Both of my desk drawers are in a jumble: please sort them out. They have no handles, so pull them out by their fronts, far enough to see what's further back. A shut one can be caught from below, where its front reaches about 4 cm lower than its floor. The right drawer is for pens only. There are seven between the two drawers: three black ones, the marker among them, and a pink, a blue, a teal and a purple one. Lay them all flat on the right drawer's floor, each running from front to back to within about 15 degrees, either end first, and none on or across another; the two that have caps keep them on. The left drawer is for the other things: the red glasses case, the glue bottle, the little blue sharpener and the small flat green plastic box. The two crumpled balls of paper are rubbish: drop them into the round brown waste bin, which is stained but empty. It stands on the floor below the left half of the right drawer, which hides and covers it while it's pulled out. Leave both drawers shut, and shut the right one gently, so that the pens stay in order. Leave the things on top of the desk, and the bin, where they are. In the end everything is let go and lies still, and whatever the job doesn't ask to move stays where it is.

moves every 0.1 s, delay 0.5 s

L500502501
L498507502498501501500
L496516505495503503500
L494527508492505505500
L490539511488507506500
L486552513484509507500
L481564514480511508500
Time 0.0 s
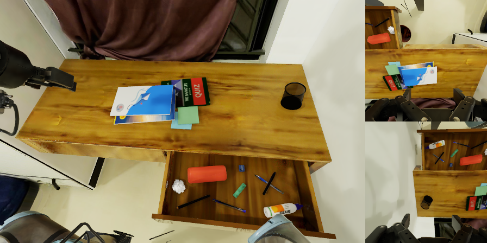C557 R594587310508588548401502513088 L411592334502589545401497511088

L476575513477513507500
L471586510474514506500
L466595505471516503500
L461603499469517500500
L457610491467518496500
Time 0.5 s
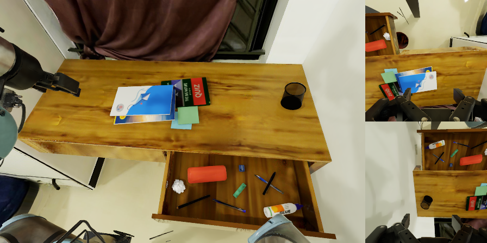C557 R594587310508588548401502513088 L409603337499594535402493518088

L453615482466518492500
L452619472466518487500
L463591475474513488500
L464592467475512484500
L465593458476512479500
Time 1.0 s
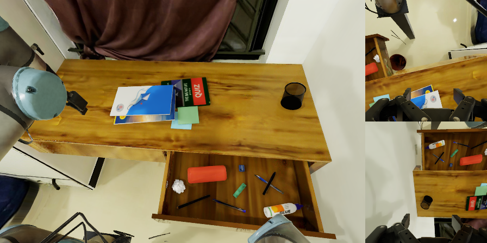C557 R594587310508588548401502513088 L399630340498600506407496536088

L465601446475512474500
L467606434475511468500
L476581446482507474500
L481579440484506471500
L486577434486504468500
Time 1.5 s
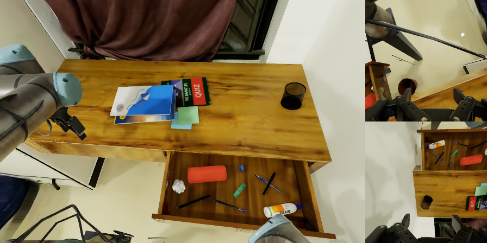C557 R594587310508588548401502513088 L386661332509596475414520548088

L491580425487502464500
L497580418490500460500
L504576415493497458500
L512569416496494458500
L519561419499492459500
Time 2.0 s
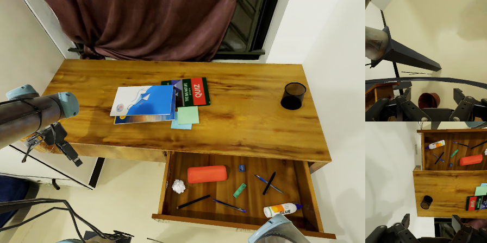C557 R594587310508588548401502513088 L378689315531582453430554547088

L524553424501490461500
L528545431503489463500
L529537438505488467500
L530530446506488471500
L529524454506488475500
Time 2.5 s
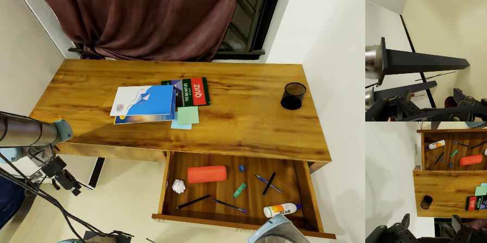C557 R594587310508588548401502513088 L378712290562558447458582540088

L526519463506489479500
L521514471505491484500
L516510480504493488500
L510506487502496493500
L506504493501498496500
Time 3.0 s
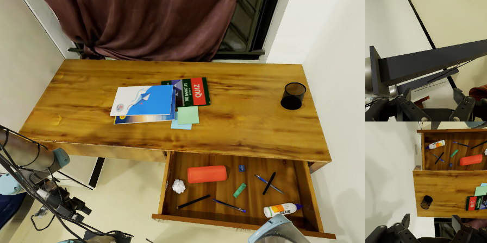C557 R594587310508588548401502513088 L386724271584533457485590540088

L503502496
L502501498
hold
hold
hold
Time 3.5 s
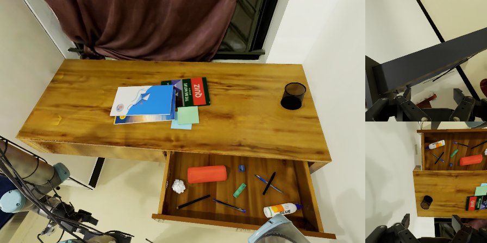C557 R594587310508588548401502513088 L391727264591523464494590543088

hold
L500501502501499500500
L501504509503497499500
L502508519507495498500
L502514532512492497500
L502520546518488496500
L502525559523485495500
L501529572528482494500
L499532583533479494500
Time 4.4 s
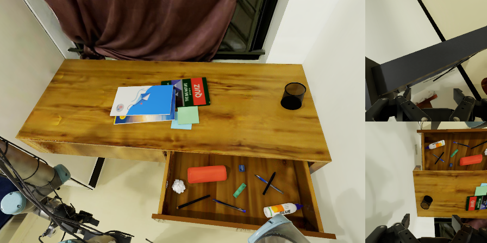C557 R594587310508588548401502513088 L392728264592522466495590544088

L495534594538476495500
L490535602542474497500
L483535609546472499500
L476534613549470501500
L469532615551468504500
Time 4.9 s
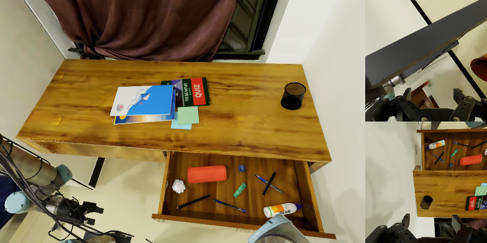C557 R594587310508588548401502513088 L393735281596522485492579561088

L461529614553466506500
L454525610554464509500
L446521605554463511500
L440517597553461514500
L434513587551460516500
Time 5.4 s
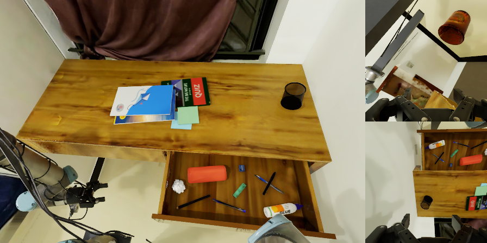C557 R594587310508588548401502513088 L389745312596517523472544585088

L430510576549459518500
L428506564546459519500
L427504552542458520500
L428502540539459520500
L430501529535460519500
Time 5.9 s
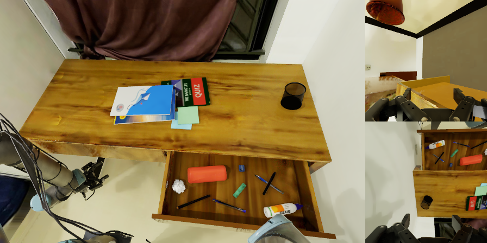C557 R594587310508588548401502513088 L374752344578501563437492577088

L433500519531461518500
L438500510527464516500
L444500503523466515500
L451500499519470513500
L458500496516474511500
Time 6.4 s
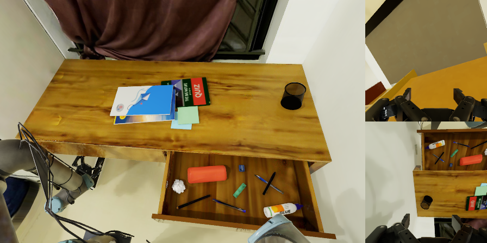C557 R594587310508588548401502513088 L353754361546479586419451531088

L467500495512480508500
L476500496509485506500
L485499497505491504500
L492499499503495502500
L496499500502498501500
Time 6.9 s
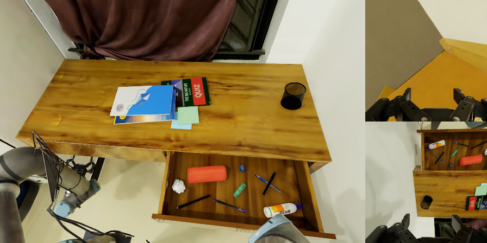C557 R594587310508588548401502513088 L335754363519461590424436488088

hold
hold
hold
hold
hold
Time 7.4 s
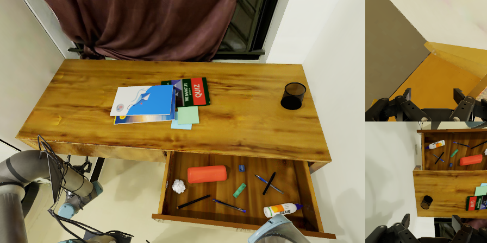C557 R594587310508588548401502513088 L330754362510455589430433474088

hold
hold
hold
R499503502
R495511507499500502500
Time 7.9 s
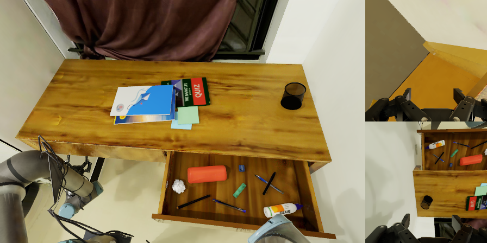C557 R594587310508588548401502513088 L330754362510454588430434474088

R489525514497499504500
R480543523495499507500
R468562530493499509500
R453580535491498511500
R437597536488498512500
R419612532486498512500
R432590523489499509500
R419599514487499508500
R407607501486499506500
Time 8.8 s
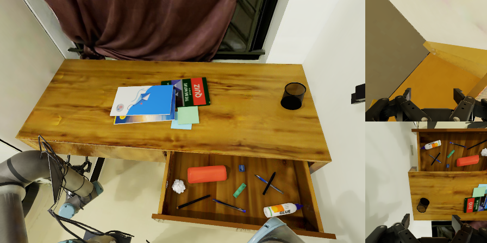C557 R589598316502590544401496513088 L330754362510455589430434474088

R424586497488499504500
R411598483486499503500
R403605467485498501500
R422585469488499501500
R415593453487499499500
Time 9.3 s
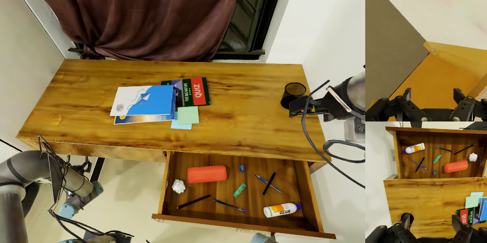C557 R567628325491594532402487512088 L330754362510455589430434474088

R415595436487499497500
R433575445490499497500
R434579431490499496500
R440577420490499495500
R445577410491499493500
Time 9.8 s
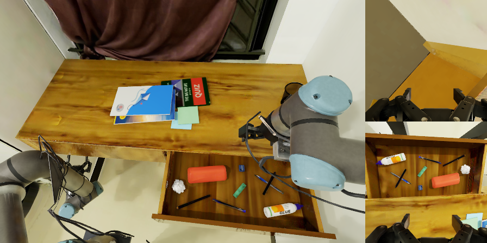C557 R541656319488598518402486513088 L330754362510455589430433474088

R459559427493499494500
R468554427494499494500
R477546432495499494500
R483539438496499495500
R488530450497499496500
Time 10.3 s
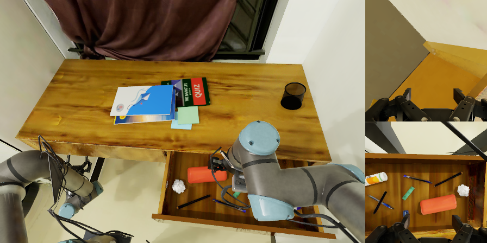C557 R519681299492599507401491513088 L330754362510455589430433474088

R493520466498499497500
R497511480
R499506489
R499503495
R500502497
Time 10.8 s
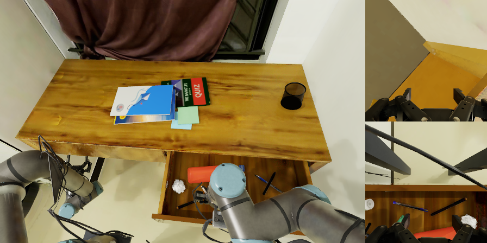C557 R511696278498600501401498512088 L330754362510455589430434474088

hold
hold
hold
hold
hold
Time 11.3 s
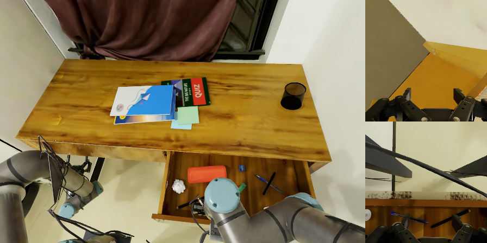C557 R510699273499600500401499512088 L330754362510455589430434474088

R500505501 L500496501500500500460
R500510501 L501492502500500500460
R500515501 L501487503500500500460
R500518501 L501484504
R500520500 L502483505500500500460
R500521500 L501482505500500500460
R500520499 L501481504499500500460
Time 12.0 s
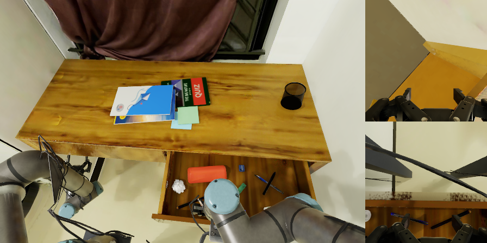C557 R510700273500600500401500512088 L330754362510455589430434474088

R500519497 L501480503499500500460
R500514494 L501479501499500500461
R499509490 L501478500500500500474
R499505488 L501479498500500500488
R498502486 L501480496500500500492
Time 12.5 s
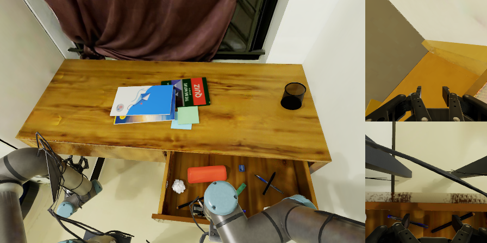C557 R510705273500600500401500512088 L330749364510454588430433473040

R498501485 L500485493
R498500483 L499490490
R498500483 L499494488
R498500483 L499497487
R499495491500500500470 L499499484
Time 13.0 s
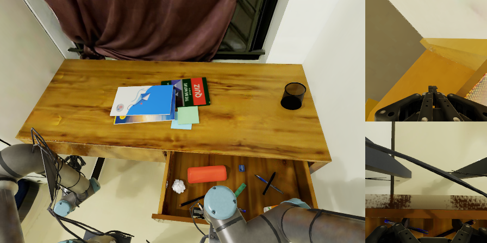C557 R510709271500600500401500512088 L330743364510455589430433474000

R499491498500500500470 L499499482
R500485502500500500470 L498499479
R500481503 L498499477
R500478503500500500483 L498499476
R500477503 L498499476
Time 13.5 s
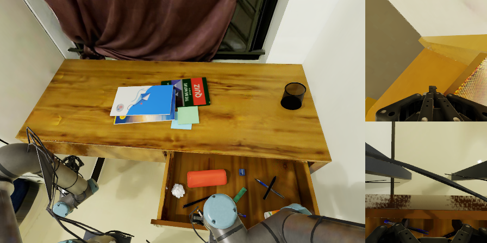C557 R509709266500600500401500512088 L329740361510455589430433474000

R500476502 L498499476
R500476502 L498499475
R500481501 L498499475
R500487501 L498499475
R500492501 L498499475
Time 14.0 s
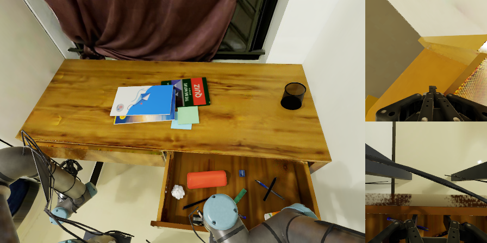C557 R509704266500600500401500512057 L329740354510455589430433474000

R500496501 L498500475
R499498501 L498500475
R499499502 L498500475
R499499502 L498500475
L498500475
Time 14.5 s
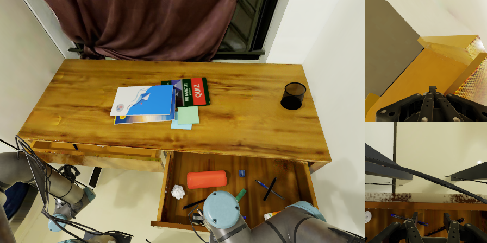C557 R509699266500600500401500512057 L328740347510455589430433474000

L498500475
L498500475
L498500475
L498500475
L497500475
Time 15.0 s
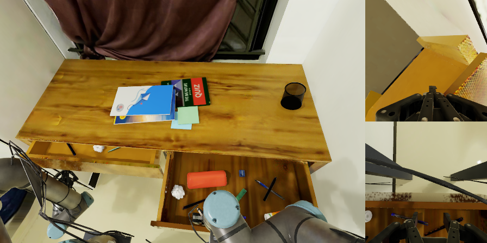C557 R509698266500600500401500512057 L327740340510455589430433474000

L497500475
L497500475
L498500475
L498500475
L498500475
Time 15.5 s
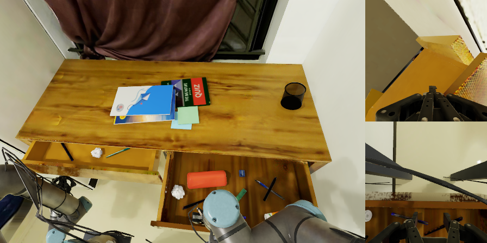C557 R509698266500600500401500512057 L326740332510455589430433474000

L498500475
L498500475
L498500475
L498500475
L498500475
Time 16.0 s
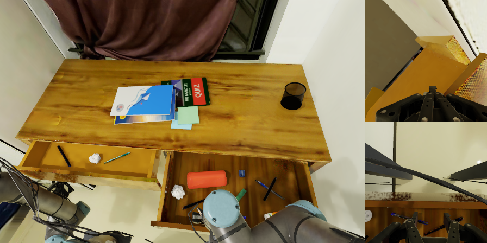C557 R509698266500600500401500512057 L325740325510455589430433474000

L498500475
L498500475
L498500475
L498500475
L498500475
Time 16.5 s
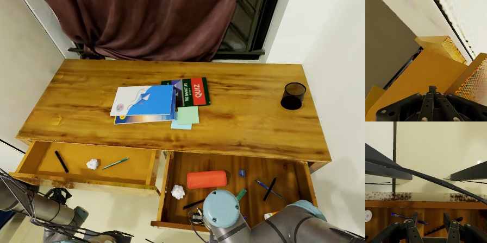C557 R509698266500600500401500512057 L324740318510455589430433474000

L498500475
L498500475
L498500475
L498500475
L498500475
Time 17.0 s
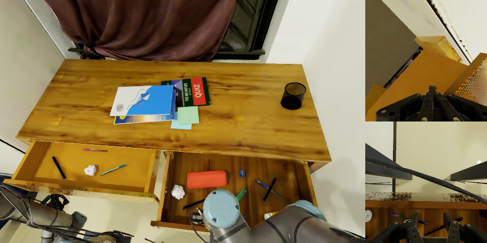C557 R509698266500600500401500512057 L324740310510455589430433474000

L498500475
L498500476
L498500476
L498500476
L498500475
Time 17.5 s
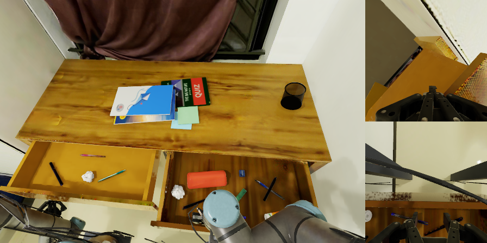C557 R509698266500600500401500512057 L323740303510455589430433474000

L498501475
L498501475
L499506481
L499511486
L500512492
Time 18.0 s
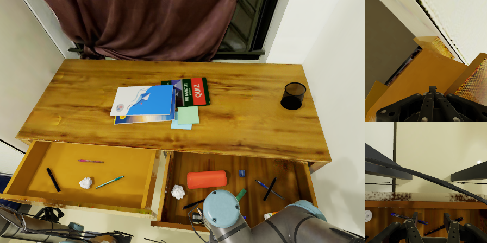C557 R509698266500600500401500512057 L322740296510455589430433474000

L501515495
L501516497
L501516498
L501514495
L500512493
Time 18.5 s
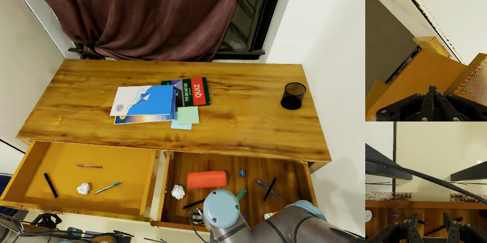C557 R509698266500600500401500512057 L321741290510455589430433473000

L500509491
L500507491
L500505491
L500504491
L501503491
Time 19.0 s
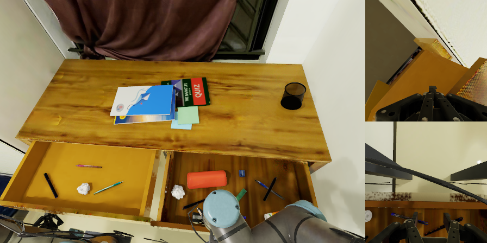C557 R509698266500600500401500512057 L321745289510455589430433473000

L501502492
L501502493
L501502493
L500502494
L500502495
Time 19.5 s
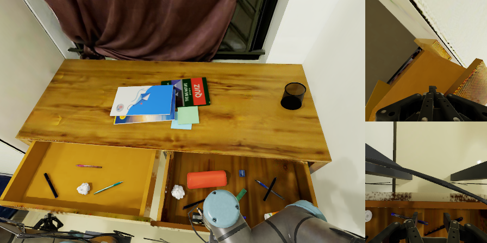C557 R509698266500600500401500512057 L321746286510455589430433473000

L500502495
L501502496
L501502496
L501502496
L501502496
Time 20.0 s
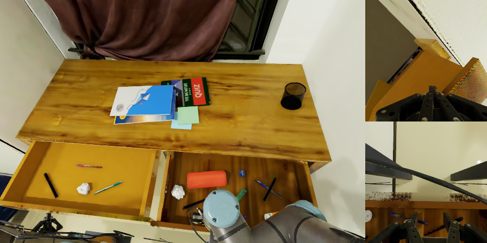C557 R509698266500600500401500512057 L321746284510455589430433473000

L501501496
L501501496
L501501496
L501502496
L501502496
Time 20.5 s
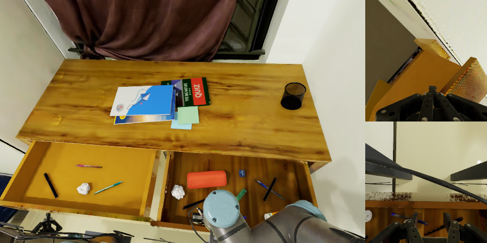C557 R509698266500600500401500512057 L320746283510455589430433473000

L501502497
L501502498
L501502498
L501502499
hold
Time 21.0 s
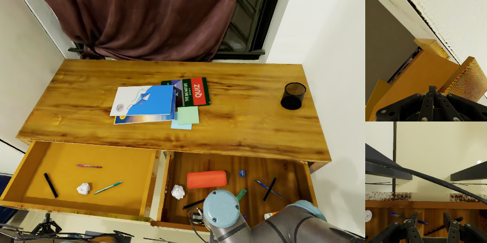C557 R509698266500600500401500512057 L320746281510455589430433473000

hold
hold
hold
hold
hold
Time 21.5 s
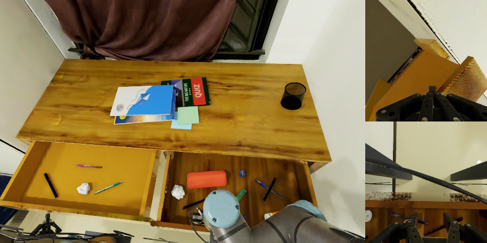C557 R509698266500600500401500512057 L320747281510455589430433474000

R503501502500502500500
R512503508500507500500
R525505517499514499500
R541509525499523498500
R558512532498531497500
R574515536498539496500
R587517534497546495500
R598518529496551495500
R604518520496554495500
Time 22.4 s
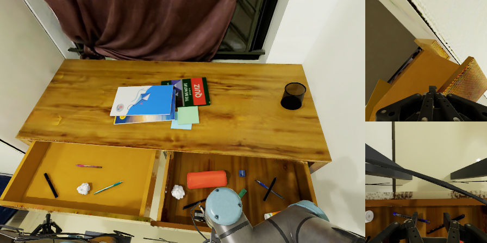C557 R512699269500600500402500519057 L321747281510455589430433474000

R605518509495556495500
R602517499495555496500
R595516489495553496500
R584514482495549497500
R571512479496543498500
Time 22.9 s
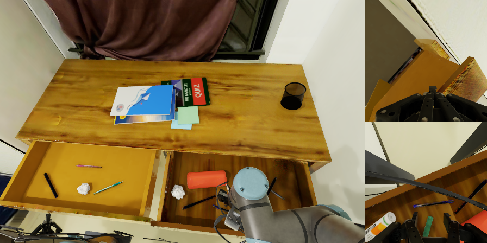C557 R537703280504600496420505560057 L321747281510455589430433474000

R556510479496536498500
R540507482497527499500
R525504487498517499500
R514503492499510500500
R507501495499505500500
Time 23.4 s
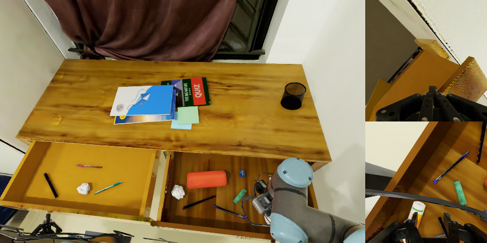C557 R566708279504599489463511592057 L321747281510455589430433474000

R503501497
R501501498
hold
hold
hold
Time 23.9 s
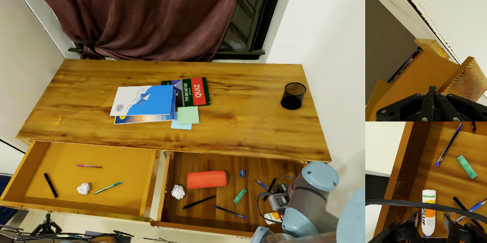C557 R575709275502599486485514598057 L321747281510455589430433474000

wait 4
R500505500
R501510499
R501515498
R501518498
R501519497
R501520497
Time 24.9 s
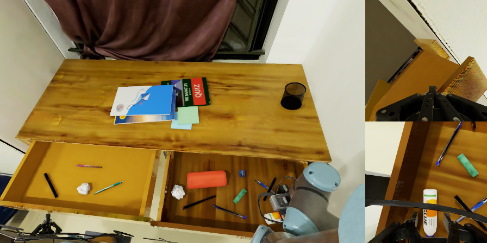C557 R576710274502599486486514598057 L321747281510455589430433474000

R501521497
R501521497
R501518497
R500516498
R500513498
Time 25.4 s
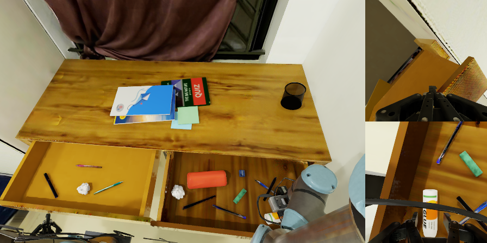C557 R576715274502599486486514598057 L321747281510455589430433474000

R500512498
R500508499501500500460
R500505499500500500460
R500503500500500500460
hold
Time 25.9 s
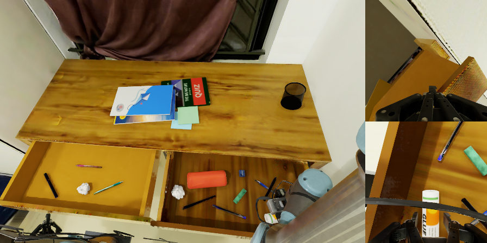C557 R576720273502599486486514598057 L321747281510455589430433474000

R500501500500500500460
R500501500500500500464
R500500500500500500464
R500500500500500500464
hold
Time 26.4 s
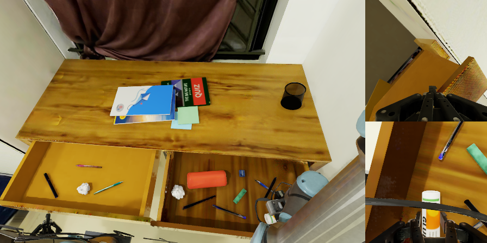C557 R576722272502599486486514598036 L321747281510455589430433474000

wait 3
R500494501
R500489502
R500484503
R500480504
R500478504
R500477504
R500477504
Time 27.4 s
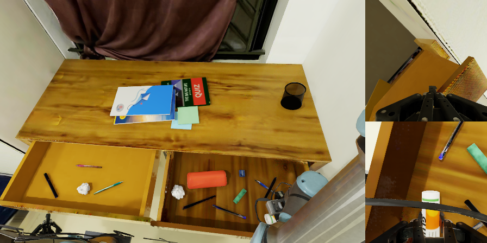C557 R576722272502599486486514598036 L321747281510455589430433474000

R500476504
R500476504
R499476504
R499476504
R499477504
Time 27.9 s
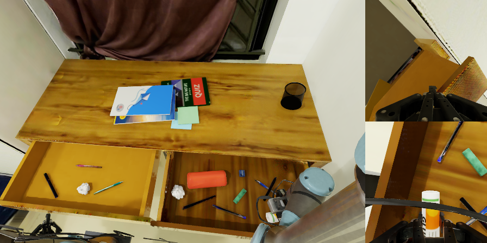C557 R576716273502599486486515598036 L321747281510455589430433474000

R499477504
R499477504
R499476504
R499476504
R500476504
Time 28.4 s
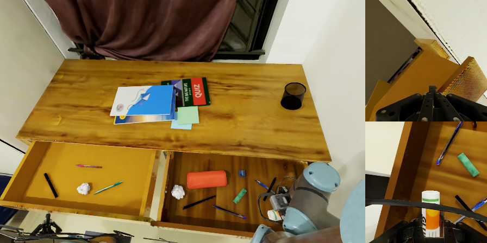C557 R576709274502599486486515598036 L321747281510455589430433474000

R500476504
R500482503
R500487502
R499492502
R499496501
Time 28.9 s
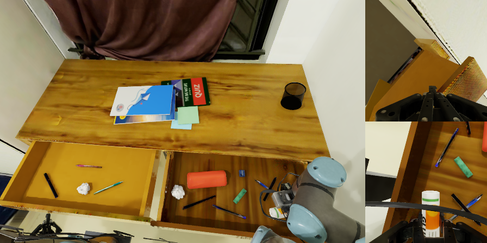C557 R576702275502599486486515598036 L321747281510455589430433474000

R499498501
hold
hold
hold
hold
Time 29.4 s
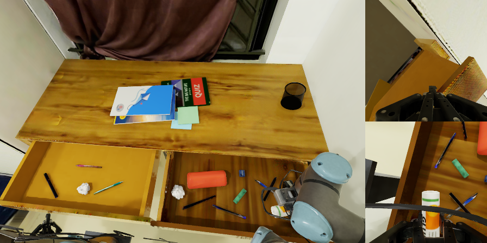C557 R576698276502599486486515598036 L321747281510455589430433474000

hold
R500499502
R497497507500497500490
R492493516500494500490
R484488526500489500490
R475483537500485500490
R463479547500481500490
R448475555500477500490
R432472559500474500490
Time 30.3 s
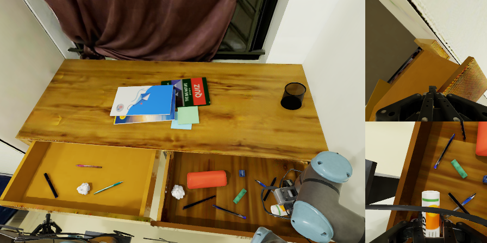C557 R575697277502599486485514598036 L321747281510455589430433474000

R414469560500472500490
R396468556500469500490
R378467549500468500490
R401475534500475500490
R389475523500474500490
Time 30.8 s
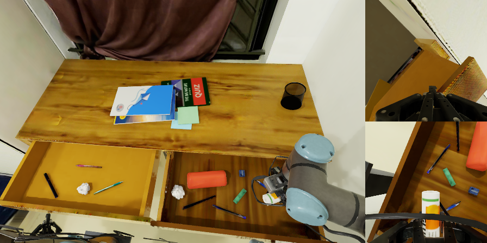C557 R565691290505599487467514593036 L321747281510455589430433474000

R378474511500474500490
R402480505500479500490
R388479495500477500490
R379478483500476500490
R402483483500481500490
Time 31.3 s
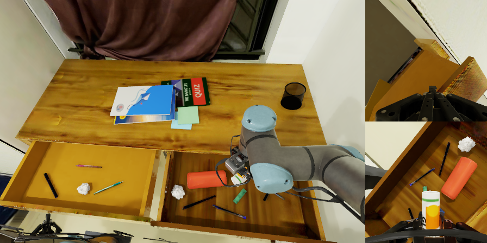C557 R535682306508599489441514579036 L321747281510455589430433474000

R393482471500479500490
R390482460500479500490
R386482449500478500490
R411486457500483500490
R417487453499484500490
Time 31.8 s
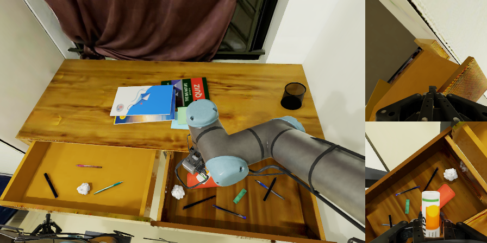C557 R501675306511599492423514562036 L321747281510455589430433474000

R428489453499485500490
R437491455499487500490
R450493462500490500490
R467496474500493500490
R481498484500496499490
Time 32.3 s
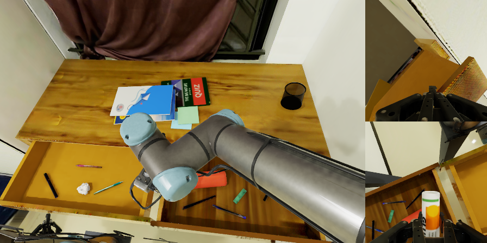C557 R470669294512599494412513545036 L321747281510455589430433474000

R490500492
R496501496
R498501499
hold
hold
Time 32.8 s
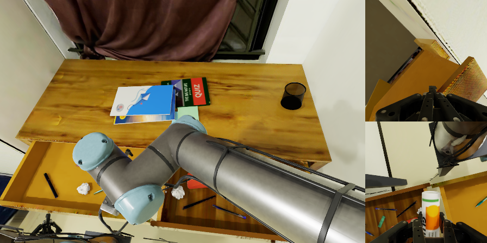C557 R455667283512599495407513535036 L321747281510455589430433474000

hold
hold
hold
hold
R496505503500499501490
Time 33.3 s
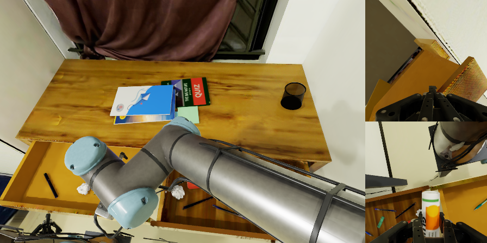C557 R453667282513599495407514534036 L321747281510455589430433474000

R485521509500497501490
R469544518500493501490
R452571526500489501490
R440596530500486500490
R436615530500484500490
R450594522500487500490
R455597518500487500490
R463591512500488500490
R470577509500490500490
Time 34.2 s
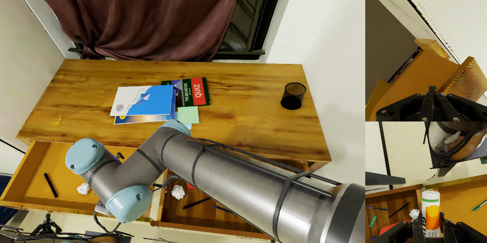C557 R445679287513599496405514529036 L321747281510455589430433474000

R480556505500493500490
R488535503500496500490
R493518501
R497509500
R498504500
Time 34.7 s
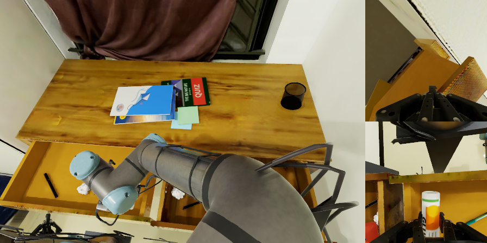C557 R431708293514599498402514515036 L321747281510455589430433474000

hold
hold
hold
hold
hold
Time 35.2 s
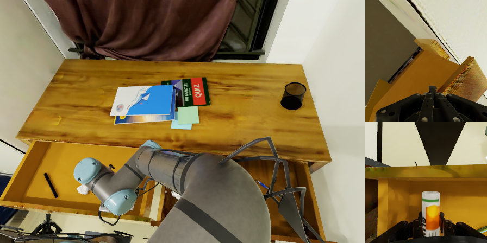C557 R428717294514599498402514512036 L321747281510455589430433474000

R501504500
R501509499
R501511499
R502513499
R502512499
R502511499
R502508499500500500516
R502506500500500500516
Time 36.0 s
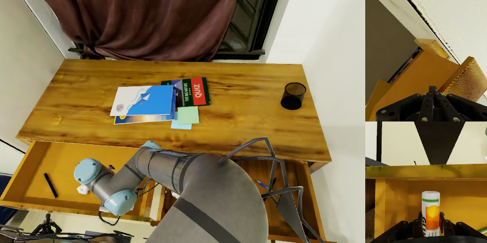C557 R428718294514599498402514512036 L321747281510455589430433474000

R501504500500500500516
R501502500500500500516
R501501500500500500514
hold
hold
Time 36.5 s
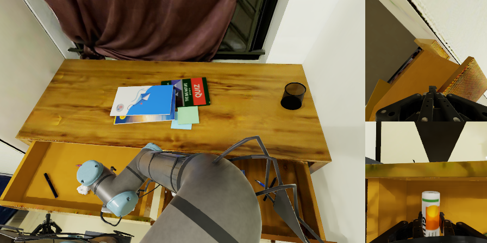C557 R428721294514599498402514512036 L321747281510455589430433474000

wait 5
R499495501
R499490500
R498485500
R497480501
R496477501
R496477501
R495476501
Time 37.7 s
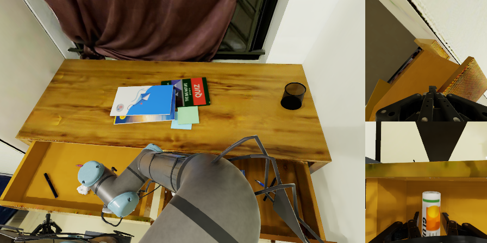C557 R428722294514599498402514511051 L321747281510455589430433474000

R495476500
R495476500500500500479
R495476500500500500479
R496481500500500500479
R497486500
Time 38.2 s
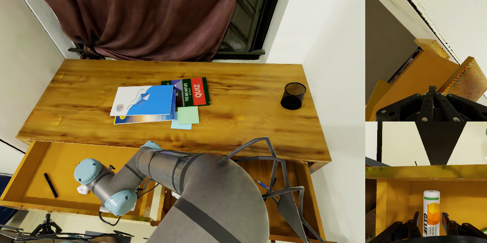C557 R428716294514599498402514512051 L321747281510455589430433474000

R497491499500500501492
R498494499
R498497499
R498499499
hold
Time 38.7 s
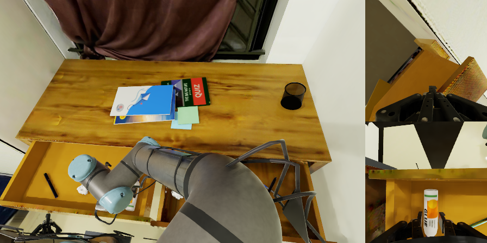C557 R427710294514599498402514512030 L321747281510455589430433474000

hold
hold
hold
hold
hold
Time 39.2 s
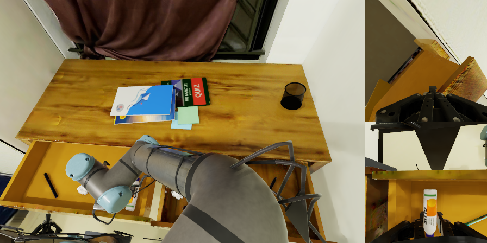C557 R426708294513599498402513512030 L321747281510455589430433474000

hold
hold
hold
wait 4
R499499501501501500500
R495500503501505500500
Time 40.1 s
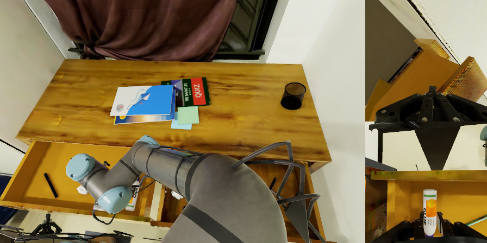C557 R426709294513599498402513512030 L321747281510455589430433474000

R489500505502511501500
R481501507503518502500
R474502510504525503500
R468502512504532504500
R463503513504537505500
R459503514504541505500
R457503515504544505500
R456504515504545506500
R456504514503545506500
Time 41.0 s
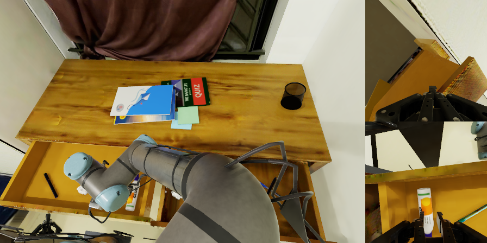C557 R422709296512599499405511528030 L321747281510455589430433474000

R458504513502543506500
R461503512502540505500
R466503511501535505500
R472502508501529504500
R479502506500521503500
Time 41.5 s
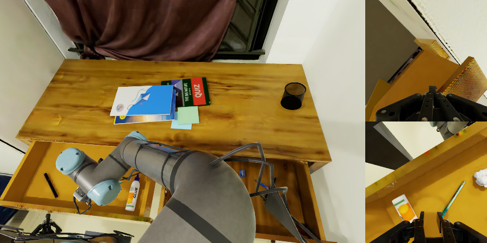C557 R410710301506600500426505567030 L321747281510455589430433474000

R486501503500514502500
R492501502500508501500
R496500500500504501500
R497500500
hold
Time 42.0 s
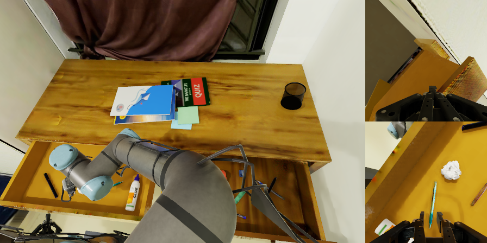C557 R400711305501600500456500590030 L321747281510455589430433474000

hold
hold
hold
hold
hold
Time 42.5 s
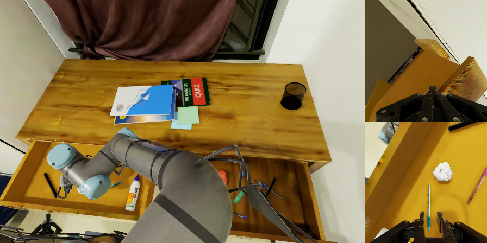C557 R398711305500600500462500593030 L321747281510455589430433474000

hold
R501506499
R501512499
R501517499
R501521499
R501518499
R501517499
R501517499
R501516499
R501516499
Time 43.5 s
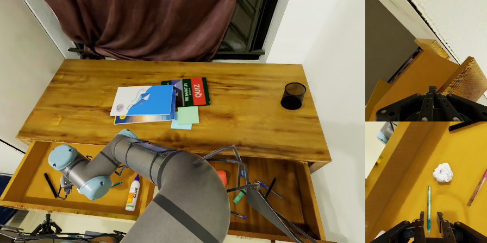C557 R397714305499600500462500593030 L321747281510455589430433474000

R501515499
R501512499
R501511500
R501510500
R501508500
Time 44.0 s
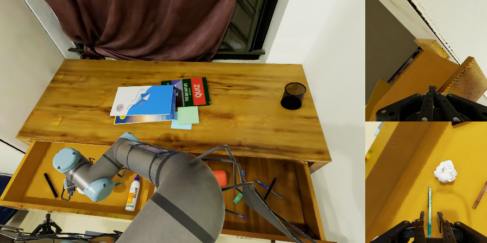C557 R397719305499600500462500593030 L321747281510455589430433474000

R501506500500500500470
R501504500500500500470
R501502500500500500470
hold
R501501500500500499483
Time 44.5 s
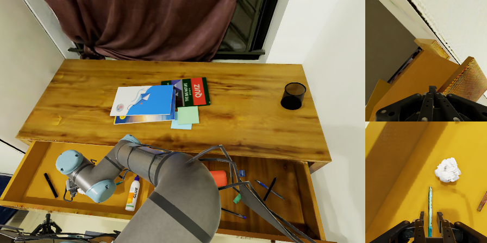C557 R397722305500600500462500593030 L321747281510455589430433474000

R501501500500500499492
R501501500500500499492
R501501500500500499492
hold
hold
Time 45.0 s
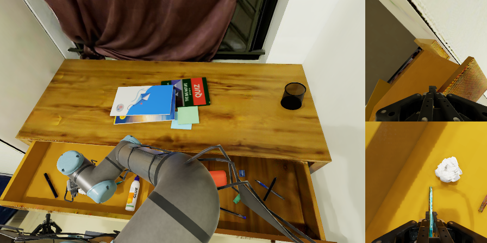C557 R397723305499600500462499593009 L321747281510455589430433474000

hold
hold
R500495500
R500490500
R500484500
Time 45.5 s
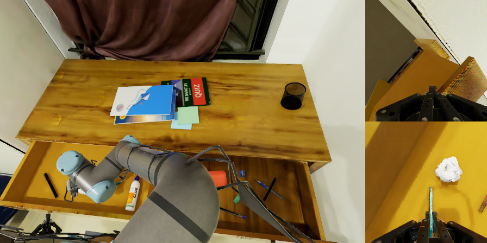C557 R397723305500600500462500592009 L321747281510455589430433474000

R500479500
R499480501
R499484501
R499490501
R499493501
R498495501
R499497501
hold
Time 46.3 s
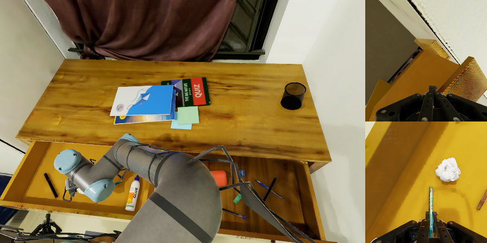C557 R398720305501600500462500592009 L321747281510455589430433474000

hold
hold
hold
hold
hold
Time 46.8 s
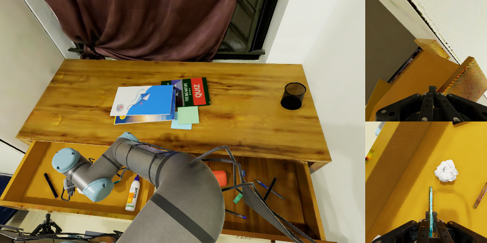C557 R397718305500600500462500592009 L321747281510455589430433474000

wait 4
R503499501
R511493507500498500492
R524483514500495500492
R540470523500492501492
R558457531500489501492
R576448535500486501492
R593441536500483501492
R608437533500480500492
R586451524500484500492
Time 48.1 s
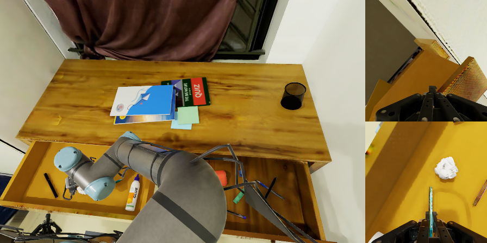C557 R401716307501600500460500592009 L321747281510455589430433474000

R595451518500483500492
R604451512500482500492
R618450505500479500492
R596460501501483500492
R601463493501482500492
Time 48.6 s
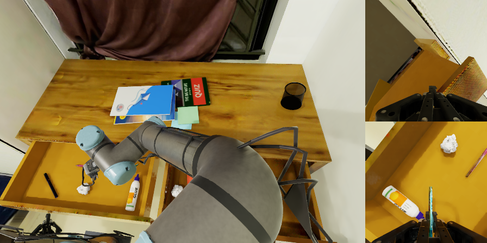C557 R426700317500600500445500584009 L321747281510455589430433474000

R604467484501481500492
R611469475500479500492
R614473467500478500492
R609479460500479500492
R599486456500480500492
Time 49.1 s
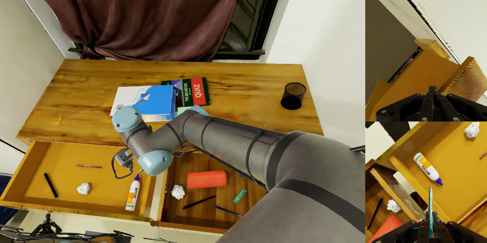C557 R457687320500600500431500572009 L321747281510455589430433474000

R585492455500482500492
R571497458500484500492
R555499464501487500492
R539501473501491500492
R525501482501494500492
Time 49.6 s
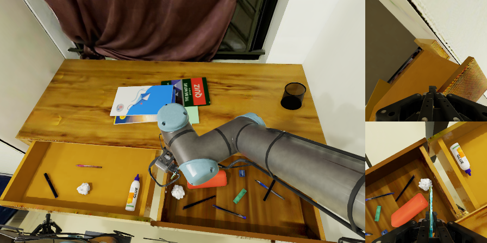C557 R489679311500600500417500556009 L321747281510455589430433474000

R514500490500497500492
R508500495
R504499497
R502499498
hold
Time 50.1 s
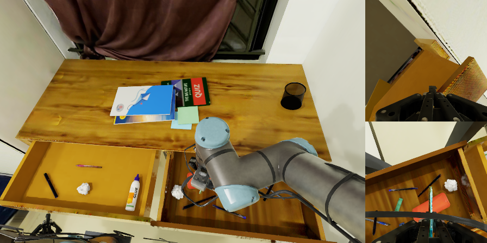C557 R507678300500600500410500544009 L321747281510455589430433474000

hold
hold
hold
hold
hold
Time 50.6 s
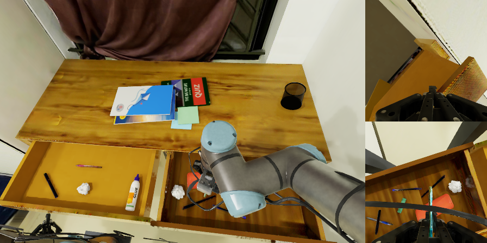C557 R509678299500600500410500543009 L321747281510455589430433474000

R503504502500499500492
R510513505500498500492
R523527508500496500492
R537543510500494500492
R552557510500491500492
R565567505500489500492
R575573498500487500492
R580574487500486500492
R580570477500486500492
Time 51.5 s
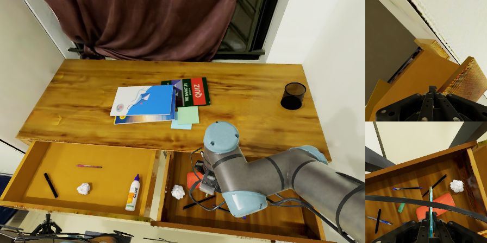C557 R513682300500600500409500541009 L321747281510455589430433474000

R576562467500486500492
R568552460500486500492
R558541457500487500492
R546530458500488500492
R535521463500490500492
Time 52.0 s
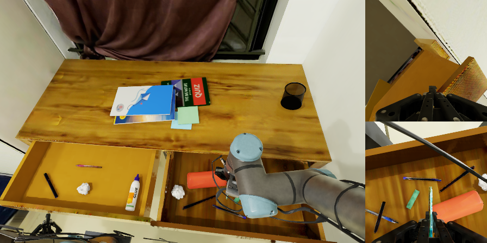C557 R533703300500600500404500529009 L321747281510455589430433474000

R524513471500493500492
R515507481500495500492
R508504489
R504502494
R502501497
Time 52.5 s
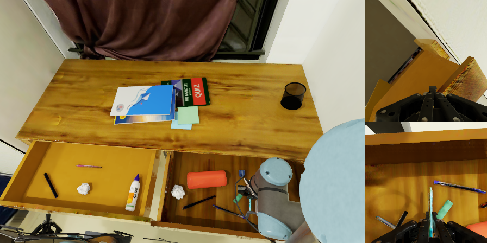C557 R552717288500600500401500516009 L321747281510455589430433474000

hold
hold
hold
hold
R500505500
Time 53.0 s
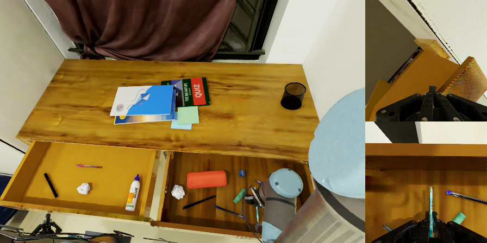C557 R555718284500600500401500511009 L321747281510455589430433474000

R500509500
R500510500
R500511500
R499511500
R499510501
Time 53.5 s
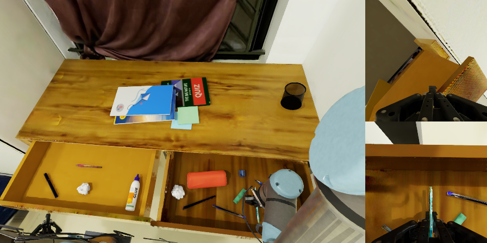C557 R556719284500600500401500511009 L321747281510455589430433474000

R500510501
R500507501500501500514
R500505501500500500512
R500503501500500500512
R500501501500500500512
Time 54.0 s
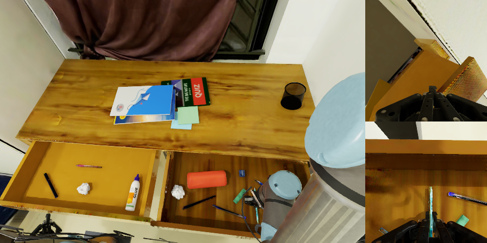C557 R556722283500600500401500511009 L321747281510455589430433474000

R500501501500500500505
hold
hold
hold
hold
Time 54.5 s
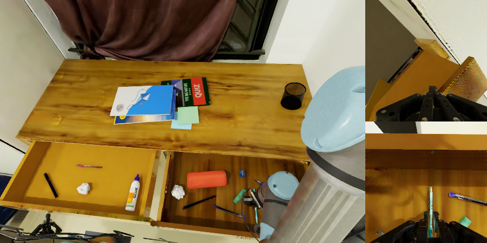C557 R556723283499600500401500511021 L321747281510455589430433474000

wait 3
R500496499
R500493499
R500489499
R500487499
R500484500500500500510
R500482500500500500510
R500485500500500500510
R500489500500500500510
R500494500
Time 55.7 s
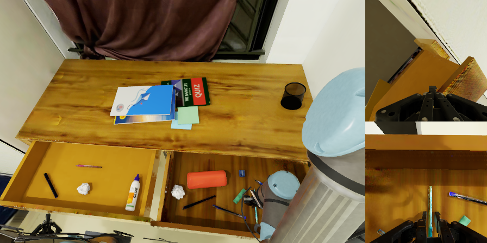C557 R556722284500600500401500511021 L321747281510455589430433474000

R500497500
hold
hold
hold
hold
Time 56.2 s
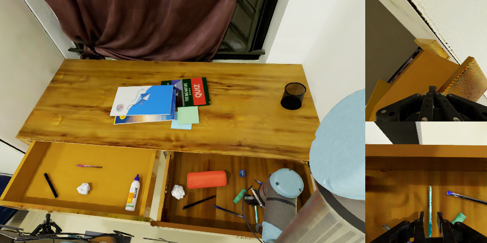C557 R555718284499600500401500511030 L321747281510455589430433474000

hold
R498500500500498500500
R492499501500491500500
R484498501500480500500
R474496502500467500500
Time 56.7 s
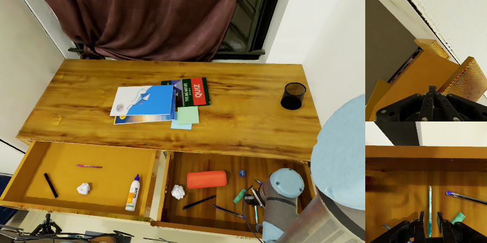C557 R555717284499600500401500511030 L321747281510455589430433474000

R464495501500455500500
R455493500500445500500
R449492498500438500500
R444490495501434500500
R443489492501433500500
R444489489500435500500
R449489487500440500500
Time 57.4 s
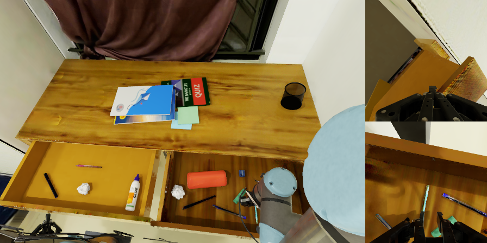C557 R549716284500600500402499482030 L321747281510455589430433474000

R456491487500449500500
R467493490500462500500
R479495493500475500500
R488497496500486500500
R494498498500493500500
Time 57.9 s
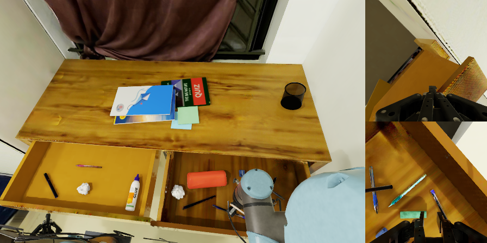C557 R532713283500600500435500424030 L321747281510455589430433474000

R497499499500497500500
hold
hold
hold
hold
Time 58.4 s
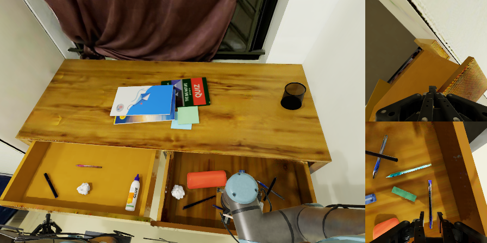C557 R525712280500600500462500407030 L321747281510455589430433474000

hold
R500505500
R499510500
R499515500
R499518499
R499520499
R499520499
R500516499
R500515499
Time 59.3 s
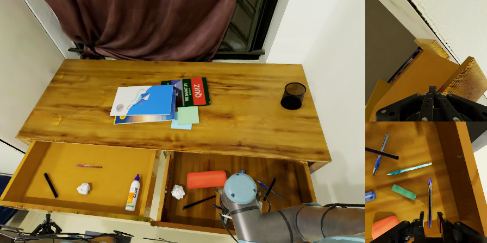C557 R524713280500600500463500407030 L321747281510455589430433474000

R500515499
R500513499
R500512499
R500511499
R500511499
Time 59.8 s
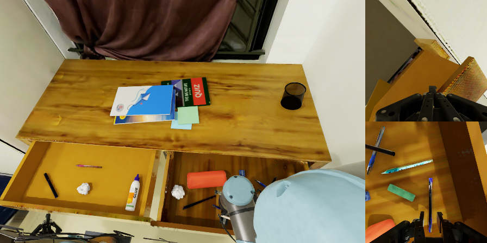C557 R524718280500600500463500407030 L321747281510455589430433474000

R500511499
R500508500500500500470
R500505500500500500470
R500503500500500500470
hold
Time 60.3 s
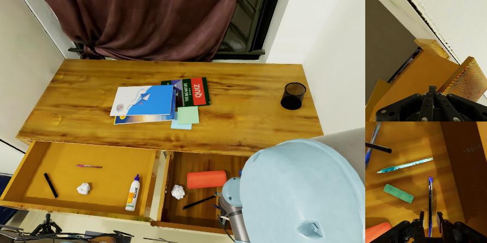C557 R524722280500600500463500407030 L321747281510455589430433474000

R500501500500500500483
R501501500500500500493
R501501499500500500493
R501501499500500500493
hold
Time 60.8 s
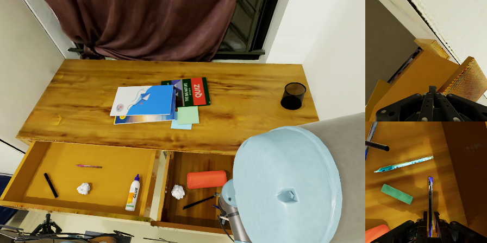C557 R524723280500600500463500407008 L321747281510455589430433474000

hold
hold
hold
R500495499
R500490499
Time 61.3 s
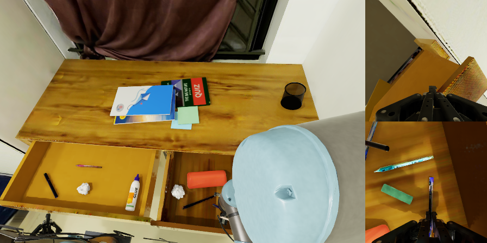C557 R524724281500600501464500407008 L321747281510455589430433474000

R500484499
R500480500
R500484499
R500488499
R500493499
R500497499
hold
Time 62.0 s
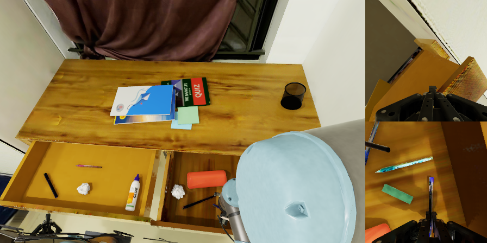C557 R524721280500600500464500407008 L321747281510455589430433474000

hold
hold
R501500501500508500493
R502500503500517500493
R502500505500524500493
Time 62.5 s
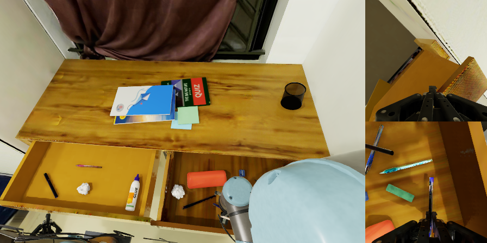C557 R524718280500600500464500407008 L321747281510455589430433474000

R503500506500530500493
R503500508500533500493
R503500508500534500493
R503500508500534500493
R503500508500535500493
R503500508500535500493
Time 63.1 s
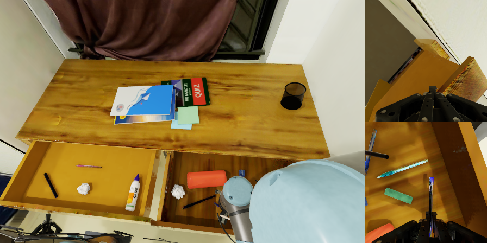C557 R524718280500600500451500413008 L321747281510455589430433474000

R503500508500535500493
R503500508500535500493
R504501508500535500493
R504501508500535500493
R504501508500535500493
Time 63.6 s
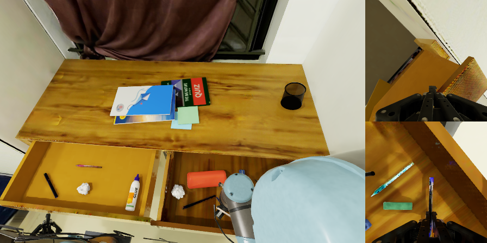C557 R525718282500600500423500436008 L321747281510455589430433474000

R503501507500535500493
R503501506500535500493
R502501506500533500493
R502501505500532500493
R502504505500525500493
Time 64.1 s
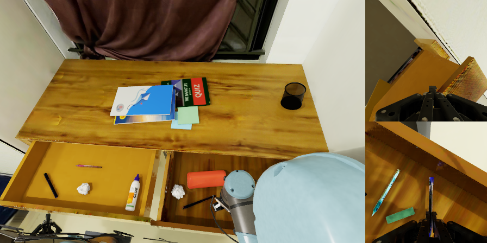C557 R525718284500600500405500467008 L321747281510455589430433474000

R502507505500519500493
R502510504500512500493
R502513503500507500493
R501511502500503500493
R501512502
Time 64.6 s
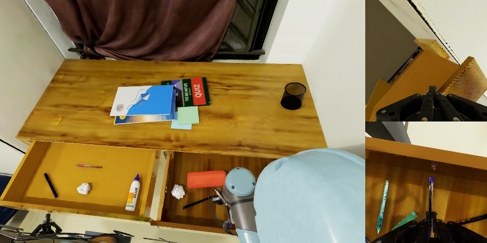C557 R526718286500600500400500502008 L321747281510455589430433474000

R501511501
R501509501
R501506501500500500514
R500504501500500500513
R500502501500500500513
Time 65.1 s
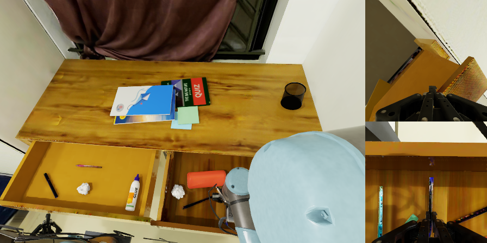C557 R526721287500600500401500511008 L321747281510455589430433474000

R500501501500500500513
R500501501500500500505
hold
hold
hold
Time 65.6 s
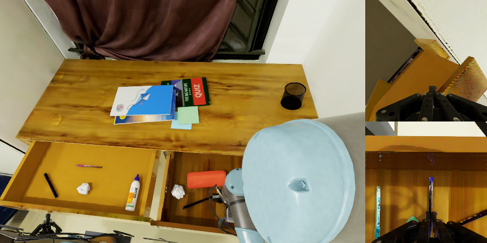C557 R526723287500600500401500511015 L321747281510455589430433474000

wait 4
R500496500
R500493500
R500490500
R500488500
R501484500500500500518
R501482500500500500518
R501485499500500500518
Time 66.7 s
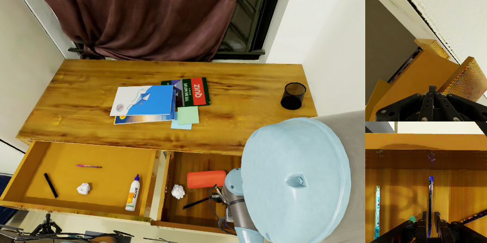C557 R526723287500600500401500511020 L321747281510455589430433474000

R500489499500500500518
R500493499500500500506
R500497499
hold
hold
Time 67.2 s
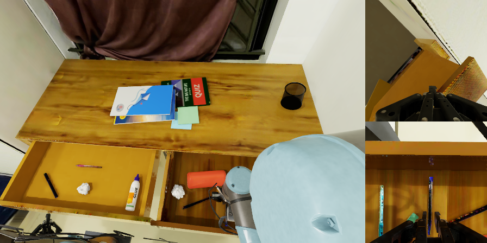C557 R526719287500600500401500511033 L321747281510455589430433474000

hold
hold
R503498502500505500500
R511495507500516500500
R522491512500531500500
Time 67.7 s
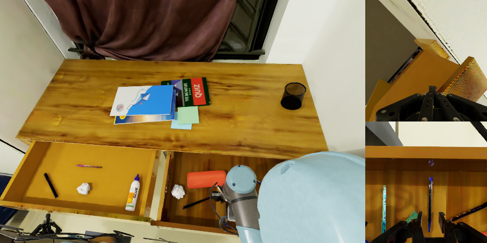C557 R527717287500600500401500512038 L321747281510455589430433474000

R534487517500545500500
R541484519500554500500
R543484517500555500500
R536486514500547500500
R526491509500533500500
R516494505500520500500
R508497503500511500500
R504499501500505500500
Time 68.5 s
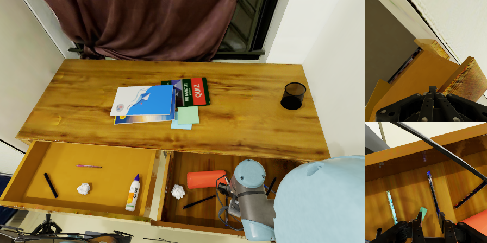C557 R535714291500600500413500549038 L321747281510455589430433474000

hold
hold
hold
hold
hold
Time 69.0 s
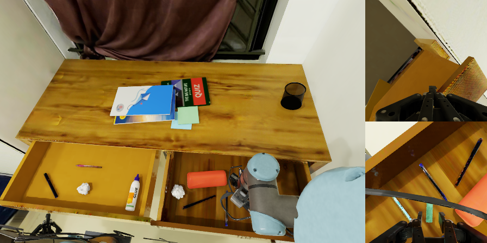C557 R541712293500600500429500571038 L321747281510455589430433474000

hold
R500506501
R500512501
R500517501
R500521501
R500522501
R500523501
R500522500
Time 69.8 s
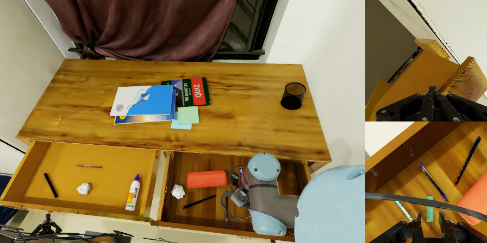C557 R541712293500600500430500572038 L321747281510455589430433474000

R500520500
R500517500
R500515500
R500510500
R500507500
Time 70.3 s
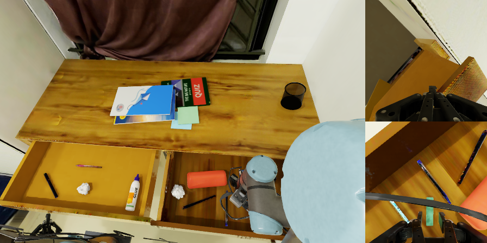C557 R541719294500600500430500572038 L321747281510455589430433474000

R500504500
R500502500
R500501500500500500462
R500500501500500500462
R500500500500500500462
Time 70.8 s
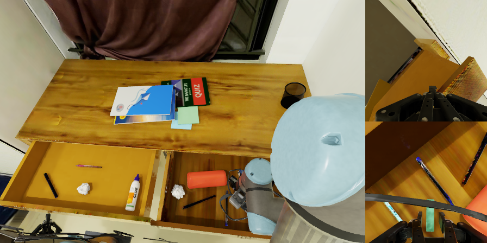C557 R541723294500600500430500572038 L321747281510455589430433474000

hold
R500500500500500500475
R500500500500500500483
R500500500500500500483
R500500500500500500483
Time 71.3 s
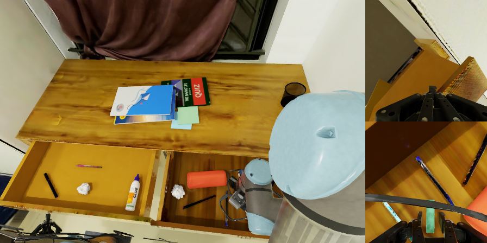C557 R541723294500600500430500572026 L321747281510455589430433474000

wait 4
R500494500
R500489500
R500483500
R500479501
R500477500
R500477500
R500476500
R500476500
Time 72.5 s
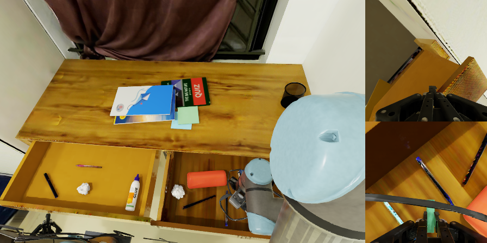C557 R541722294500600500430500572017 L321747281510455589430433474000

R500476500
R500476500
R500476500
R500476501
R500476501
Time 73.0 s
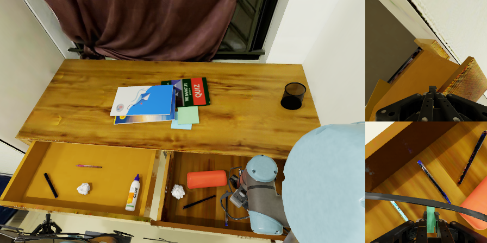C557 R541715294500600500430500572017 L321747281510455589430433474000

R500476501
R500481500
R500487500
R500492500
R500496500
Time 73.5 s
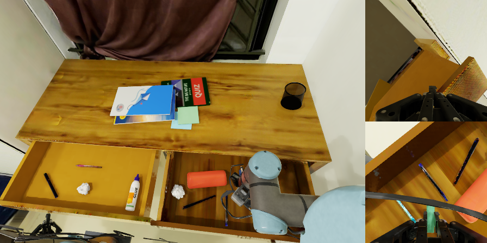C557 R541708294500600500430500572017 L321747281510455589430433474000

R500498501
hold
hold
hold
hold
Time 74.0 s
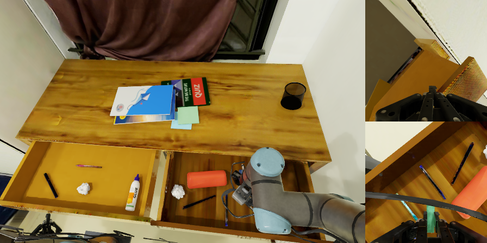C557 R541704294500600500430500572017 L321747281510455589430433474000

hold
R498500503
R491498511500497500490
R478496523500494500490
R462494536499490500490
R441492548499487500490
R419491557500483500490
R394490559500480500490
R370490556500478500490
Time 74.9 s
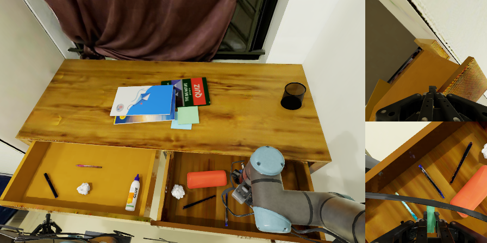C557 R540703296500600501429500571017 L321747281510455589430433474000

R392493540500482500490
R375494530500481500490
R359495517500480500490
R385497509500484500490
R367497497499482500490
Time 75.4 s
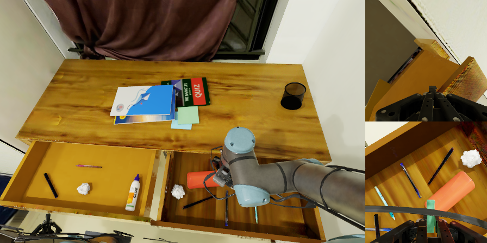C557 R519700312500600500419500558017 L321747281510455589430433474000

R354498481499481500490
R382499480499484500490
R371500466500483500490
R369501453500483500490
R397501459500487500490
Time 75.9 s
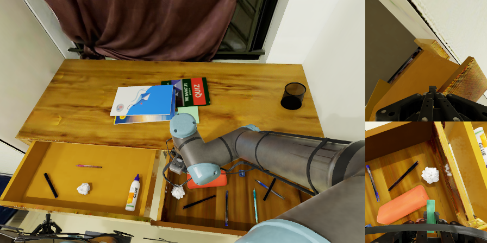C557 R481698320500600501409499542017 L321747281510455589430433474000

R396502450500487500490
R404503446500487500490
R413503446500488500490
R431503454500490500490
R454503467500494500490
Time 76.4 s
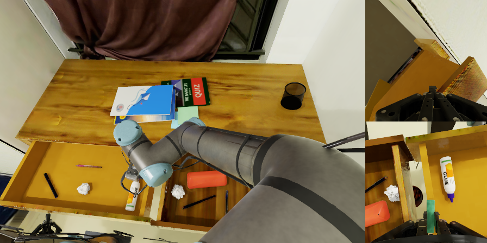C557 R442698312499600500403499525017 L321747281510455589430433474000

R473502479500496499490
R486502488
R493502494
R497502497
R499502498
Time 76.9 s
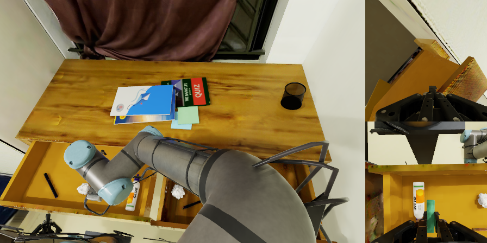C557 R417698298499600500401499513017 L321747281510455589430433474000

R500502499
hold
hold
hold
hold
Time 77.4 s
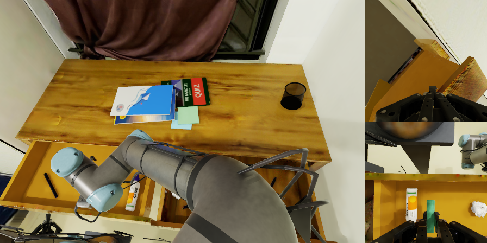C557 R413698296500600500401500511017 L321747281510455589430433474000

hold
R500505500
R500511500
R500516500
R500520500
R500521500
R500522500
R500522500
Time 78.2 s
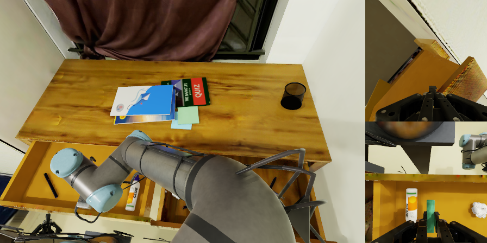C557 R413699295500600500401500511017 L321747281510455589430433474000

R500523500
R500523500
R500523500
R500523500
R500523500
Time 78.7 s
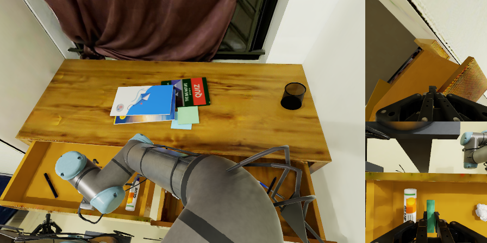C557 R413705295500600500401500511017 L321747281510455589430433474000

R500523500
R500523500
R501523500
R501523500
R501517500
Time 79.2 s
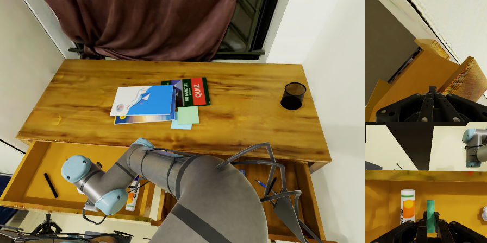C557 R413712295500600501401500511017 L321747281510455589430433474000

R500515500
R500513500
R500512500
R500511500
R500508500500500501516
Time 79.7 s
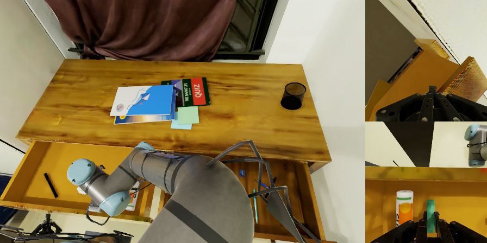C557 R413719295500600501401500511017 L321747281510455589430433474000

R500506500500500501515
R500503500499500500515
R500502500499500500515
R500501500499500500510
hold
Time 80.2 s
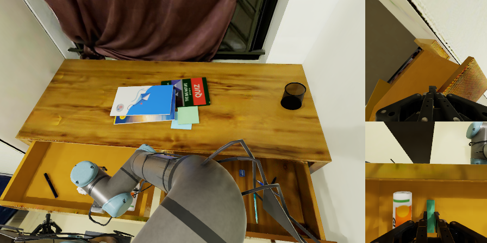C557 R413722295500600501401500511017 L321747281510455589430433474000

hold
hold
hold
hold
hold
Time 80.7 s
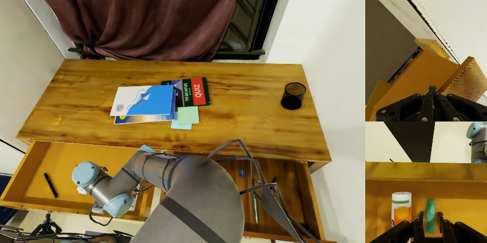C557 R413723295500600500401500511032 L321747281510455589430433474000

hold
R500495500
R500491500
R500487500
R500482501
R500480501
R500479501
R500479501
R500479500
R500484500
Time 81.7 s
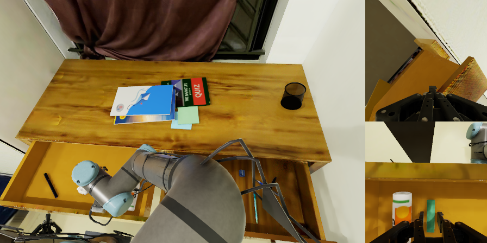C557 R413721295500600499401500511032 L321747281510455589430433474000

R500488500
R499492500
R499495500
R499497500
hold
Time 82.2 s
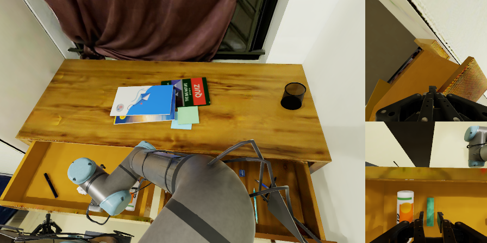C557 R413716295500600499401500511032 L321747281510455589430433474000

hold
hold
hold
hold
R498501502501499500500
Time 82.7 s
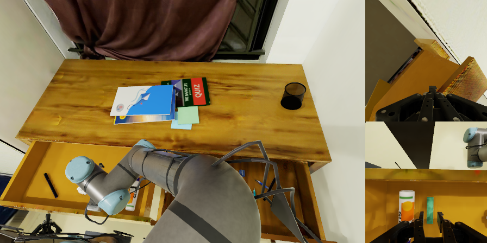C557 R413714295500600500401500511032 L321747281510455589430433474000

R493501506501495501500
R485501513502489502500
R476501521503482504500
R466501529504475505500
R458500536506469506500
R451500542508463506500
R447499546509459506500
R445498548511457506500
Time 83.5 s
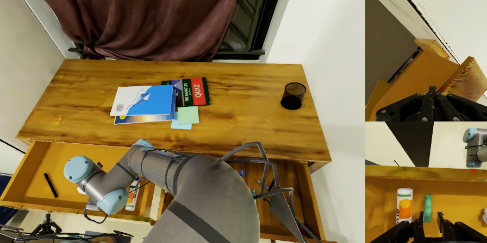C557 R410713297498600501400498506032 L321747281510455589430433474000

R445498549512456506500
R447498548513456505500
R451498546513458504500
R455498542512461503500
R462498536511466502500
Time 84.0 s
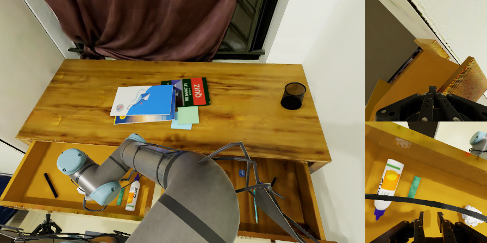C557 R396713309490599507405493470032 L321747281510455589430433474000

R469498530510472502500
R478499522507479501500
R486501514505487501500
R493502509503492500500
R497502505501496500500
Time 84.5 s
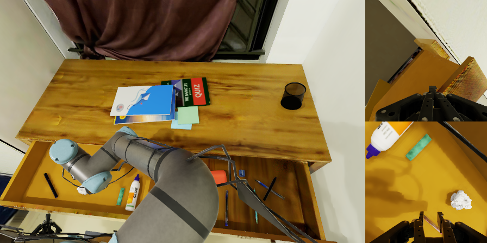C557 R381711323481597514427495431032 L321747281510455589430433474000

R500503503
R501503502
R501503501
R501503501
R501502500
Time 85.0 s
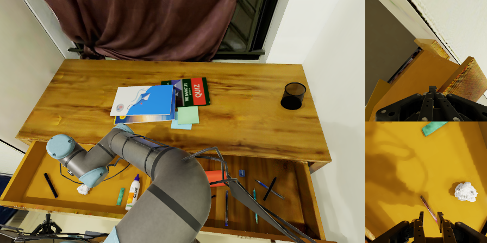C557 R376711328477596516441500420032 L321747281510455589430433474000

hold
hold
hold
hold
R499505501500501500508
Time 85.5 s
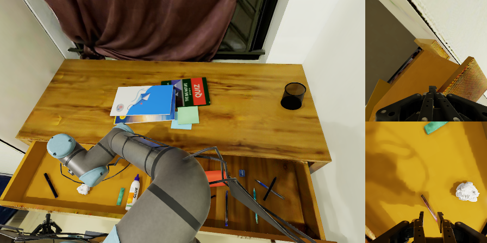C557 R376711328477596516441500419032 L321747281510455589430433474000

R498511501500501500508
R497517502500501500508
R496519503501501500508
R495521504
R495521504
R495517503
R495515502
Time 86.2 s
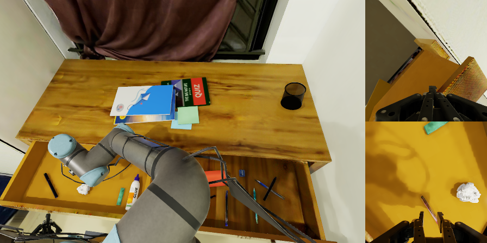C557 R376713328478596516441499419038 L321747281510455589430433474000

R496513502
R496512501
R496512501
R496509498495501494500
R496507496490500488500
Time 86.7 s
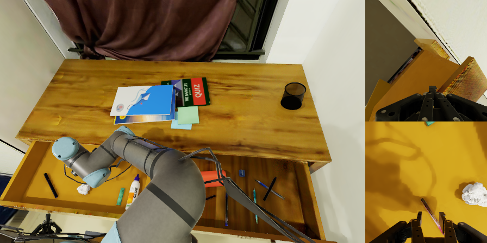C557 R375719329478596516440500420040 L321747281510455589430433474000

R497505493486500481500
R497503491483500477500
R498501491487500482460
R500500493491500487460
R501499495495500493460
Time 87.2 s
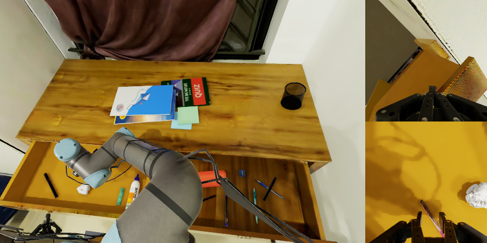C557 R374723330480597514440500420040 L321747281510455589430433474000

R500499497497500496490
R500499498499500498473
R499500498500500499488
R499500499500500500492
R499500499500500500492
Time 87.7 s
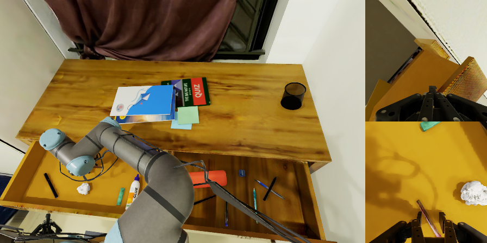C557 R373724328498600501440499420027 L321747281510455589430433474000

R500500500500500500492
hold
hold
hold
hold
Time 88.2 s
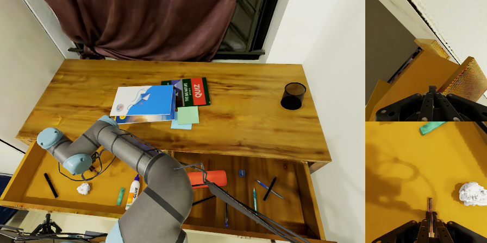C557 R373723328500600500440500420008 L321747281510455589430433474000

R500495500
R500489500
R500483500
R500478500
R499480501
R499485501
R499490501
R499493501
R499494501
R499495501
R499496501
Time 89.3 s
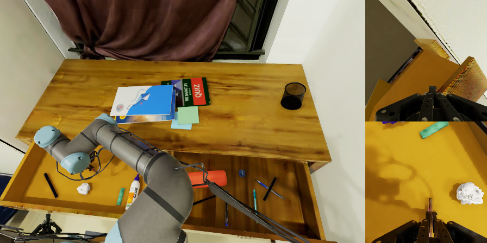C557 R373720327500600499440500420008 L321747281510455589430433474000

R500497501
hold
hold
hold
hold
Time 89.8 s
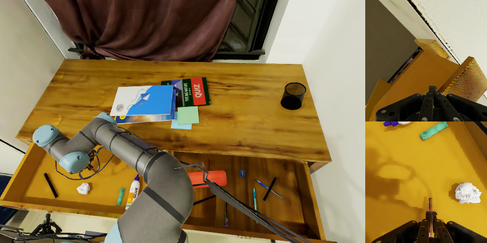C557 R373718327500600500440500420008 L321747281510455589430433474000

R500502500
hold
hold
R501500500
R505497499500501500493
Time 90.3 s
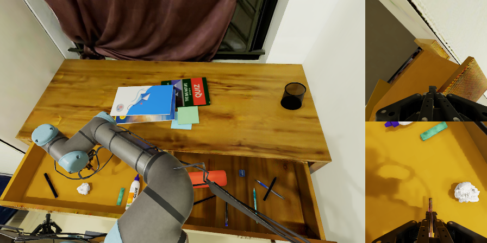C557 R373718328500600500440500420008 L321747281510455589430433474000

R510493497500503500493
R517486496500505500493
R524478494500507500493
R533472490500510500493
R542468486500511500493
R551464480500513500493
R561462474500514500493
R570462468500515500493
R578463461500516501493
R586465455500517501493
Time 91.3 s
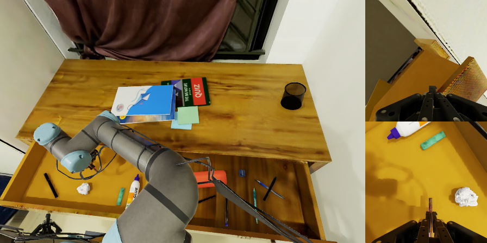C557 R380713326500600500434500425008 L321747281510455589430433474000

R592468449500517501493
R596472443500517500493
R597476439500517500493
R597481437500516500493
R594485437500515500493
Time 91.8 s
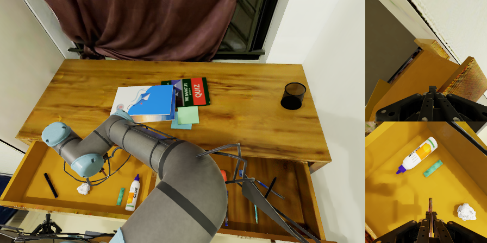C557 R399701317500600500424500435008 L321747281510455589430433474000

R589489439500514500493
R581493443500512500493
R570496449500511500493
R557498457500509500493
R542499468500506500493
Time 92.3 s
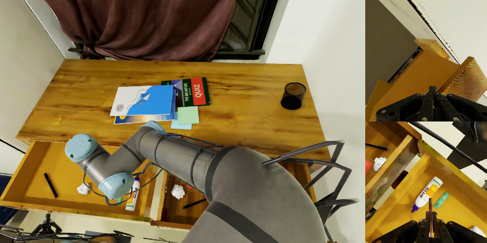C557 R428694300499600500414499450008 L321747281510455589430433474000

R527500479500504500493
R516500488
R508500494
R504500497
R502500499
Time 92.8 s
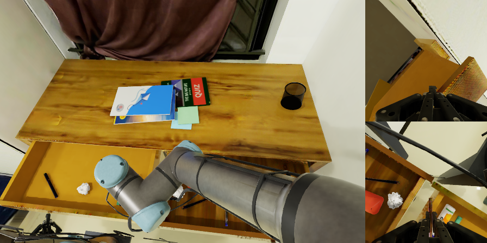C557 R449692284499600500408499460008 L321747281510455589430433474000

hold
hold
hold
hold
R505501504500501500493
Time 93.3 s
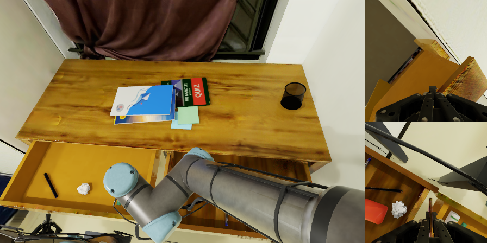C557 R453692281499600500408499462008 L321747281510455589430433474000

R524505512500504500493
R551512523500508500493
R583519531500512500493
R613525534500517500493
R596521526500514500493
R612523518500517500493
R622525505500519500493
R599520500500516500493
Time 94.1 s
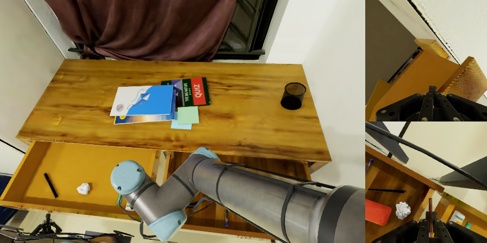C557 R461694285499600500406499466008 L321747281510455589430433474000

R607521488500518500493
R607521474500520500493
R606521463500521500493
R597519454500521500493
R579515453500518500493
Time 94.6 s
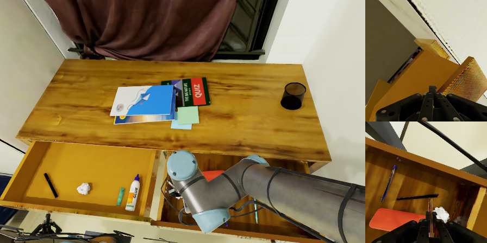C557 R495701292499600500401499483008 L321747281510455589430433474000

R556511460500514500493
R535507472500509500493
R519504483500505500493
R509502491
R504501496
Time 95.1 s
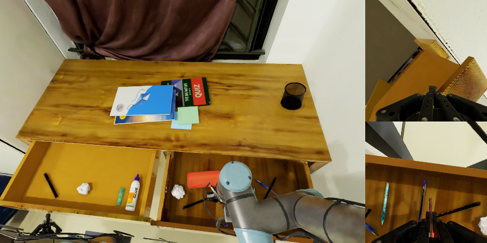C557 R526707283499600500400499504008 L321747281510455589430433474000

R502500498
hold
hold
hold
hold
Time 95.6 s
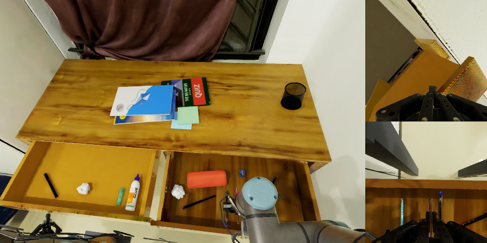C557 R534708276499600500401499512008 L321747281510455589430433474000

hold
R500506500
R500512501
R500518501
R500521500
R500523500
R500524500
R500524500
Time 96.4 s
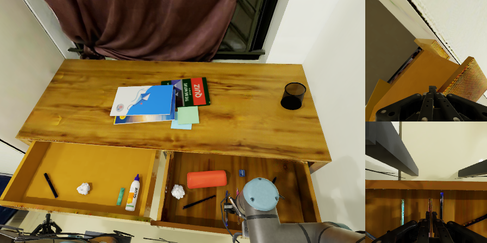C557 R534709276499600500401499512008 L321747281510455589430433474000

R500524500
R500519499
R500517499
R500515499
R500514500
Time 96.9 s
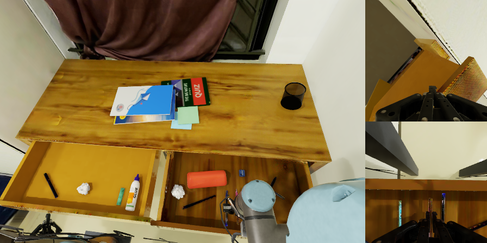C557 R534716276499600500401499512008 L321747281510455589430433474000

R500513500
R499510500500500500514
R499507500500500500513
R500504500500500500513
R500502500500500500513
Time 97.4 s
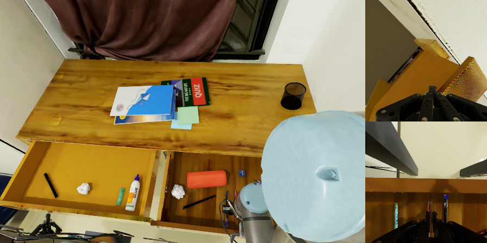C557 R534721276499600500401499512008 L321747281510455589430433474000

R500501500500500500505
hold
hold
hold
hold
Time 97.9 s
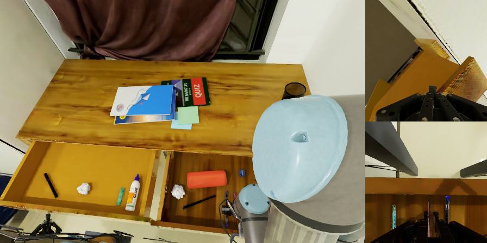C557 R534723276499600500401499512021 L321747281510455589430433474000

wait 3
R500495500
R500490501
R500485501
R500482500
R500481500
R500480499
R500480499
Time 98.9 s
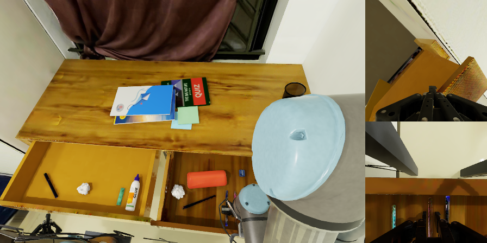C557 R534723276499600500401499512021 L321747281510455589430433474000

R500480499
R500485499
R500490500
R500494500
R500497500
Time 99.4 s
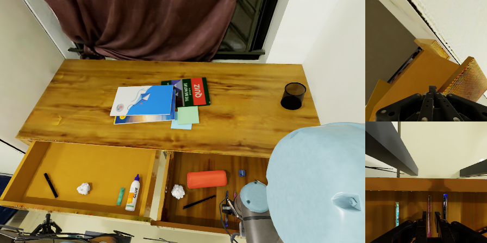C557 R534717276499600500401499512021 L321747281510455589430433474000

hold
hold
hold
hold
hold
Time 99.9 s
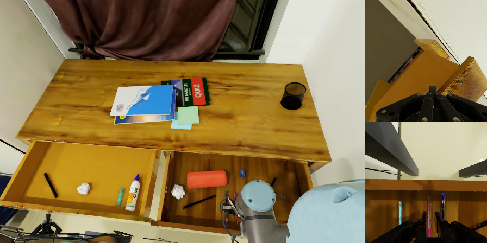C557 R534714276499600500401499512021 L321747281510455589430433474000

R504500506500502500500
R515500521500508500500
R533500540500515500500
R556499559500524500500
R580498572500531500500
R599496575499535500500
R583497557499528500500
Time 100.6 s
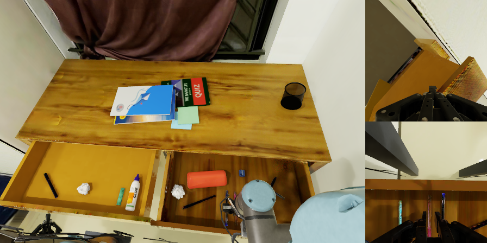C557 R535714276499600500401499512021 L321747281510455589430433474000

R588496549499527500500
R583496538500524500500
R571497529500520500500
R552498519500514500500
R533499510500509500500
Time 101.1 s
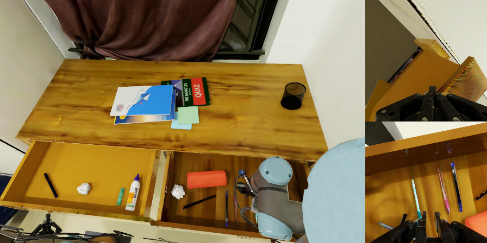C557 R555713296499600500408499539021 L321747281510455589430433474000

R518500505500505500500
R509500502
R504500501
hold
hold
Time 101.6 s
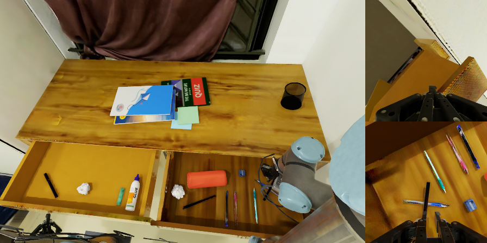C557 R575712305500600500418499557021 L321747281510455589430433474000

hold
hold
hold
R500506499500502500512
R501511499500504500512
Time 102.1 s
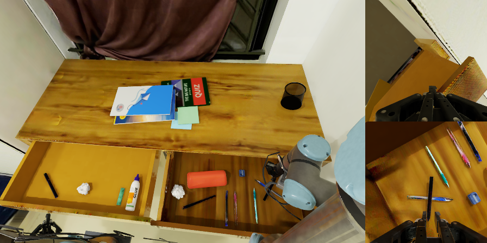C557 R577712306500600500419499559021 L321747281510455589430433474000

R501516499500506500512
R501520499500506500512
R501522499500505500500
R501522499500503500500
R500517499
R500515500
R500513500
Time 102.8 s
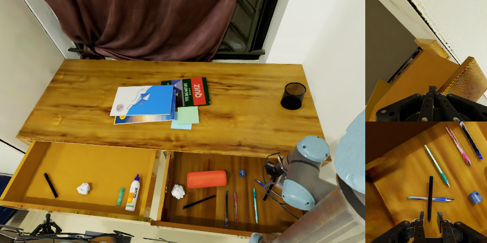C557 R578714306500600500421499562033 L321747281510455589430433474000

R500512500
R500511500
R500508500500500500468
R500505500500500500468
R500503500500500500468
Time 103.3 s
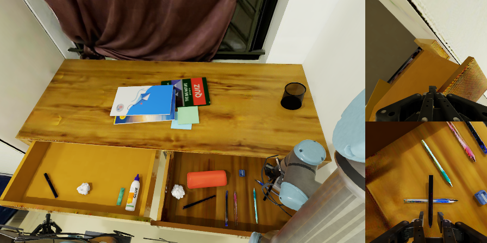C557 R578720305499600500423499564033 L321747281510455589430433474000

hold
R500501501500500500481
R500500500500500500490
R500500500500500500490
R500500500500500500490
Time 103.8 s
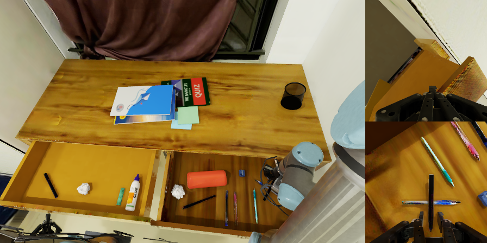C557 R578723305499600500423499564020 L321747281510455589430433474000

hold
hold
hold
hold
R500494499
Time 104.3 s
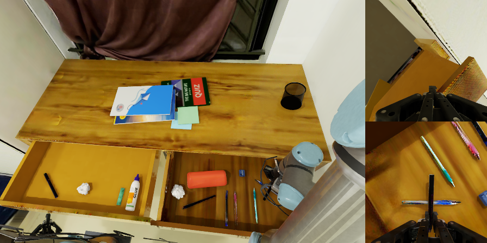C557 R578723306500600500423499564011 L321747281510455589430433474000

R500489499
R500483499
R500479500
R500477500
R499476500
R499482500
R500487500
R500492500
R500496500
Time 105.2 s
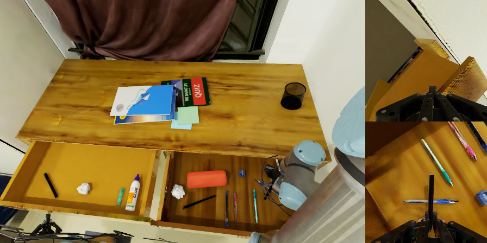C557 R578719305499600500423499564011 L321747281510455589430433474000

R500497500
hold
hold
hold
hold
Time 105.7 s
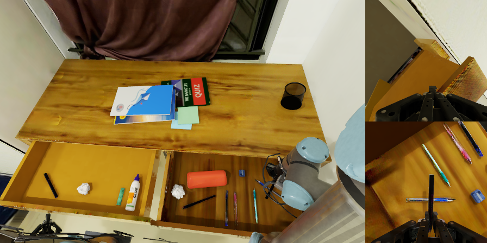C557 R578715305499600500423499564011 L321747281510455589430433474000

hold
hold
hold
R495502500500498500490
R482505497502492499490
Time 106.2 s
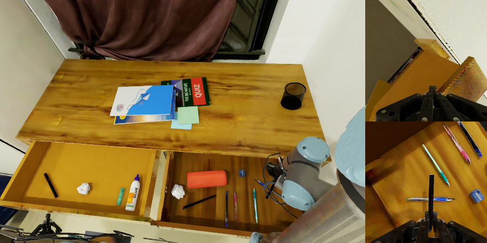C557 R578714305500600500423499564011 L321747281510455589430433474000

R464509493504483498490
R445512486506474497490
R430513479507466497490
R423511471509461496490
R423507466509460496490
R431504465508463497490
R447501471507471498490
R465500479504480499490
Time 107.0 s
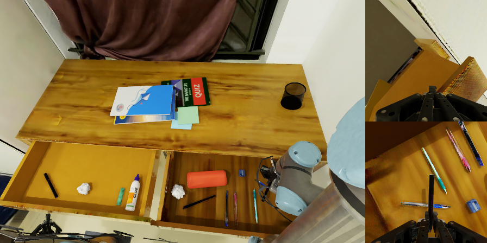C557 R569717303501600504414499552011 L321747281510455589430433474000

R479499487503488499490
R489500493501494500490
R494500497501497500490
R497500498
hold
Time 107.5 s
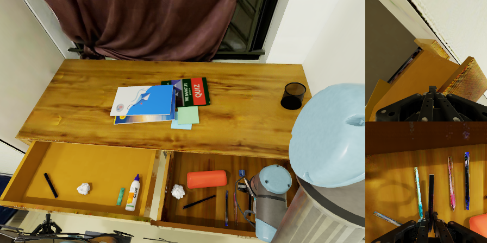C557 R549718294501599513401499517011 L321747281510455589430433474000

hold
hold
hold
hold
hold
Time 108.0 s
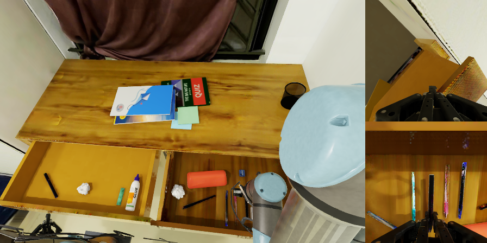C557 R546718293501599514401499512011 L321747281510455589430433474000

R501505501
R501509502
R501510502
R501511503
R501510503
R501510503
R501510502
R501508502500500500514
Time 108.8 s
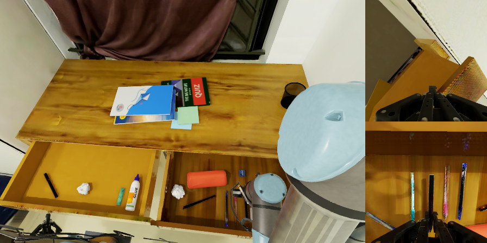C557 R546719293501599514401499511011 L321747281510455589430433474000

R501505501500500500512
R500503501500500500512
R500501501500500500512
R500501501500500500505
hold
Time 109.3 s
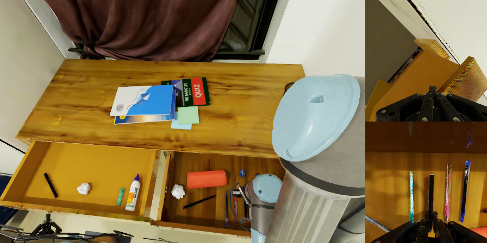C557 R546722293501599514401499511011 L321747281510455589430433474000

hold
hold
hold
hold
hold
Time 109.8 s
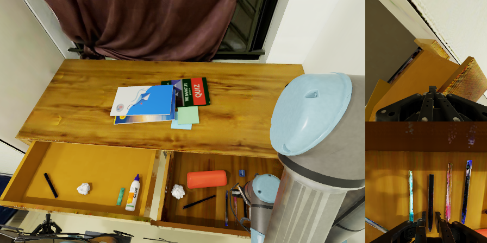C557 R546723293501599514401499511023 L321747281510455589430433474000

hold
R500495499
R500491499
R500488498
R500485498
R500483497500500500508
R500480497500500500508
R500484497500500500508
R500489498500500500508
R500494499
R500497499
hold
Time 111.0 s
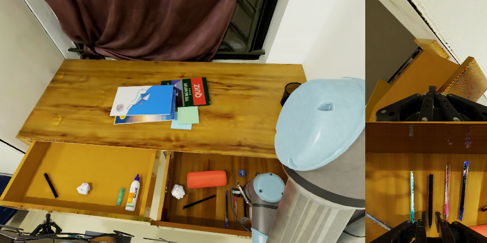C557 R546719293501599514401499511023 L321747281510455589430433474000

hold
hold
hold
hold
hold
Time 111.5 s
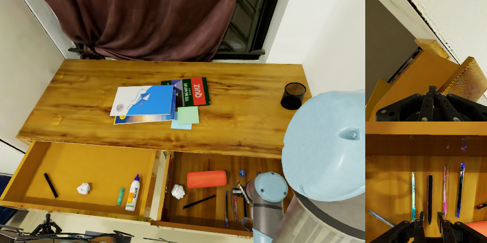C557 R546717293501599514401499511031 L321747281510455589430433474000

R501500501
R503500502499497499500
R506500503499494499500
R510500505498490498500
R514499507498485497500
R518499508497481497500
R521498510497477497500
R524498511496474497500
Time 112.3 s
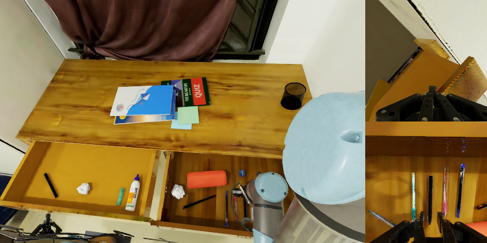C557 R546716292501599514401499510031 L321747281510455589430433474000

R527497511496472497500
R529497511495469497500
R531496511495468497500
R532495510495467498500
R532494509495467498500
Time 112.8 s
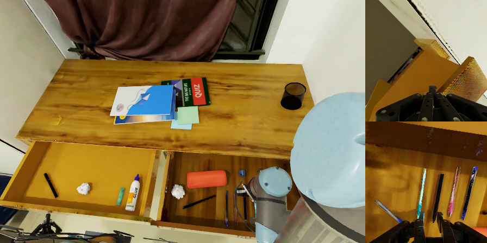C557 R551716295501599511400502492031 L321747281510455589430433474000

R532493508495467499500
R531493507495468499500
R530493506496470500500
R528493505496472500500
R525493504497475500500
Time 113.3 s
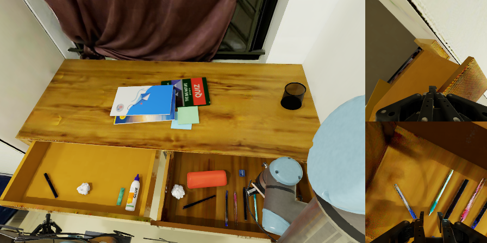C557 R560715298501600506408503460031 L321747281510455589430433474000

R521494503497479500500
R517495502498483500500
R513496501498487500500
R509497501499492500500
R505498501500495500500
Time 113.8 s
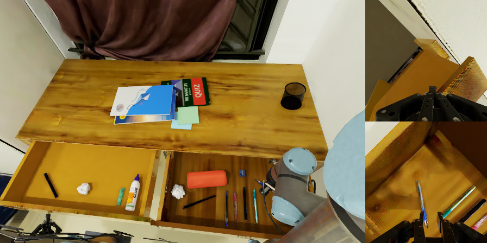C557 R569713300500600502426501433031 L321747281510455589430433474000

R503499500
hold
hold
hold
hold
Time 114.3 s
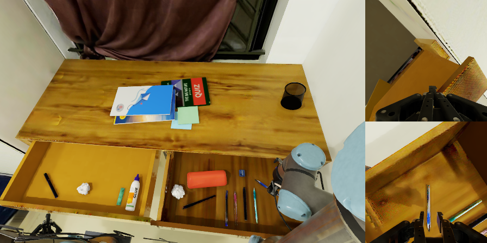C557 R573712300499600500437499423031 L321747281510455589430433474000

hold
R500506501
R500512501
R500518500
R499521500499499500500
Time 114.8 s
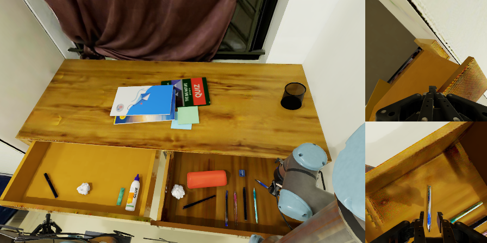C557 R573712300500600500438500422031 L321747281510455589430433474000

R499518500
R499517500
R499516500
R500515500
R500515500
R500515500
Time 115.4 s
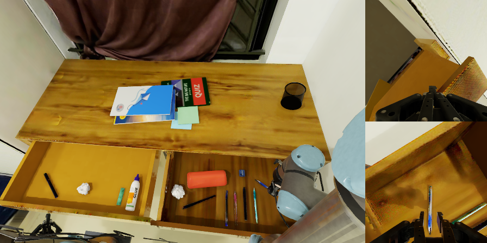C557 R573716300500600500438500422031 L321747281510455589430433474000

R500512500
R500512500
R500511500
R500509500
R500506500500500500470
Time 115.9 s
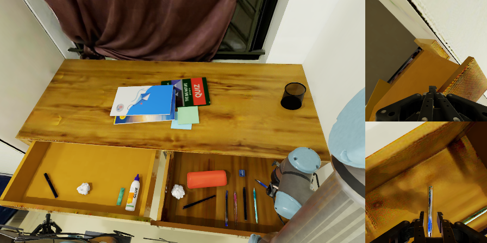C557 R573720300500600500438500421031 L321747281510455589430433474000

R500504499500500500470
R500502499500500500470
R499502499
R499501499500500500483
R499501500500500500492
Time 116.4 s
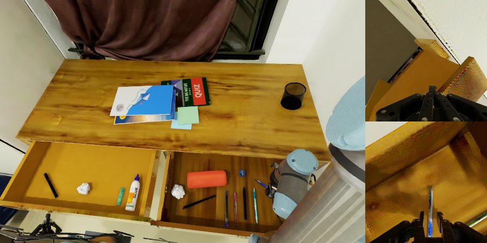C557 R573723300500600500438500421031 L321747281510455589430433474000

R499501499499500500492
R499501499499500500492
hold
hold
hold
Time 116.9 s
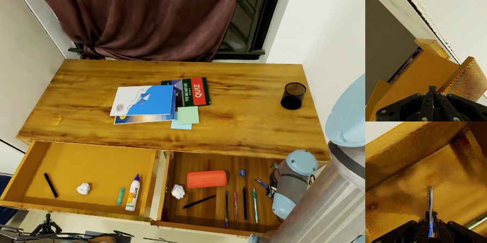C557 R573724300500600500438500421009 L321747281510455589430433474000

hold
R499495499
R499490499
R500484499
R500480500
R500484500
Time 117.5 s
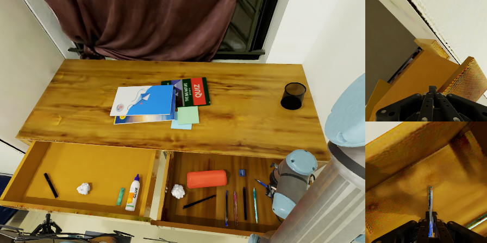C557 R573724300500600500438500421009 L321747281510455589430433474000

R500488500
R500493500
R500496500
R500498500
hold
hold
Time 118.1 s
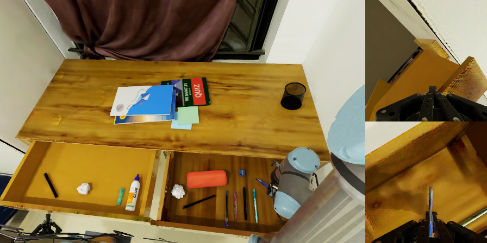C557 R573719300500600500438499421009 L321747281510455589430433474000

hold
hold
hold
R499500497500508500492
R497500494500517500492
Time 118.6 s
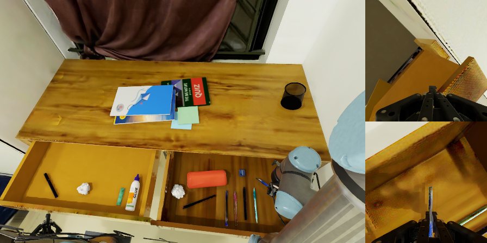C557 R573718300500600500438499421009 L321747281510455589430433474000

R496500490500524500492
R495500488500530500492
R494500487500532500492
R494500486500534500492
R494500486500535500492
R494500486500535500492
R494501486500535500492
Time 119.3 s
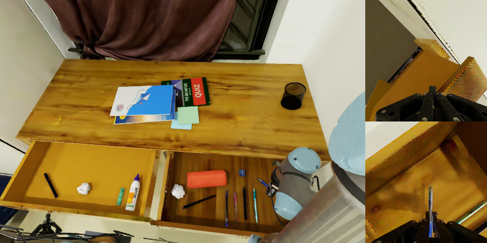C557 R572718298500600499428499431009 L321747281510455589430433474000

R494501487500535500492
R494501487501535500492
R494501486500535500492
R495501487500534500492
R495501489500533500492
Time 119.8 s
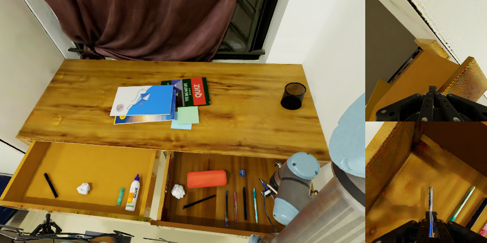C557 R570718294500600499408499461009 L321747281510455589430433474000

R496504490500525500492
R496506492500518500492
R498510494500511500492
R499512496500506501492
R499511497500503501492
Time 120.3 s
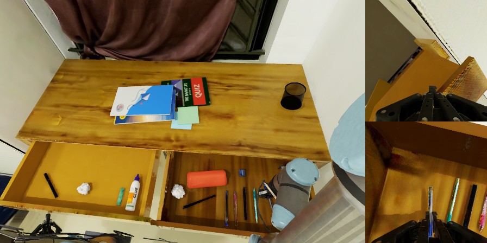C557 R568718291500600500400500496009 L321747281510455589430433474000

R500511498
R499511499
R499509500
R499506500500501500514
R500504500500501500512
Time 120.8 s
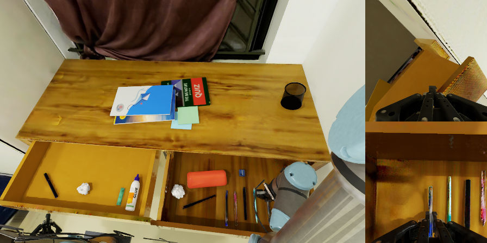C557 R568721289500600500401500511009 L321747281510455589430433474000

R500502500500500500512
R500501500500500500512
R500501500500500500505
hold
hold
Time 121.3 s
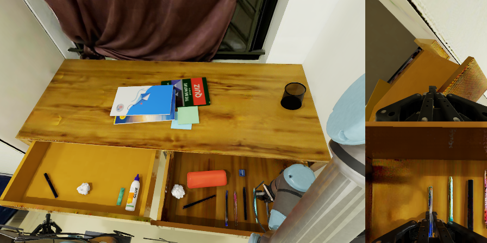C557 R567723289499600500401499512009 L321747281510455589430433474000

hold
hold
hold
hold
hold
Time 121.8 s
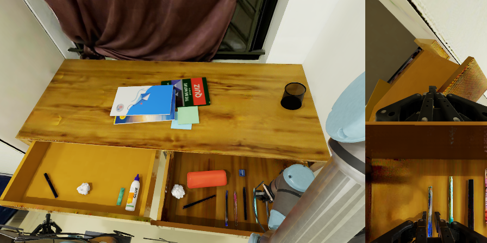C557 R567724289499600500401499512021 L321747281510455589430433474000

R500497500
R500493500
R500490500
R500488500
R500485500500500500524
R500482499500500500524
R500485499500500500524
R500489499500500500524
R500494499500500500511
R500497500
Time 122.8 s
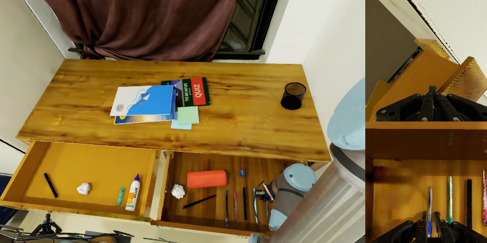C557 R567721289499600500401499512021 L321747281510455589430433474000

hold
hold
hold
hold
hold
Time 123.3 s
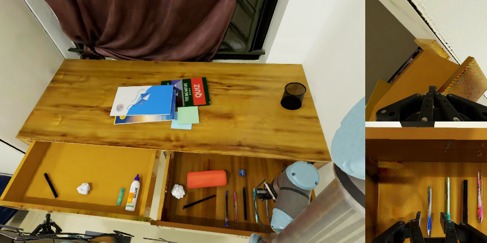C557 R567718289499600500401499512044 L321747281510455589430433474000

R497500509
R487498530502499499500
R470492556505498499500
R450486578507497499500
R434481585508497499500
R434480574507497500500
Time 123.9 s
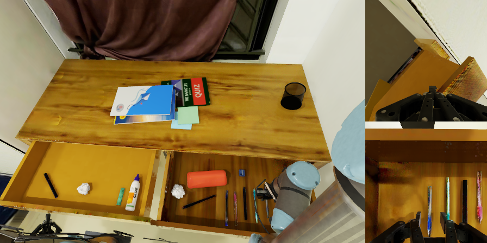C557 R567717289499600500401499512044 L321747281510455589430433474000

R448484552505498501500
R465489531503498501500
R480494516
R489496508
R494498503
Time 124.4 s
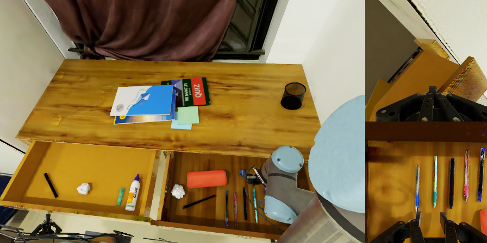C557 R556714308501600506400500510044 L321747281510455589430433474000

R497499501
R498499500
hold
hold
hold
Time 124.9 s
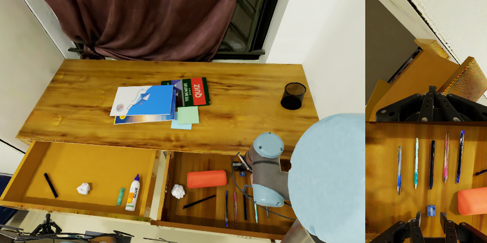C557 R548712316500600509400499508044 L321747281510455589430433474000

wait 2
R501506501
R500512501
R500518502
R499521503
R499523503
R499523503
R499519503
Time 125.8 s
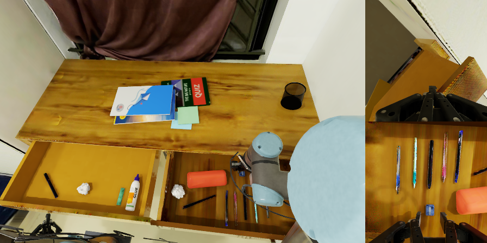C557 R547712316500600509400499508044 L321747281510455589430433474000

R500517502
R500515502
R500514502
R500513502
R500510501500500500460
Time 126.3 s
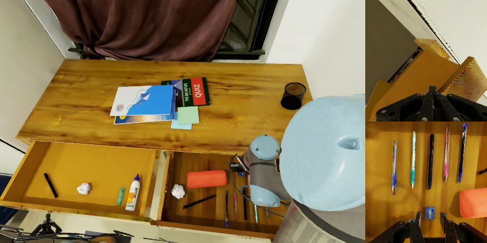C557 R547718317500600509400499508044 L321747281510455589430433474000

R500507501500500500460
R500504500500500500460
R500503500
R500502500500500500469
R500501500500500500478
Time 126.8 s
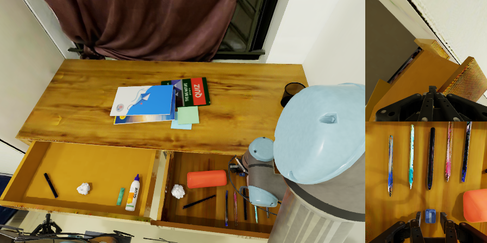C557 R547722317500600509400499508044 L321747281510455589430433474000

R500501499500500500478
R500501499499500500478
hold
hold
hold
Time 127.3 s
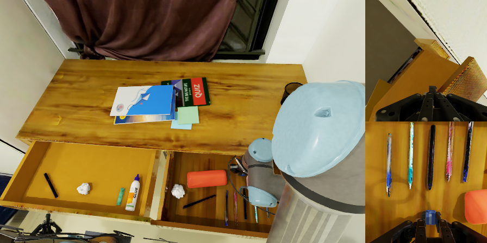C557 R547723317500600509400499508023 L321747281510455589430433474000

hold
R500495497
R500489497
R500484496
R500479498
R500477498
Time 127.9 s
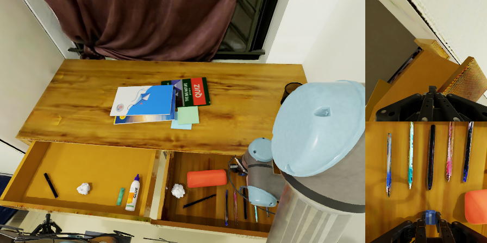C557 R547723318500600509400499508023 L321747281510455589430433474000

R500476498
R500482498
R500487498
R500492499
R500496499
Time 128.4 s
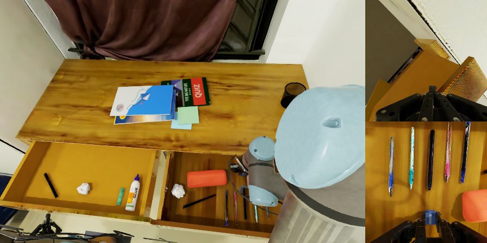C557 R547720317500600508400499508023 L321747281510455589430433474000

R500498500
hold
hold
hold
R495495501500499500490
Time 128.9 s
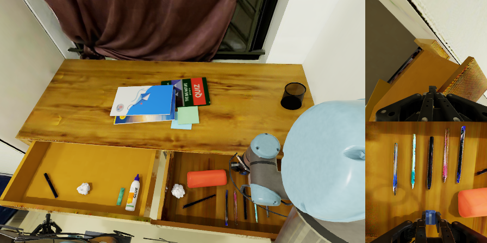C557 R547715317500600508400499508023 L321747281510455589430433474000

R480484503500494500490
R459467505500487500490
R435448503501479500490
R415429496501473500490
R403415485501469500490
R422431484500475500490
R425428474500475500490
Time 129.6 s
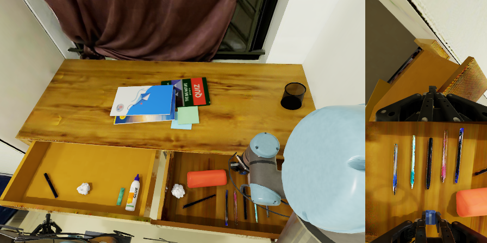C557 R545713317500600508400499505023 L321747281510455589430433474000

R434434469500478500490
R446444471500482500490
R462460478500487500490
R477475486500492500490
R488487492500496500490
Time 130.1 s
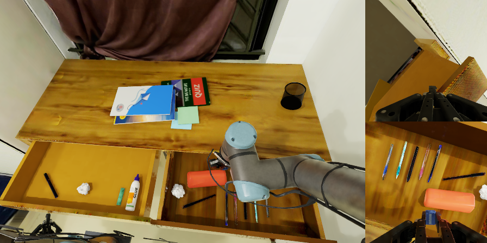C557 R520692315497600508402499478023 L321747281510455589430433474000

R494494497
R497497499
hold
hold
hold
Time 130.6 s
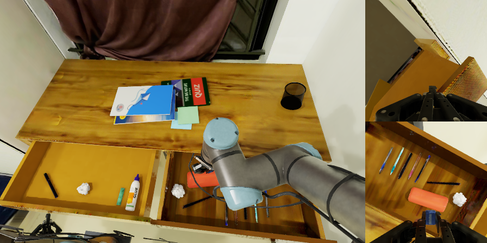C557 R508679308496600508407499464023 L321747281510455589430433474000

hold
hold
R496501504500498500490
R482503512500492500490
R460505523500483500490
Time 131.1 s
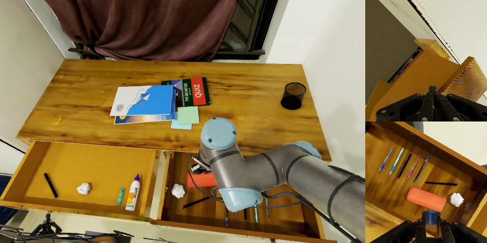C557 R507678308496600508407499463023 L321747281510455589430433474000

R431510534500473500490
R401519542500463500490
R373531542500455500490
R394528532500463500490
R378540524500459500490
R366552513500456500490
R391544506500465500490
R379556496500462500490
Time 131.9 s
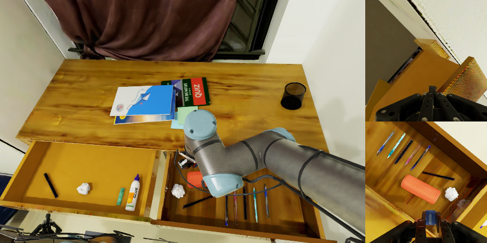C557 R489681317495600507419500442023 L321747281510455589430433474000

R377563484500461500490
R403552484500469500490
R404556476500469500490
R416553473500473500490
R431545475500477500490
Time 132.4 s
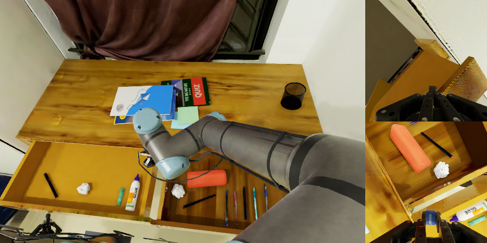C557 R453693324492600504449500414023 L321747281510455589430433474000

R452533480500484500490
R470520487500490500490
R484511492500495500490
R492506495
R496503497
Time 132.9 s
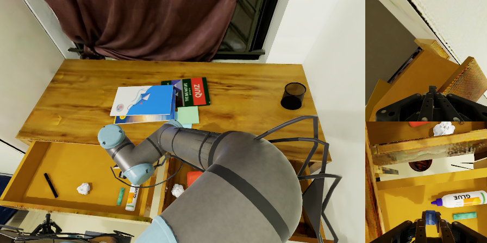C557 R424710319491600502480500402023 L321747281510455589430433474000

R498502498
hold
hold
hold
hold
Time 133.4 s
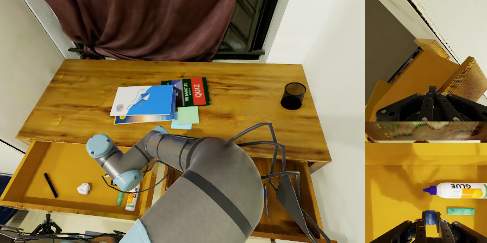C557 R416715316491600501488500401023 L321747281510455589430433474000

hold
R500505500
R500510500
R499515500
R499519500
R499518500
R498516501
R499514501
R499513501
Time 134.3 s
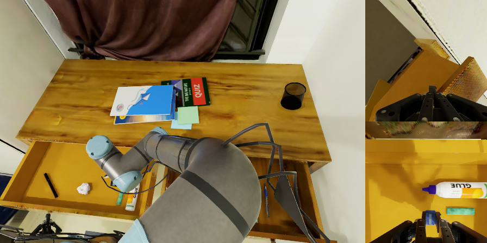C557 R416716315491600501488500401023 L321747281510455589430433474000

R499509500500500500516
R499506500500500500516
R499503500500500500516
R499502500500500500516
R500501500500500500512
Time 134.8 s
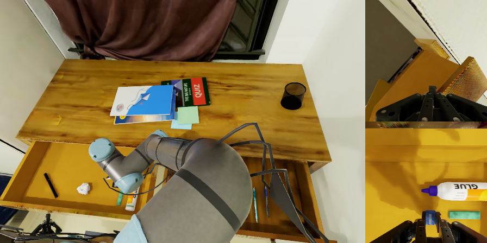C557 R416721315491600501488500401023 L321747281510455589430433474000

hold
hold
hold
hold
hold
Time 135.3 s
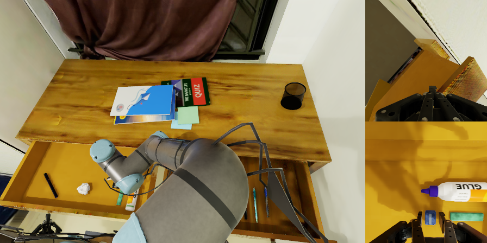C557 R416723315491600501488500401039 L321747281510455589430433474000

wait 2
R501494500
R501489500
R501483500
R501479501
R502477501
R502476501
R502476501500500501540
R502475501500500501540
R502481501500500501540
R501486501500500500540
R501491501500500500537
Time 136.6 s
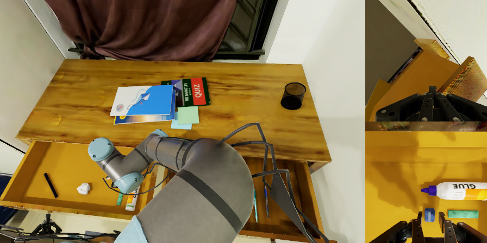C557 R416718315491600501488500401038 L321747281510455589430433474000

R500495501500500500522
R500496501500500500509
R500497502500500500510
R500497502
R500498502
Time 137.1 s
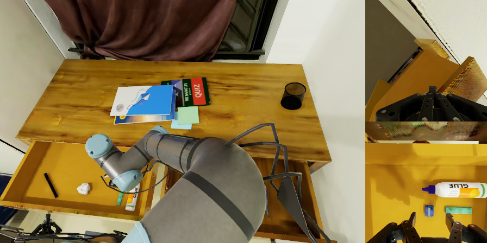C557 R416713315491600500488499401079 L321747281510455589430433474000

hold
hold
hold
hold
hold
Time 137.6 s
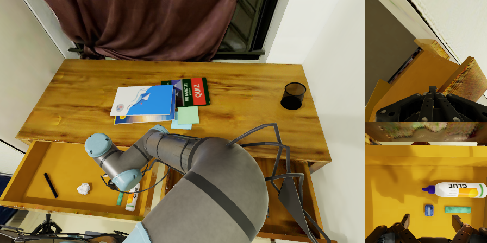C557 R417712315491600500488499401088 L321747281510455589430433474000

R509491502500503500500
R534468506500511500500
R570439509499521499500
R605414506499531498500
R592427504499527498500
R606424495499531498500
R604433487499530498500
R592445484499527498500
R568462486499519499500
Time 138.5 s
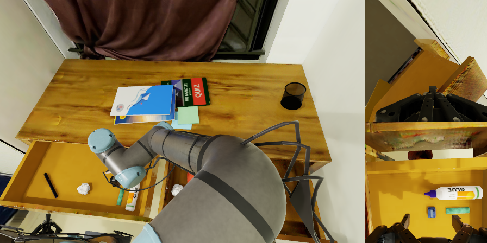C557 R426702317491600501478499403088 L321747281510455589430433474000

R543478489500512499500
R523489493500507500500
R511495496500503500500
R506498498
R503500499
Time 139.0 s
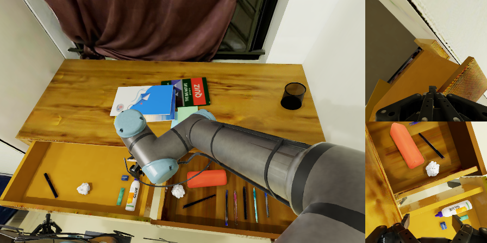C557 R456681315493600502449499414088 L321747281510455589430433474000

hold
hold
hold
hold
hold
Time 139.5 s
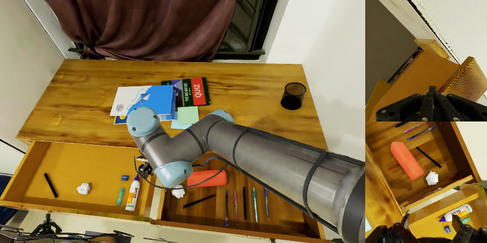C557 R462678314494600503445499417088 L321747281510455589430433474000

R502497504500501500500
R512486514500504499500
R528470529500509499500
R549449546499516499500
R573428559499522499500
R563439549499519499500
R582424552499523499500
R601410550499527499500
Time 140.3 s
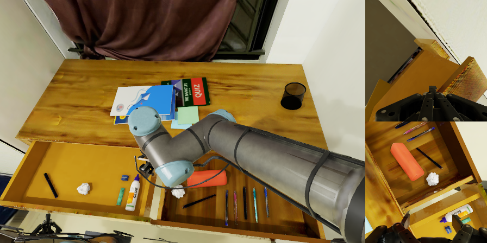C557 R464677315494600502443499418088 L321747281510455589430433474000

R585425538499522499500
R606410533499526499500
R580432521500520499500
R600416514499525499500
R577436507500519499500
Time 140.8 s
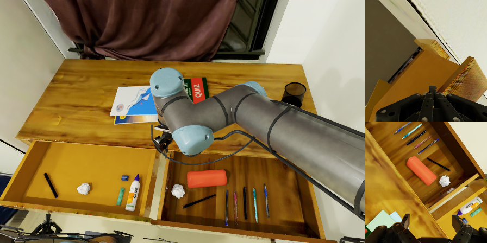C557 R484657331496600502427498431088 L321747281510455589430433474000

R598418498499525499500
R612405483499529499500
R593421483499524499500
R600412467499528499500
R572436472499520499500
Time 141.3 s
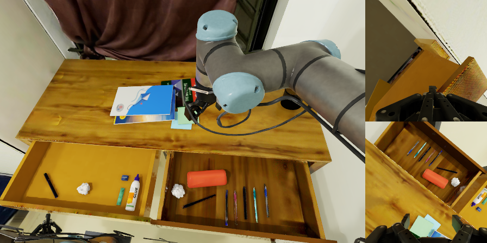C557 R512633339497600502413499451088 L321747281510455589430433474000

R577429458499523499500
R576426446498525499500
R575423436498527499500
R567427431498527500500
R553438436499523500500
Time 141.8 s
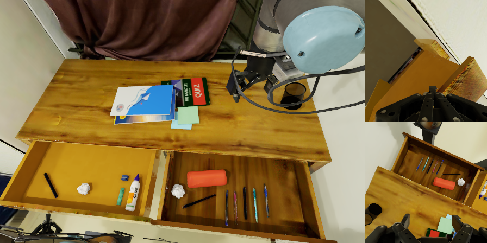C557 R541609334498600502403499476088 L321747281510455589430433474000

R536454449499518500500
R522470466500511500500
R512483479500507500500
R506491489500503500500
R503496494
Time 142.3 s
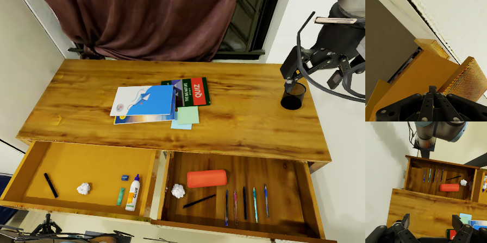C557 R562587318499600500400499502088 L321747281510455589430433474000

R501498497
R500499499
R500499499
hold
hold
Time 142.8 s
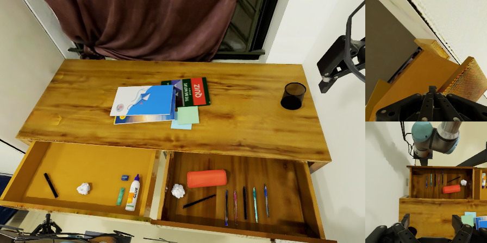C557 R568580309499600500401499511088 L321747281510455589430433474000

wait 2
L498500501
L492500504496500499500
L483500508492501498500
L472500512487501497500
L462501515482501495500
L453501516477502494500
L447501516472502492500
L444500512467502490500
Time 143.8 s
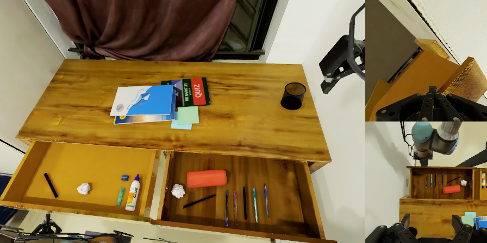C557 R568580309499600500401499511088 L320747281510456589430433475000

L444498506463502489500
L448496498460503488500
L454493488458503487500
L462490477456503486500
L471486465454502485500
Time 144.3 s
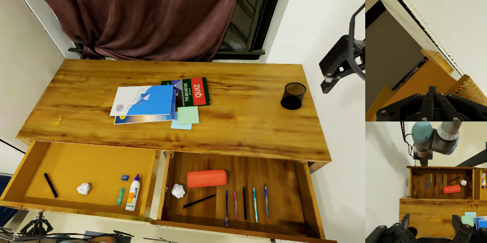C557 R568580309499600500401499511088 L307747286509477597426434491000

L482482453453502485500
L493478442453501485500
L505473432454501485500
L515469425455501485500
L524465420457501486500
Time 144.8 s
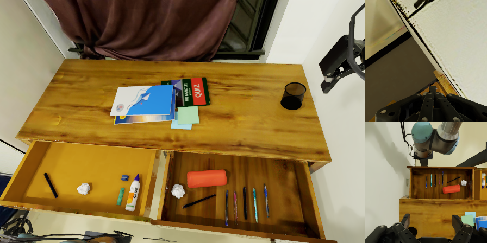C557 R568580309499600500401499511088 L292746285512518598418447520000

L531462418459501487500
L536461418462501488500
L538461422465501490500
L537463428469501491500
L534467437473501493500
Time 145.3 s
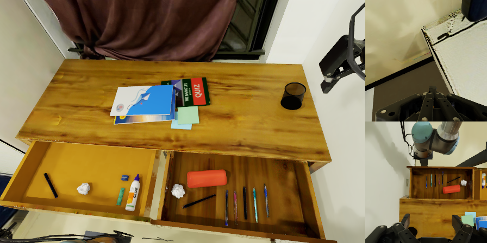C557 R568580309499600500401499511088 L291739267520559578412475541000

L529472449479501494500
L522479462485501496500
L515486476490500497500
L509492486494500498500
L505496493497500499500
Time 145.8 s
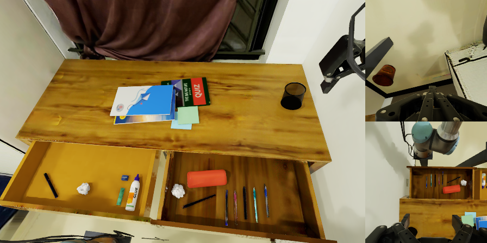C557 R568580309499600500401499511088 L301728244528581551411502546000

L502498496
L501499498
hold
hold
hold
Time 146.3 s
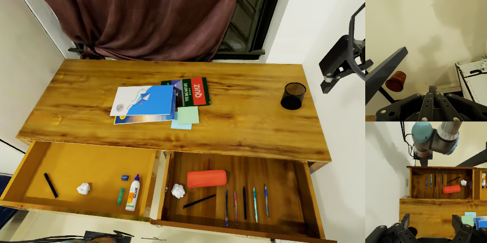C557 R568580309499600500401499511088 L307723235531586540412511546000

hold
L500497504
L499490514498502500500
L498478530495504500500
L498464549491507500500
L501449569488509501500
L507436587485512503500
L516425601483513505500
L516440581487511505500
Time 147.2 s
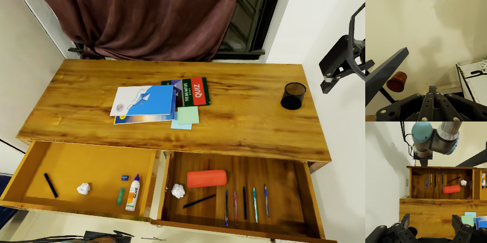C557 R568580309499600500401499511088 L307722236532586539412511546000

L526434587486511507500
L537429591486512509500
L551420600486513512500
L544436579489510510500
L555434578490510512500
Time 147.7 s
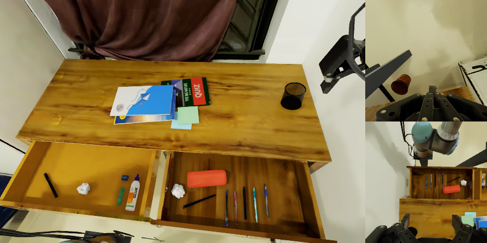C557 R568580309499600500401499511088 L308704259533592523417517554000

L564433574492510513500
L574429572493511515500
L581429567495511516500
L582433558497510517500
L577440546499509516500
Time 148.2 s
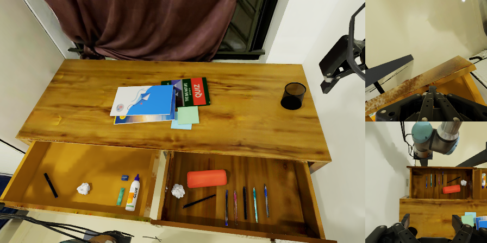C557 R568580309499600500401499511088 L320684285526596506423516561000

L568450535501508514500
L556460525502506511500
L541472516502504508500
L527483510501503505500
L515491506501502502500
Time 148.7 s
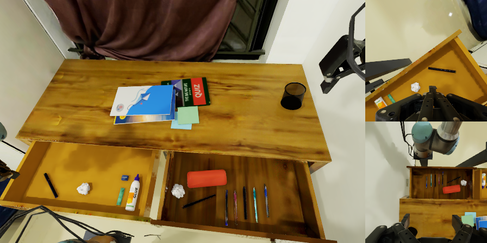C557 R568580309499600500401499511088 L342663305510600498428508568000

L508496503
L504498502
L502499501
hold
hold
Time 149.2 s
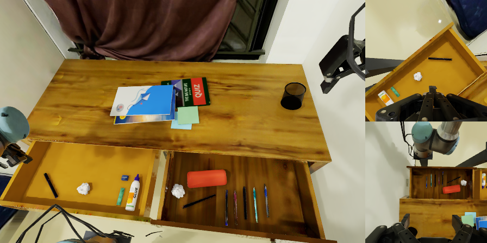C557 R568580309499600500401499511088 L356653311500600500431500572000

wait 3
L502501503
L507503509500501501500
L516506519500503501500
L528511532500505502500
L542516543500507502500
L557522553500510502500
L574526560500512503500
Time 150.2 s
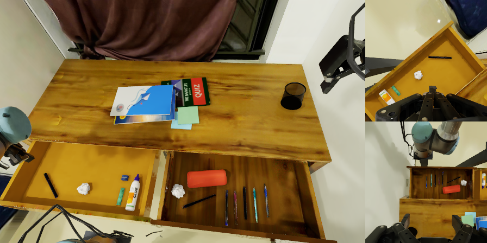C557 R568580309499600500401499511088 L357652312500600500432500573000

L591530564500514503500
L608534564501515503500
L588527548501512502500
L600529543501513502500
L612532536502514503500
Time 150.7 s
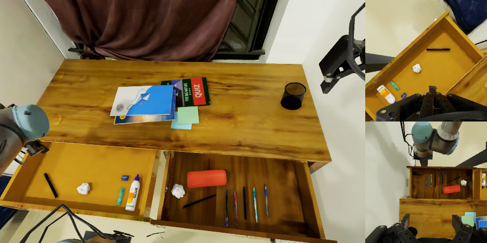C557 R568580309499600500401499511088 L369656324499600500437499578000

L632536530502516503500
L608530521502513502500
L620532512502514502500
L629534500503515502500
L603527497502512501500
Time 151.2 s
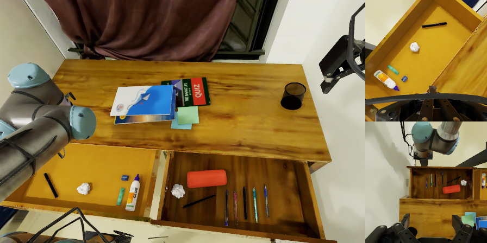C557 R568580309499600500401499511088 L398665341496600501449497586000

L615531486503513501500
L621533474503514501500
L596527476503511501500
L604529465503513500500
L606530455503513500500
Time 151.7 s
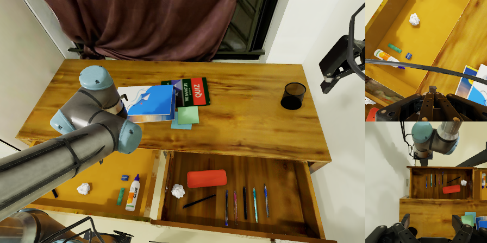C557 R568580309499600500401499511088 L436675346495600505462494592000

L611532443504514500500
L587526452503511500500
L582526446503511500500
L575525444503511499500
L571524441502511499500
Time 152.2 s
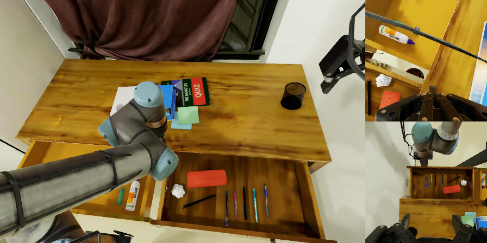C557 R568580309499600500401499511088 L468683338495600508475491596000

L564522442502510499500
L552519449502508499500
L537514461502506499500
L523510475501504500500
L512506485
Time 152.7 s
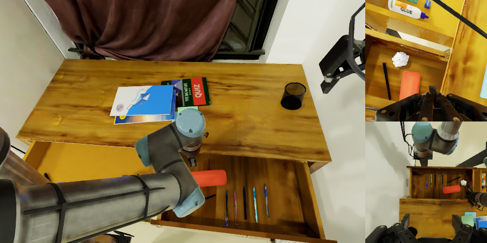C557 R568580309499600500401499511088 L495691322497599512487488598000

L505504493
L502502497
hold
hold
hold
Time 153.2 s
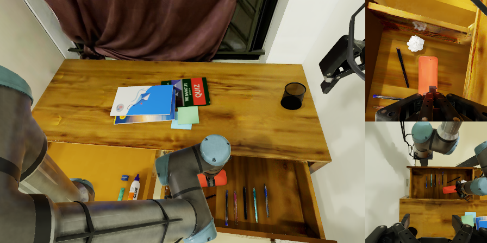C557 R568580309499600500401499511088 L508696309499599513494487599000

hold
L500504501500500500540
L500508502500500499540
L499512502500500499540
L499515502500500500540
L498517502500500500540
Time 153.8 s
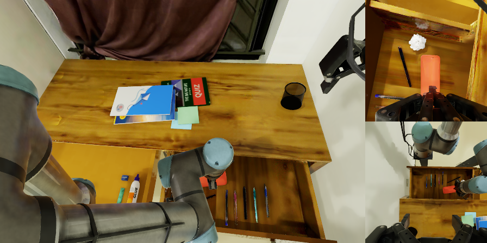C557 R568580309499600500401499511088 L509696308498599513495487599000

L498518502500500500540
L498518503500500500540
L498518503500500500540
L498517503500500500539
L498517503500500500526
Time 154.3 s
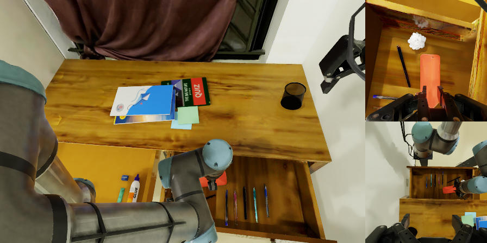C557 R568580309499600500401499511088 L509699309499599514495486599040

L498518503500500500512
L498519503500500500508
L498520503
L499521503
L499522503
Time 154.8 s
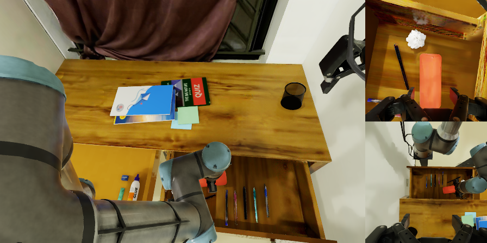C557 R568580309499600500401499511088 L509704310499599514495486599080

L499523503
L498523503
L498524503
L498524503
L498523503
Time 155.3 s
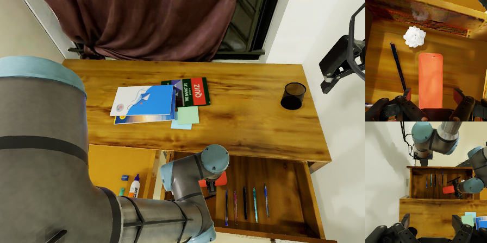C557 R568580309499600500401499511088 L509710310499599514494486599088

L499518503
L499515502
L500513502
L500511502
L500511502
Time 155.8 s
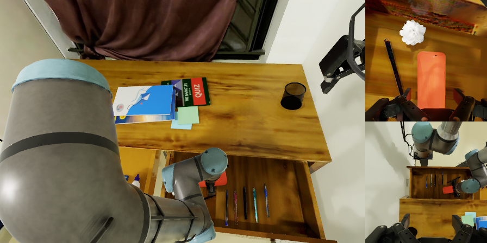C557 R568580309499600500401499511088 L508717311499599514495486599088

L500508502500500500460
L500506501500500500460
L500503501500500500460
hold
L500500501500500500460
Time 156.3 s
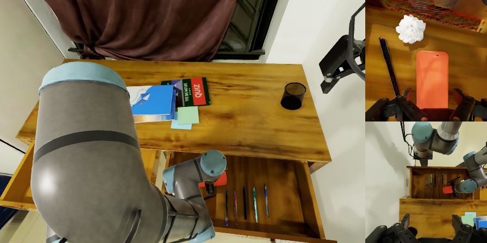C557 R568580309499600500401499511088 L508722312499599514495486599088

L500500501500500500460
L500500500500500500460
L500500500500500500460
hold
hold
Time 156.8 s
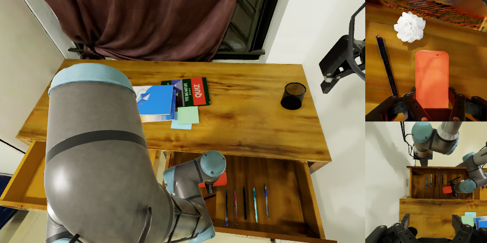C557 R568580309499600500401499511088 L508723312499599514495486599068

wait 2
L500495499
L500489499
L500483498
L500479497
L500477497
L500476496
L500482497
L500487498
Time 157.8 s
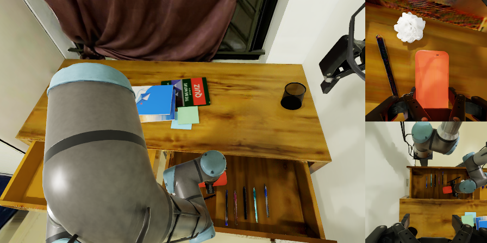C557 R568580309499600500401499511088 L508722312499599514495486599068

L499492499
L499496499
L499498499
L500498499
hold
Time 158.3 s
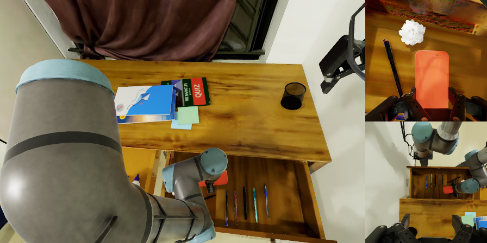C557 R568580309499600500401499511088 L508716311499599514495486599068

hold
hold
hold
hold
hold
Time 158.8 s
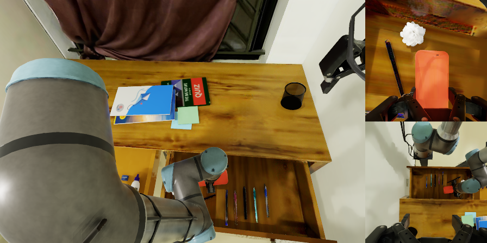C557 R568580309499600500401499511088 L508715311499599514495486599068

L497497501500498500490
L488486501499495500490
L475470501499489500490
L458453501499482500490
L440438499499476500490
L423430495499471500490
L409427490500467500490
L399431485500465500490
L394440480500464500490
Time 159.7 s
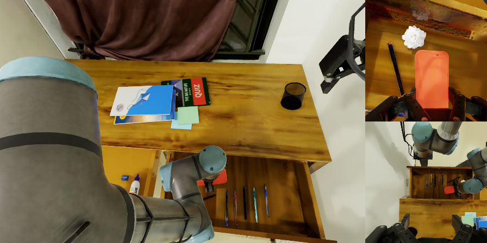C557 R568580309499600500401499511088 L505710311498599513489487598068

L395451477500465500490
L403464476500468500490
L418475478500473500490
L438485482500480500490
L460492488500487500490
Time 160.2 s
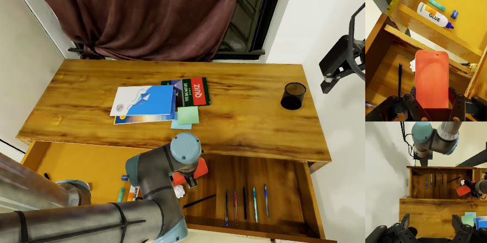C557 R568580309499600500401499511088 L480688309494599512458487590068

L477496492500492500490
L488498496500496500490
L494500498
L497500499
hold
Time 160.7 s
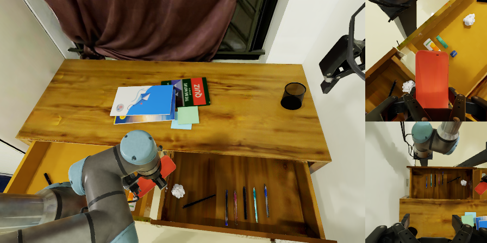C557 R568580309499600500401499511088 L454679303491599510435487574068

hold
hold
hold
hold
L498503502500499500490
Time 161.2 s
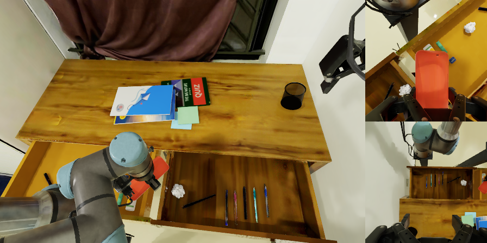C557 R568580309499600500401499511088 L451679302491599510432487572068

L490511509500494500490
L476522519500488500490
L459536528500480500490
L439548534500473500490
L419558534500467501490
L403563527500464501490
L392564516500462501490
L389561504500462501490
L395554492500465500490
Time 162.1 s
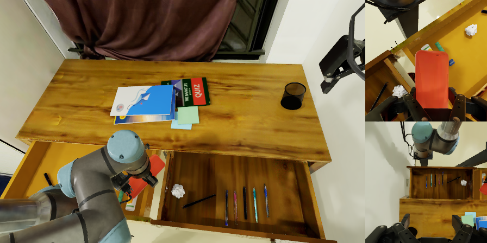C557 R568580309499600500401499511088 L445685307490599508424487563068

L410544485500470500490
L432532483500477500490
L455521487500485500490
L474512491500492500490
L487506495500496500490
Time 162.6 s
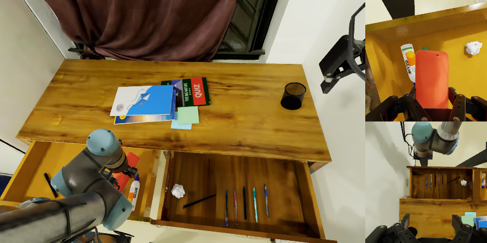C557 R568580309499600500401499511088 L415703314487599504406486530068

L494503498
L497501499
hold
hold
hold
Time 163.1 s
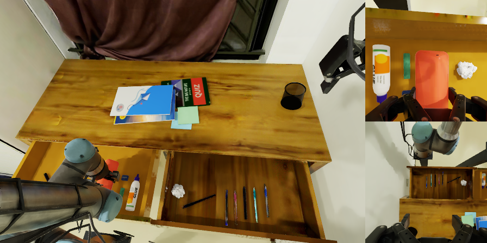C557 R568580309499600500401499511088 L398711310486599501402486512068

hold
hold
L500506501
L499511501
L498516501
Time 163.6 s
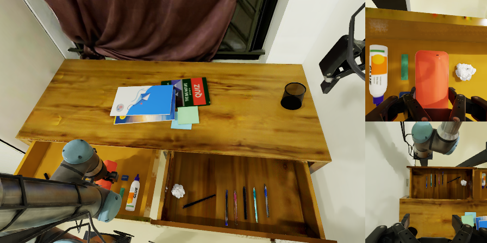C557 R568580309499600500401499511088 L397711309486599501402486511068

L498520500
L497521500
L497522500
L497520500
L497518500
L497516500
L498514500
L498510500500500500516
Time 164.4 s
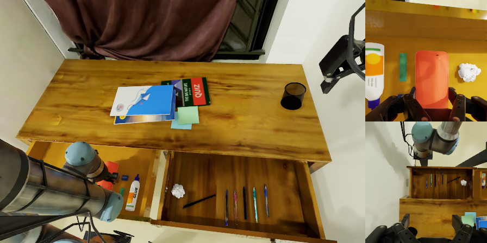C557 R568580309499600500401499511088 L397717310486599501402486511068

L499506501500500500516
L499503501500500500516
L500501501501500500516
L500501501501500500516
hold
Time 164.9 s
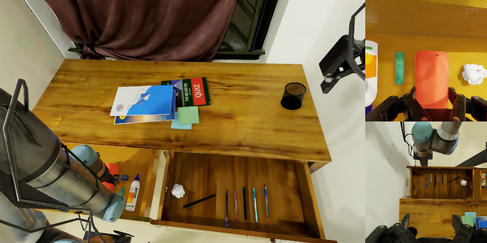C557 R568580309499600500401499511088 L396722309486599501402486511068

hold
hold
hold
hold
hold
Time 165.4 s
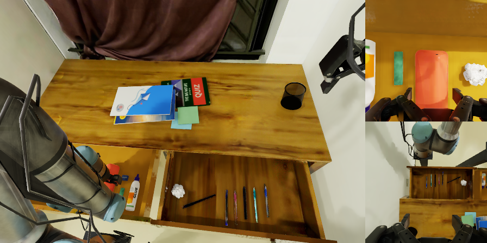C557 R568580309499600500401499511088 L396723310486599501402486511084

hold
L501494500
L502488500
L503482500
L503479500
L503477500
L503476500
L503476500
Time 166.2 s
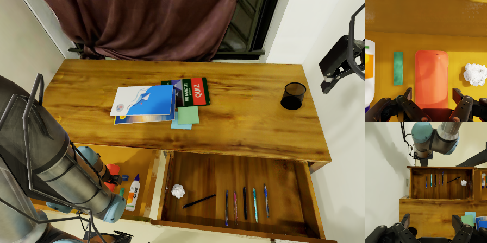C557 R568580309499600500401499511088 L396722310486599501402486511084

L504476500
L504476500
L504475501
L504476501500500500460
L504476501500500500460
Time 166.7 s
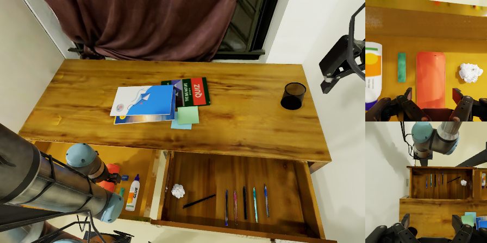C557 R568580309499600500401499511088 L397716309486599501402486511084

L503482501500500500460
L502487501
L501492501500500500461
L501496501500500500475
L501497501500500500489
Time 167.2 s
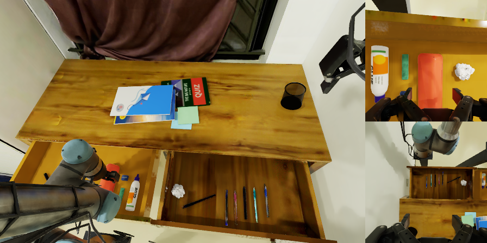C557 R568580309499600500401499511088 L398709309486599501402486511084

L501498501500500500489
hold
hold
hold
hold
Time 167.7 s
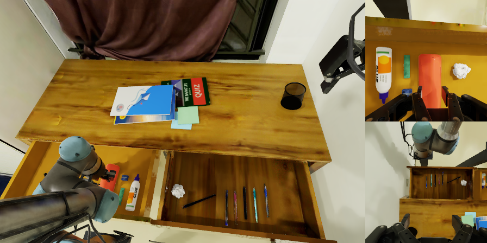C557 R568580309499600500401499511088 L398706309486599501402486511037

hold
L498501501500499500500
L491501505500495499500
L481501510500490498500
L467501515500484497500
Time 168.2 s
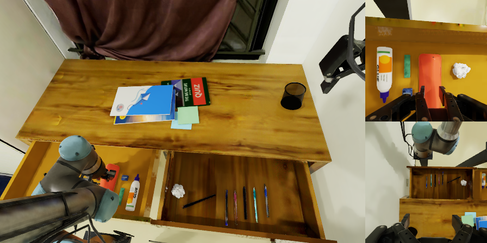C557 R568580309499600500401499511088 L399705310486599501402486511033

L452502520500478496500
L435503522500472495500
L419505521500468495500
L403507517501464494500
L391510509501463494500
L382512499502462494500
L380513488502463494500
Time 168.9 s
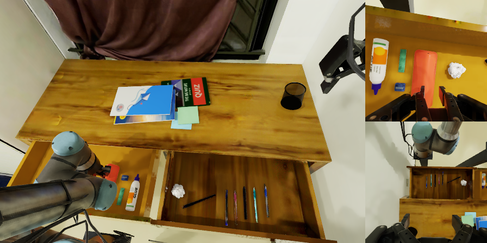C557 R568580309499600500401499511088 L390705314488599499401488497033

L383514479503466495500
L393514472503469496500
L410513470503475497500
L433510474502481497500
L457507481501488498500
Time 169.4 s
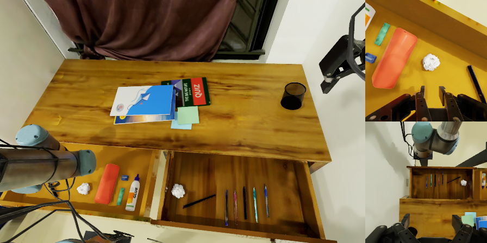C557 R568580309499600500401499511088 L359708318495600497409495460033

L475505488501493499500
L488503493500497499500
L494502496
L498501498
L499501499
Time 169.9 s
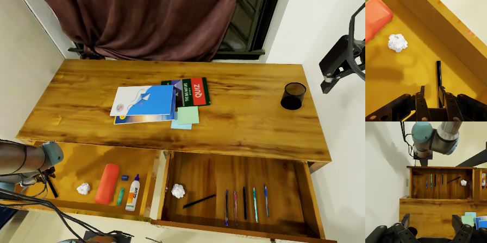C557 R568580309499600500401499511088 L332711311499600499423499436033

hold
hold
hold
hold
hold
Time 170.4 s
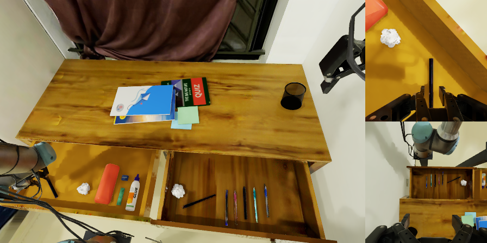C557 R568580309499600500401499511088 L328711309500600500425500434033

L501506500
L501512499
L501517499
L501521498
L501523498
L501524498
L501522498
L501520499
L501517499
L500515499
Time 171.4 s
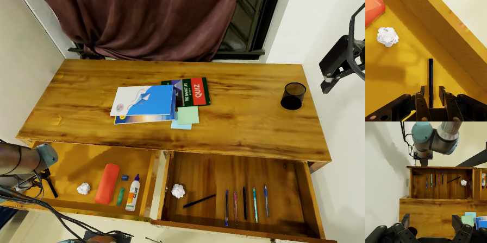C557 R568580309499600500401499511088 L328716309500600499425500434033

L500510499500500500467
L500507499500500500467
L500504500500500500467
hold
L500501500500499500478
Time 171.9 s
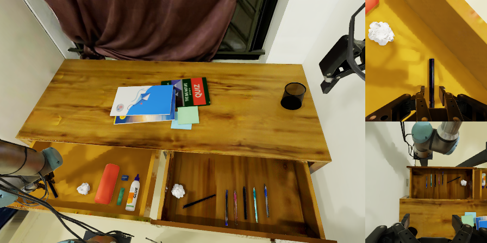C557 R568580309499600500401499511088 L329722309500600499425500434033

L500500500500499500489
L500500500500499500489
L500500500500500500489
hold
hold
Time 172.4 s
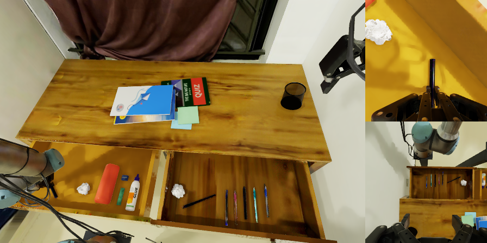C557 R568580309499600500401499511088 L329724308500600499424500434011

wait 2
L500495500
L500490500
L500484500
L500480501
L500478500
L500478500
L500478500
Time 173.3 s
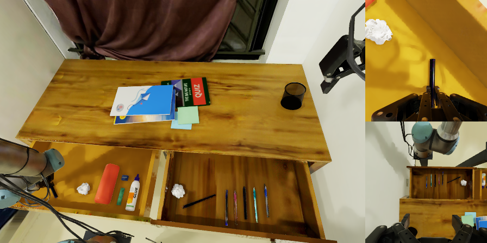C557 R568580309499600500401499511088 L329724308500600499425500434011

L500478500
L500477500
L500477500
L500477501
L499477501
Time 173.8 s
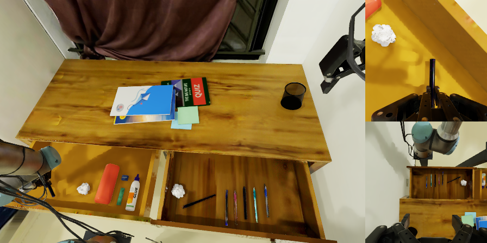C557 R568580309499600500401499511088 L329718308500600499425500434011

L499482501
L499487501
L500492501
L500496501
L500498500
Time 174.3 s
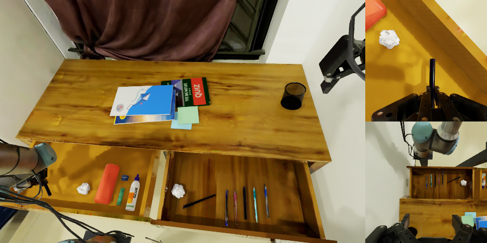C557 R568580309499600500401499511088 L329711308501600499425500434011

hold
hold
hold
hold
L503500503
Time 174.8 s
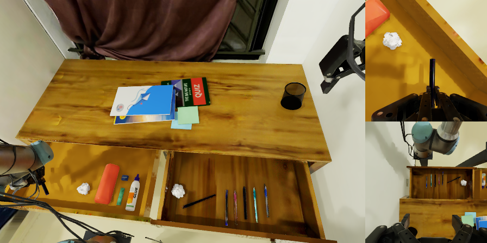C557 R568580309499600500401499511088 L329708308500600499425500434011

L512495509500501500490
L526488520500503500490
L543479532500506500490
L562470542500508500490
L582462548500510500490
L601456550500512500490
L618451546500514500490
L595462533500511500490
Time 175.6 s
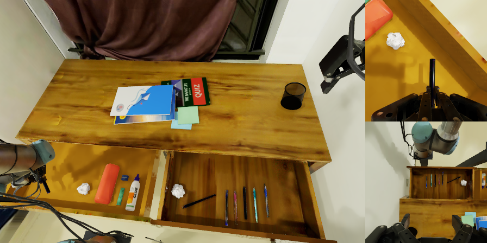C557 R568580309499600500401499511088 L332706312500600500424500435011

L604461525500513500490
L612460515500514500490
L626457505500516500490
L601465500500512500490
L605465489500513500490
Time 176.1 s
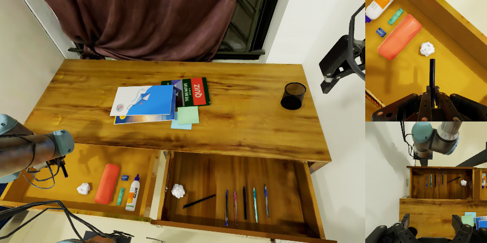C557 R568580309499600500401499511088 L360694326500600500417500445011

L605466478499514500490
L610466467499516500490
L609467456499517500490
L602470448500517500490
L590475443500516500490
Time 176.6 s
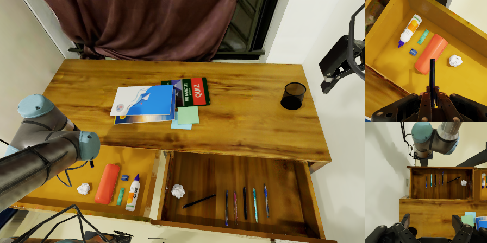C557 R568580309499600500401499511088 L393682330500600500410500457011

L575479442500515500490
L561484445500513500490
L547488451500511500490
L534491459500509500490
L523494470499507500490
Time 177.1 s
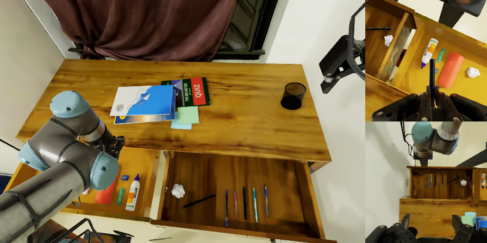C557 R568580309499600500401499511088 L425672319500600500404500472011

L514497480499504500490
L507498488
L503500494
L501500497
hold
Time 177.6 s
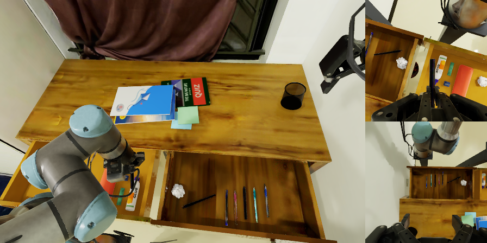C557 R568580309499600500401499511088 L441668304500600500401500484011

hold
hold
L503501501
L510504505500502500490
L522510510500503500490
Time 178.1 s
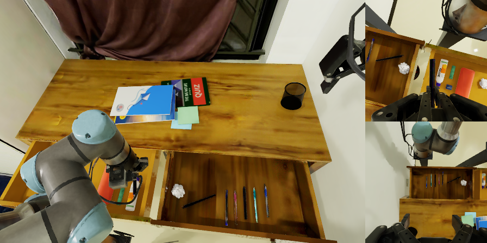C557 R568580309499600500401499511088 L443668302500600499401500486011

L536517517501505500490
L551526522501506500490
L563536525501508500490
L573547527501509500490
L579558525500510500490
L581568521500510500490
L580577516500511500490
L575583510500511500490
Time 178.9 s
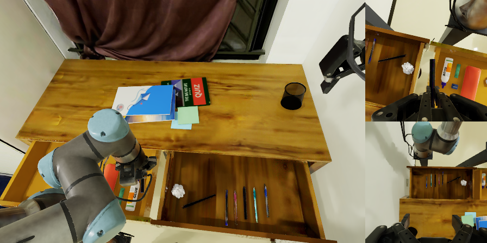C557 R568580309499600500401499511088 L452672305500600499400500490011

L568585504500510500490
L558583500500510500490
L547577496500508500490
L536566495500507500490
L525549495500505500490
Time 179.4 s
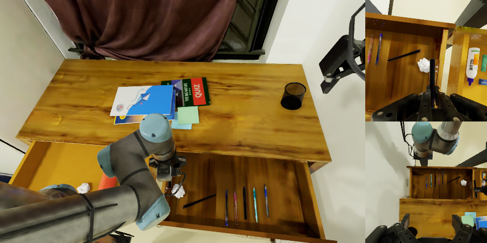C557 R568580309499600500401499511088 L476691312500600499400500501011

L516532497500503499490
L510519498
L506510499
L503505500
L502502501
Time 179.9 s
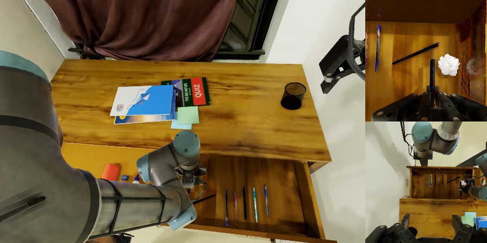C557 R568580309499600500401499511088 L491714311499600499400499510011

L501501501
hold
hold
hold
hold
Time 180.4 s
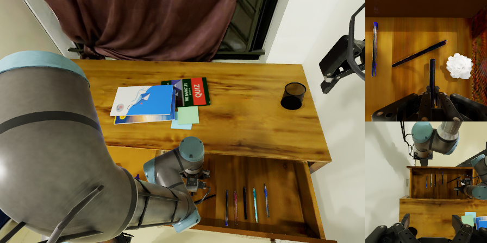C557 R568580309499600500401499511088 L493719310500600499401500511011

hold
L500505500
L500509500
L500509500
L500510500
L500510500
L500510500
L500510500
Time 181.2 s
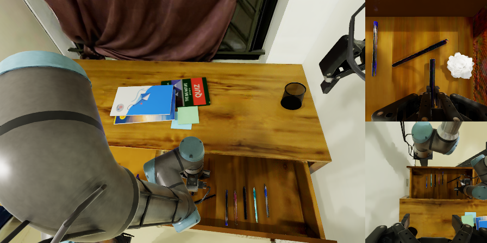C557 R568580309499600500401499511088 L493719311500600499401500511011

L500508500501500500514
L500506500501500500513
L500503500500500500513
L500502499500500501513
L499501499500500501508
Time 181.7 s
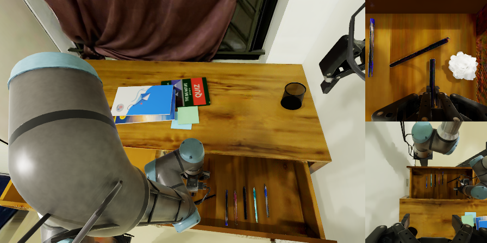C557 R568580309499600500401499511088 L493722311500600499401500511011

hold
hold
hold
hold
hold
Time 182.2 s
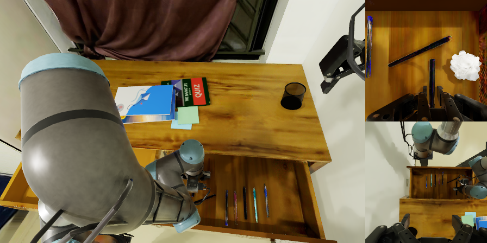C557 R568580309499600500401499511088 L493724311500600499401500511024

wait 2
L500495500
L500491500
L500486500
L500483500
L500481500500500500507
L500479500500500500507
L500484500500500500507
L500488500500500500507
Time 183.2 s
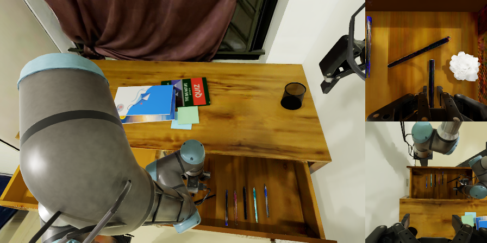C557 R568580309499600500401499511088 L493723311499600500401499511024

L500493500
L500496500
L501498500
hold
hold
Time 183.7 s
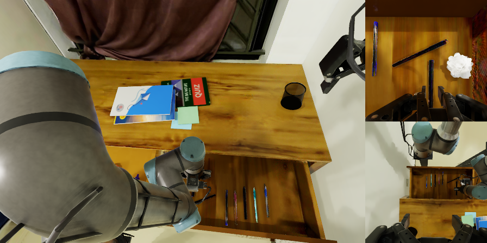C557 R568580309499600500401499511088 L493717311499600499401499511031

hold
L501499499500502499500
L502499496500507499500
L504498492500514500500
L505497486500522500500
L507496480500530500500
L508495475500538500500
L509494471500544500500
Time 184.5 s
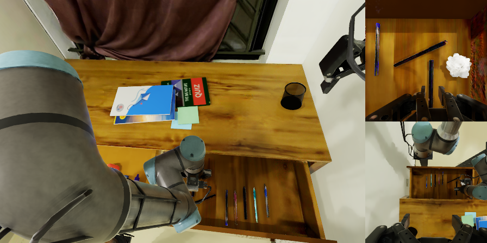C557 R568580309499600500401499511088 L493716311500600500401500512031

L510494468500548500500
L510494467500550500500
L509494466500551500500
L508494467500550501500
L507495469500547501500
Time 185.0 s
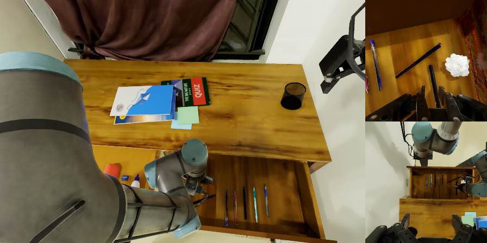C557 R568580309499600500401499511088 L496715306500600500408500540031

L505495473500542501500
L504496478500534500500
L502497484500525500500
L500499489500516500500
L500500494500509500500
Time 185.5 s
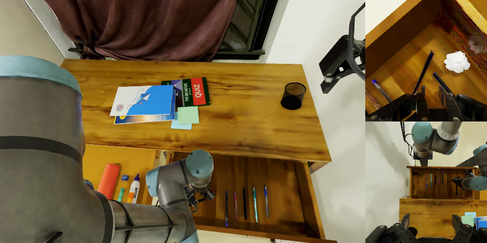C557 R568580309499600500401499511088 L499713296500600500440500580031

L499500497500505500500
hold
hold
hold
hold
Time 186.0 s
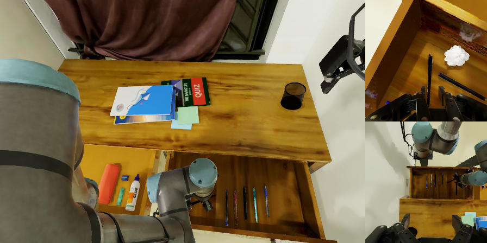C557 R568580309499600500401499511088 L500712290500600500466500594031

hold
hold
hold
L501506500
L501512500
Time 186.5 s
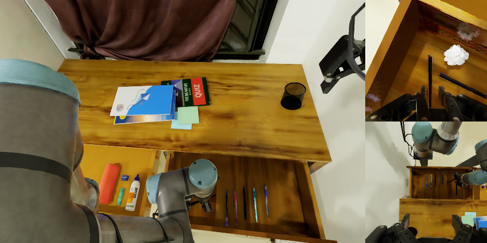C557 R568580309499600500401499511088 L500712290500600500468500595031

L500518500
L500521500
L500518499
L500518499
L500517499
L500516500
L499516500
L499515500
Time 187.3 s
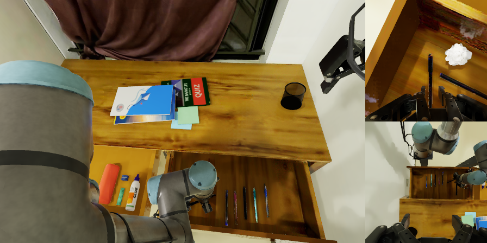C557 R568580309499600500401499511088 L501716290500600500468500595031

L499512500
L499511500
L499511500
L500509500
L500506500499500501469
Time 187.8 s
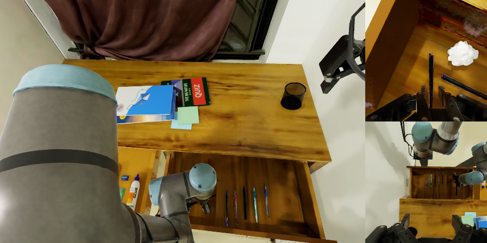C557 R568580309499600500401499511088 L501721290500600500468500595031

L500504500499500501469
L500502500500500500469
hold
L500501500500500500481
L500501500500500500490
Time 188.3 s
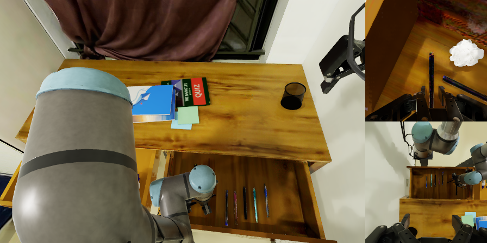C557 R568580309499600500401499511088 L500724290500600500468500595031

L500501500500500500490
L499501500500500500490
hold
hold
hold
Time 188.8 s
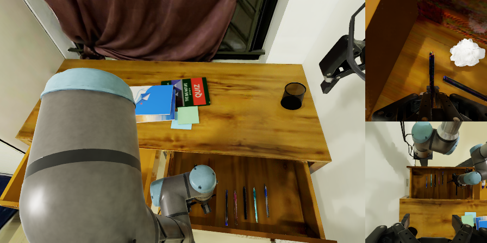C557 R568580309499600500401499511088 L501724290500600500468500595011

hold
L499495500
L499490500
L499484500
L500480500
L500483500
L500488500
L500492500
L500496500
L500497500
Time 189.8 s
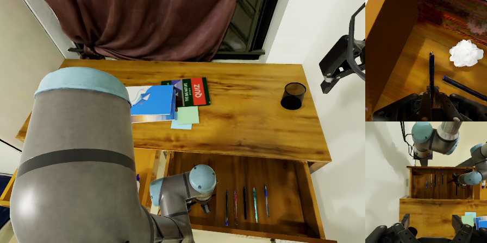C557 R568580309499600500401499511088 L500722290500600500468500595011

hold
hold
hold
hold
hold
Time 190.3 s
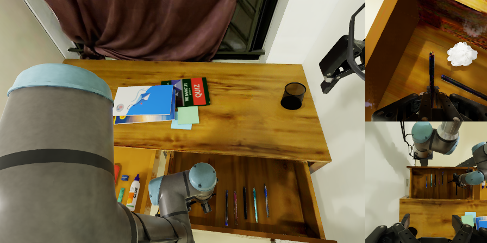C557 R568580309499600500401499511088 L500719290500600500468500595011

L502501500500492501490
L504501500500484501490
L506501501500476501490
L508501501500471500490
L508501501500468500490
L508501501500467500490
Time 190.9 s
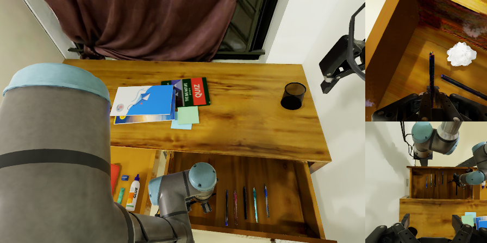C557 R568580309499600500401499511088 L500718290500600500468500595011

L508501501500467500490
L508501501500467500490
L508501501500466500490
L509501501500466500490
L509501501500466500490
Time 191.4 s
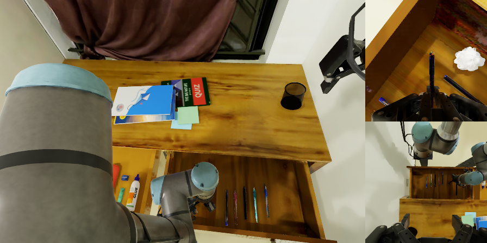C557 R568580309499600500401499511088 L502718290500600500443500582011

L509501501500466500490
L508501501500466500490
L508501501500466500490
L507502501500468500490
L506502501500469501490
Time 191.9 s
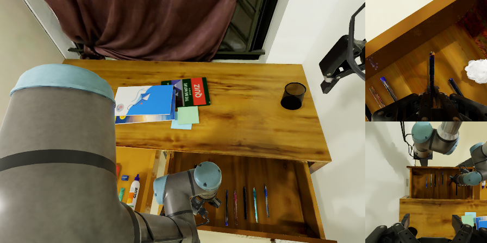C557 R568580309499600500401499511088 L504718290500600500418500558011

L505505501500476501490
L505507500500483501490
L504511500500490500490
L503513500500494500490
L502511500
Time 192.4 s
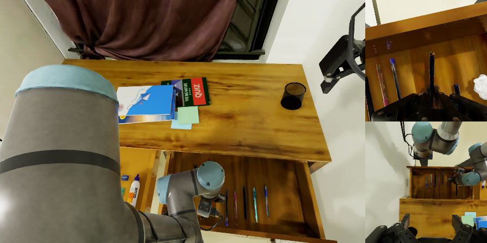C557 R568580309499600500401499511088 L506719291500600500403500526011

L502511500
L501510500
L501508500500500500514
L501506500500500500511
L501504500500500500511
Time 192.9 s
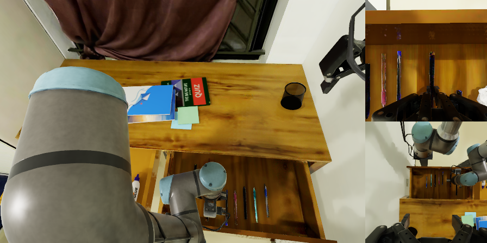C557 R568580309499600500401499511088 L507721291500600500401500512011

L501502500500500500511
L501501500500500500506
hold
hold
hold
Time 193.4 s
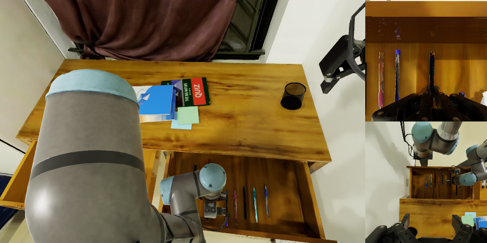C557 R568580309499600500401499511088 L507723291500600500401500511015

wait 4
L500496500
L500493500
L500489500
L500486500
L500483500500500500540
L500480500500500500540
L500484500500500500540
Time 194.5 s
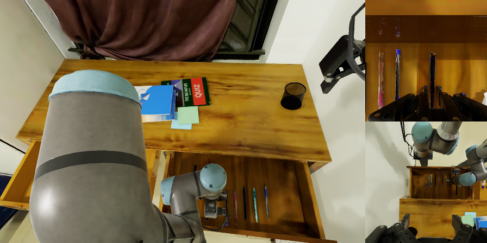C557 R568580309499600500401499511088 L507724291500600500401500511021

L500488500500500500540
L500493500500500500540
L500496500500500500535
L500498500500500500521
L500499500500500500521
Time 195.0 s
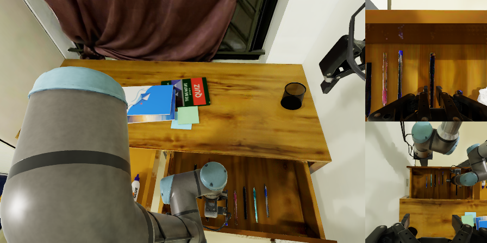C557 R568580309499600500401499511088 L508719291500600500401500511033

L500499500500500500513
hold
hold
hold
hold
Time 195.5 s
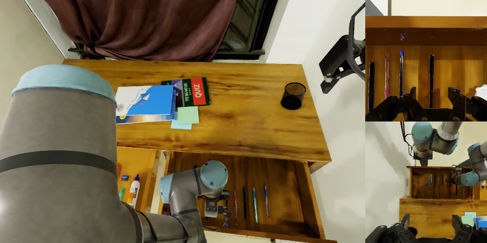C557 R568580309499600500401499511088 L507717291499600500401499511079

hold
L499500501500501500500
L497499502500504500500
L494498503500508500500
L489497505500513500500
L484495506500518500500
L480494507500523500500
L476493508500527500500
L472492509500531500500
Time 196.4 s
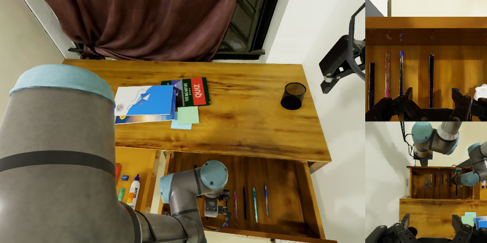C557 R568580309499600500401499511088 L507717291500600500401500513082

L469491510500535500500
L467491510500537500500
L465490510500540500500
L464491509500541500500
L464491509500541500500
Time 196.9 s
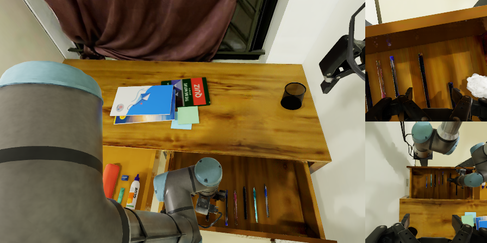C557 R568580309499600500401499511088 L502715293500600500406500535082

L464491508500541500500
L464492507500540500500
L465492506500539500500
L467493505500537500500
L469494504500534500500
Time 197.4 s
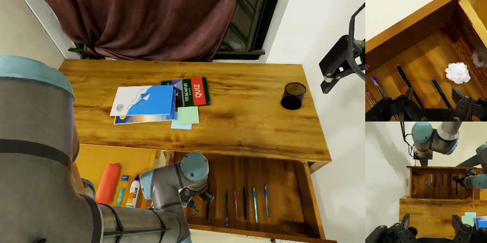C557 R568580309499600500401499511088 L493712296500600500427500569082

L473495503500530500500
L476496502500526500500
L481497502500520501500
L486498501500515501500
L490499501500509501500
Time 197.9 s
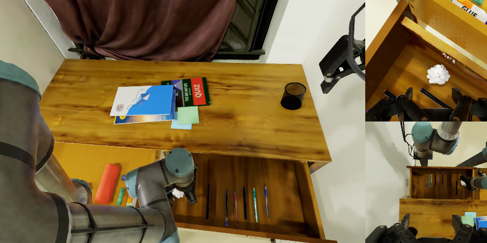C557 R568580309499600500401499511088 L483710298500600500461500592082

L494500500500505500500
L496500500
L497500500
hold
hold
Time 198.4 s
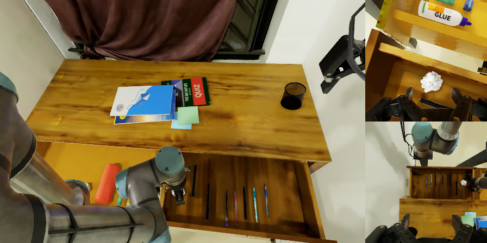C557 R568580309499600500401499511088 L477709299500600500483500599082

hold
hold
hold
hold
L500506500
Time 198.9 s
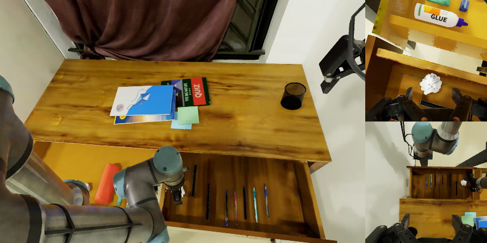C557 R568580309499600500401499511088 L476709299500600500485500599082

L499511501
L499516501
L498519500
L499521500
L499522500
L499522500
L499522500
L499522500
L499522500
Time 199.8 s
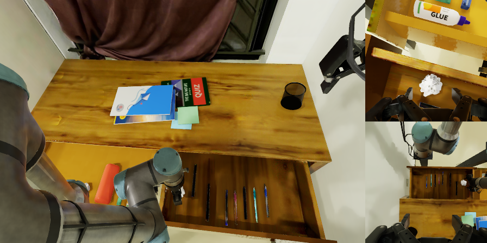C557 R568580309499600500401499511088 L476712299500600500485500599082

L499517500
L500515500
L500512499
L500511499
L500511500
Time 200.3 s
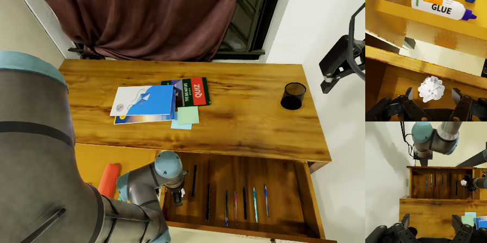C557 R568580309499600500401499511088 L476719299500600500485500599082

L500509500500500501460
L500506500500500501460
L500504500500500500460
L501502500
L501501500500501500460
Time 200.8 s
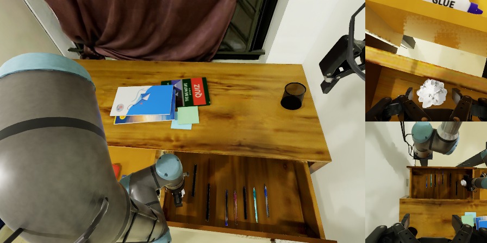C557 R568580309499600500401499511088 L476723299500600500485500599082

L500501500500501500460
L500501500500501500460
L500501500500500500460
L500500500500500500460
hold
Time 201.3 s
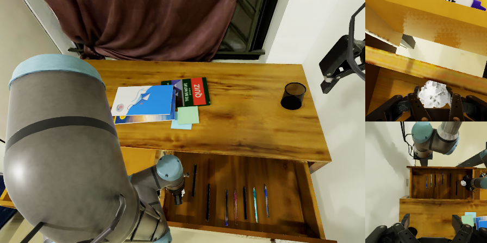C557 R568580309499600500401499511088 L476724299500600500485500599054

hold
hold
hold
L500495500
L500490500
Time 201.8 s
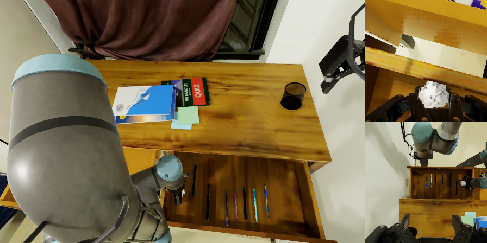C557 R568580309499600500401499511088 L476724299500600500485500599054

L501485500
L500482500
L500480500
L500480500
L499484500
L499489500
L499494500
L500497500
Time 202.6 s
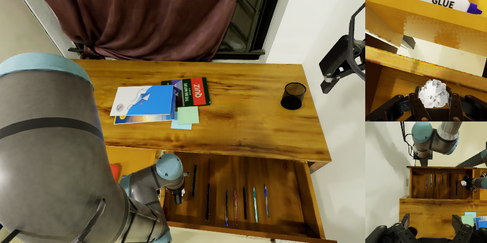C557 R568580309499600500401499511088 L476721299500600500485500599053

hold
hold
hold
hold
hold
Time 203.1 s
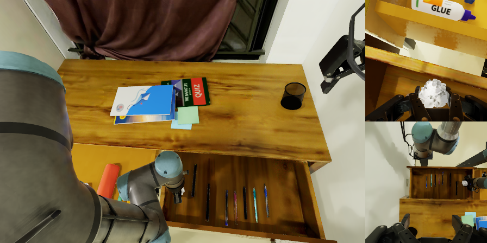C557 R568580309499600500401499511088 L476717299500600500485500599053

L501499498500500501490
L505494493501501503490
L510486484503502506490
L516477475507503508490
L519467466510505510490
L521458459514506511490
L520451454517507511490
L517446452520508510490
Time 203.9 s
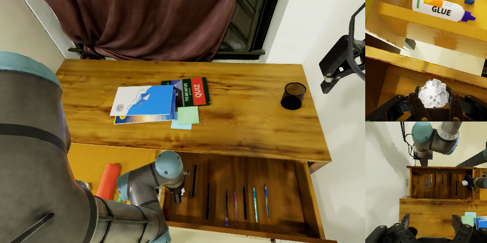C557 R568580309499600500401499511088 L477716298498600500486500599053

L514444453521509507490
L510444457522510504490
L507448463520510502490
L505455471518509500490
L503466479513507499490
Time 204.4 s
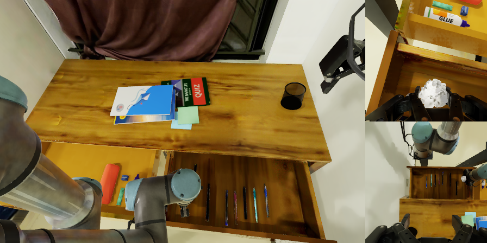C557 R568580309499600500401499511088 L482705286488598513492486599053

L502478487509504499490
L501487493505502499490
L501493496
L501497498
hold
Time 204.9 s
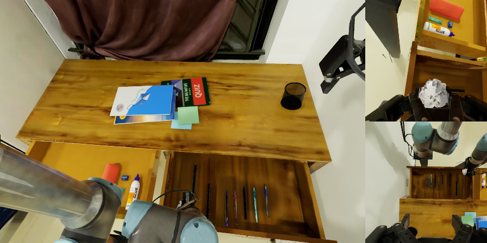C557 R568580309499600500401499511088 L485689275486593534502466594053

hold
hold
hold
hold
L501503497501501500490
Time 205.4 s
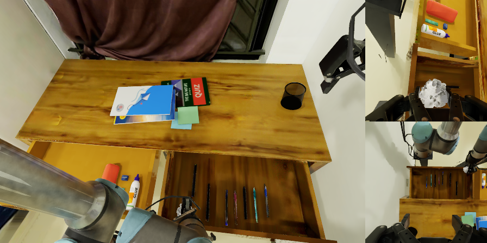C557 R568580309499600500401499511088 L485686273488591538504462592053

L505511487503502499490
L508522474506504498490
L510533460509506496490
L509541449511508494490
L507544444513509492490
L503543445513509491490
L500538451511509490490
L499529463509507492490
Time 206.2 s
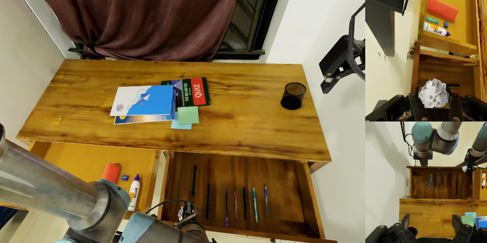C557 R568580309499600500401499511088 L487689269490590542505459591053

L498519476506505494490
L498511487503503496490
L498506494502502498490
L499503498
hold
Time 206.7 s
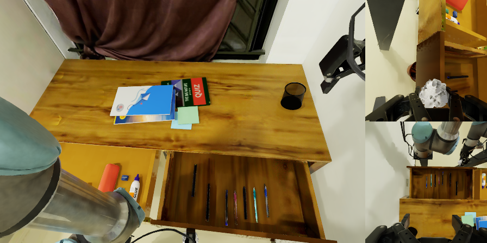C557 R568580309499600500401499511088 L489701253502585553509447584053

hold
hold
hold
hold
hold
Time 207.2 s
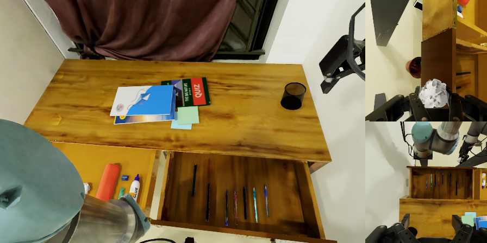C557 R568580309499600500401499511088 L489704249506583555509444583053

hold
L500505501
L500511502
L500516503
L500520504
L501520507
L501518510
L502513512
L502509514
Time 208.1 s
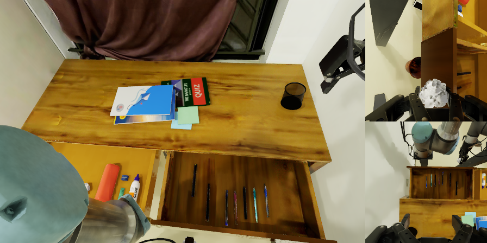C557 R568580309499600500401499511088 L488706250506583556510444582053

L502505514
L502502514
L502501516
L502500517
L502500520
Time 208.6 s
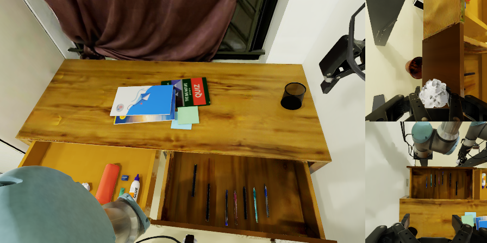C557 R568580309499600500401499511088 L489711252506583556510444582053

L502500522
L502500523
L502500524
L502500524
L502500524
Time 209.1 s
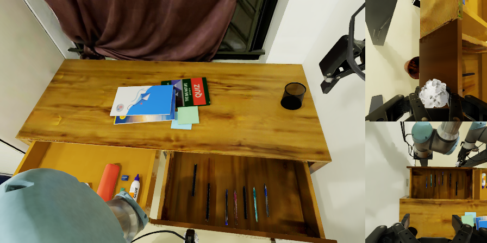C557 R568580309499600500401499511088 L489711257506583555510444583053

L502500524
L502500524
L502500525
L502500525
L502500525
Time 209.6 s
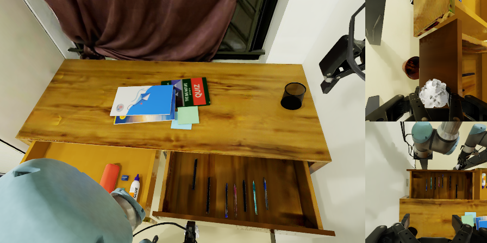C557 R568580309499600500401499511088 L490711264506583555510444583053

L502500524
L503500524
L503500524
L503500524
L503500524
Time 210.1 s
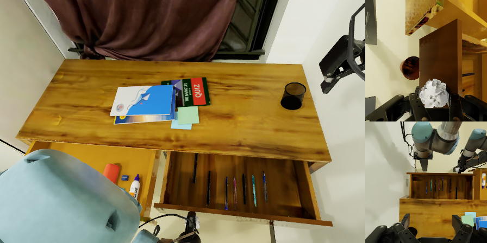C557 R568580309499600500401499511088 L491711271506583555510444583053

L503500524
L503500524
L503500524
L503500524
L503500524
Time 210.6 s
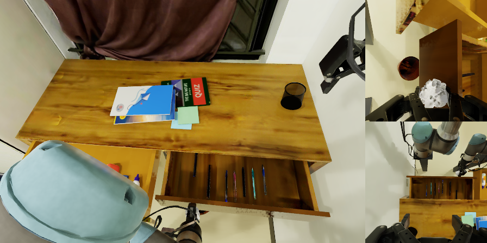C557 R568580309499600500401499511088 L491711278506583555510444582053

L503500524
L503500524
L504500524
L504500524
L504500524
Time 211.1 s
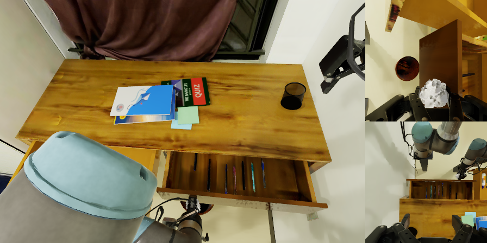C557 R568580309499600500401499511088 L492712285506583555510444582053

L504500524
L504500524
L503500524
L503500524
L503500524
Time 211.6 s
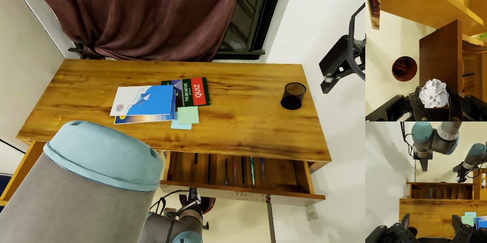C557 R568580309499600500401499511088 L493712293506583555510444582053

L503500524
L503500524
L504500524
L504500525
L504500525
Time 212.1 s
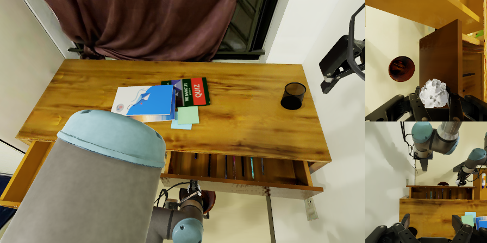C557 R568580309499600500401499511088 L494712300506583555510444583053

L504500524
L504500524
L504500524
L503500524
L503500524
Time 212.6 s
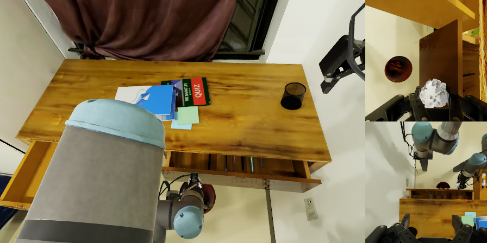C557 R568580309499600500401499511088 L495712307506583555510444582052

L503500524
L503500523
L504500523
L503500517
L503500515
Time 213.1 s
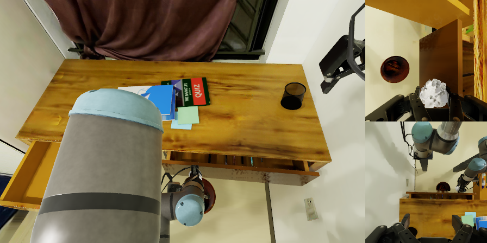C557 R568580309499600500401499511088 L495712314506583555510444582052

L503500514
L503500513
L503500513
L502500511
L502500510
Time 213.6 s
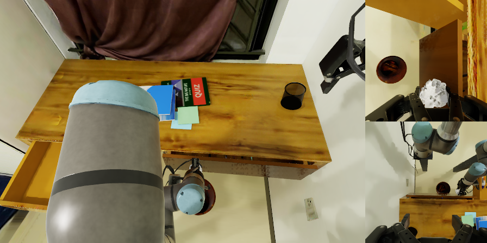C557 R568580309499600500401499511088 L496712321506583555510444582052

L502500508
L502500507
L502500505
L502500504
L501497499
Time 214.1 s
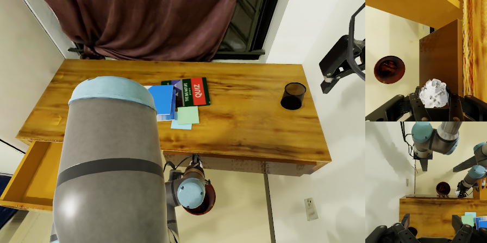C557 R568580309499600500401499511088 L497712324506583555510444582052

L500495494
L500493490
L499491487
L499490486
L499490486
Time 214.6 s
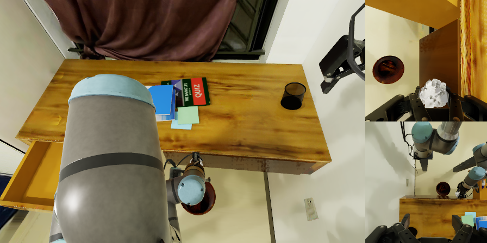C557 R568580309499600500401499511088 L497712326506583555510444582052

L500492489
L500494493
L501497496
L501498498
hold
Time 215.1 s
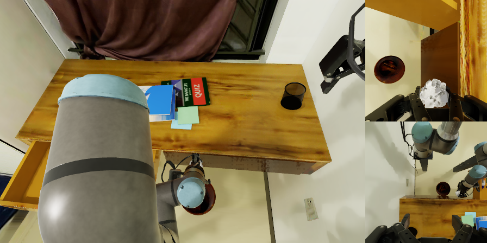C557 R568580309499600500401499511088 L496710323506583555510444582052

hold
hold
L501503503503500500490
L501507507507500499490
L501512511510500499490
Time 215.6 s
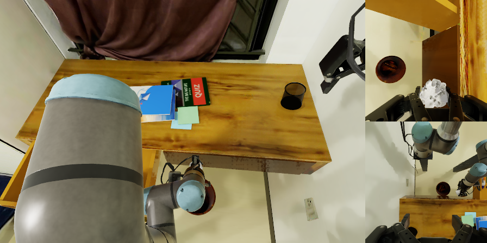C557 R568580309499600500401499511088 L497708321506583556510444582052

L501515514512500499490
L501513514511500499490
L500511513509500499490
L501508511506500499490
L501505510504500499490
L501503509
L501502508
L500501506
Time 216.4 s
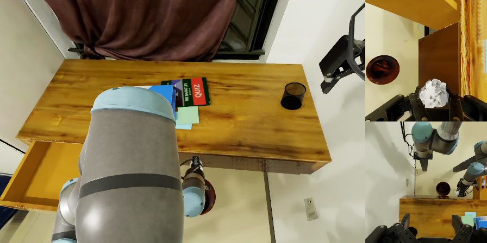C557 R568580309499600500401499511088 L497712324507577564509436576052

L500501504
L499499498
L499496492
L498493487
L498491484
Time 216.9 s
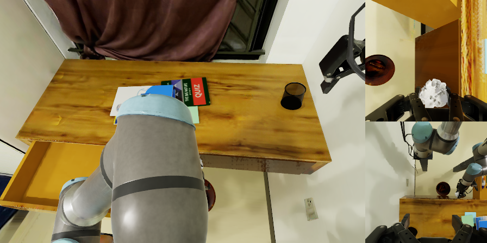C557 R568580309499600500401499511088 L497713327508574566509433574052

L499490485496500501490
L499491488493500501490
L500490489486500502490
L500488490480500502490
L500486490474500503490
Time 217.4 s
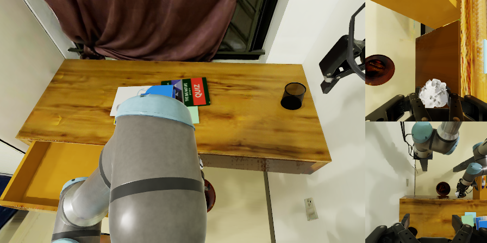C557 R568580309499600500401499511088 L497711325508574566508433574052

L501484490471500503490
L501482490469500503490
L501480489468500503490
L501479489468500503490
L501479489468500503490
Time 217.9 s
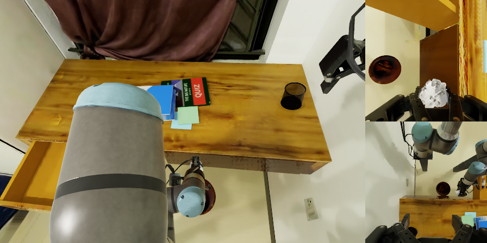C557 R568580309499600500401499511088 L497708322506582557510443582052

L502478489468500503490
L502478489468500502490
L502483492476500502490
L501488495483500501490
L501492498491500500490
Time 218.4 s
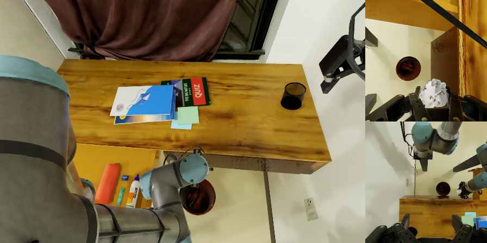C557 R568580309499600500401499511088 L497704318502596527511473596052

L501496499495500500490
L501498500
hold
hold
hold
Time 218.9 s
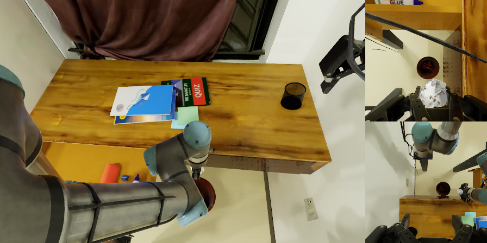C557 R568580309499600500401499511088 L497699316499600502512498599052

hold
hold
hold
L500501500501500500533
L500501500501500500533
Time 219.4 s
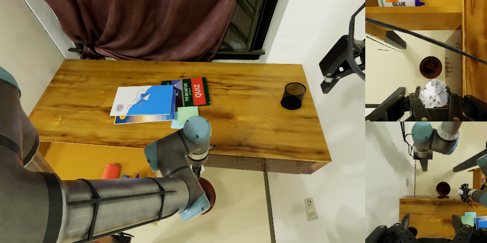C557 R568580309499600500401499511088 L497698316500600499512501599052

L499500500500500500533
L499500499500500500533
L499500500500500500530
L499500500500500500514
hold
hold
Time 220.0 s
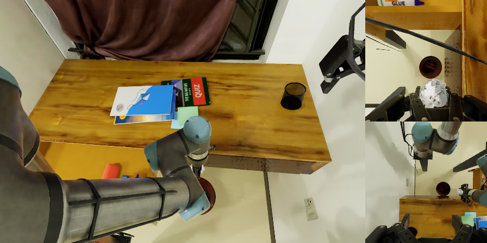C557 R568580309499600500401499511088 L498698316500600500512500599054

hold
hold
hold
hold
hold
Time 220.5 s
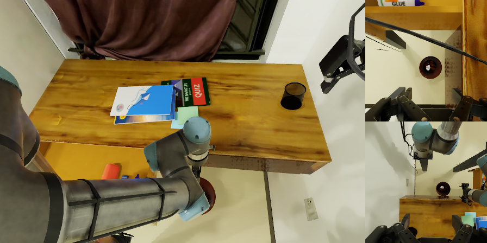C557 R568580309499600500401499511088 L497699316500600500512500599084

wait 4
L495499500500497500500
L479498501500489500500
L457497501500477500500
L433497499500465500500
L414497496500455500500
L403498491500449500500
L401499487500448500500
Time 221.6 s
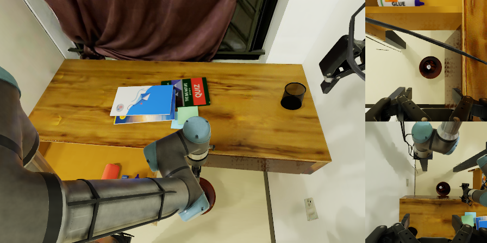C557 R568580309499600500401499511088 L497698316500600500510500599084

L410501484500452500500
L430502485500462500500
L453502489500474500500
L472502493500484500500
L485501496500492500500
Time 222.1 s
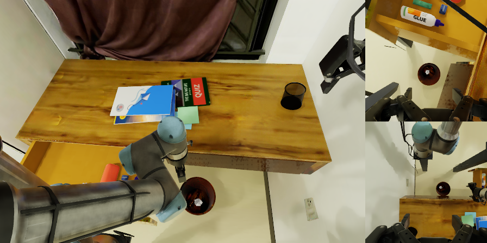C557 R568580309499600500401499511088 L474697315500600500470500595084

L493501498500496500500
L497501499
L498500499
hold
hold
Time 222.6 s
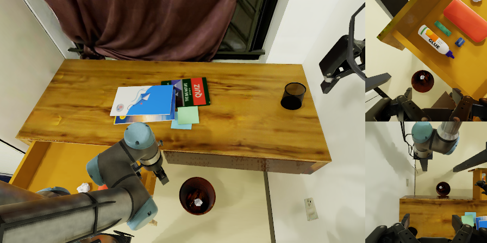C557 R568580309499600500401499511088 L457697312500600500441500581084

hold
hold
hold
L497501502499498500500
L486503507500492500500
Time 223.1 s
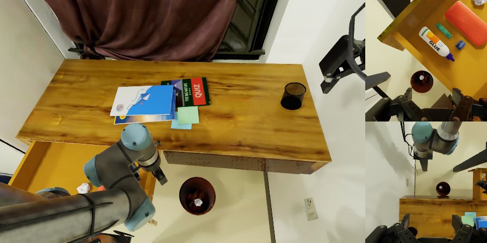C557 R568580309499600500401499511088 L456697312500600500440500580084

L470505514500483500500
L450507520500473500500
L428510524500462500500
L407513524500452500500
L389515520500444500500
L376516511500438500500
L368517499500434500500
L398513495500448500500
L398513484500448500500
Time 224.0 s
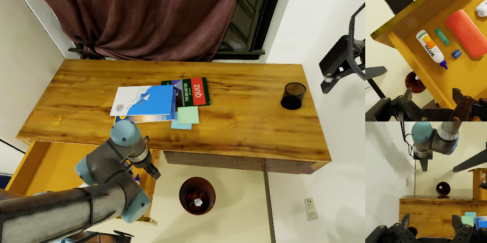C557 R568580309499600500401499511088 L442699317500600500422500562084

L400513475500448500500
L397513465500445500500
L400513458500445500500
L411512455500449500500
L427510458500457500500
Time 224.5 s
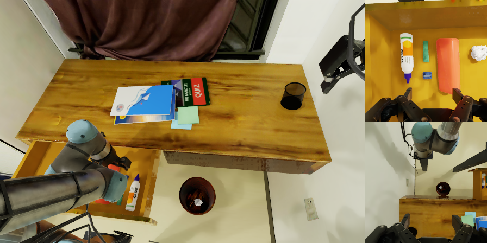C557 R568580309499600500401499511088 L407704319500600500400500506084

L447508466500468500500
L467505477500479500500
L481503486500488500500
L491502493500494500500
L496501496
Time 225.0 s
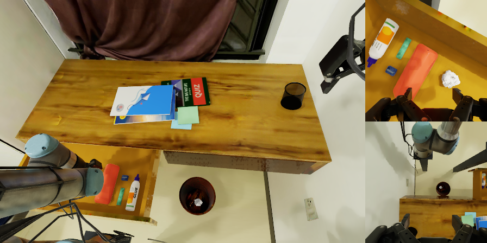C557 R568580309499600500401499511088 L378707309500600500412500453084

L498501498
hold
hold
hold
hold
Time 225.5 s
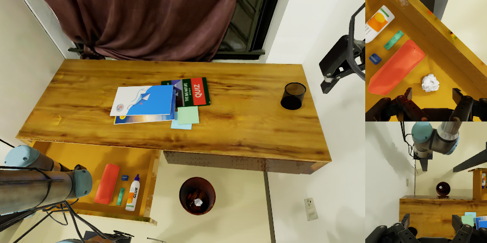C557 R568580309499600500401499511088 L370708303500600500421500438084

hold
L501502501500492500500
L502504500500484500500
L503507500500479500500
L503509500500476500500
L503511500500480500500
L502513500500485500500
L502516500500491500500
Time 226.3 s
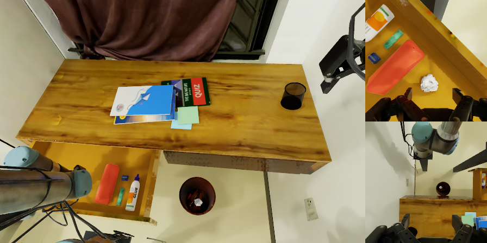C557 R568580309499600500401499511088 L370709303500600500424500435084

L501519500500495500500
L501521500
L500522500
L500522500
L500522500
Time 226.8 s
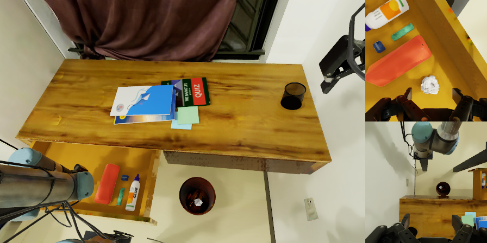C557 R568580309499600500401499511088 L370712303500600500439500421084

L500520500
L500517500
L500514500
L500512500
L500509500500500500460
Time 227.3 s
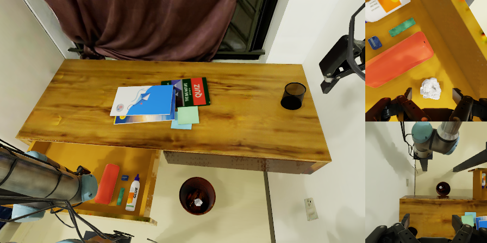C557 R568580309499600500401499511088 L370718303500600500440500420084

L500506501500500500460
L500503501500500500460
hold
L500500501500500500460
L500500501500500500460
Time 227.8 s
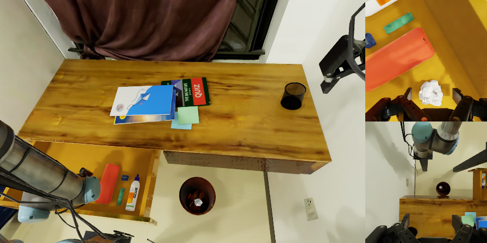C557 R568580309499600500401499511088 L370723302500600500440500420084

L500500501500500500460
L500500501500500500460
L500500500500500500460
L500500500500500500460
L500500500500500500460
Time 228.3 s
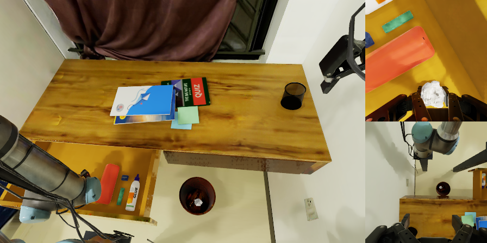C557 R568580309499600500401499511088 L370724302500600500440500420044

hold
hold
hold
hold
L500494500
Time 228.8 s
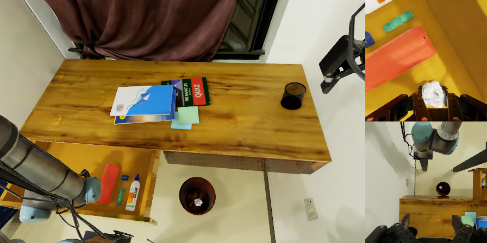C557 R568580309499600500401499511088 L370724302500600500440500420042

L500488500
L500483500
L500479500
L500477500
L500476499
L500475499
L500475499
L500481500
L500487500
L500492501
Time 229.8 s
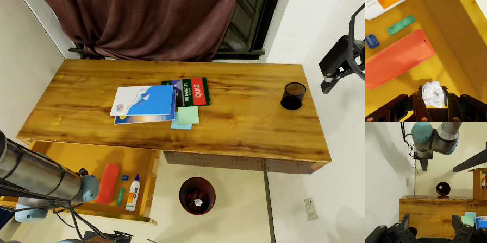C557 R568580309499600500401499511088 L370719303500600500440500420042

L500496501
L500498501
hold
hold
hold
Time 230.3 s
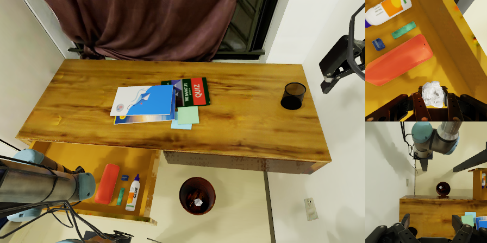C557 R568580309499600500401499511088 L370713302500600499440500420042

hold
L504498503500501500490
L514494510500505500490
L530487519500510500490
L549478529500515500490
L569470535500521500490
L587462536500525500490
L600457531500529500490
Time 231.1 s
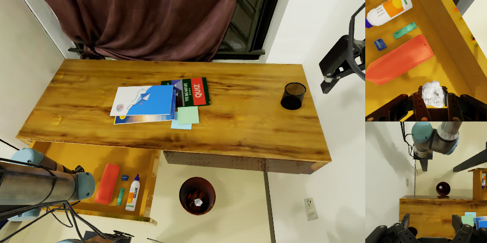C557 R568580309499600500401499511088 L371712303500600500440500420042

L609454522500531500490
L611453511500532500490
L606455500500531500490
L595459491500528500490
L578465486500524500490
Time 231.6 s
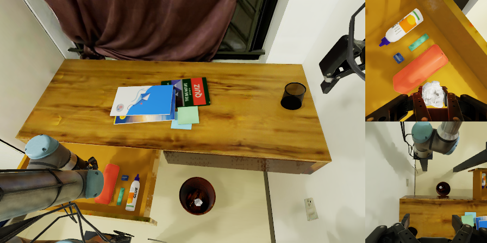C557 R568580309499600500401499511088 L389704313500600500426500433042

L557474486500518500490
L536483489500511500490
L521491493500507500490
L510495496499503500490
L505498498
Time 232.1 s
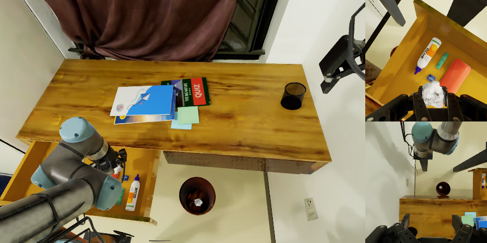C557 R568580309499600500401499511088 L421690315500600500408500460042

L502499499
hold
hold
hold
hold
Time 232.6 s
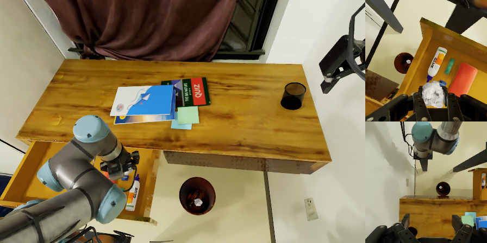C557 R568580309499600500401499511088 L430686312500600500405500469041

hold
L506502503500502500490
L522505511501508500490
L548511522501515500490
L577520531501524500490
L604533535501532500490
L625546532500537500490
L602540522500530500490
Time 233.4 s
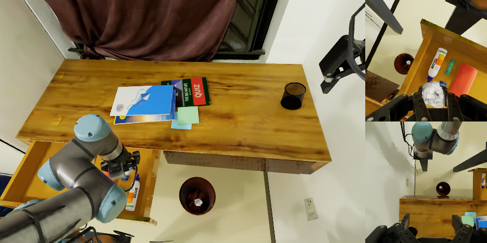C557 R568580309499600500401499511088 L431686312500600499405500470041

L606549513500531500490
L603554504500530500490
L598557497500528500490
L581550494500524500490
L555536494500516500490
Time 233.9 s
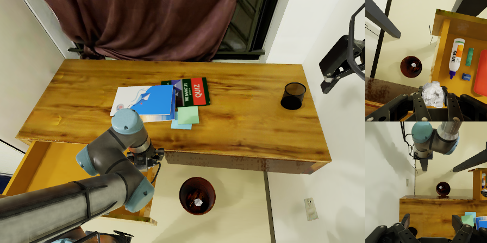C557 R568580309499600500401499511088 L458695322500600499400500498041

L533522495500510500490
L517512497500505500490
L508505499
L504502500
L502501500
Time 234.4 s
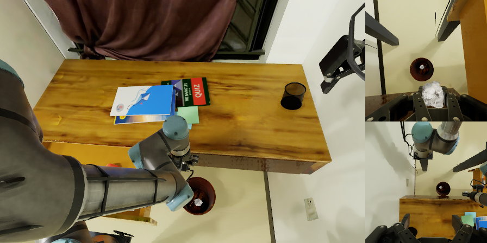C557 R568580309499600500401499511088 L485710322499600499403500526041

hold
hold
hold
hold
hold
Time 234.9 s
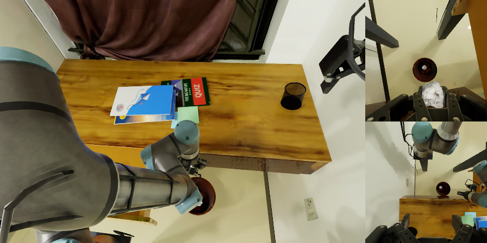C557 R568580309499600500401499511088 L490712322499600499405500530041

L499499500500500500540
L499499500500500500540
L499500500500500500540
L500500500500500500540
L500500500500500500540
L500500500500500500525
L500500500500500500510
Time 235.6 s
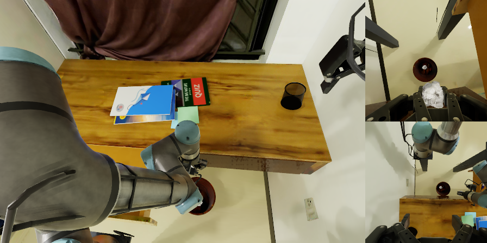C557 R568580309499600500401499511088 L490713322500600499405500530041

hold
hold
hold
hold
hold
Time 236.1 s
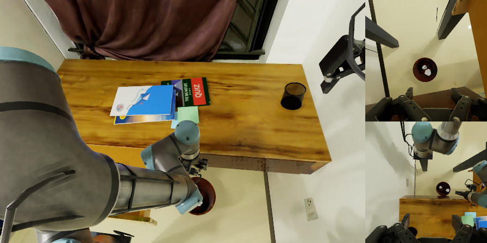C557 R568580309499600500401499511088 L490713322500600499405500530084

hold
hold
hold
hold
hold
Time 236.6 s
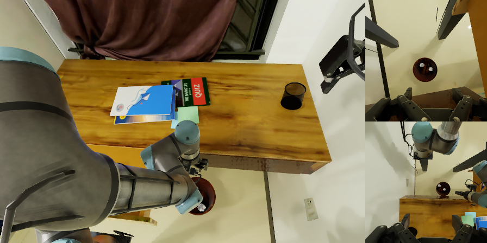C557 R568580309499600500401499511088 L490713322500600499405500530084

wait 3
L488489502500499498500
L460468505499498496500
L432449505498497493500
L425445503498496492500
L439457501498497494500
L459472499499498496500
L477485498
L489493499
L495497499
L498499500
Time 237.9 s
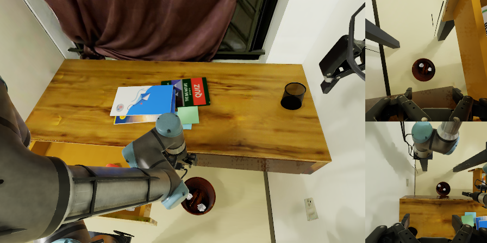C557 R568580309499600500401499511088 L475701323505600498404505528084

hold
hold
hold
hold
L499500501
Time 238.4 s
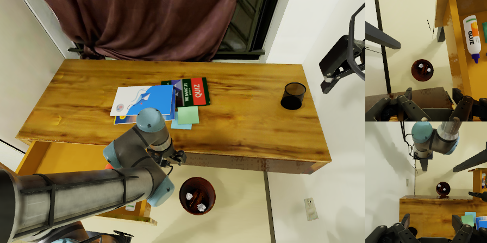C557 R568580309499600500401499511088 L469698323507600497404507527084

L493501503
L483501507500499499500
L471502512500499498500
L457502516500498496500
L444503519500498495500
L431503520501498494500
L420503519502497494500
L409503516503497493500
L400503512504497493500
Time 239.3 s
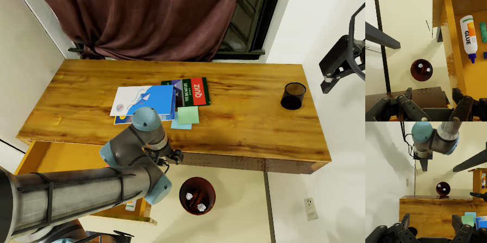C557 R568580309499600500401499511088 L465698325508600497404508526084

L392503506506496492500
L387502498507496492500
L383502489509496493500
L381501479510496493500
L382501468512495495500
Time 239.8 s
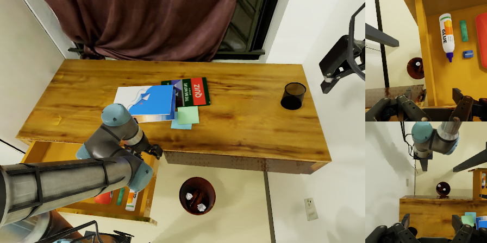C557 R568580309499600500401499511088 L442699331514599499404514523084

L384500459513495496500
L389499449514495497500
L395498442515495499500
L403498435516495501500
L411497430516494503500
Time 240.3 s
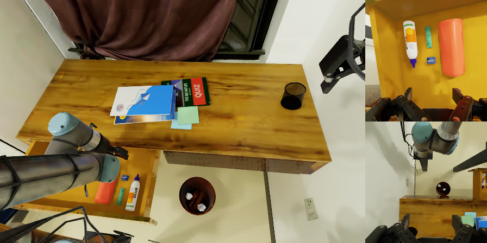C557 R568580309499600500401499511088 L407699329522597508404520521084

L421496426516494505500
L430496424515494506500
L440496424514495507500
L449496427512495508500
L458496431511495509500
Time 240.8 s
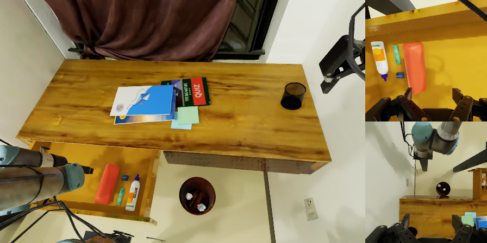C557 R568580309499600500401499511088 L374699313523594523404519519084

L467496436509495509500
L474496443508496509500
L480496451506497508500
L485497461505497506500
L490497472504498505500
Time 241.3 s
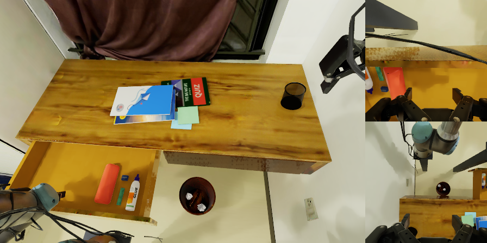C557 R568580309499600500401499511088 L355698291516591538402510515084

L494498483502499503500
L497499490
L498499495
L499500498
hold
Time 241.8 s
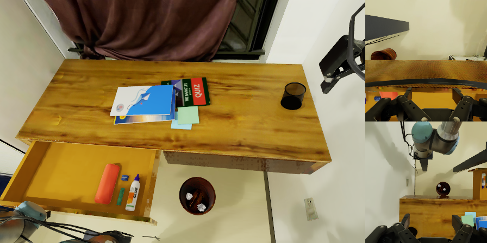C557 R568580309499600500401499511088 L348697276507589545401502512084

hold
hold
L500506501
L500511501
L500517502
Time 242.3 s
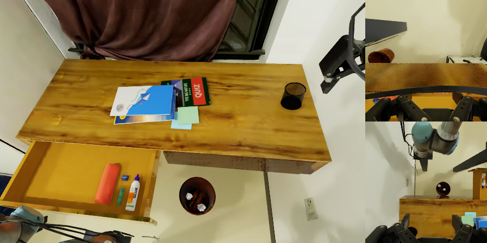C557 R568580309499600500401499511088 L347696273505589546401500512084

L500520502
L501522502
L501523502
L501524502
L501524502
L501521506
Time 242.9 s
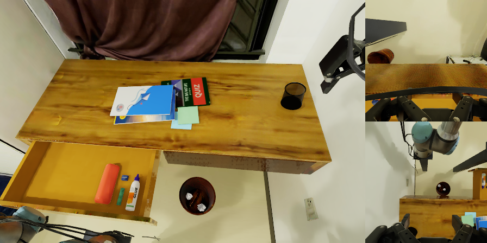C557 R568580309499600500401499511088 L347699273505589546401500512084

L501517510
L501511512
L502507514
L502504514
L501502515
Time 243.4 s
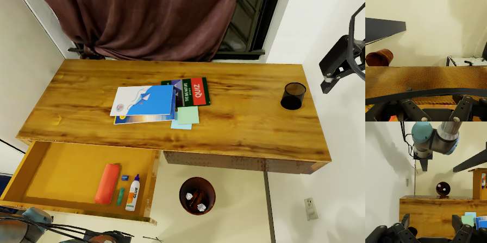C557 R568580309499600500401499511088 L347706274505589546401500512084

L502501517
L502501518
L502500521
L502500522
L502500523
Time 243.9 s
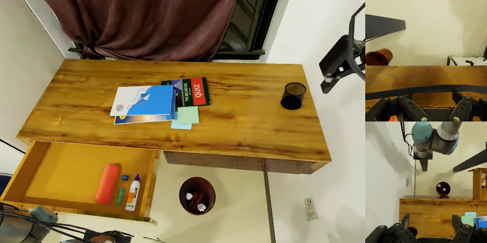C557 R568580309499600500401499511088 L347709278505589546401500512084

L502500524
L502500525
L502500525
L502500525
L502500525
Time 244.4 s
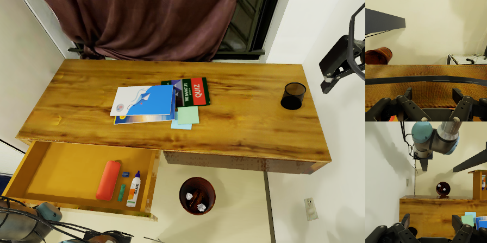C557 R568580309499600500401499511088 L348709283505589546401500512084

L502500525
L502500525
L502500525
L502500525
L502500525
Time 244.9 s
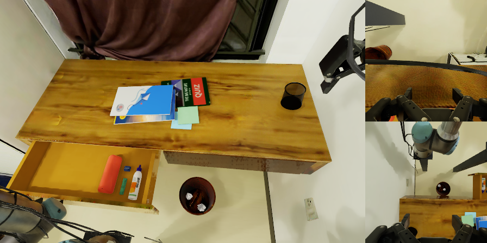C557 R568580309499600500401499511088 L349709290505589546401500512084

L502500524
L502500524
L502500525
L502500525
L502500525
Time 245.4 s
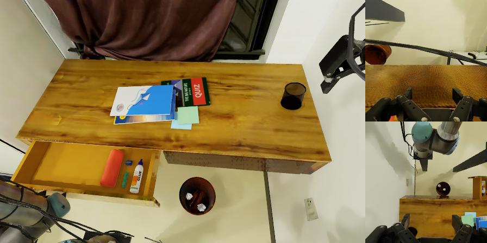C557 R568580309499600500401499511088 L350709298505589546401500512084

L502500525
L502500525
L502500525
L502500525
L503500525
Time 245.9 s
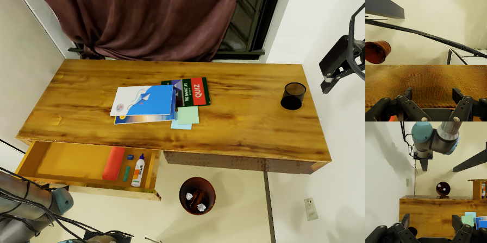C557 R568580309499600500401499511088 L351709305505589546401500512084

L503501524
L503501524
L503501524
L503501524
L503500525
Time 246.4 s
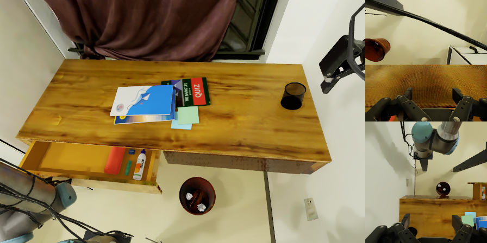C557 R568580309499600500401499511088 L351709312505589546401500512084

L502500525
L502500525
L502500525
L503500525
L503500525
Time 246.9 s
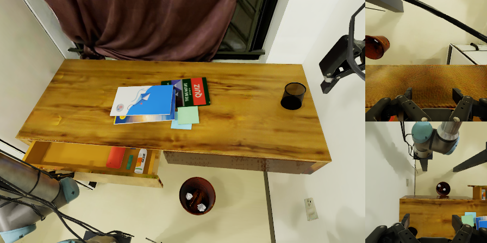C557 R568580309499600500401499511088 L352709319505589546401500512084

L503500525
L503500525
L503501524
L503501524
L503501524
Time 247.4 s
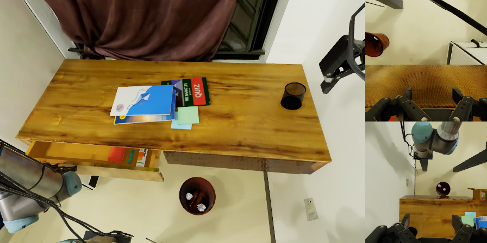C557 R568580309499600500401499511088 L353709326505589546401500512084

L503501524
L503500525
L503500525
L503500525
L503500524
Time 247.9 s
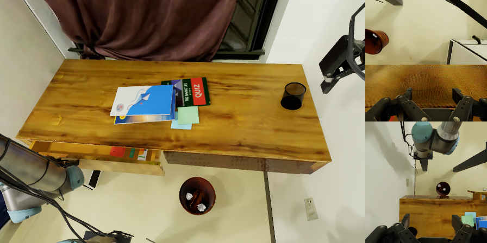C557 R568580309499600500401499511088 L354709333505589546401500512084

L502500523
L502500521
L502500518
L502500516
L502500514
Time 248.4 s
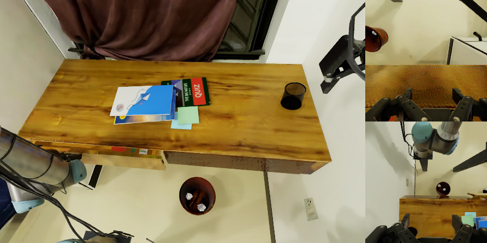C557 R568580309499600500401499511088 L354709340505589546401500512084

L501501512
L501501510
L501501509
L501501508
L501500506
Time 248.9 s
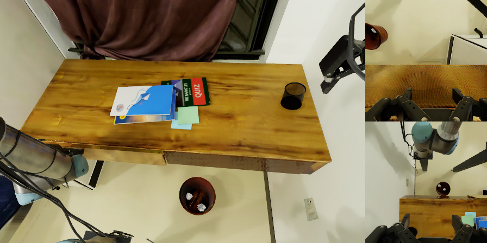C557 R568580309499600500401499511088 L355709346505589546401500512084

L501500504
L500497499
L500493494
L499490490
L499487487
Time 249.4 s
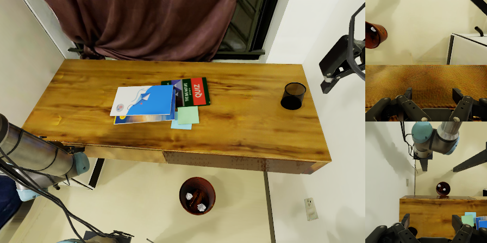C557 R568580309499600500401499511088 L355709348505589546401500512084

L499486485
L499485485
L499485484
L498485484
L498485484
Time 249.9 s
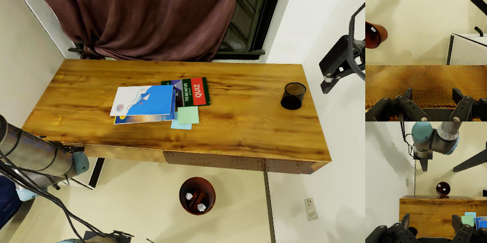C557 R568580309499600500401499511088 L355708347505589546401500512084

L498485484
L499489488
L500492492
L500496495
L500498497
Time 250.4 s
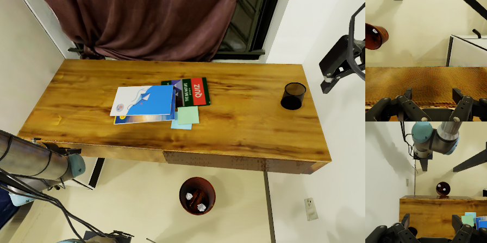C557 R568580309499600500401499511088 L355703342505589546401500512084

L500499499
hold
hold
hold
hold
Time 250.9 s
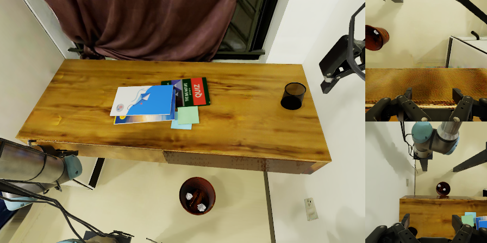C557 R568580309499600500401499511088 L354701339505589546401500512084

hold
hold
hold
hold
hold
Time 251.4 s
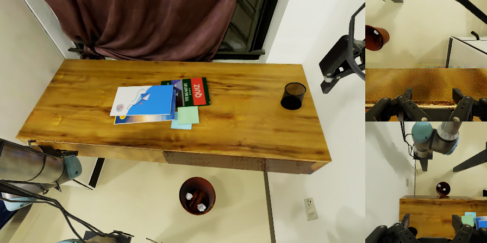C557 R568580309499600500401499511088 L354701339505589546401500512084

hold
hold
hold
hold
hold
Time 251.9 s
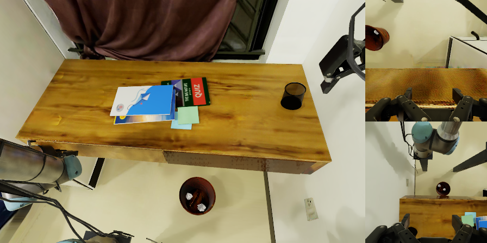C557 R568580309499600500401499511088 L354701339505589546401500512084

done
